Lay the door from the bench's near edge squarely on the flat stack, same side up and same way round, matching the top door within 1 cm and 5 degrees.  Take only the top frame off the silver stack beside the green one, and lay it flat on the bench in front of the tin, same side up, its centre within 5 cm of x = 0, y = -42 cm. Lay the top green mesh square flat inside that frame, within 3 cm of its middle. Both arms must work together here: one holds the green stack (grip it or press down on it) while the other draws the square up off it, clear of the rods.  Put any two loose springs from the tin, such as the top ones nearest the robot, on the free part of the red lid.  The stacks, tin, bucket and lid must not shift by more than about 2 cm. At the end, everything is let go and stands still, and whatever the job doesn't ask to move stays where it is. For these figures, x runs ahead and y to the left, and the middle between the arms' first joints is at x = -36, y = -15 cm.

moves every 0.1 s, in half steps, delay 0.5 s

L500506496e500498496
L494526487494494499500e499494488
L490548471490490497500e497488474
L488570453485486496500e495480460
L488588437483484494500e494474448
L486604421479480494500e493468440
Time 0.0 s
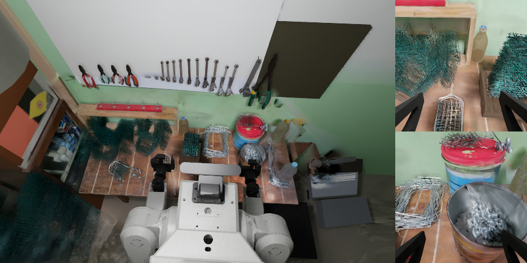C559 R577813387506537593600501493089e563801228 L453809393504534594600501496089e453801233

L482612405475478495500e492462436
L481614394473476495500e492460434
L480612386471476495500e490456437
L481606379471476497500e490456439
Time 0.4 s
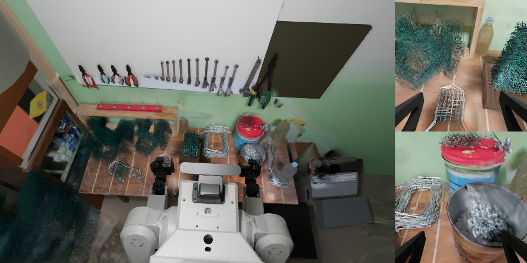C559 R577813387506537593600501493089e563801228 L451816388498539592600497503089e453799229

L483596379472478499500e491456445
L484584385474480499500e492460451
L488570401478484501500e493466461
L489552423482488502500e494474470
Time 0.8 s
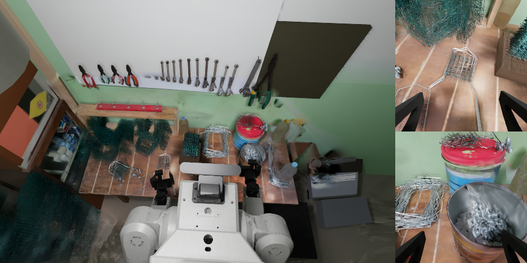C559 R577813387506537593600501493089e563801228 L447836370486552584598494521089e452792217

L494534450488492501500e496484482
L497516478494498501500e495494493
L499506492
L500504496
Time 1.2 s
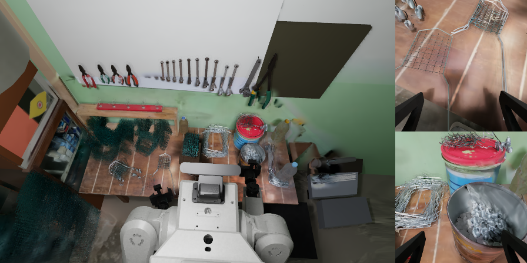C559 R577813387506537593600501493089e563801228 L444852349475566571593496536089e451784207

L498504498
L498504498
L498504498
L500504498
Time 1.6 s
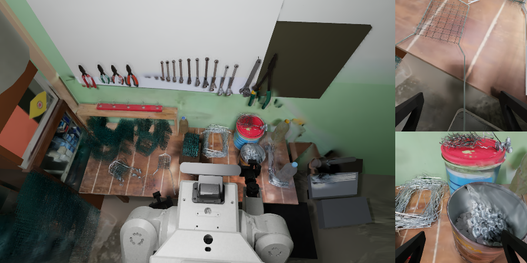C559 R577813387506537593600501493089e563801228 L443859340471571564591499541089e451781203

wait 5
L500514502500500500460
L502524502500502500460
L502528504500502500460
L500516504500500500471
L500512504502500500487
L500512504e487504506
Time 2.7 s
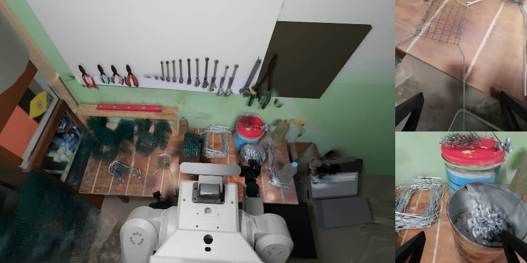C559 R577813387506537593600501493089e563801228 L443859340472571565591499541082e450781204

L502514504e485506508
L500516504500502500500
L499514504
L500512504
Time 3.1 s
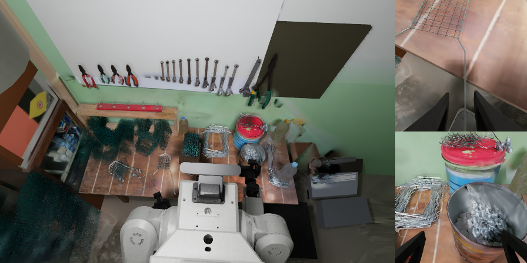C559 R577813387506537593600501493089e563801228 L443863340472571564591500541027e449782205

L500506502
hold
hold
hold
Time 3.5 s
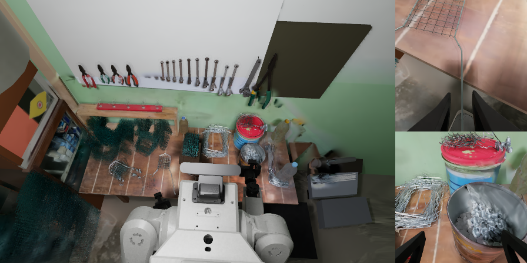C559 R577813387506537593600501493089e563801228 L443865340472571565592500539025e448783206

L500500502500500500475
L500500502500500500475
L500500502500502500488
hold
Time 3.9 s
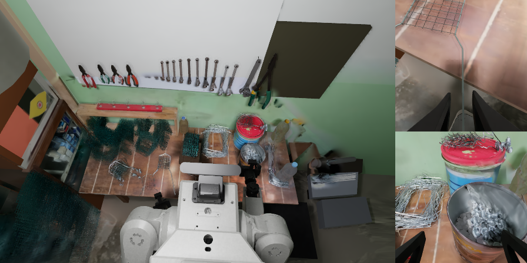C559 R577813387506537593600501493089e563801228 L443867340472571565592500539025e447784206

hold
hold
hold
hold
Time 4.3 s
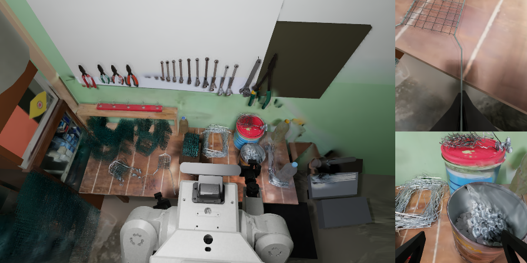C559 R577813387506537593600501493089e563801228 L443867341472571565592500539002e447784207

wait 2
L500478500
L500456500
L510444517500502500499
L520444534500506500499
L528466551500510500499
L535476570504512500499
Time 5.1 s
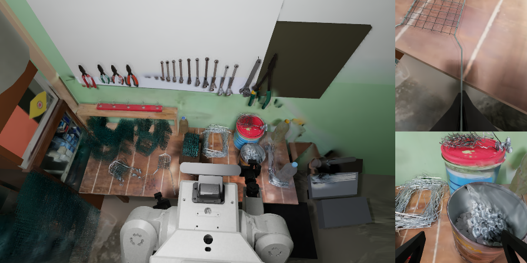C559 R577813387506537593600501493089e563801228 L443867341473571565592500539002e447784206

L533486569502512502499
L533488569502512502499
L535490568502512502499
L530490565502512502499
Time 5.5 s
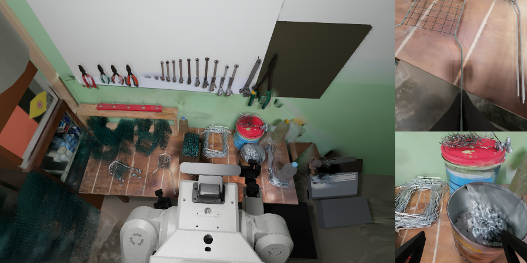C559 R577813387506537593600501493089e563801228 L445859342474572565593500537002e447783206

L525492557502510502499e484530550
L520498546500508502499
L515500538500508502499
L512500531
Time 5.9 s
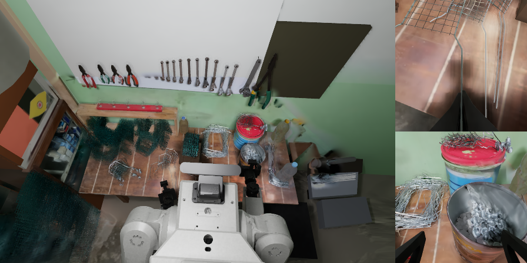C559 R577813387506537593600501493089e563801228 L453855355481571568596498529002e445790214

L506502515
L503508508
L503514506
L503516506
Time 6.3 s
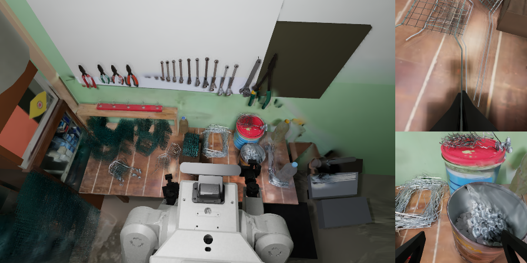C559 R577813387506537593600501493089e563801228 L459854367485570569598500521002e443796224

L501512508
L501512508
L503512506
L503508506
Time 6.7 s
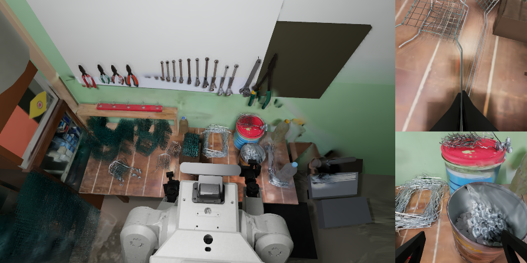C559 R577813387506537593600501493089e563801228 L460855369486570570598500520002e443798227

L502502504
hold
hold
hold
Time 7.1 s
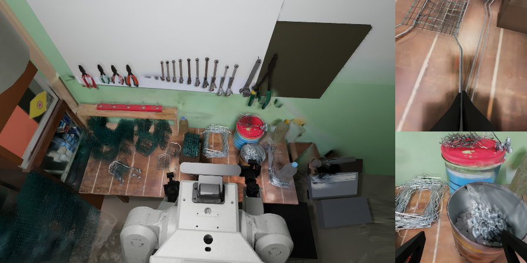C559 R577813387506537593600501493089e563801228 L460860370486572568598501520002e443798229

L500506496
L495514491
L492514483
L489512477
L484510470
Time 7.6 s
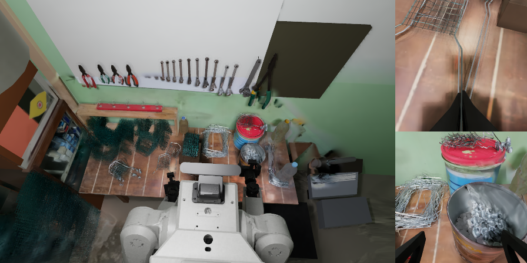C559 R577813387506537593600501493089e563801228 L460861370486572568598501520002e443799229

L484506470
L487504479
L488502483
L490498485
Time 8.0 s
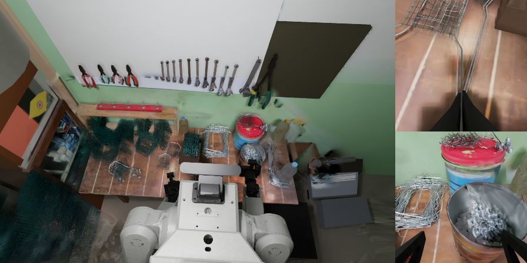C559 R577813387506537593600501493089e563801228 L461861370487570570598499520002e443798229

L488498483
L489500489
L490502485
L490500487
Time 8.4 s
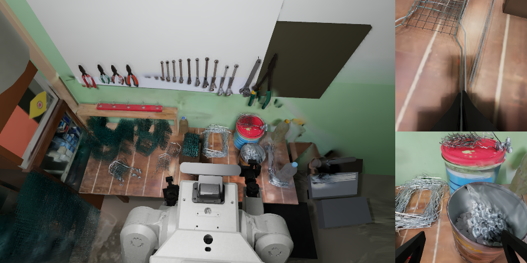C559 R577813387506537593600501493089e563801228 L459864364486572568598500520002e442796225

L488500485
L488502485
L491502489
L495500495
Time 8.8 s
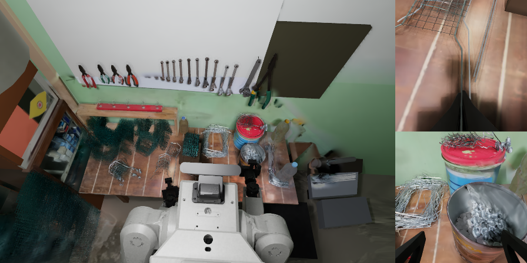C559 R577813387506537593600501493089e563801228 L458863362486571569598500520002e441795223

L496498499
L496498500
L496500500
L496500499
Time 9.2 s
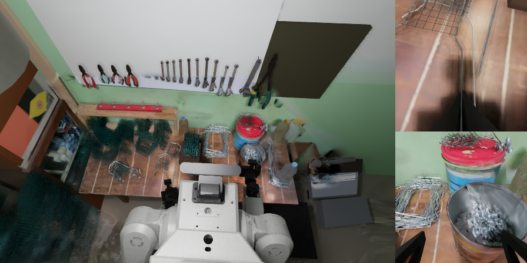C559 R577813387506537593600501493089e563801228 L457863360486571569598500520002e440794221

hold
hold
hold
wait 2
L490490485
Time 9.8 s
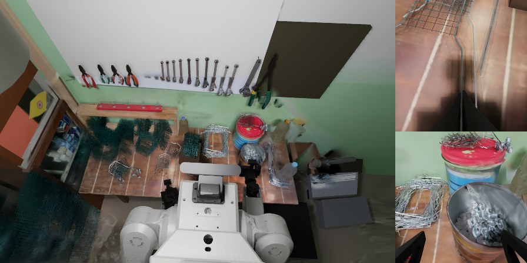C559 R577813387506537593600501493089e563801228 L456863360486571569598500520002e440793221

L480482468
L467486446
L459498432
L476504451
L474506453
L468504452
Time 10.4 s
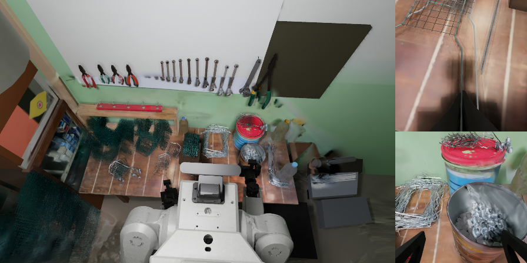C559 R577813387506537593600501493089e563801228 L455862359486571569598500520002e439792219

L470502455e466464472
L465510446e462460470
L472508453
L475508457
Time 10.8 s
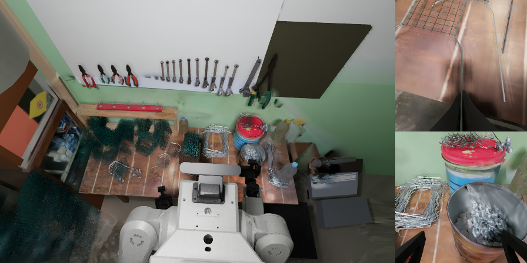C559 R577813387506537593600501493089e563801228 L448861348485571569598501520002e434784211

L482506470
L489512475
L490514481
L488514485
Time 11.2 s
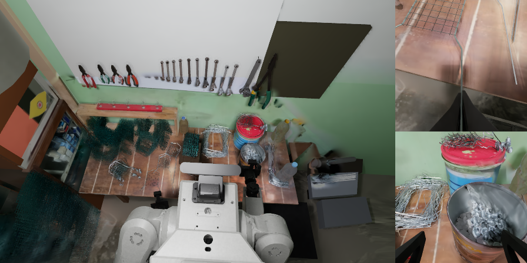C559 R577813387506537593600501493089e563801228 L443860340486570570598500519002e429778205

L490512487e480492500
L495514491e480496504
L495516491
L497518492
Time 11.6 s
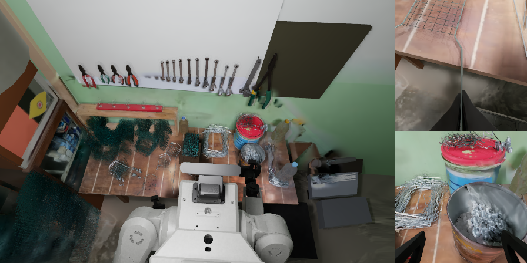C559 R577813387506537593600501493089e563801228 L440862335486571569598500519002e426774202

L499518492
L499514494
L500508496
L502504498e490500503
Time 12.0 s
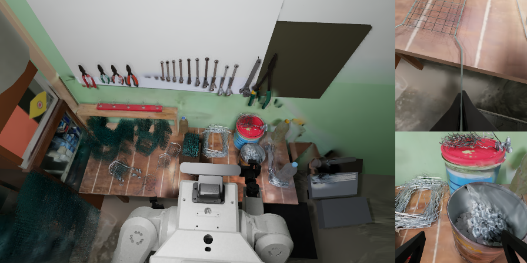C559 R577813387506537593600501493089e563801228 L438863334487570570598500519002e424773202

Le490500503
hold
hold
hold
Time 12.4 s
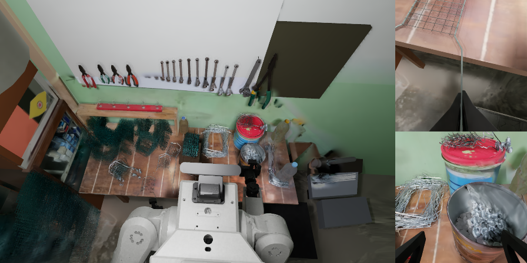C559 R577813387506537593600501493089e563801228 L437866332486571569598501519002e423773202

hold
hold
hold
hold
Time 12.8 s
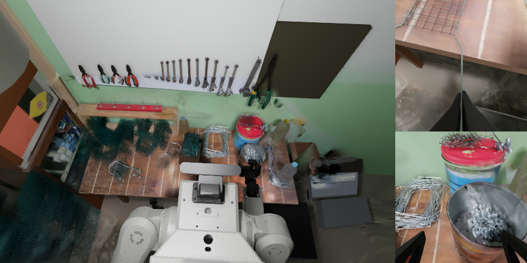C559 R577813387506537593600501493089e563801228 L438866332487571570598500519002e422773203

L500500500500500500517
L500500500500500500517
L500500500500500498513
hold
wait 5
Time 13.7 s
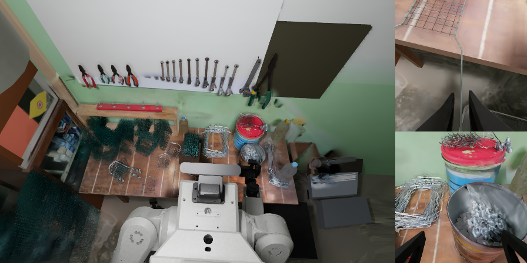C559 R577813387506537593600501493089e563801228 L438866332487571569598499519017e422773203

L500488500
L500478500
L498462500
L500450500
L509452521496502500500
L519460544490506501500e478520531
L520470550492506499500e476528537
L522476566496508499500
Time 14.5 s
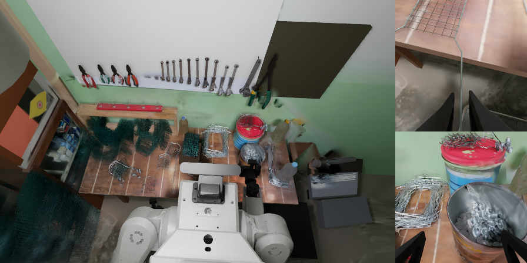C559 R577813387506537593600501493089e563801228 L438864332487571570598499519017e422772203

L526494565490508499500
L531500573488508499500
L521496554496506499500
L517492554496504499500
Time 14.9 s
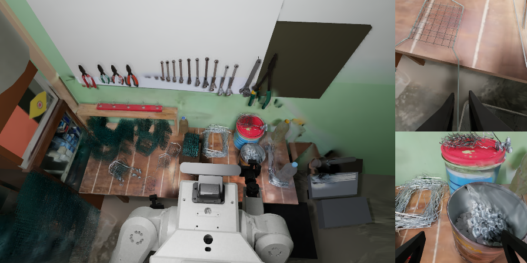C559 R577813387506537593600501493089e563801228 L440857336488574566598500517017e420773204

L524502551488506499500
L531504569486508500500
L522490562496506499500e488534564
L519490558496504499500e480528567
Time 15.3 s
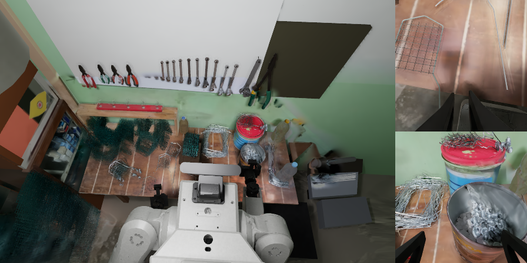C559 R577813387506537593600501493089e563801228 L445854348493578562599500511017e418782214

L521500556490508501500
L527502571488510499500
L519492558496504499500
L519492556496504499500e481520573
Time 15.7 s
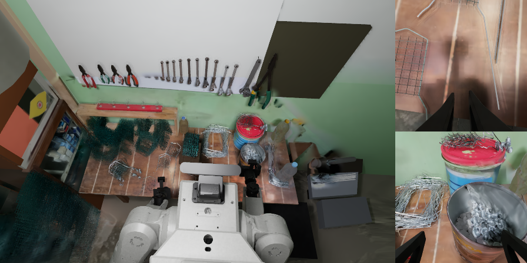C559 R577813387506537593600501493089e563801228 L449855358495583555600501507017e420790225

L527500553488508499500e476518586
L531500571486512500500
L504486568496504502500
L516490563496504500500e474506586
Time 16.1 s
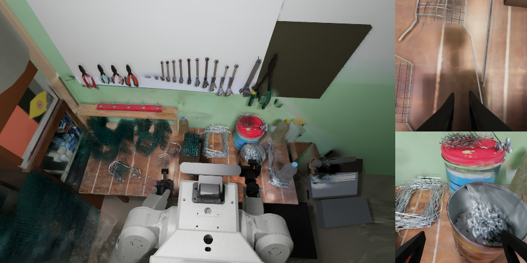C559 R577813387506537593600501493089e563801228 L453855368498586550600501502017e418796239

L528506551490508499500e448494601
L527510557488510499500e442488616
L501500576496504502500e459490606
L495498571e470490586
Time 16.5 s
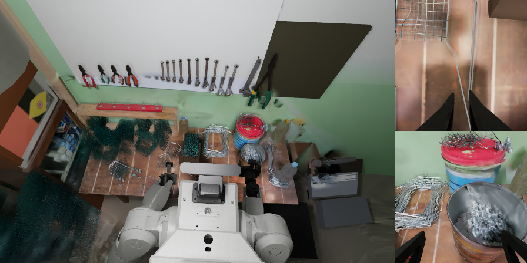C559 R577813387506537593600501493089e563801228 L458856378501590544600500497017e416800253

L500504548500500502500
L501508522
L505514511e478488533
L509514511e468482538
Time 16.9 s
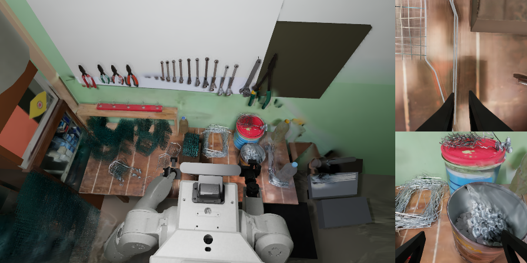C559 R577813387506537593600501493089e563801228 L465858382506593537600497493017e412801266

L500510516
L484498530
L495502523e480486533
L502508514e476482533
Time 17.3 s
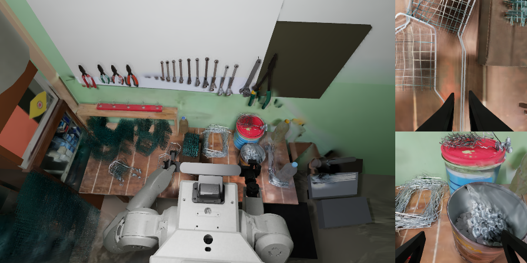C559 R577813387506537593600501493089e563801228 L464858394504593538600499493017e408799279

L499506512
L490496517
L497498508e493494509
Le493496507
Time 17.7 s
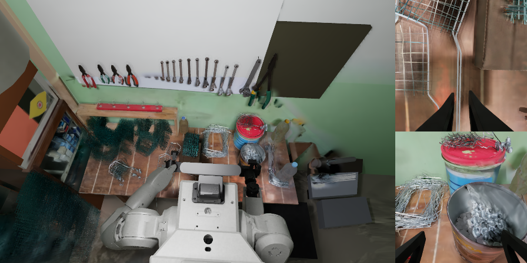C559 R577813387506537593600501493089e563801228 L465860396504593537600499493017e405797284

L499498504
hold
hold
hold
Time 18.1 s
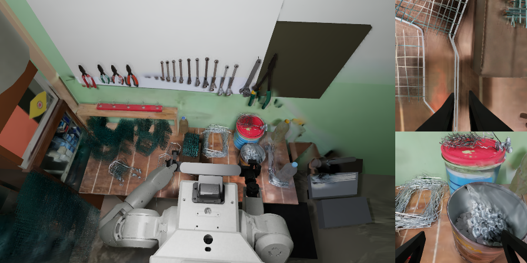C559 R577813387506537593600501493089e563801228 L465862397504593536600498492017e402796288

L496508500500502500500
L492516499
L490516499500504500500
L492516499e474480519
L496514499e473480523
L491508505
L487506512
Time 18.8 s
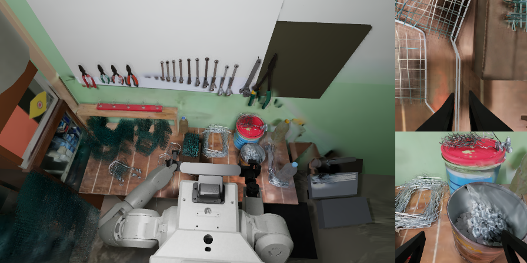C559 R577813387506537593600501493089e563801228 L465862397504593537600499492017e401795289

L497514504
L500514502e492492515
L502510500e490490513
L500506502
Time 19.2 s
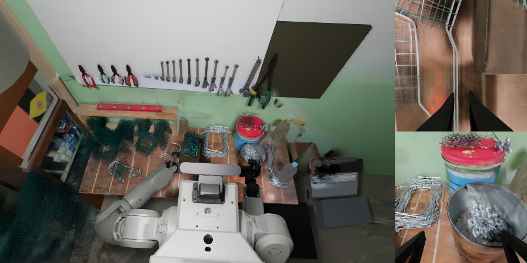C559 R577813387506537593600501493089e563801228 L465866396505593536599498490017e398792292

L498504500
L500504498
L500504498
L500504498
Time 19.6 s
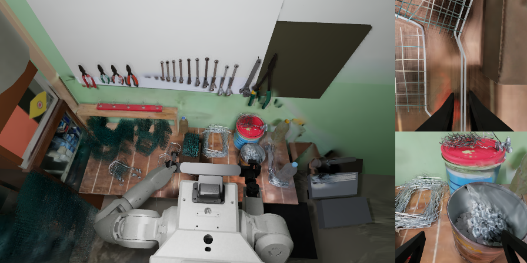C559 R577813387506537593600501493089e563801228 L463867397504593537600500490017e397791293

L498504498
hold
L500504498500500500483
L500502498500500500483
L503502496500500500494
L501504496
L501502496
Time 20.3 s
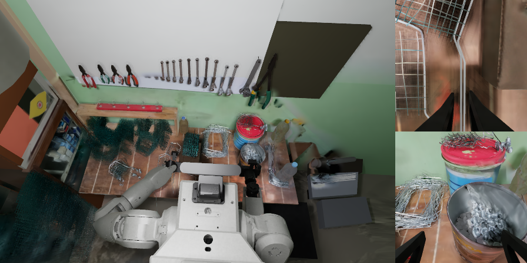C559 R577813387506537593600501493089e563801228 L463867398504593538600500490017e396791295

L501502496
L501502496
L501502496
hold
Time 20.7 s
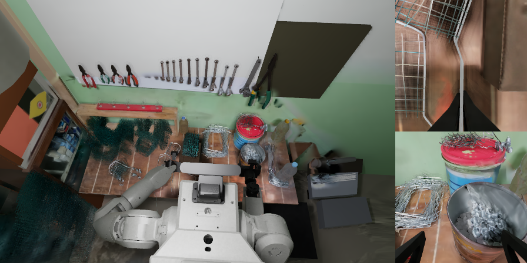C559 R577813387506537593600501493089e563801228 L463867399504592538600500490004e396791295

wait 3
L502494500
L502486500
L500480500
L498478502e481484512
L495476505e480482515
L493472509
L492476517
L496482517
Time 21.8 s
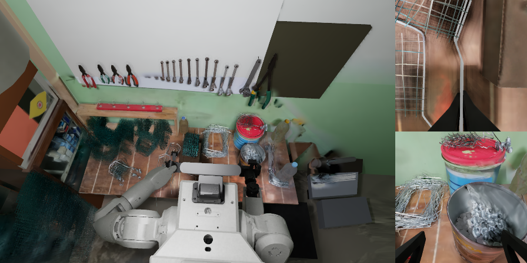C559 R577813387506537593600501493089e563801228 L463867398503592538600500491003e396790294

L494486515
L494486515
L494486515
L496488513
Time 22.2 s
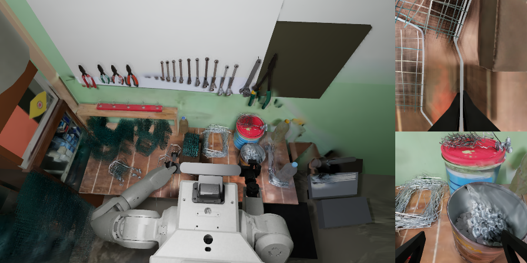C559 R577813387506537593600501493089e563801228 L464866395504593536600499491003e394789295

L497492508
L499496504
hold
hold
L498492502
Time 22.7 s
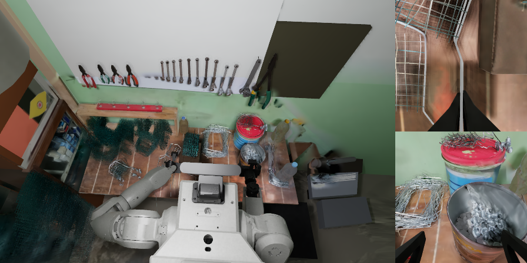C559 R577813387506537593600501493089e563801228 L464865396504593536600499491003e393789295

L498486502
L500482504
L500482504e486486516
L502482504e484482518
L497478508
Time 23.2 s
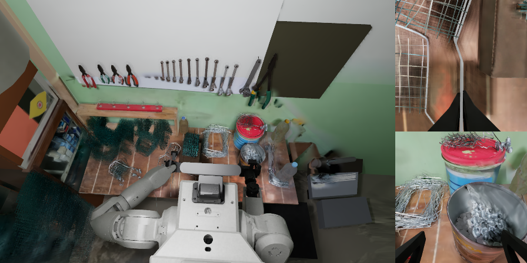C559 R577813387506537593600501493089e563801228 L463864397504593537600499491003e393788296

L497484508
L500494504
hold
hold
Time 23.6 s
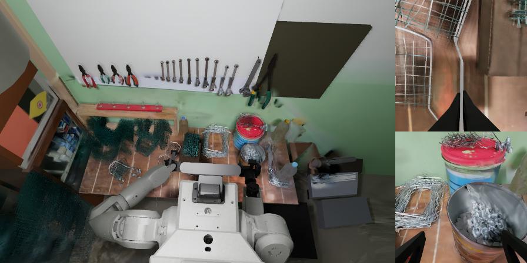C559 R577813387506537593600501493089e563801228 L464861396504593536600499490003e392787296

hold
hold
hold
L495502478500492498497
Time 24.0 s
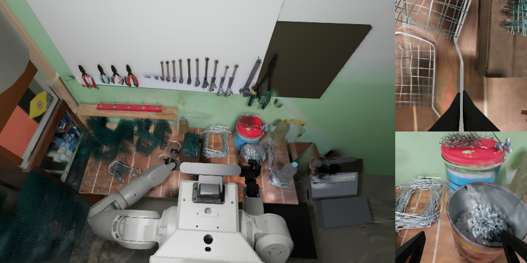C559 R577813387506537593600501493089e563801228 L463858398504593537600500490003e390786298

L491500459500486498497
L480504438498482500497
L473512429498482502497
L469514431498482500498
L467510444498482500498
L469506459498486502498
L478508468500490502498
L483508474500492502498
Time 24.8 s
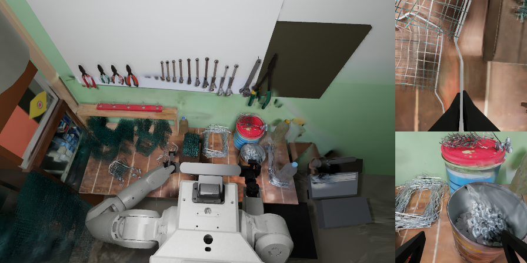C559 R577813387506537593600501493089e563801228 L461857391501593538600499500003e389785293

L485508478500492500498
L488506481500492502498
L492504487
L497508490e481480525
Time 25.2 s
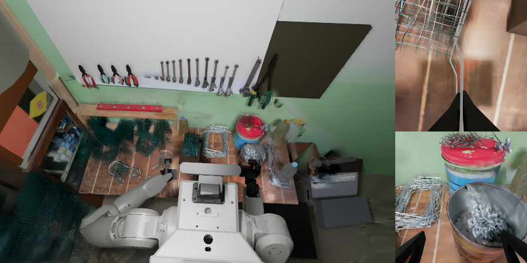C559 R577813387506537593600501493089e563801228 L456860381497593536599499511003e385783284

L496508499
L490502515
L490504513
L496510500
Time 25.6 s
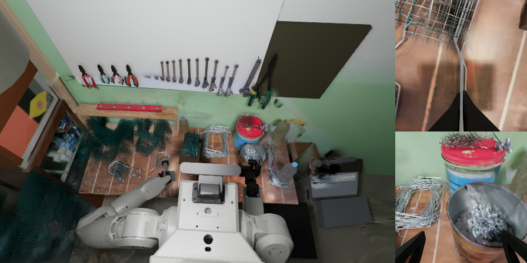C559 R577813387506537593600501493089e563801228 L453860378495592538599498516003e383782283

L498506500
hold
hold
hold
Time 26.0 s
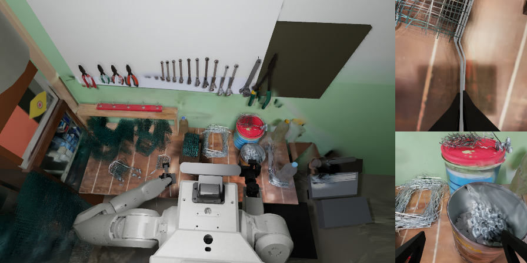C559 R577813387506537593600501493089e563801228 L454862375495593536599498516003e380778286

L508504499500504500498
L512506499500506500498
L512506499500506498498
L508508501
L502510502
L500508504
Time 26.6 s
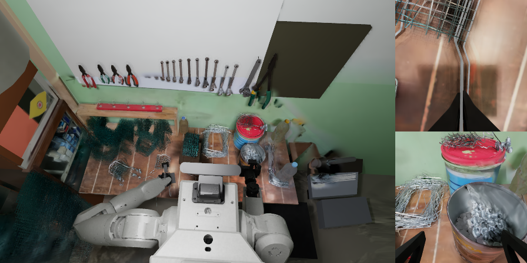C559 R577813387506537593600501493089e563801228 L453863376494593537599499517003e380778287

L502504502
hold
hold
hold
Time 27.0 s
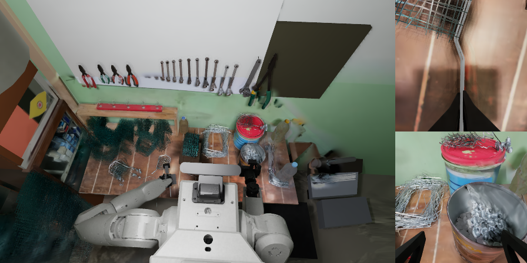C559 R577813387506537593600501493089e563801228 L455865375496593537599499514003e380779287

hold
L502500498498500500516
L502500498498500500516
L502500500500500502513
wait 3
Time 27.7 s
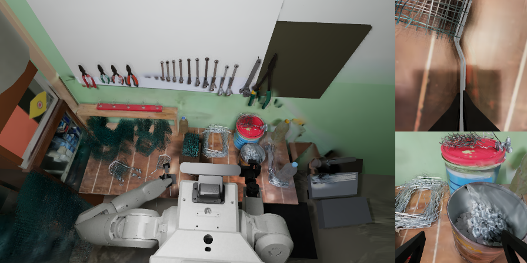C559 R577813387506537593600501493089e563801228 L455866376496593537599499514004e381779287

hold
hold
hold
L498504500
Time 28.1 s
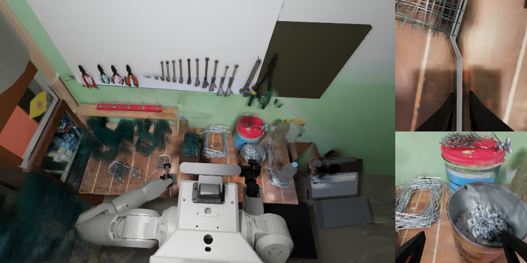C559 R577813387506537593600501493089e563801228 L456866375496593537599498514018e381780287

L500508500
L500512500
L504512500
L502508500
L502508500
L502506500
L502506500
L502508500
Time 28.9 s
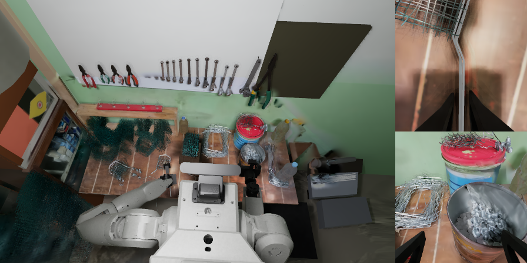C559 R577813387506537593600501493089e563801228 L455867375495593537599500514018e382780287

L502508498
L502506498
L500506500
L502508498500502498482
L502508498500502498482
L506508497500500496493
L508504497
L506502497
hold
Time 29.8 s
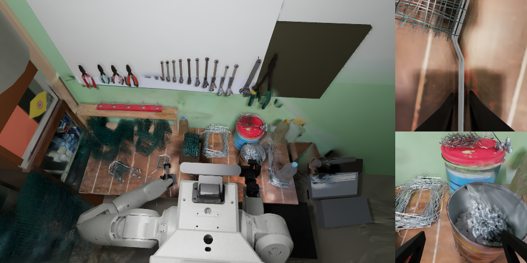C559 R577813387506537593600501493089e563801228 L455867375494593537599501514013e382780287

L504502500
hold
hold
hold
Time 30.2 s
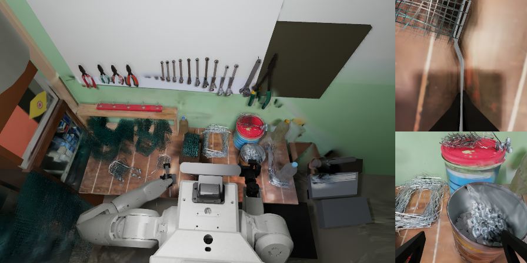C559 R577813387506537593600501493089e563801228 L455867376494593537599501514003e382780287

L504496501
L507490507
L511490509500496500498
L513492508498492500498
L513494506498492500498
L510494513500492502498
L500492520500490504498e468442599
L497488525502488504498
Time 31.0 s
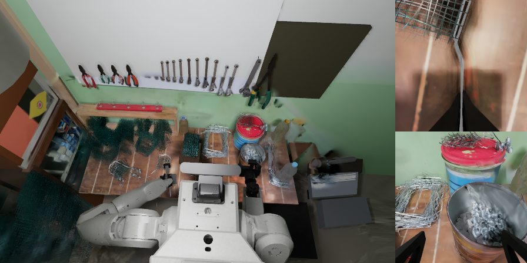C559 R577813387506537593600501493089e563801228 L455867376495593537599500514002e382780288

L493490523502488504498e476428616
L489490522503490506498e479440591
L482490520503490506498e482452569
L478490519501492506498e486462548
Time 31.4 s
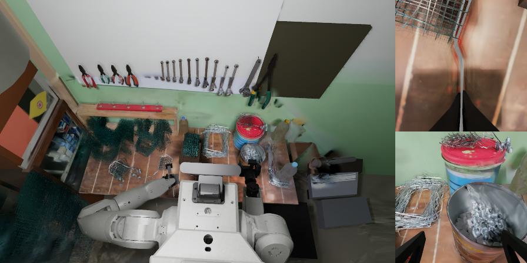C559 R577813387506537593600501493089e563801228 L459867375496593536598498518002e381778294

L476490519503494506498e489474526
L476490519503494506498
L482488520e496502486
L490490517e499514472
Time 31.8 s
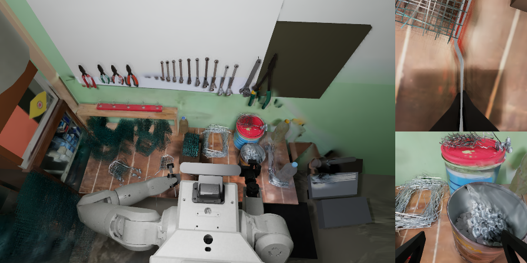C559 R577813387506537593600501493089e563801228 L462867376495593536598497520002e379773305

L493492509e500520464
L494498503e499522460
L494498501e499522462
L494498501e499522462
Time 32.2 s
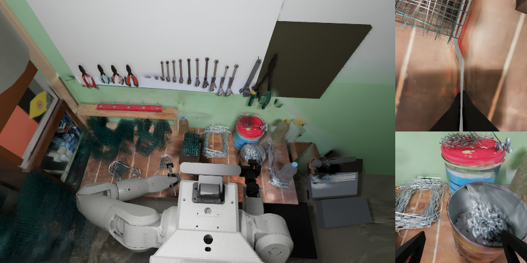C559 R577813387506537593600501493089e563801228 L461867376493593536598498522002e378767313

L496498500e501522462
Le501524462
Le501524462
Le501524462
L500502500
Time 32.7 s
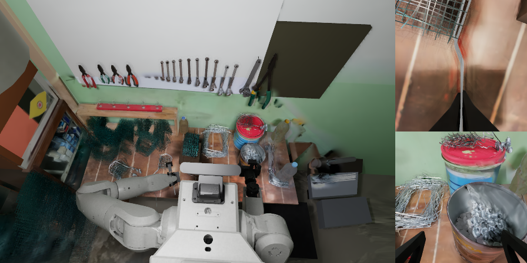C559 R577813387506537593600501493089e563801228 L460866378493593536597499523002e377766315

L500506500
L500504500
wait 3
L502500500500502498520
L502500500500500498520
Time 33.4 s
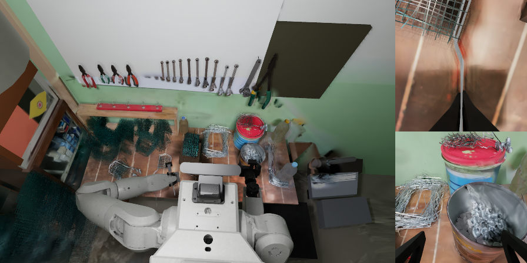C559 R577813387506537593600501493089e563801228 L459866378492593536597499523002e377766315

L500500500500500500516
hold
hold
hold
hold
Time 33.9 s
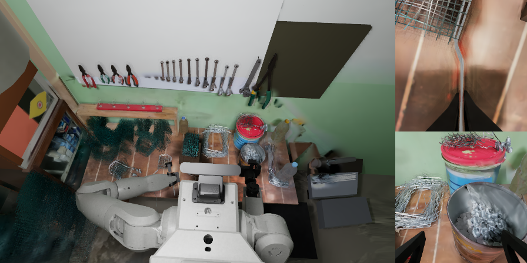C559 R577813387506537593600501493089e563801228 L459866378492593536597499523006e377766315

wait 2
L500488500
L500476500
L498464502
L499452508
L486436500510500501500
L472426481516502502500e463412531
L458442455521502504500e456426499
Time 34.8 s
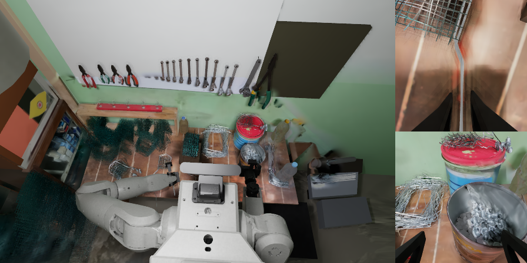C559 R577813387506537593600501493089e563801228 L459866378492593536597499523021e377765315

L447460442525502505500e454442473
L448480434523502505500
L467494462512500503500
L471498459512502503500
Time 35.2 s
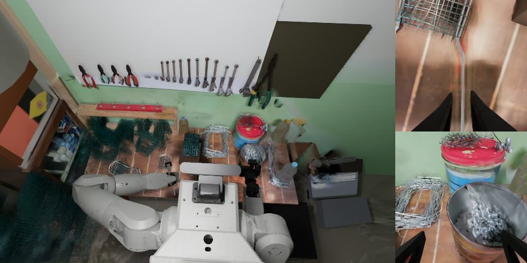C559 R577813387506537593600501493089e563801228 L458860376492592537598499522021e374756321

L465498444515502504500
L457498429519502506500
L462510434507498505500
L467510442509500507500e481512410
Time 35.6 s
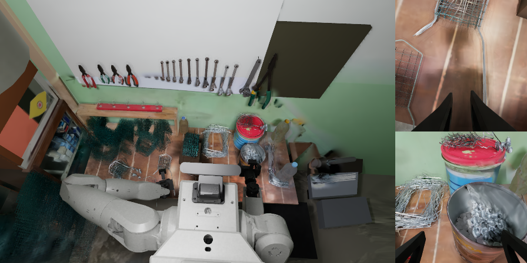C559 R577813387506537593600501493089e563801228 L450853364491586550598498520021e367747317

L472504453515500506500e485522391
L468500450521502507500e484524369
L457510425519502510500e484522353
L449516414515502510500e485522345
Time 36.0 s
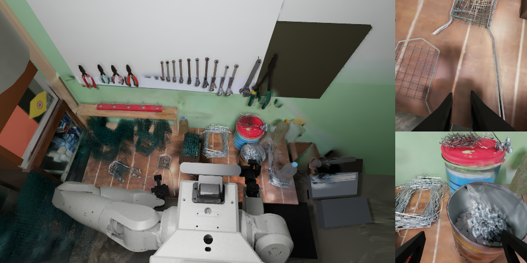C559 R577813387506537593600501493089e563801228 L444852356491579560598498517021e363746308

L448520420515502510500e488520356
L449520430515502510500e490516370
L449526430513502510500e491514380
L451530431509502509500e493512392
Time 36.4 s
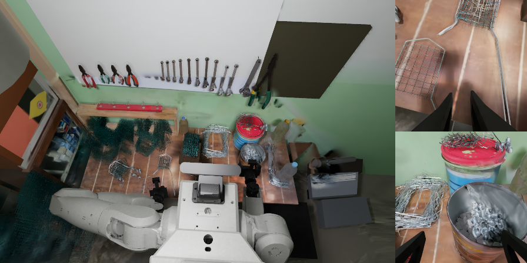C559 R577813387506537593600501493089e563801228 L443851357491576564598496518021e361747302

L453532431507500509500e496510404
L456534439505500507500e498508416
L461534444505500507500e497506428
L468530450e499504440
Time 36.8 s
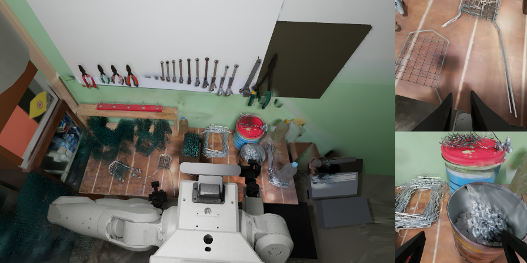C559 R577813387506537593600501493089e563801228 L442853351491574567598496518021e361750293

L475524459e499502456
L486518467e499500472
L495512478
L501504494
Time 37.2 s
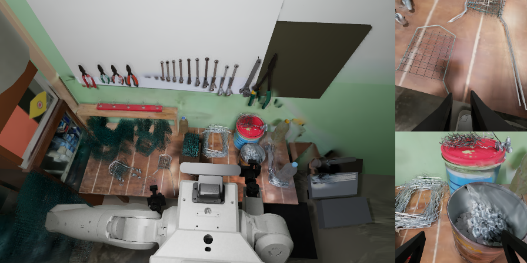C559 R577813387506537593600501493089e563801228 L440854348490572568598497518021e361751286

L502498504
L502498504
hold
L502512504500500498505
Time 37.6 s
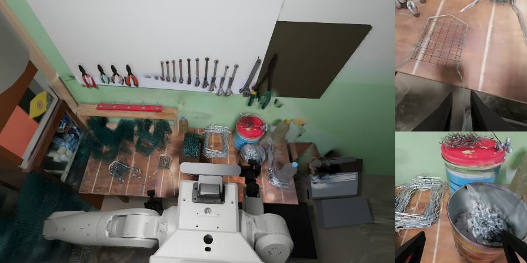C559 R577813387506537593600501493089e563801228 L435858342487571569598500518021e360752279

L504522503500502498505
L502526504
L500516502
L502512502
L502512502e508514483
L502516502e510516481
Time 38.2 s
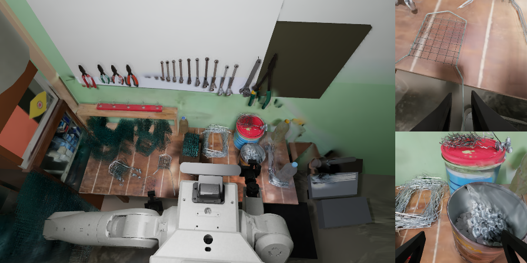C559 R577813387506537593600501493089e563801228 L435859341488571569599500517023e360752279

L501520492
L502526480
L503518488
L501508496
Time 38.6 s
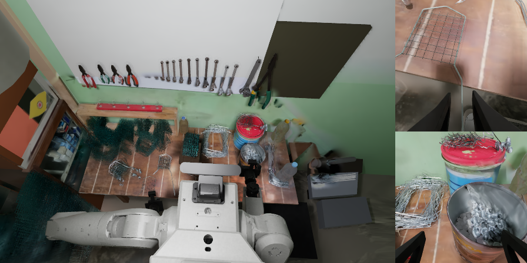C559 R577813387506537593600501493089e563801228 L436862343489571570599499517025e362755278

L500504496
hold
hold
L500502498498500502475
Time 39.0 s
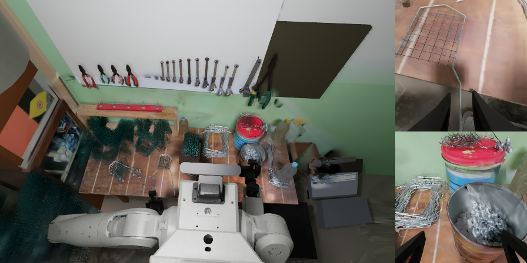C559 R577813387506537593600501493089e563801228 L436865343489571570598498517025e363757277

L500500500500500500475
L500500500500500500488
hold
hold
hold
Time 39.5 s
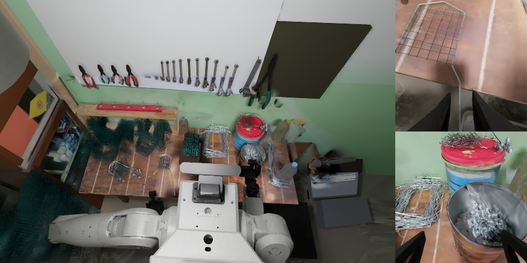C559 R577813387506537593600501493089e563801228 L436865343489571570599499517019e364758276

hold
hold
hold
hold
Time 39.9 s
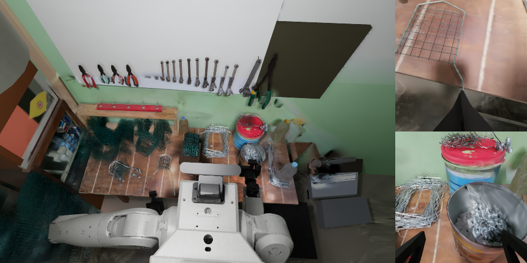C559 R577813387506537593600501493089e563801228 L436866343489571570599499517000e364758276

L500500500500500500516
L500500500500500500516
L500500500500500500514
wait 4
L502506498
L502512498500498500500
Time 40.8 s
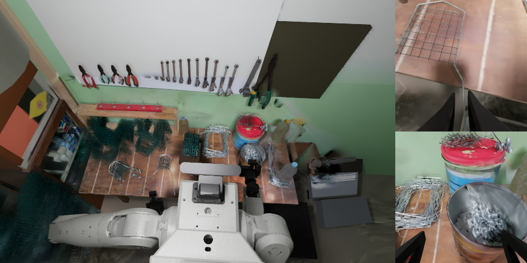C559 R577813387506537593600501493089e563801228 L436866343489571570599499517015e364758276

L504512498
L504506498
hold
Le501502490
Le501502492
L501502496
L503502494
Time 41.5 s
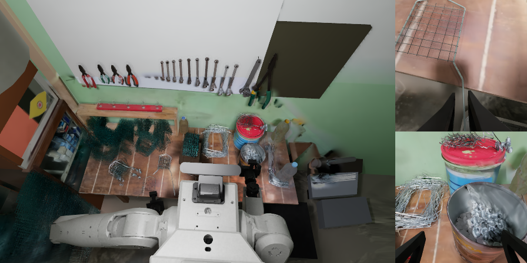C559 R577813387506537593600501493089e563801228 L437867343489571569599499517015e364759276

L500498504
L499498506
hold
hold
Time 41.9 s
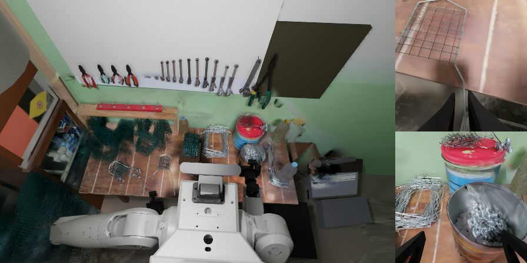C559 R577813387506537593600501493089e563801228 L436867342488571569598499518015e364759275

hold
hold
L500500500500500500485
L500500500500500500485
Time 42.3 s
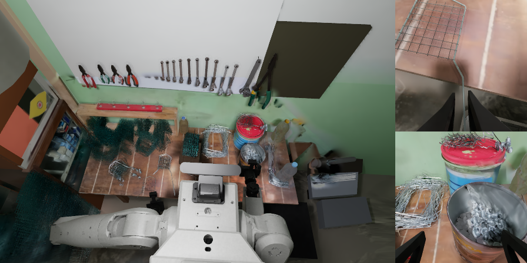C559 R577813387506537593600501493089e563801228 L436867342488571569598499518015e365759275

L500500500500500500495
hold
hold
hold
hold
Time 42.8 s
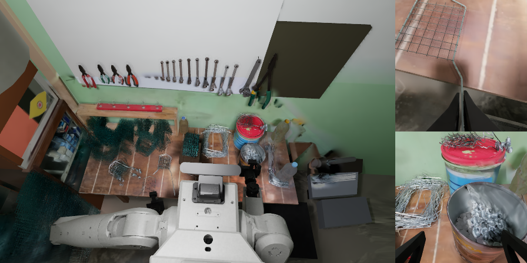C559 R577813387506537593600501493089e563801228 L436867342488571569598499518004e365759275

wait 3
L500480496
L501458492
L502438500
L503428512
L517452538e499498494
L529478559e517532494
L540496560
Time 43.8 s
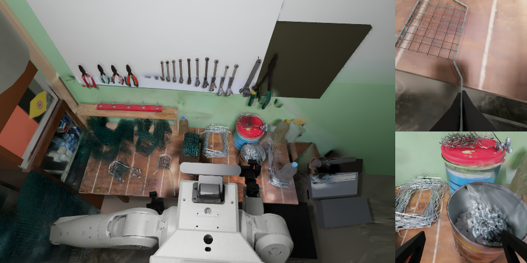C559 R577813387506537593600501493089e563801228 L436867342488571569598499518002e364759275

L546508543496498499499
L540502560
L542498565
L547504553
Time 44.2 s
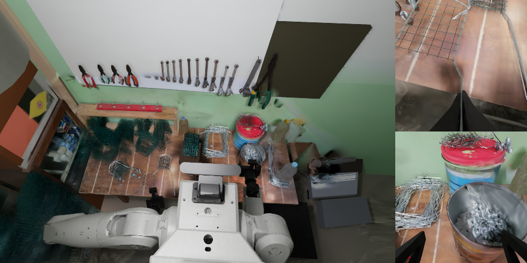C559 R577813387506537593600501493089e563801228 L439854348488570570599499517002e362755275

L545502557
L544502559
L529500539
L526500535e539540489
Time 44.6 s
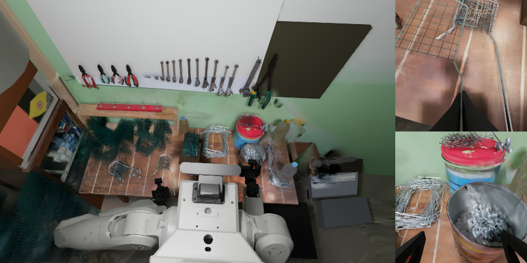C559 R577813387506537593600501493089e563801228 L446854360488571569598499518002e369766274

L519502536e541540487
L524506535
L530510518
L518502518e533528488
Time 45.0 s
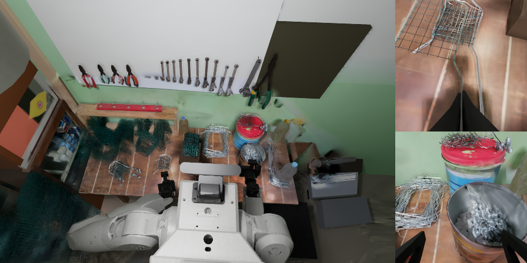C559 R577813387506537593600501493089e563801228 L454855370488572569598499518002e378776274

L508506517e534528478
L505512509
L513526492
L507522495e527520477
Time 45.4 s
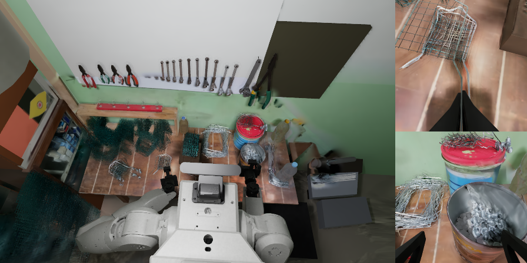C559 R577813387506537593600501493089e563801228 L456854377486571569598500520002e384783273

L503516506e533522472
L504516503
L513518492
L505508495e518510484
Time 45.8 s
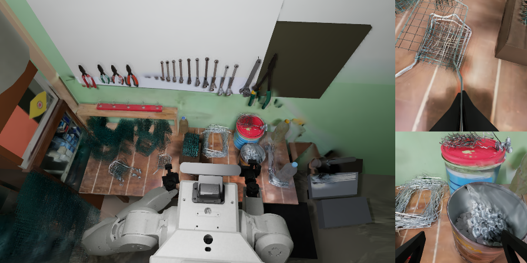C559 R577813387506537593600501493089e563801228 L458855381487570570598500519002e390788271

Le516508484
L502502498
L507504493
hold
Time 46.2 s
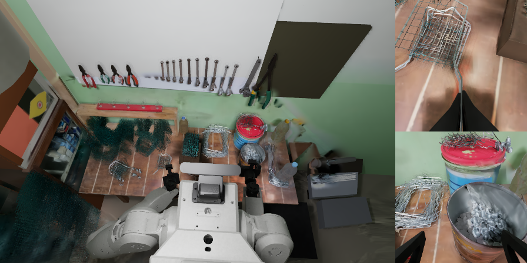C559 R577813387506537593600501493089e563801228 L458858382487571570598499519002e394791268

hold
hold
hold
L500506500
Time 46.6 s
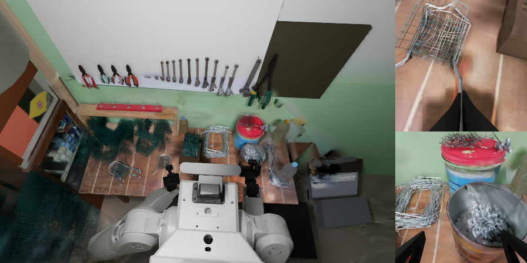C559 R577813387506537593600501493089e563801228 L459859382487571569598499519002e396792266

L500512502
L498512502e529516476
L502514500e539520469
L505518493
L513522488
L501510496e520508485
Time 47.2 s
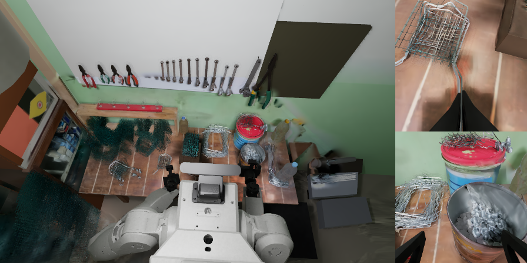C559 R577813387506537593600501493089e563801228 L459860381487571569598499519002e397792265

L496502500e516508486
hold
L507504493
hold
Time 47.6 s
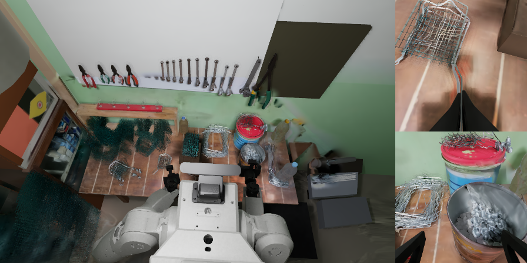C559 R577813387506537593600501493089e563801228 L459862382487571570598499519002e401794262

hold
hold
hold
R479502511496488497460 L500500500500498500514
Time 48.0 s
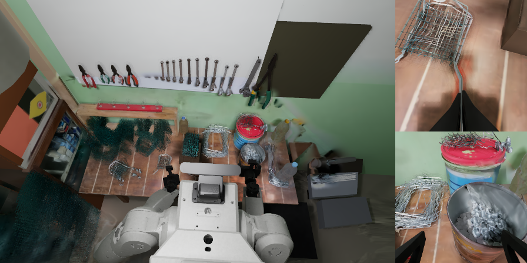C559 R577813387506537593600501493089e563801228 L458863382487571569598499519002e403795260

R460506521491476493460 L500500500500498500510
R449502530489466489464 L500500500500500500507e526510479
R452500536488464487485 Le531512474
R452502536488464487500 L501492496
R452502536488466487500 L509482493
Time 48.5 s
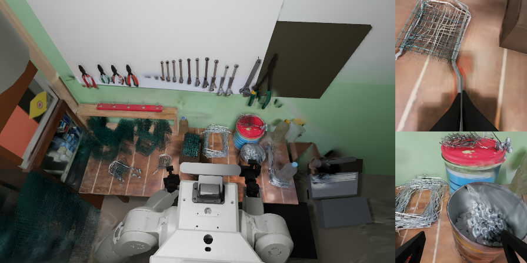C559 R577813387505538592600502494083e564802229 L459863382487571569598499519003e404795260

R454504536488466487500 L498460500e525506471
R454504536490466487500 L491442507e532508464
R458506537490466487500 L493436505
R460508539488466487500 L505438495
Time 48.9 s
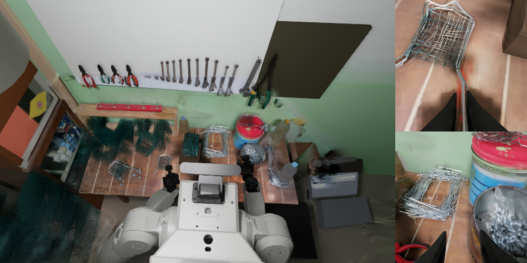C559 R566815392487546588599497517039e576803236 L458862382486570570598500520011e407797257

R463512541488466487500 L498462496e536508467
R467512542490466485500 L490482503e548512466
R469516542490466485500 L494498501
R471518544490468487500 L505508493
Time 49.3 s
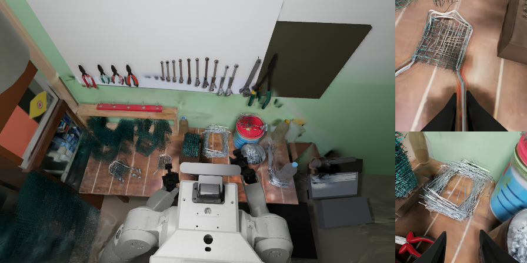C559 R555817397469554578591494540039e590805249 L458855382487571570598500519011e410797253

R475522545490468487500 L492504499e538508477
R476524547490466487500 L488500503e547510474
R476526547490466487500e536466612 L496500499
R476528551490466487500e524464616 L509504493
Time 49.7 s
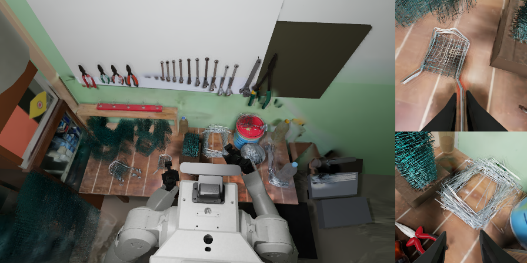C559 R544821403455564563578493563039e602803267 L459847383486570571598500519011e414798249

R474530552488462485500e513462621 L494500501
R472534554488462485500e501460625 L489498505e540508481
R476536551488464487500e492464614 L496498502e548510478
R482536547491470489500e484470597 L505502495
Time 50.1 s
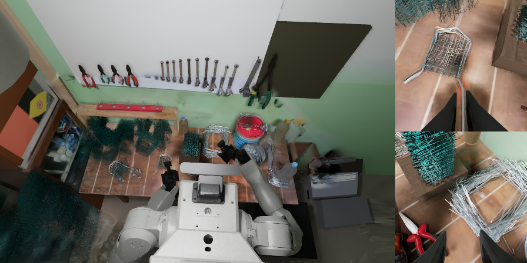C559 R536827408447572545561494579039e610799285 L458847383486570570598500520011e419800246

R487530542493476491500e479478577 L513506492
R490508529500490496500 L492500501
R490504515 L489496505e533504488
R494516503 L496498502e537506485
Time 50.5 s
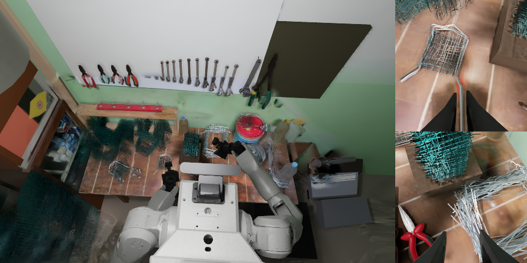C559 R530834413444578528542498591039e612794302 L457847383486570570598500519011e422800245

R496524500 L506500497
R496524500 L509504495
R494520499 L496500500
R494518501 L494498503
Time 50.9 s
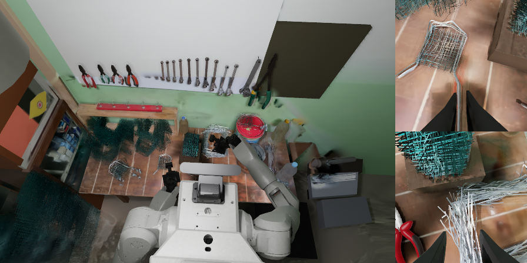C559 R528838420445582518530499595039e609790315 L459848382487571570598499519011e426801243

R494518501 L496498502e523502493
R496516500 Le523502491
R496508499
R498504498 L504502498
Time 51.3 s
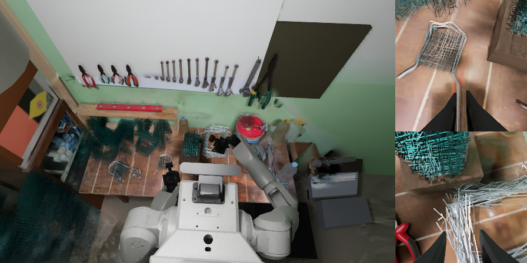C559 R528841421445582518530499595039e608791315 L459848382487571570598499519011e430801242

R498504498
R498504498
R498504498
R498504496
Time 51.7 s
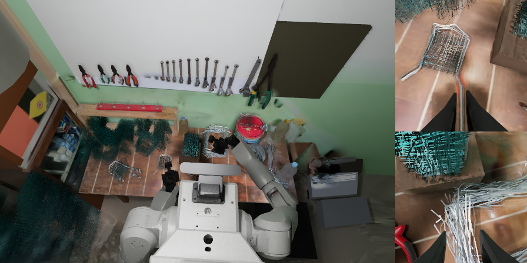C559 R527843422445582518530499595039e607791315 L458847382486570570598499520011e432802241

hold
hold
hold
hold
hold
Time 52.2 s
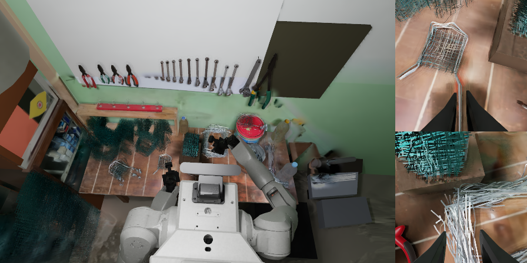C559 R527843422445582518530499595039e607791315 L459848382487571570598499519011e432802241

R506512497498500496476
R511524493497498494476
R509520495497500494487
R510516499
R510516499500500496500
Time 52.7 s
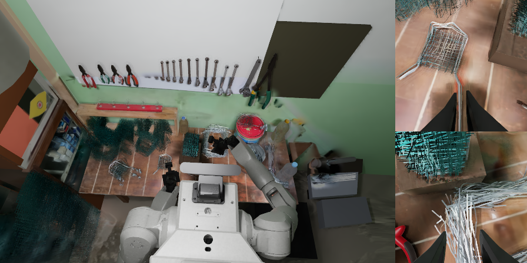C559 R527844421445582518530499595039e607791315 L459848382487571570598499519011e432802241

R510518499
R506514499
R504510500
R502512500
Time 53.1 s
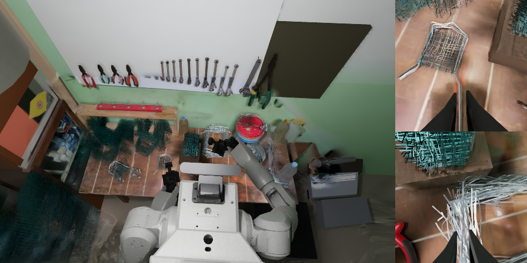C559 R528848420447583517529500596014e606791315 L459848382487571570598499519011e432802241

R502516498
R500518498
R500510498
R500504498
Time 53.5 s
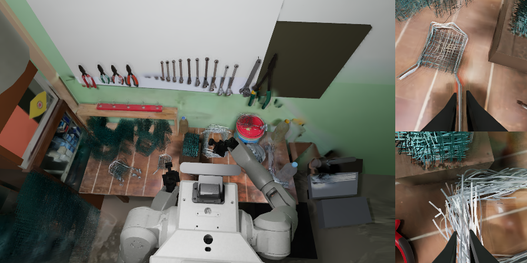C559 R529850420449584516530499596015e606792315 L459848382487571570598499519011e432802241

hold
hold
hold
hold
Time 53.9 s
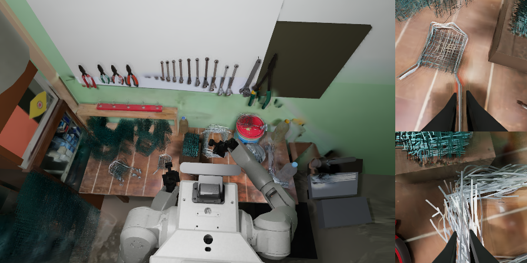C559 R529852420449584517530499596015e606792314 L459848382487571570598499519011e432802241

hold
R500502498500500498485
R500502498498500498485
hold
R502500504
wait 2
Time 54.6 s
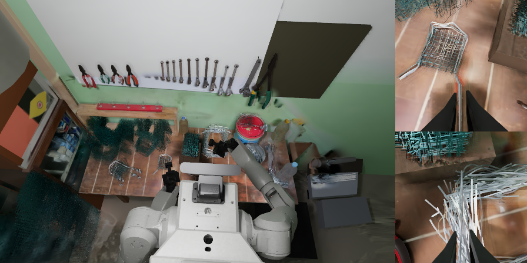C559 R529853420449584517530499595015e606792314 L459848382487571570598499519011e432802241

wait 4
R499476494
R496452486
R497448462503502506498
R501454441505502511498
R506478433503504510498
R509494424501504508498
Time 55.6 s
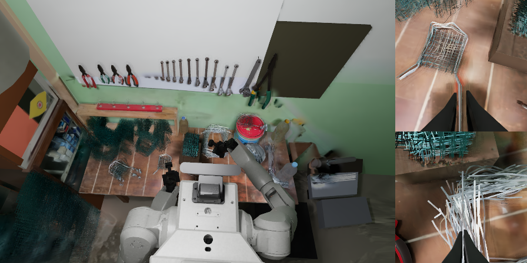C559 R529853419449584516529500596002e606792315 L459848382487571570598499519011e432802241

R504494421501504512498
R502488415504504514498
R505494439503502508498
R502496437501502508498
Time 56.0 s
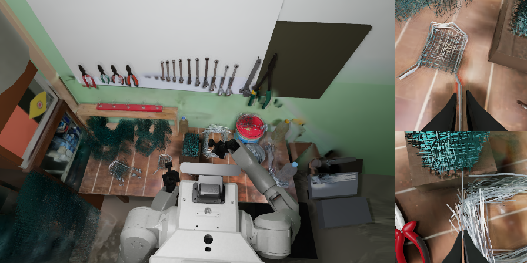C559 R527843415447582519531498595002e610792310 L459848382487571570598499519011e432802241

R500488432503504512498
R501480423506504513498
R502496433501502510498
R498502432499504508498
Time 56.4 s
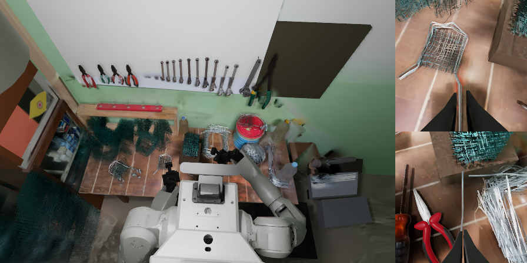C559 R529844399443579522535499594002e616794294 L459848382487571570598499519011e432802241

R498496432501508508498
R494486422503508510498
R494496436501504506498
R494502434499506504498
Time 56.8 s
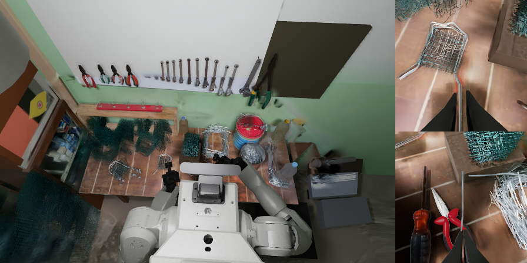C559 R530841390439575527538497592002e619794282 L459848382487571570598499519011e432802241

R492496433500510502498
R491490427502514504498
R488498435499508504498e491492431
R489508429496508502498
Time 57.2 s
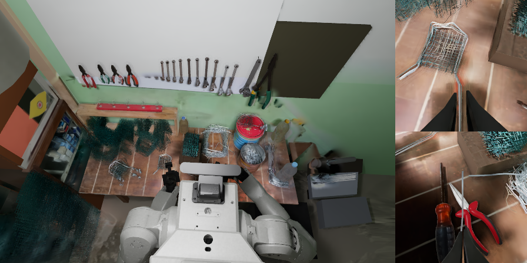C559 R530842375437572530543499590002e621794267 L459848382487571570598499519011e432802241

R491504431500512502498
R491498429502514502498
R487498441499508504498
R497504456499518504498
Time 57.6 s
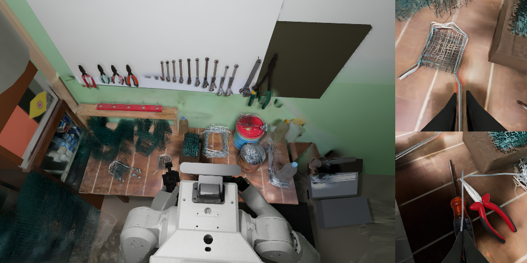C559 R529842365439571536550498587002e621792254 L459848382487571570598499519011e432802241

R509502473500532504498
R516502480502538504498
R510510469499538504498
R511510474497538506498
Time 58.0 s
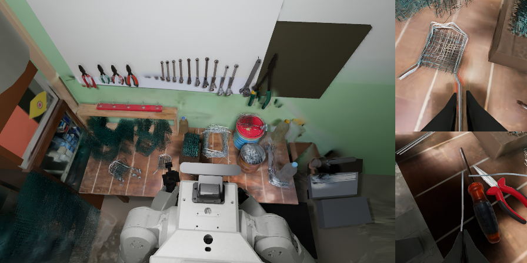C559 R529845352443572540557499582002e619789240 L459848382487571570598499519011e432802241

R516508484499540506498
R528508499499540504498
R533512504496540502498
R543516519494538501498
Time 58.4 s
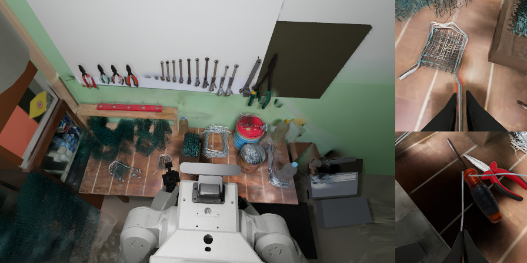C559 R533847348454572552573497569002e611788227 L459848382487571570598499519011e432802241

R550520532492536501498
R535512526494524503498
R536510532494524501498
R545512539494528501498
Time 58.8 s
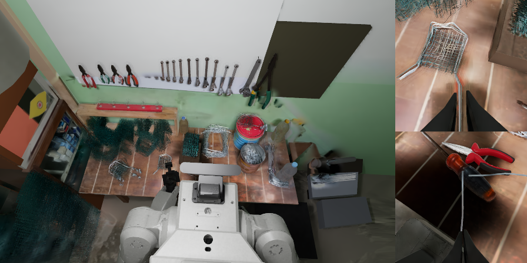C559 R538850345468572562588498547002e597787215 L459848382487571570598499519011e432802241

R537502540498526500498
R526508535496520500498
R522514528494518501498e471520526
R520516528494516503498e473520527
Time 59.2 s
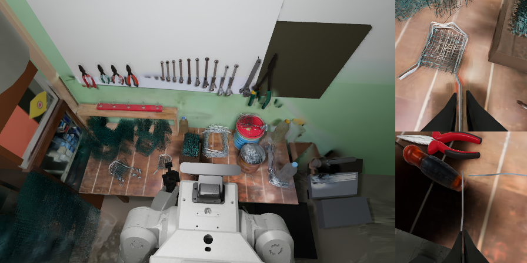C559 R547856348483576563596500527002e584790212 L459848382487571570598499519011e432802241

R519506526498512500498
R513506521498506500498
R502508514496502502498
R502510514496502502498
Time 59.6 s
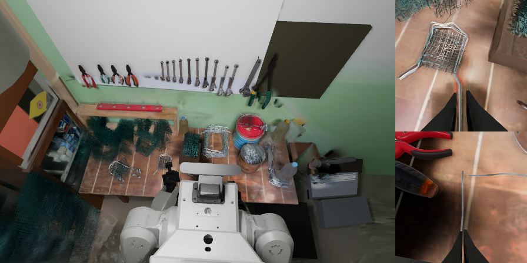C559 R554859353494579560599499512002e576793215 L459848382487571570598499519011e432802241

R502506514498502502498
R500506514498500502498e512508519
R501504512496500502498e518508518
R508504513
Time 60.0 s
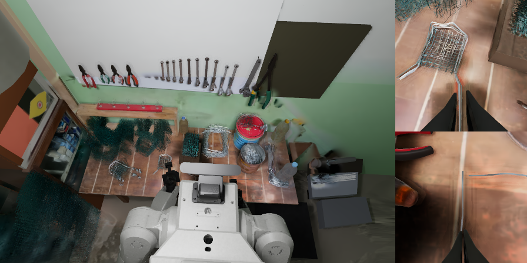C559 R557863356498582557600498505002e572796219 L459848382487571570598499519011e432802241

R508500513
R507500507
R500500500500500500498
R500500500
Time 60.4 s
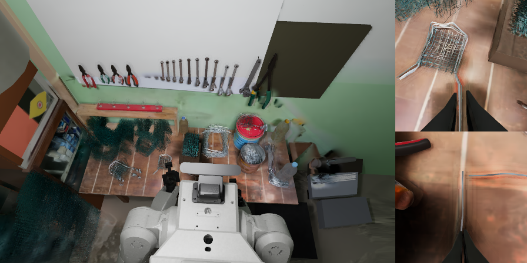C559 R557866356498584554600500505002e572798221 L459848382487571570598499519011e432802241

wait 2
R504500501500500500518 L500500500500500500489
R502500502500500500518 L500500500500500500489
R500500502500500502515
R494500499
R492500499
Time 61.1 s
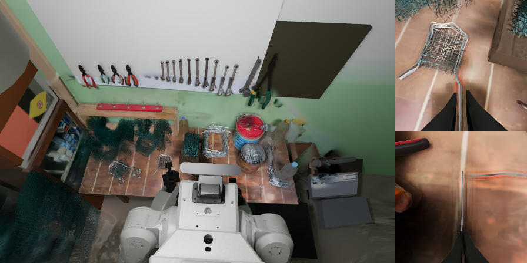C559 R557866357497585553600500505002e574798223 L459848382487571570598499519011e432802241

R492500499
R492500501
R492474501502500504500
R492450501506498503500
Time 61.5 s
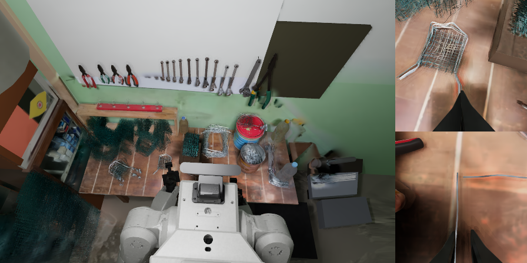C559 R559866357500585553600498504018e574798223 L459848382487571570598499519000e432802241

R487430510510498501500
R482422520516498500500
R481428523516498500500
R474434533516498500500e509504511
R469440542516498498500e507512523 Le512502497
R462442551516498500500 Le514502496
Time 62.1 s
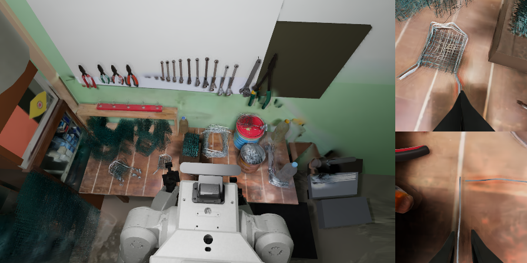C559 R558863357499584554600499505019e574798222 L459848382487571570598499519000e432802241

R480452547514500500500
R478450547514500500500
R469446546514498500500
R458440551516498502500e497518539
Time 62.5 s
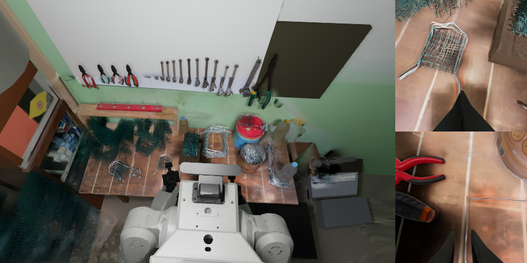C559 R553850361498579561600497506019e574798222 L459848382487570570598499519000e432802241

R473450544514500500500e502514532
R477450545514500500500 L509498511502508500500
R471448546514498500500 L519496522504516500500
R466440553516498500500 L520496528506520499500
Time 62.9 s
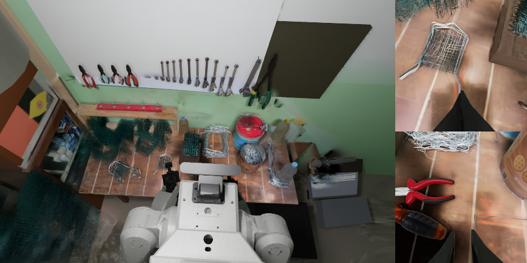C559 R549844367499575566600496507019e573800225 L459848382487570570598499520000e434802240

R471450542514498502500 L509492525506514501500
R475448543514500500500 L509492525506514501500
R471446546514500500500 L520494528506518501500
R462438553516500500500 L526496531506522499500
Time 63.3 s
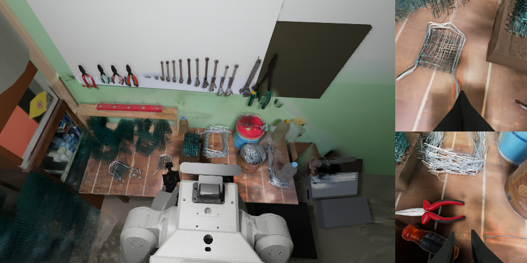C559 R542836376498569572600495508019e572803232 L460848382490570570599498516000e433802241

R469450542512498503500e497512543 L509492527506514501500
R475452541512500501500e501512542 L509492527506514501500
R473450544514498500500 L518492530506520501500
R466444551516498500500 L526496531506524499500
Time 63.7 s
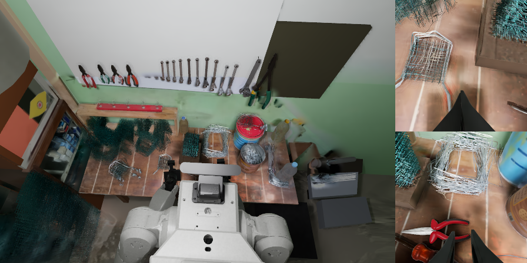C559 R536827383498563578599493509019e570805239 L464848386499569573600497504000e427802245

R477452541514498500500 L508490529506514501500
R473454540514500500500 L508490529506514501500
R465452543514500500500 L520494528506520501500
R454446550516498502500 L524498531506524501500
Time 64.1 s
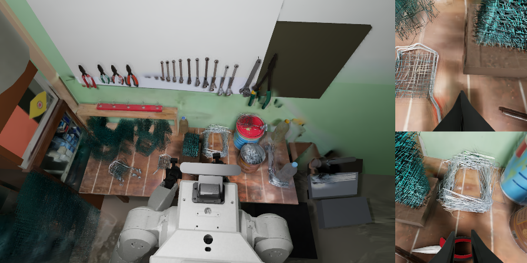C559 R530820390497558582599493509019e568807245 L467847390506566575600497494000e422801250

R468454538512498503500 L508494529506514501500
R493470521508500501500e512504529 L496492519504504501500e486496518
R500488504e531502520 L497496506e495498505
R478490517504504500500 L512506513504512500500
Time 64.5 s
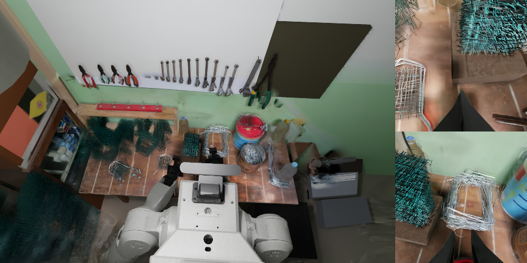C559 R525812399497550587599490509019e566809254 L473846395519564574598497478000e415801257

R478490517e501502528 L512506513504512500500e485496522
R457480527508504503500 L509508523506518501500
R473474523508502503500e496502531 L499498524506510501500e485494526
R480480521506504501500 L503496524506510501500
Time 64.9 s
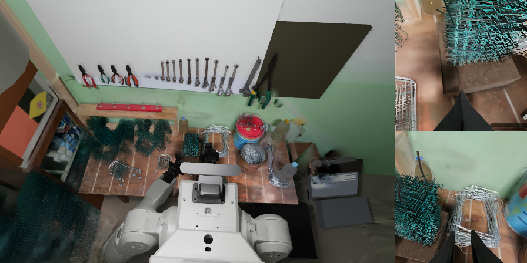C559 R519805405496544590599490509019e563810260 L476846399526562574595497469000e411800263

R487486512e507500523 L501498512e494498515
R476494515506504501500 L508508513504510500500
R464492519508504501500 L510518515504516500500
R480494515e489500522 L501514512502510502500e489496522
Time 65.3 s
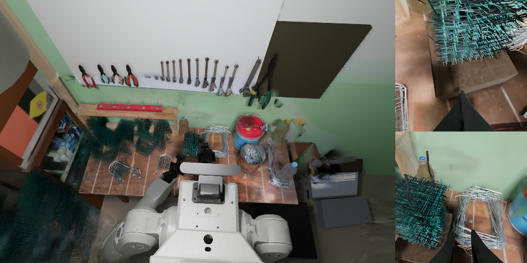C559 R514805407498542591599490507019e564810265 L478849400533561572592497460000e409799266

R477490513504504503500 L498502518504508501500
R487488510e502500520 L501500512504506500500e496498513
R485490512 L504502514504506500500
R485490510 L501504510502506500500
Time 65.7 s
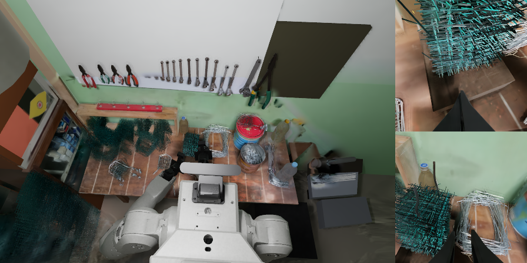C559 R510805409501540592599489504019e563811269 L481849402538559571589498454000e407798270

R491498511504498500500 L501504506
R491504507502496502500e494500499 L499500504
R491506507502494502500e496500499 L499496504
R493504505502494502500 L500496504
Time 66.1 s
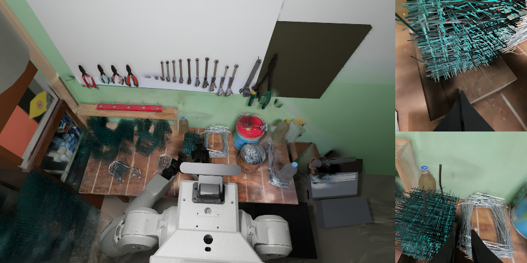C559 R507805411504539592599489501019e561811272 L481850404542558570586499449000e405798274

R495504507 L500496504
R497506506502494502500 L500498502
R499504504 L500498502
R504496503
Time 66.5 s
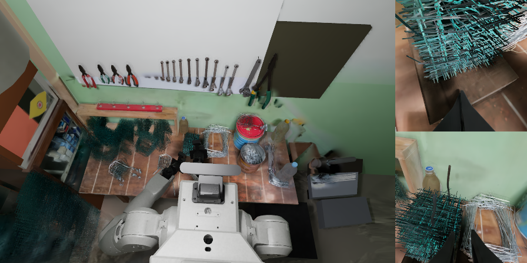C559 R503806413501538593599488504019e561811274 L482852405544558569585498447000e405798275

R504492503
R502490504
R502490504
R502492502
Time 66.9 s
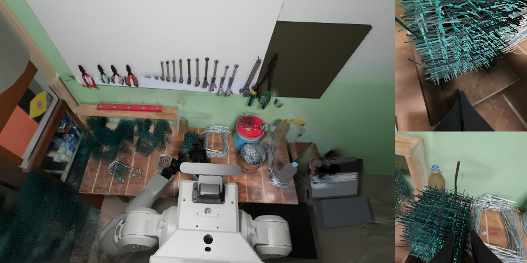C559 R501809413497538593599490507019e561811274 L482851405544557569585499447000e405798275

R500496502
hold
hold
hold
hold
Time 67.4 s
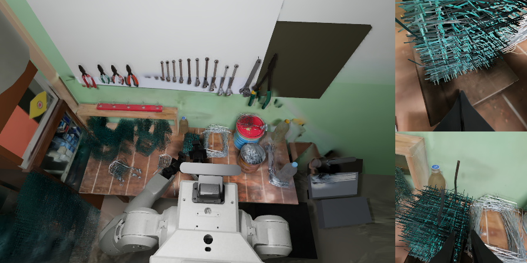C559 R502809413497537593599489508019e562811274 L482851405544557569585499447000e405798275

R497502508 L500510500
R492502517 L500518500
R492500515 L500514500
R493506509 L500512498
R493510505 L502512498
R495514505 L501512496
R494512503 L501512496
R494512503 L501514494
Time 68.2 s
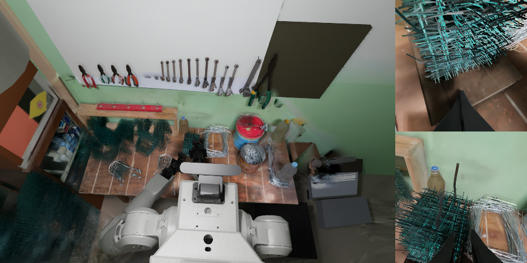C559 R502809415497537593599489508019e562811275 L481853405544557569585499447000e405798275

R494514501 L499516492
R496514500 L499514492
R496512499 L499510494
R496510499 L500510496
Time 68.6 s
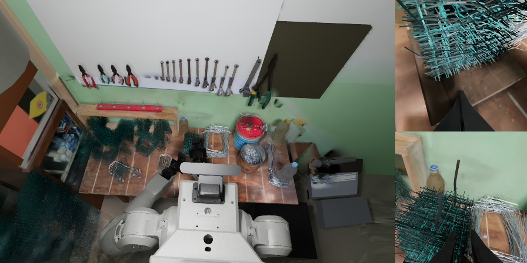C559 R502811416497537593599489507019e562810276 L481854405544557570585500447000e405798275

R496508499 L500510496
R496508499 L500508496
R496508499 L500506496
R498508498 L500508496
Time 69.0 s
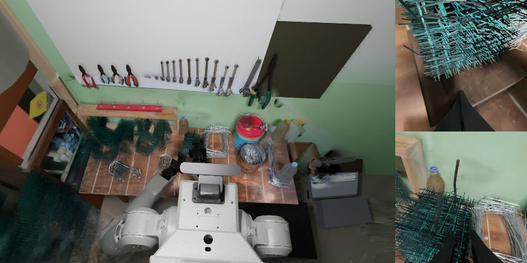C559 R501811417497535594599490507019e562810277 L481855406544556570585500447000e405798275

R498506498 L500506496
R498506498 L500506496
R496504499 L500506496
L500506496
R500490500 L500506496
R502476502 L500506496
R498486498 L500506496
R496494499 L500506496
R496502499 L500506496
R498506500 L500506496
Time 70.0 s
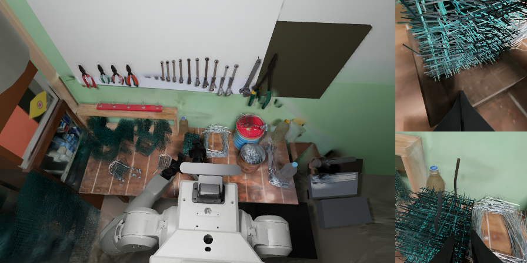C559 R501812417497535593599490507019e561810277 L481855406544556570585500447000e405798275

R498508500 L500506496
R498512498 L500506496
R500514498 L500506496
R500512498 L500506496
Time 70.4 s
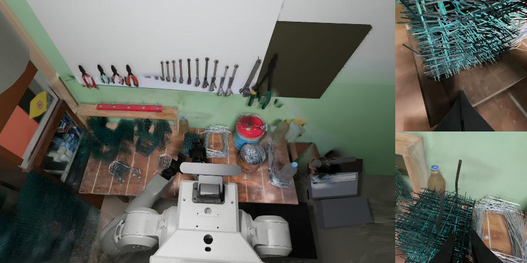C559 R501811417497537593599490508019e561810277 L481855406544556570585500447000e405798275

R500508500 L500506496
R500508498 L500506496
R500508498 L500506496
R500508498 L500506496
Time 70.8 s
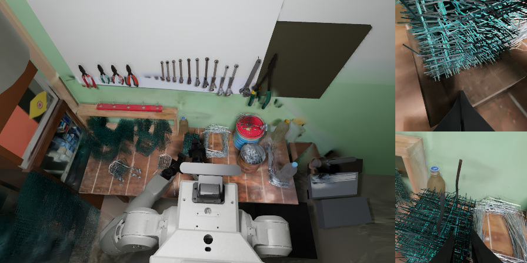C559 R501812418497535594599490507019e561810277 L481855406544556570585500447000e405798275

R500508498 L500506496
R500508498 L500506496
R502508498 L500506496
R496508497498500498495 L500506496
R488508497498500498495 L500506496
R486508498498500498494 L500506496
R490508497498500500494 L500506496
R491508495498500500495 L500506496
R491508495498498500495 L500506496
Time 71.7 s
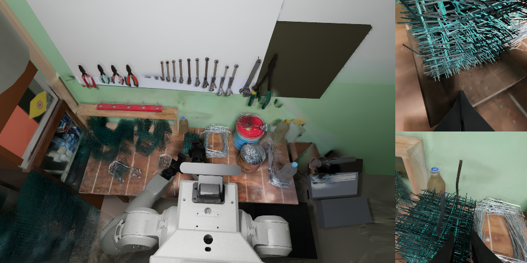C559 R501812418497535594599490507019e561810277 L481855406544556570585500447000e405798275

R491508495498498500507 L500506496
R493508495 L500506496
R493508495 L500506496
R493508495 L500506496
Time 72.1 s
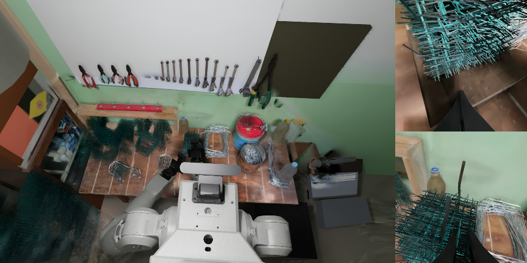C559 R500812418498535594599489506014e560810278 L481855406544556570585500447000e405798275

R493508495 L500506496
R495500495498498500514 L500506496
R499492494498498500506 L500506496
R501486494 L500506496
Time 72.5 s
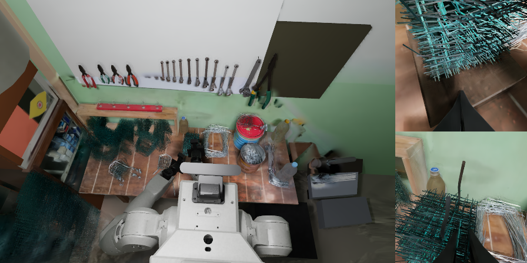C559 R500812418499535594599489505014e559810278 L481855406544556570585500447000e405798275

R503480494 L500506496
R510474497 L500506496
R514472498 L500506496
R510478499 L500506496
R508484499 L500506496
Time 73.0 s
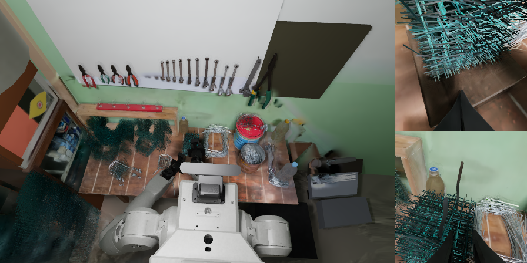C559 R500811418498536593599489506022e559810278 L481855406544556570585500447000e405798275

R508490499 L500506496
R508492499 L500506496
R508492501 L500504496
R508492501 L500504496
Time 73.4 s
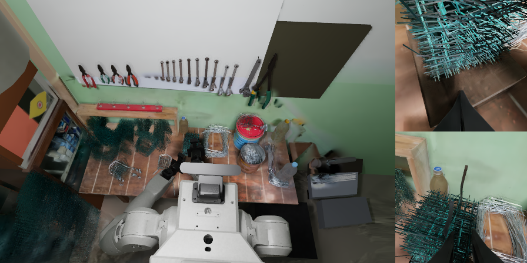C559 R499809417496537593599489508020e560810278 L481855406544556570585500447000e405798275

R506492499 L500506496
R504494500 L500506496
L500506496
L500506496
L500506496
R502508498 L500504496
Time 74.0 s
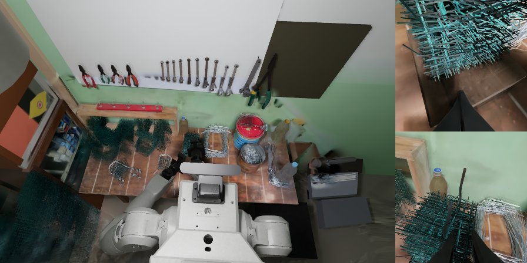C559 R499808417496537593599489508020e560810278 L481855406544556570585500447000e405798275

R500514496 L500506496
R500516496 L500506496
R498514498 L500504496
R498516500 L500504496
R498516500 L500506496
R498512500 L500506496
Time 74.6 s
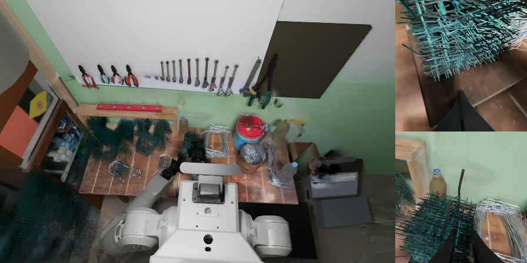C559 R500808417497537593599490508020e560810277 L481855406544556570585500447000e405798275

R498506500 L500504496
R498504500 L500506496
R498504498 L500506496
R498504500 L500506496
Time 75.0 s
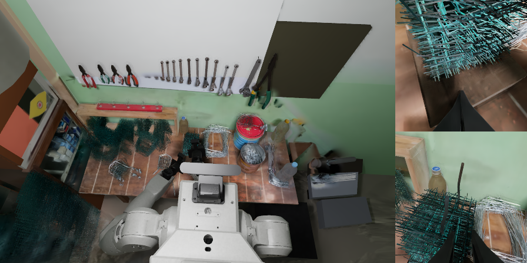C559 R500810416497536593599490507020e560810277 L481855406544556570585500447000e405798275

L500504496
L500504496
L500506496
L500506496
R494502499500500500495 L500506496
R488502499500500500495 L500506496
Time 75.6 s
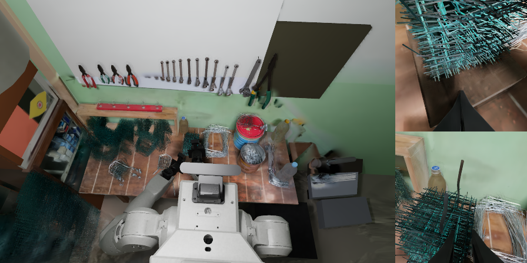C559 R500811417497536593599490507020e561810277 L481855406544556570585500447000e405798275

R486504500500500500494 L500506496
R490504499498500500494 L500504496
R492504499498500500495 L500506496
R494502499498500500495 L500506496
R496502500498500500495 L500504496
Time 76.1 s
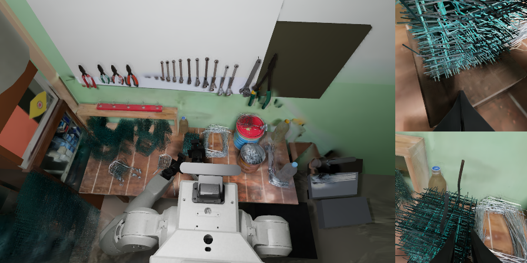C559 R500811417497536593599490507017e560810277 L481855406544556570585500447000e405798275

R498502500500500500495 L500506496
L500506496
L500504496
L500506496
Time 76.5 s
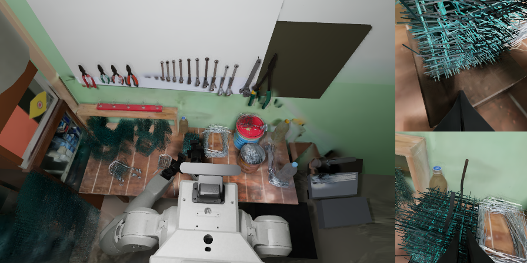C559 R499812417497535593599490507007e560810277 L481855406544556570585500447000e405798275

R500502500500500500507 L500506496
R502484500 L500504496
R502466500 L500506496
R506450499500498500500 L500506496
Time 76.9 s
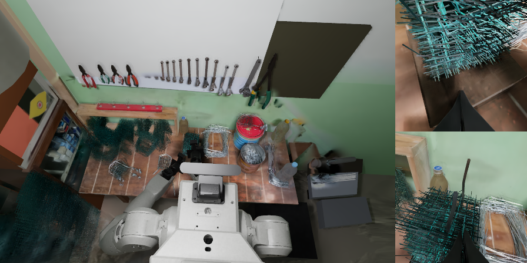C559 R498812417497535593599490507002e559810277 L481855406544556570585500447000e405798275

R506442499502496502500 L500504496
R504454501 L500504496
R502474504 L500506496
R502488502 L500506496
R502492502 L500504496
R502492502 L500506496
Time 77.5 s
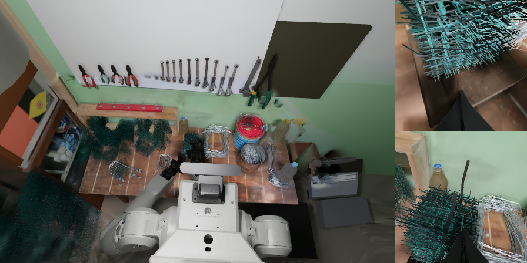C559 R499809415497538592599488508002e559810277 L481855406544556570585500447000e405798275

R502494502 L500506496
R502496502 L500506496
R500496502 L500504496
L500504496
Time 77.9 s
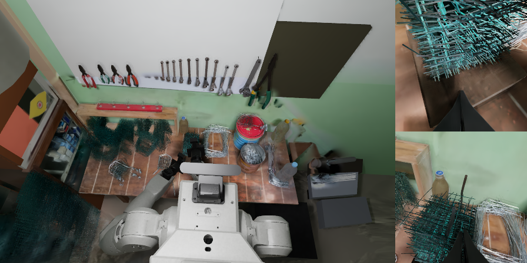C559 R499805415496537593599489509002e560810277 L481855406544556570585500447000e405798275

L500506496
L500504496
L500506496
R500474500500498500500 L500506496
R500448500500496500500 L500504496
R502424500500494502500 L500504496
R502414500502494502500 L500506496
R500442500 L500506496
R519456494 L500504496
R542464483498498500500e542500501 L500506496
R540472485e545500503 L500506496
R552490484 L500506496
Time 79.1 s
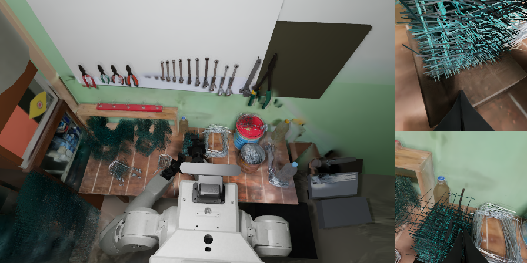C559 R499796415493538592599489512002e560810279 L481855406544556570585500447000e405798275

R562508482500498498500 L500506496
R573514475 L500504496
R556516479 L500506496
R547524476 L500506496
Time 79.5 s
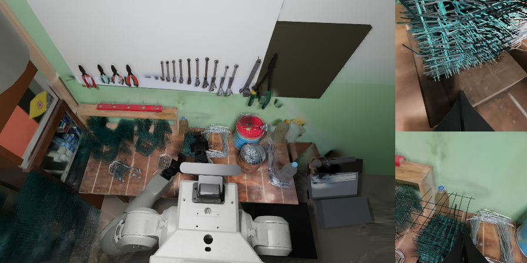C559 R504785414491537593599490514002e564810281 L481855406544556570585500447000e405798275

R549524472498496502500e573490467 L500504496
R562528466e590484459 L500504496
R558526479 L500506496
R541538475498498496500 L500494496
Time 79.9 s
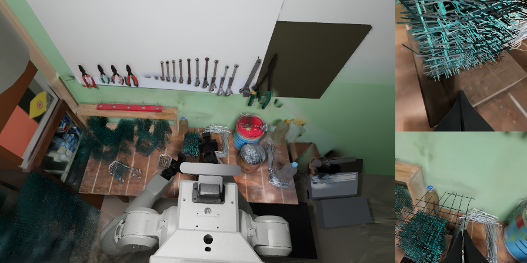C559 R517784412491536593598489514002e575810279 L481855406544556570585500447000e405798275

R526548465 L500482496
R535560455 L500472496
R530554464 L500476500
R522552469496498499500e544482464 L496472499
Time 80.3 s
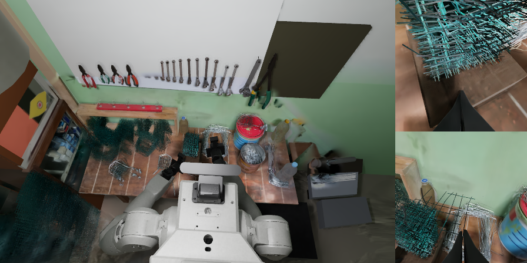C559 R524787408488536592598491516002e586808274 L481855406544556570585500447000e405798275

R518558466e543480458 L492464499502498498500
R528568462498496498500 L490458497
R518560466 L494466501
R518562464 L485470492504494500500
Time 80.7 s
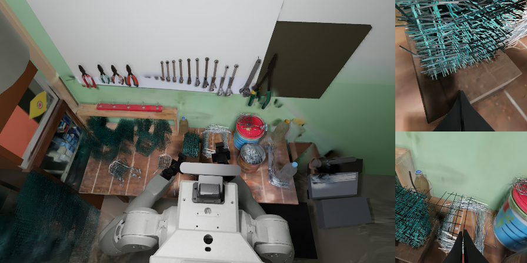C559 R533795402488537592598489517002e596805265 L481854404544557569585500447000e405798274

R520558465 L474466483504490500500
R523568459498498500500 L468466472502488500500
R518554468 L481476478500494498500
R522560465494498499500 L479474480500494498500
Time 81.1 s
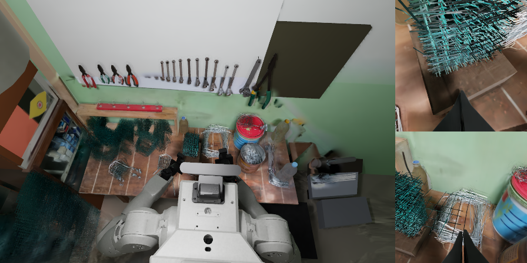C559 R537804397487537592598490518002e604802259 L480850403544558569585499447000e403796272

R526554465 L471468477502490498500
R533564458 L461460475504488500500
R526550465498498496500 L479476476502494500500
R525554461496496497500 L485480480500496498500
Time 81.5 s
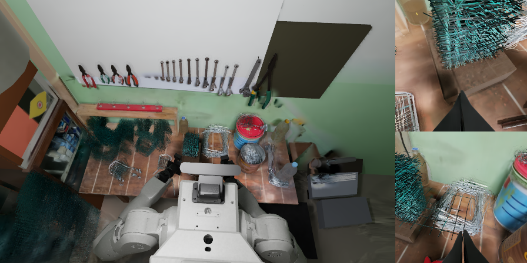C559 R540814391485537592598490520002e609798252 L475846399539558572588500452000e400795267

R533548460e517476460 L482474482502494498500
R541554453496498500500e521472455 L472468483504492500500
R529548460 L482476486
R531544460 L497488492
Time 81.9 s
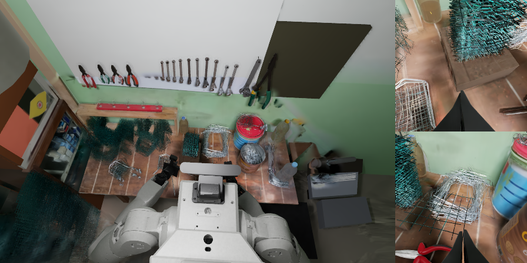C559 R545823386485538591598491520002e613795246 L469842395534558574591500458000e398792261

R541538459498498500500 L500488502
R550546452 L501486508
R540536461 L501486508
R537538459494496499500 L501486508
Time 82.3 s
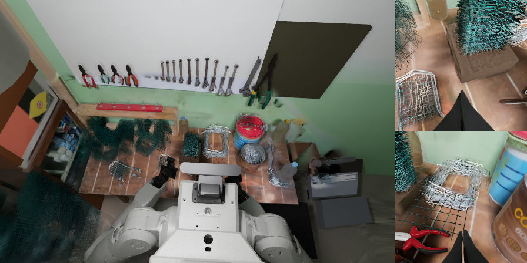C559 R552830380484538591597490521002e617790240 L465839391531558575592500462000e396790256

R545532458 L501490506
R559534453 L500492504
R542532461 L500496502
R537536457494498499500
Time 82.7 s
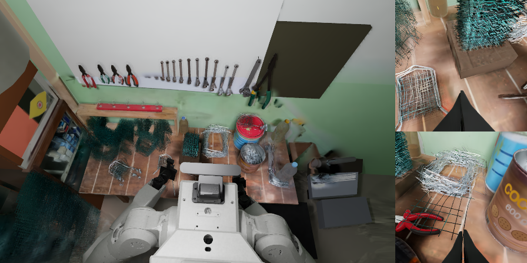C559 R559837374483539591597490523002e622785235 L464839389531559575592500462000e396789254

R545532458
R554534451498496500500e523462473
R544530460e515472478
R539538459
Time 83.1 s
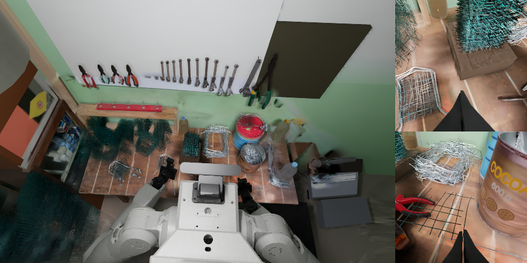C559 R568842368482539590597490524002e628779231 L465839390531558575592500462000e395789255

R541540459
R545540460496498500500
R546548466
R536542478
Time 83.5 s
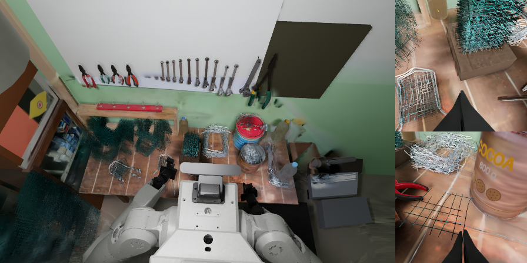C559 R577846361480540590596491526002e632773228 L465838390531558575592500462000e395789255

R526536485
R515524490e509496509
R511520493e507498511
R509520495
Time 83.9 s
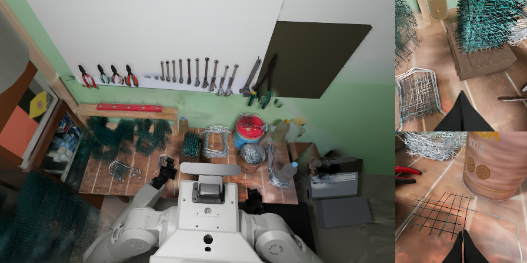C559 R584853355478541589596492527002e634770226 L465838390531558575592500462000e395789255

R510518499
R510518499
R506514499
R506514497
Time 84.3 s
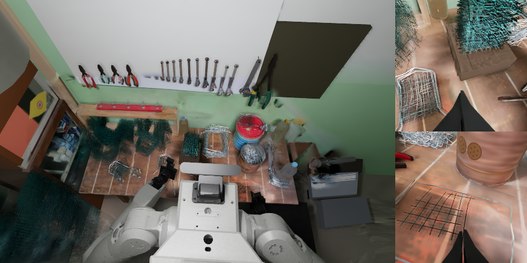C559 R589859352479542588596492527002e635769226 L465838390531558575592500462000e395789255

R504516498
R501514496
R498508496
R496502497
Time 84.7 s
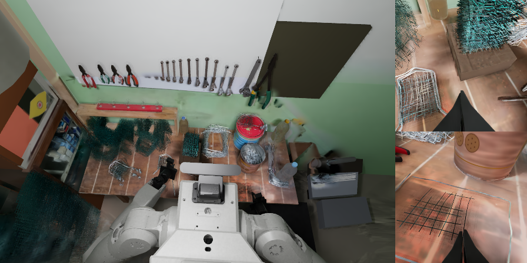C559 R591862352479542588596491527002e635769227 L465838390531558575592500462000e395789255

R496502497
R496504497
R496502497
hold
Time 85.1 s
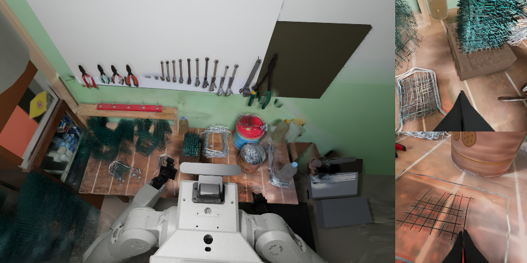C559 R593864353479542588596491527002e635770228 L465838390531558575592500462000e395789255

hold
hold
R500500500500500500520
R500500500500500500520
R500500500500500500513
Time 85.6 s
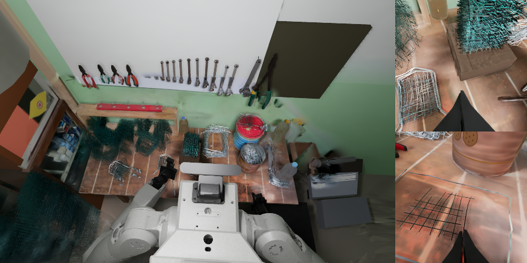C559 R592864352479542588596491527002e634770227 L465838390531558575592500462000e395789255

hold
hold
hold
hold
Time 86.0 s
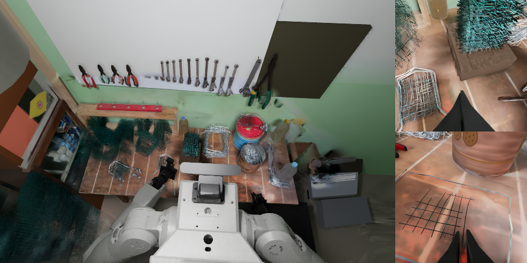C559 R592864352479542588596492527008e634770227 L465838390531558575592500462000e395789255

R499478506496504500500
R499454512490510501500
R494424517486514502500
R498410518484514500500
R494406517480514500500
R490404517478516503500
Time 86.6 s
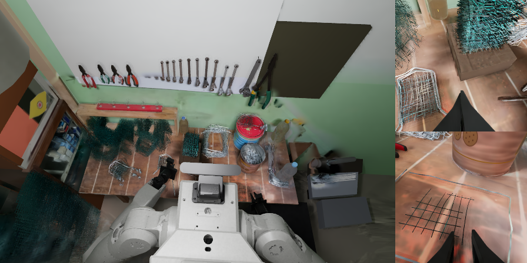C559 R592864352479543588596492527021e635770227 L465838390531558575592500462000e395789255

R491394521478518503500
R489388524478520503500
R487384528478520503500
R488382532478520503500e479542525
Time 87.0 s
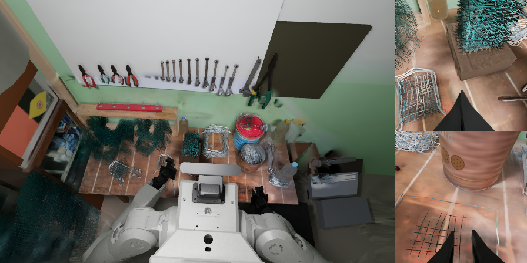C559 R592850357488551585599496516021e638765227 L465838390531558575592500462000e395789255

R487400544480520504500
R491412558486518504500
R492436565483508506500
R493446571479498509500e495552605
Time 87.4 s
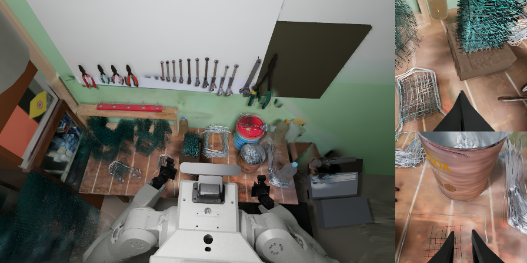C559 R592830361500565576600499501021e640764228 L465838390531558575592500462000e395789255

R492454582479490511500e523524626
R499462591477484509500e541504640
R501472595477482509500e550490647
R504476600477482509500e551478651
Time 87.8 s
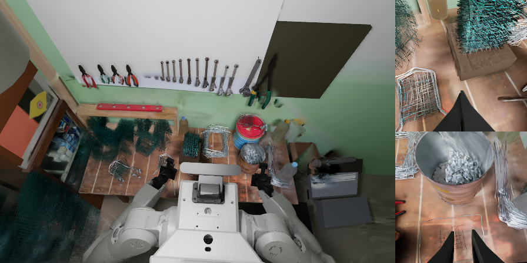C559 R590814367507576565599500489021e636773235 L465838390531558575592500462000e395789255

R504480600477482509500e551468651
R506482602477482509500e557452652
R508486602477482509500e561436652
R510488600477484509500e563422649
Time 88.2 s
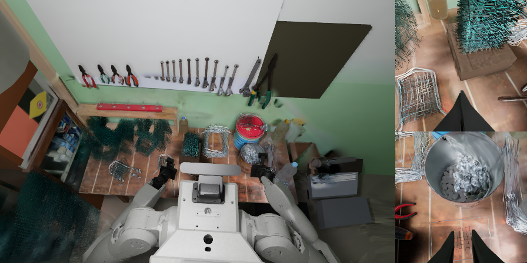C559 R588809376500583556599506492021e636779249 L465838390531558575592500462000e395789255

R513494593477484509500e564412643
R515500587475484509500e561404638
R519508576473488507500e556402630
R524514566471490508500e553398622
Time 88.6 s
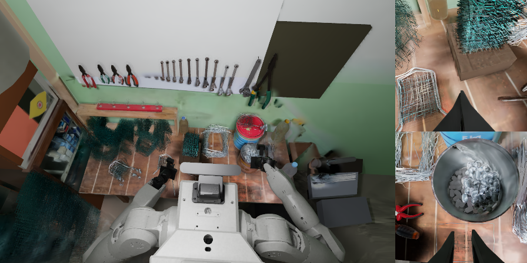C559 R586809386491588547599511498021e641776265 L465838390531558575592500462000e395789255

R527520555468492506500e548398615
R530524547468494506500e543398608
R531528539468494506500e540400600
R532532532468496506500e536402594
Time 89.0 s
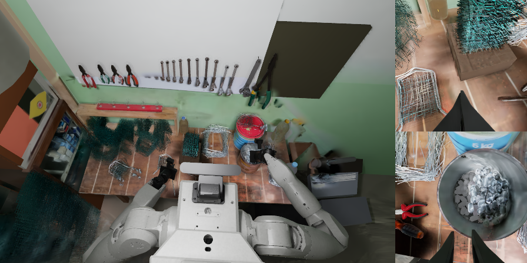C559 R584811393485591539599515504021e646771278 L465838390531558575592500462000e395789255

R534534528470496504500e531404589
R535536524470498504500e529406585
R535534520472498503500e524410580
R534534518472500503500e522410578
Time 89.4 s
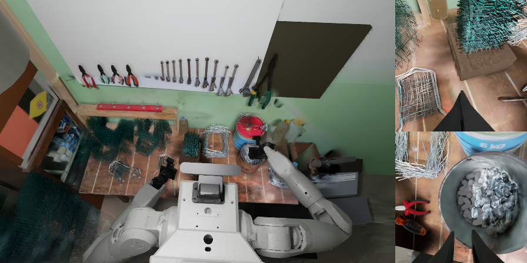C559 R583814397480594529598519507021e650763289 L465838390531558575592500462000e395789255

R534540518474500501500e515418575
R534542516476500501500e511428571
R534540516478502501500e506438564
R532536516482502498500e503446558
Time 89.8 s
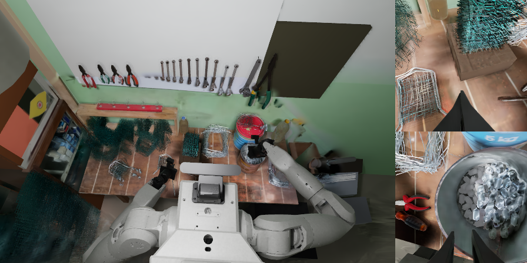C559 R583818398477595519597522508021e653756297 L465838390531558575592500462000e395789255

R530530516486502498500e502456550
R524522517490502497500e499464542
R518514516492502499500e498472534
R510506517
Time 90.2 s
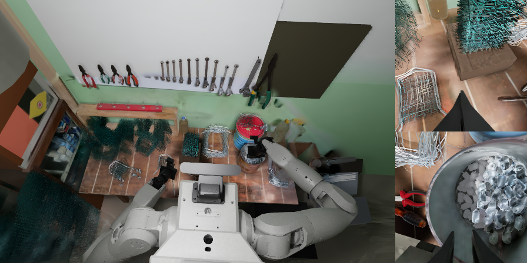C559 R583824399475596510597524507021e654750304 L465838390531558575592500462000e395789255

R502504514498500500500
R499504508
R498504502e500488514
Re501486510
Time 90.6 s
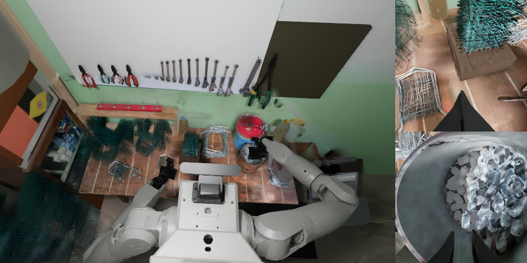C559 R587830398476597501597524504021e654745310 L465838390531558575592500462000e395789255

R503494506
R504488514
R505494505
R504502500
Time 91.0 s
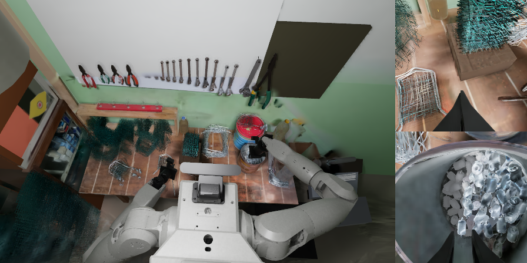C559 R587832400476597499597525503021e653743313 L465838390531558575592500462000e395789255

hold
hold
hold
hold
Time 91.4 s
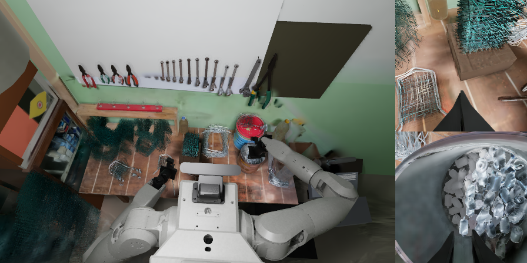C559 R586832400475597498597525504021e653742314 L465838390531558575592500462000e395789255

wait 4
R500506498
R500510496
R499514494498502498500
R499516494e499490510
R495518495e500486514
R492508501498500502500
R493502511
R492512501
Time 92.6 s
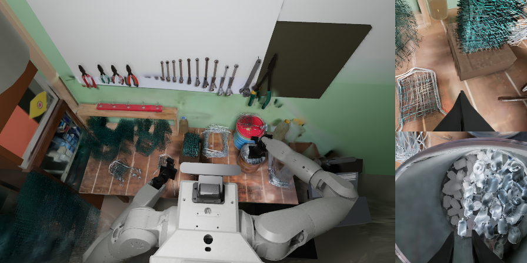C559 R587832400476597499597524504021e653742314 L465838390531558575592500462000e395789255

R492514499
R492508501
R494504501e497494510
R496504499e499494508
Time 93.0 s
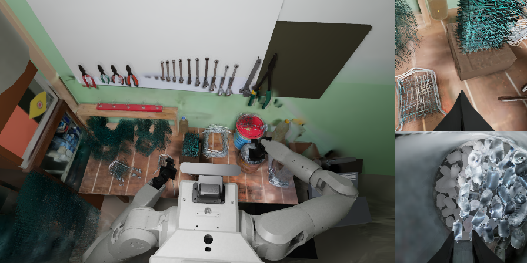C559 R588836398476597497597524502021e653741316 L465838390531558575592500462000e395789255

R497504494
hold
R496502499
R498504496
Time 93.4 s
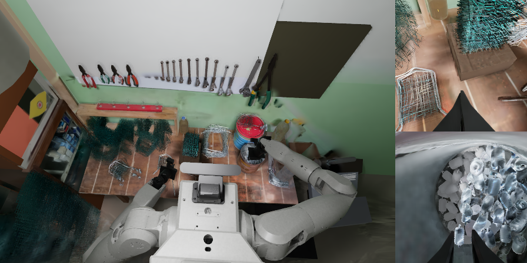C559 R587837400475597498597525502021e653741317 L465838390531558575592500462000e395789255

R496504497
R496502497
R498502498
hold
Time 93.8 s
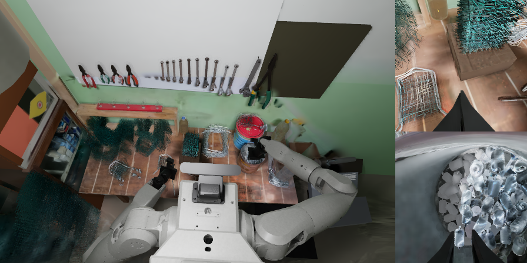C559 R587837400476597498597524502021e653740317 L465838390531558575592500462000e395789255

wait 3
R500502496
R497506490
R497508488
R498510484
R500510486
R500508486
R503508488
R503508488
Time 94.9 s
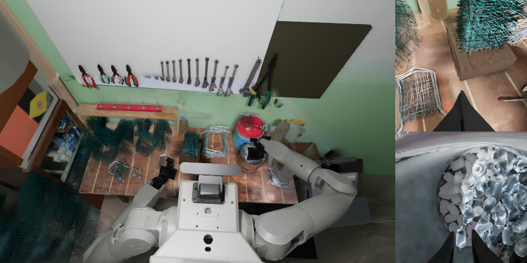C559 R586837400475597499597525502021e653740317 L465838390531558575592500462000e395789255

R503508488
R503508488
R503506488
R501506490
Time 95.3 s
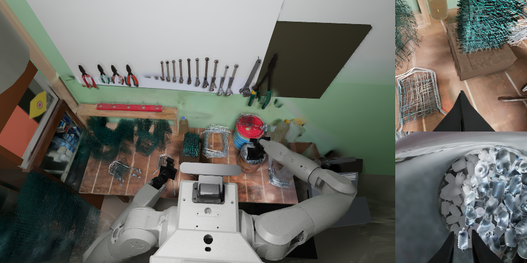C559 R586837400475597500597525501021e653740317 L465838390531558575592500462000e395789255

R501506492
R501506492
R501508488
R500510484
R500512480
R501512478
R504512481
R505506491
R500500500
R500500500
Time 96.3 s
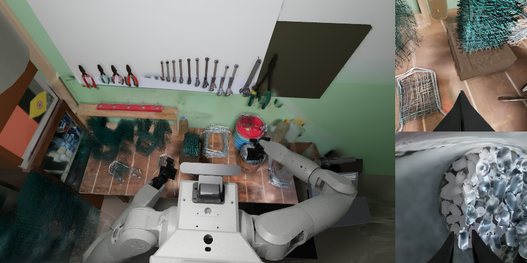C559 R585837399475597500597525502021e653740317 L465838390531558575592500462000e395789255

hold
hold
R502500500500500500495
R502500500500500500495
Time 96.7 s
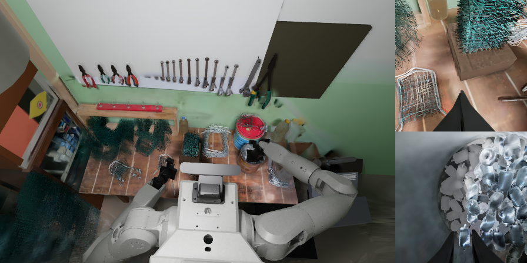C559 R585839397475597499597525502021e653741316 L465838390531558575592500462000e395789255

R500500500500500500495
R498500500500500502495
R498500500500500502495
R498498500500500502495
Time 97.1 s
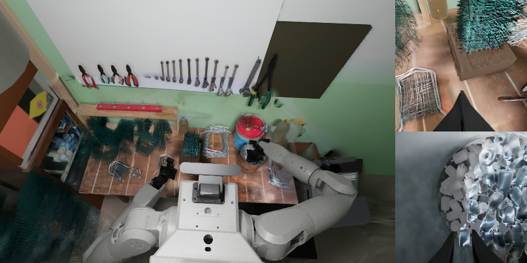C559 R585839397475597499597525502020e653741316 L465838390531558575592500462000e395789255

R500500500500500500495
R500500500500500500495
R498500500500500500495
R500500500500500500507
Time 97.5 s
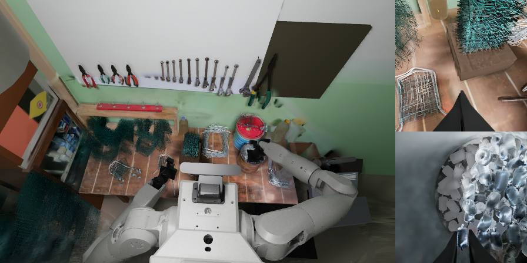C559 R586839397476597499597524502013e653741316 L465838390531558575592500462000e395789255

hold
hold
hold
R500492504
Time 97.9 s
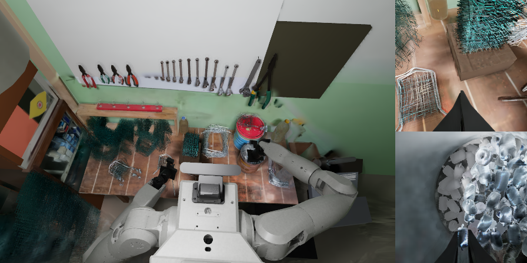C559 R585839397476597499597524502012e653741316 L465838390531558575592500462000e395789255

R503484508500498498500
R503470510502498498500
R502458514504496500500
R500440514508498501500
R505422522512500503500
R514414531526502495500
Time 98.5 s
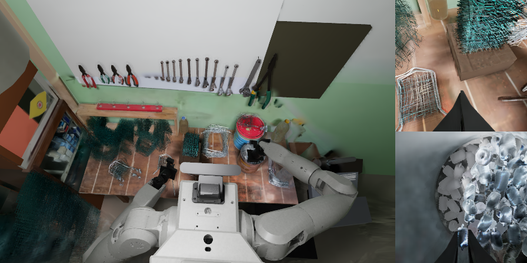C559 R585839397476597499597524502012e653740316 L465838390531558575592500462000e395789255

R517406536533504488500
R513402539538504485500
R509402541541504487500
R511410559539504487500
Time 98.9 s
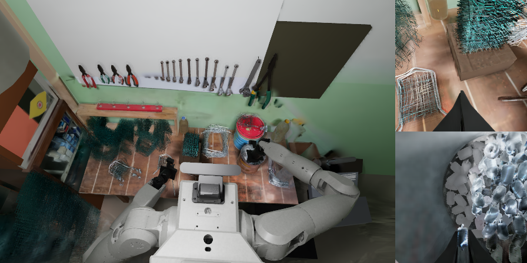C559 R584834395475597498597525504012e655738314 L465838390531558575592500462000e395789255

R513420573537506485500
R513442589531506488500
R503460592525504491500
R497472589519504494500
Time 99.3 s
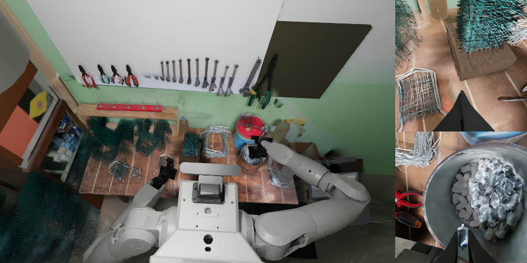C559 R585819399481597517598518507012e659733310 L465838390531558575592500462000e395789255

R499474591519504492500
R501474591519504492500
R502474584519504494500
R501476554514504496500
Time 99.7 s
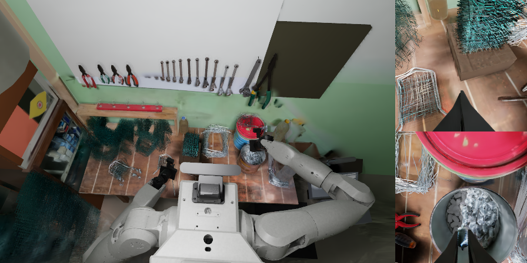C559 R587808409490593536599508508012e659731309 L465838390531558575592500462000e395789255

R501486544510504499500
R504492546510502497500
R506496548510502497500
R498492534508502499500
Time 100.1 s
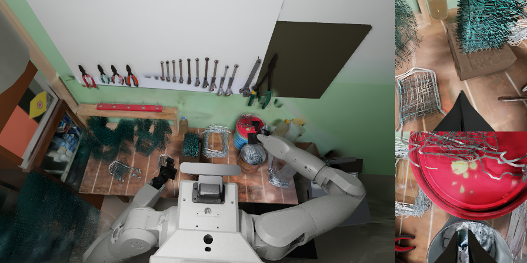C559 R586807423495589545600502506012e656733317 L465838390531558575592500462000e395789255

R499494526
R505496526e494492515
R505496526e494492515
R505494526
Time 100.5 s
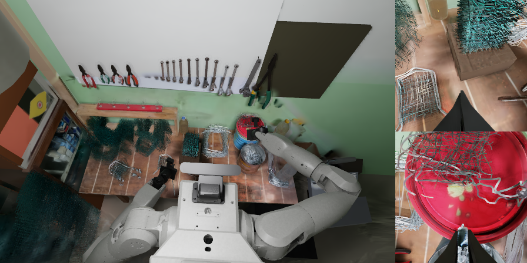C559 R587808430497587549600500505012e653735320 L465838390531558575592500462000e395789255

R503492528
R503498524
R502494520
R504490516
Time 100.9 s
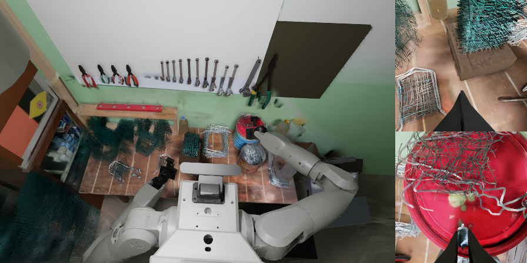C559 R586810433497586551600501505012e652735322 L465838390531558575592500462000e395789255

R504488514
R504488514
R503492510
R503494506
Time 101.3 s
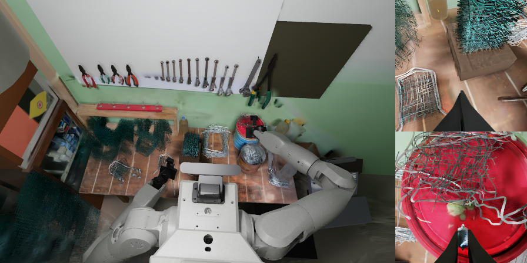C559 R586810436497586552600501504011e651735324 L465838390531558575592500462000e395789255

R502496504
R500496502
hold
R500498502500500500514
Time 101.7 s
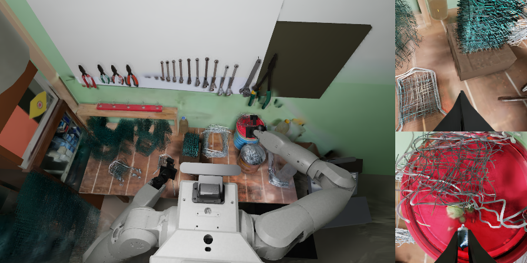C559 R587810436497585552600500504011e651735324 L465838390531558575592500462000e395789255

R500498500500500500511
R500498500500500500506
hold
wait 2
R501478494
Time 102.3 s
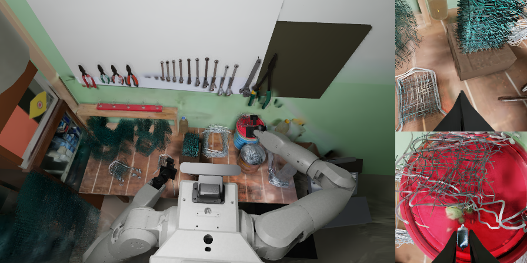C559 R587810436498585552600500504019e651735324 L465838390531558575592500462000e395789255

R501454490
R507464461492496499500
R519478441485492496500
R523496443485494494500
R523508441485494494500
R520516433483492494500
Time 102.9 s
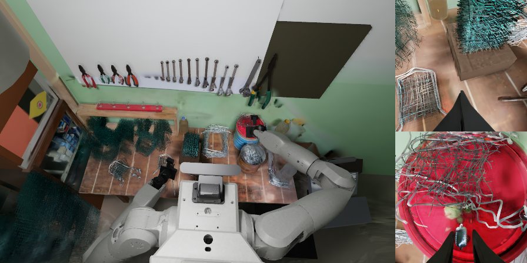C559 R587809436498586551600500504022e651735324 L465838390531558575592500462000e395789255

R517516423483492494500
R518508451489496495500
R518510451488496497500
R517514438483492496500
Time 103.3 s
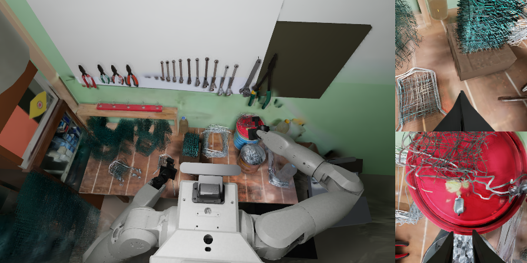C559 R589805427499590545600497508022e655731319 L465838390531558575592500462000e395789255

R519518425481492494500
R520534433479494493500
R516548448477496493500
R506560465475498495500
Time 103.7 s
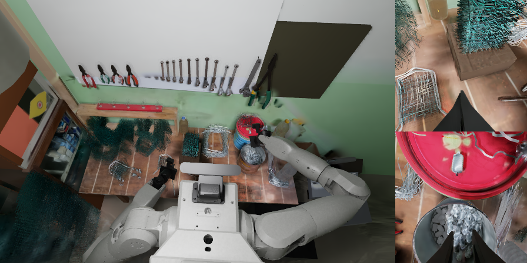C559 R591808415500593535599495514022e658730314 L465838390531558575592500462000e395789255

R498562480477500497500
R493546491486500498500
R493538493490498499500
R499536494490500497500
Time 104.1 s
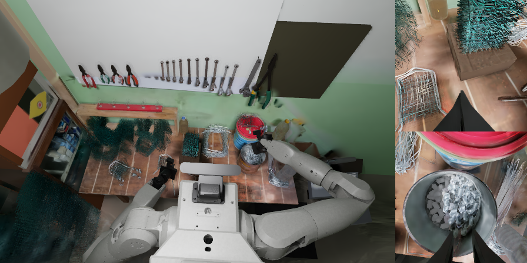C559 R594812403503597523598493520022e659729311 L465838390531558575592500462000e395789255

R499538494490500497500
R495528493492500499500
R493522495492498501500
R498520496494500501500
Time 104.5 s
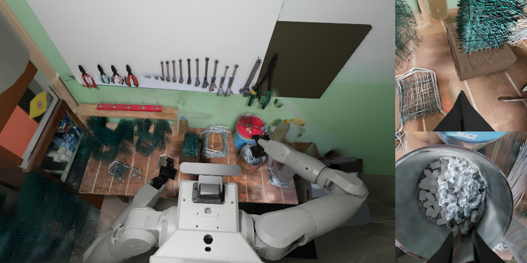C559 R595821400505599511597493521022e657732315 L465838390531558575592500462000e395789255

R500522498494500499500
R499522494494500499500e494498515
R495520495e494498515
R496516499496500500500
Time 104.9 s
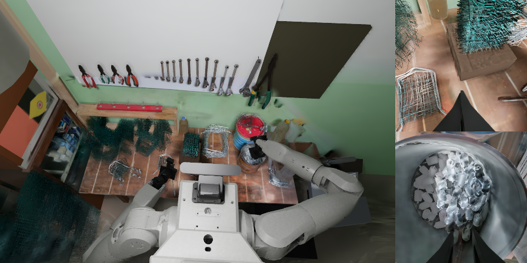C559 R595827399507600506597492522022e655734318 L465838390531558575592500462000e395789255

R497502508
R497500508
R496500502
hold
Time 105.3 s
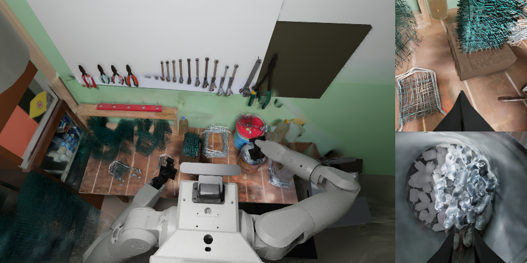C559 R595832397508600501597492523022e654735319 L465838390531558575592500462000e395789255

hold
hold
R498504502498498500500
R497510504498496500500
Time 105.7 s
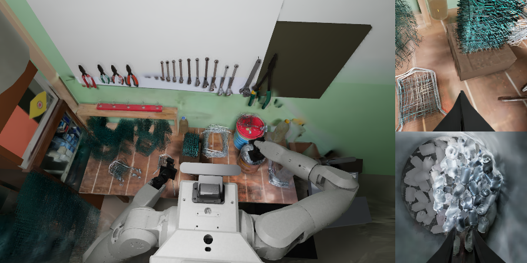C559 R595834397508600500597492523022e653735321 L465838390531558575592500462000e395789255

R497514504498494500500
R497508504
R502508504
R504510501500498498500
R504514500
R500510498
R500514496498500500500
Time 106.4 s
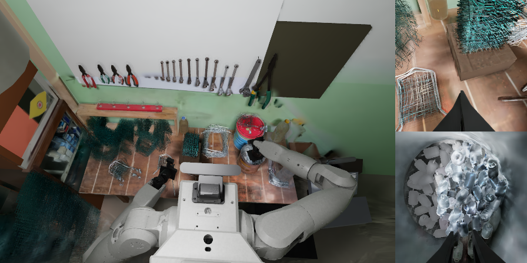C559 R594836397507600499597494524022e652735322 L465838390531558575592500462000e395789255

R503516494
R505518493
R503514494498500498500
R501512492
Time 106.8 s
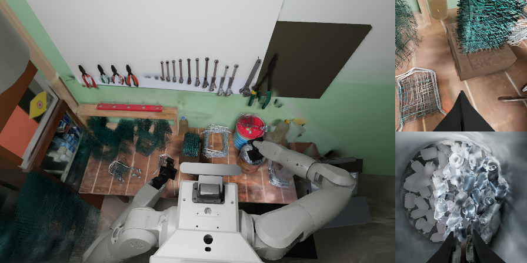C559 R594837398507600499597493525022e651735323 L465838390531558575592500462000e395789255

R499508494
R499504494
R501504494
R501504494
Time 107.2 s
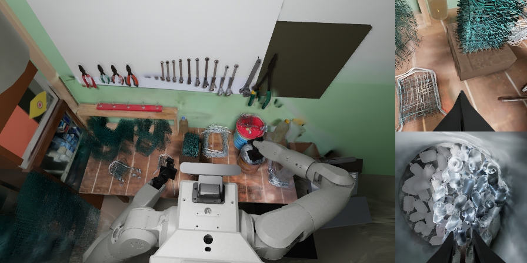C559 R595838399507600499597493525022e651735324 L465838390531558575592500462000e395789255

R501504496
hold
hold
hold
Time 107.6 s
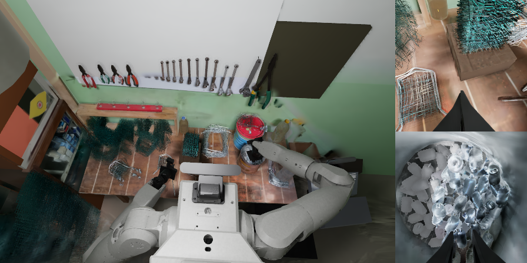C559 R595839399508600499596493525022e651736324 L465838390531558575592500462000e395789255

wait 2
R499500494
R501500488
R503500488
R501506492
R506510497e501516490
R504508498e499516490
R503508494
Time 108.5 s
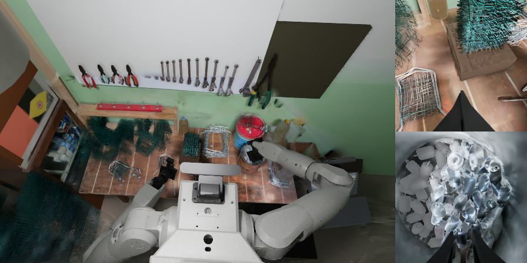C559 R595839398508600498596493525022e651736324 L465838390531558575592500462000e395789255

R505504495
R504500501
R504498501
R504498501
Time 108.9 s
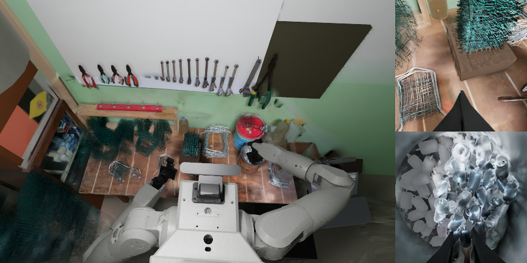C559 R594840396507600498596493525022e651737323 L465838390531558575592500462000e395789255

R504498501
hold
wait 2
R500500502500500500495
R500500500500500500495
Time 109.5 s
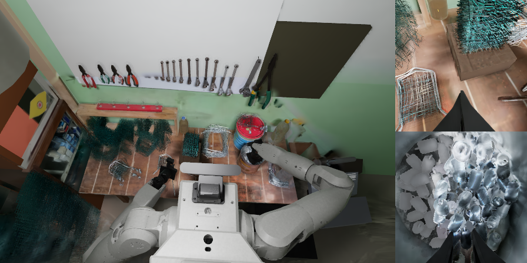C559 R594841396508600498597493525022e651738322 L465838390531558575592500462000e395789255

R500500500500500500495
R498500500500500500495
R498500500500500500495
R498500500500500500495
R498500500500500500495
R498500500500500500495
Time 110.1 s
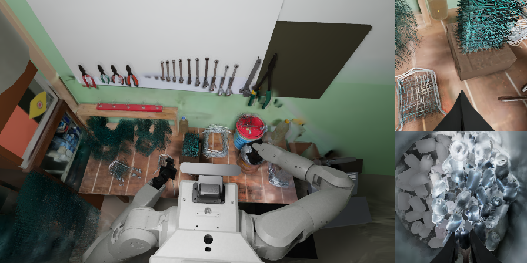C559 R595841396508600498596493525017e651738322 L465838390531558575592500462000e395789255

R498500500500500500507
hold
hold
hold
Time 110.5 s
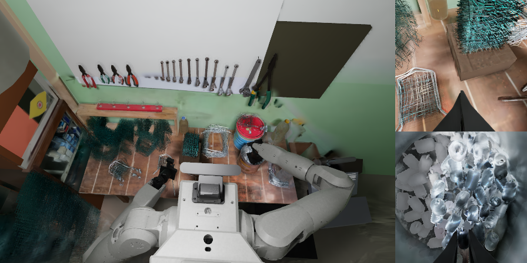C559 R595841396508600498596492525013e651738322 L465838390531558575592500462000e395789255

R499492504
R497486508
R497474508504498501500
R497462510506498501500
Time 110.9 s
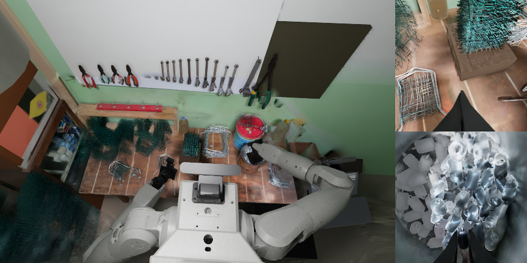C559 R595841396508600498596492525013e651738322 L465838390531558575592500462000e395789255

R499446510508500503500
R505438511510500503500
R506420519521502506500
R507412521529502509500
R509406521534502512500
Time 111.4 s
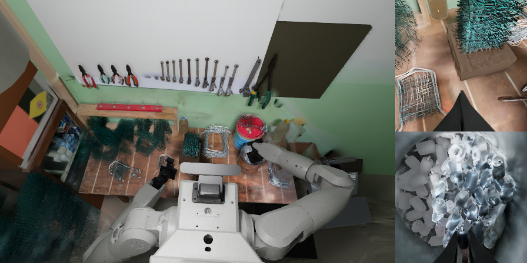C559 R594839396508600499596493525013e652736322 L465838390531558575592500462000e395789255

R513404521534504512500
R513416541531504510500e522484453
R512428561527502509500e511492476
R509460571517500506500
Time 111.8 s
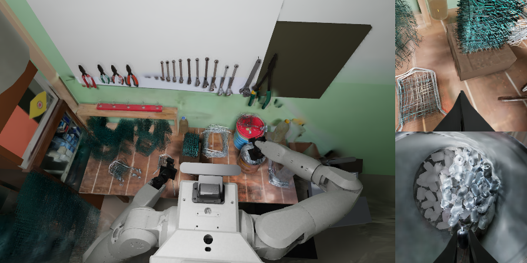C559 R593829398505600505596493526013e655733319 L465838390531558575592500462000e395789255

R506494564507500505500
R505496570506500503500
R497492575506498503500
R497492573506498503500
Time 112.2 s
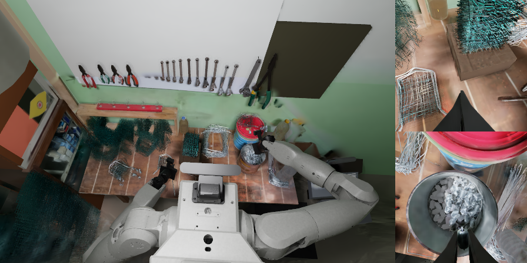C559 R594807407496595532597496523013e661727308 L465838390531558575592500462000e395789255

R501488570508498503500
R499490542
R500504530
R500512530
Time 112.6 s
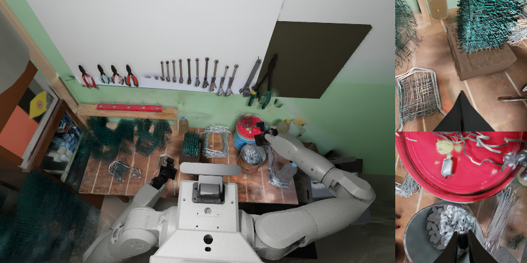C559 R596806418492593537598499522013e659728312 L465838390531558575592500462000e395789255

R498514534
R495508523502500500500
R496510515e494494515
R499512510e495494511
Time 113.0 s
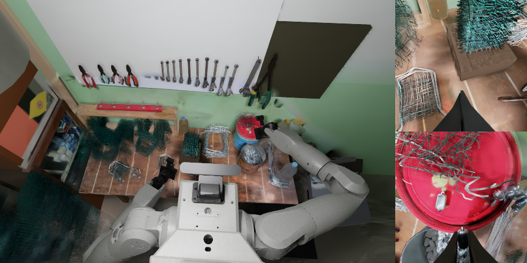C559 R596805429490591540597500523013e656729318 L465838390531558575592500462000e395789255

R500508514
R498502518
R496508515
R497512512
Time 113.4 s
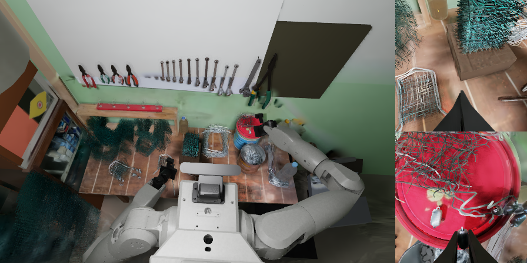C559 R596806434490591540597500523013e654730321 L465838390531558575592500462000e395789255

R497508508
R497504504
hold
hold
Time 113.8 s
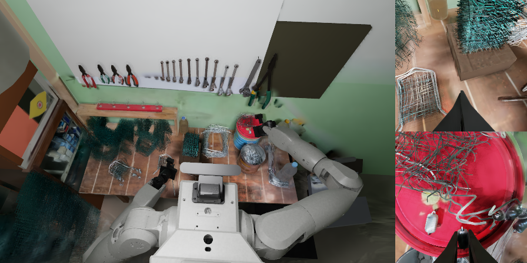C559 R596809435491591540597500523013e653730323 L465838390531558575592500462000e395789255

hold
R498498502502498500517 L500500500500498500530
R498498502502498500517 L500500500500498500530
R500500500500500500512 L500500500498500498524
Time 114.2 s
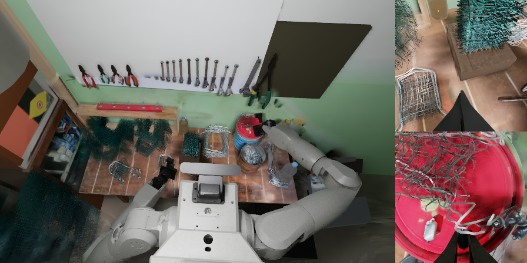C559 R596809437491591541597500523013e653730324 L465838390531558575592500462000e395789255

L502498500500500498505
hold
hold
hold
R501478492
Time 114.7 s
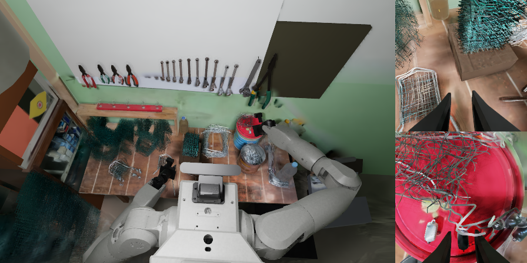C559 R596809437490590542597500523028e653730324 L464838390531558576593500462027e395789255

R502456486
R504444467504502501500
R509434459510504503500
R509446444512506503500
R509468442512508503500
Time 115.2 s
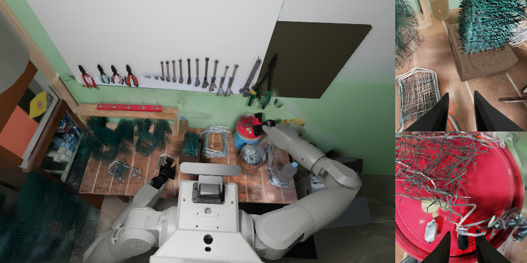C559 R596809437491590542597499523029e653730323 L464838390531558576593500463029e396789255

R506478449510506503500
R505484457506504501500
R504492467504504501500
R503494473
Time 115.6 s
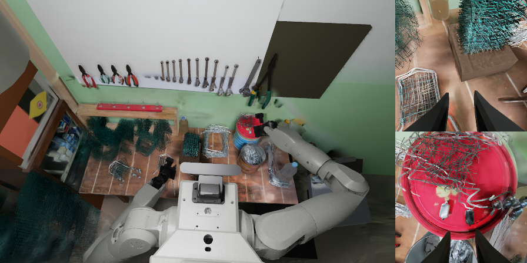C559 R595800431490589545597500523029e657727318 L464838390531558576593499463029e396789255

R503496475504502501500
R503494477
R506496481502504500500
R506496483
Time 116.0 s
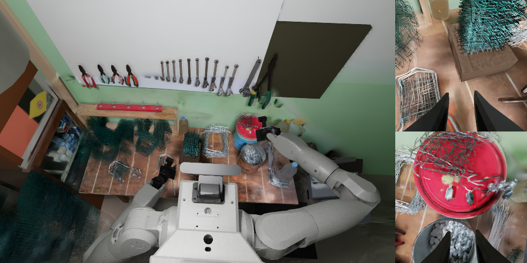C559 R595795423491586551598499520029e661724309 L464838390531558576593499463029e396789255

R502496484502502502500
R502496482
R506498487502502500500
R505500491
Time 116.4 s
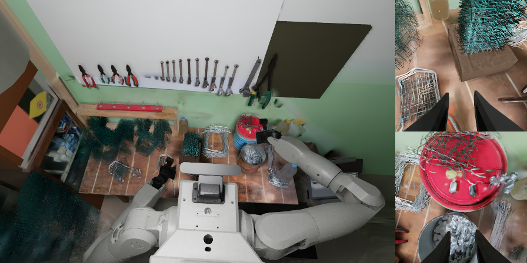C559 R595793419490584554598500518029e663723305 L464838390531558576593499463029e396789255

R503500496
R503502496
R506502497
R506502497
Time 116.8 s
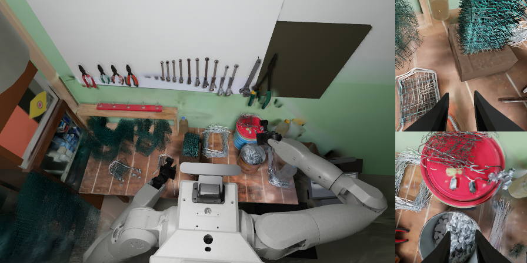C559 R595792416491583555598500517029e664723302 L464838390531558576593499463029e396789255

R504502498
hold
hold
hold
hold
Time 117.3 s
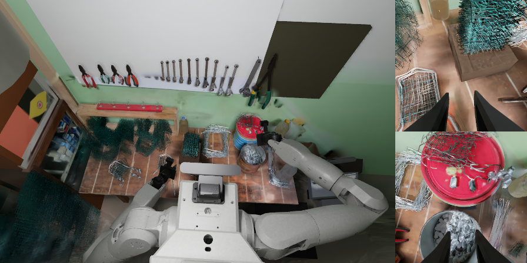C559 R595792415491583555599500517029e664722302 L464838390531558576593499463029e396789255

hold
hold
hold
hold
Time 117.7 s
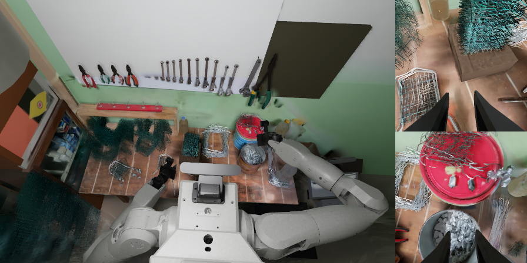C559 R595792415491583555599500517029e664722301 L464838390531558576593499463029e396789255

hold
hold
hold
hold
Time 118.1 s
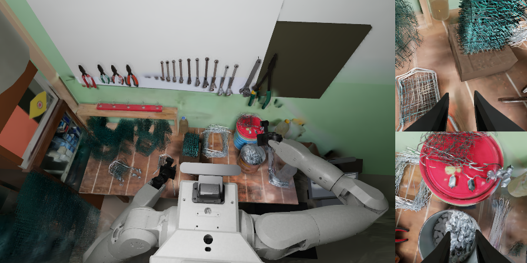C559 R595792415491583555599500517029e664722301 L464838390531558576593499463029e396789255

hold
hold
hold
hold
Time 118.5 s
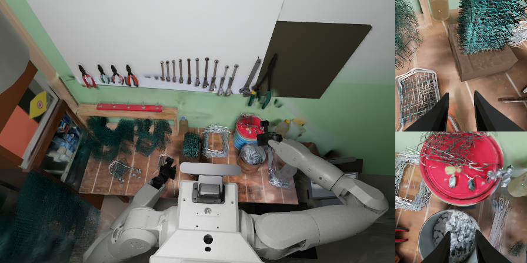C559 R595792415491583555599500517029e664722301 L464838390531558576593499463029e396789255

done
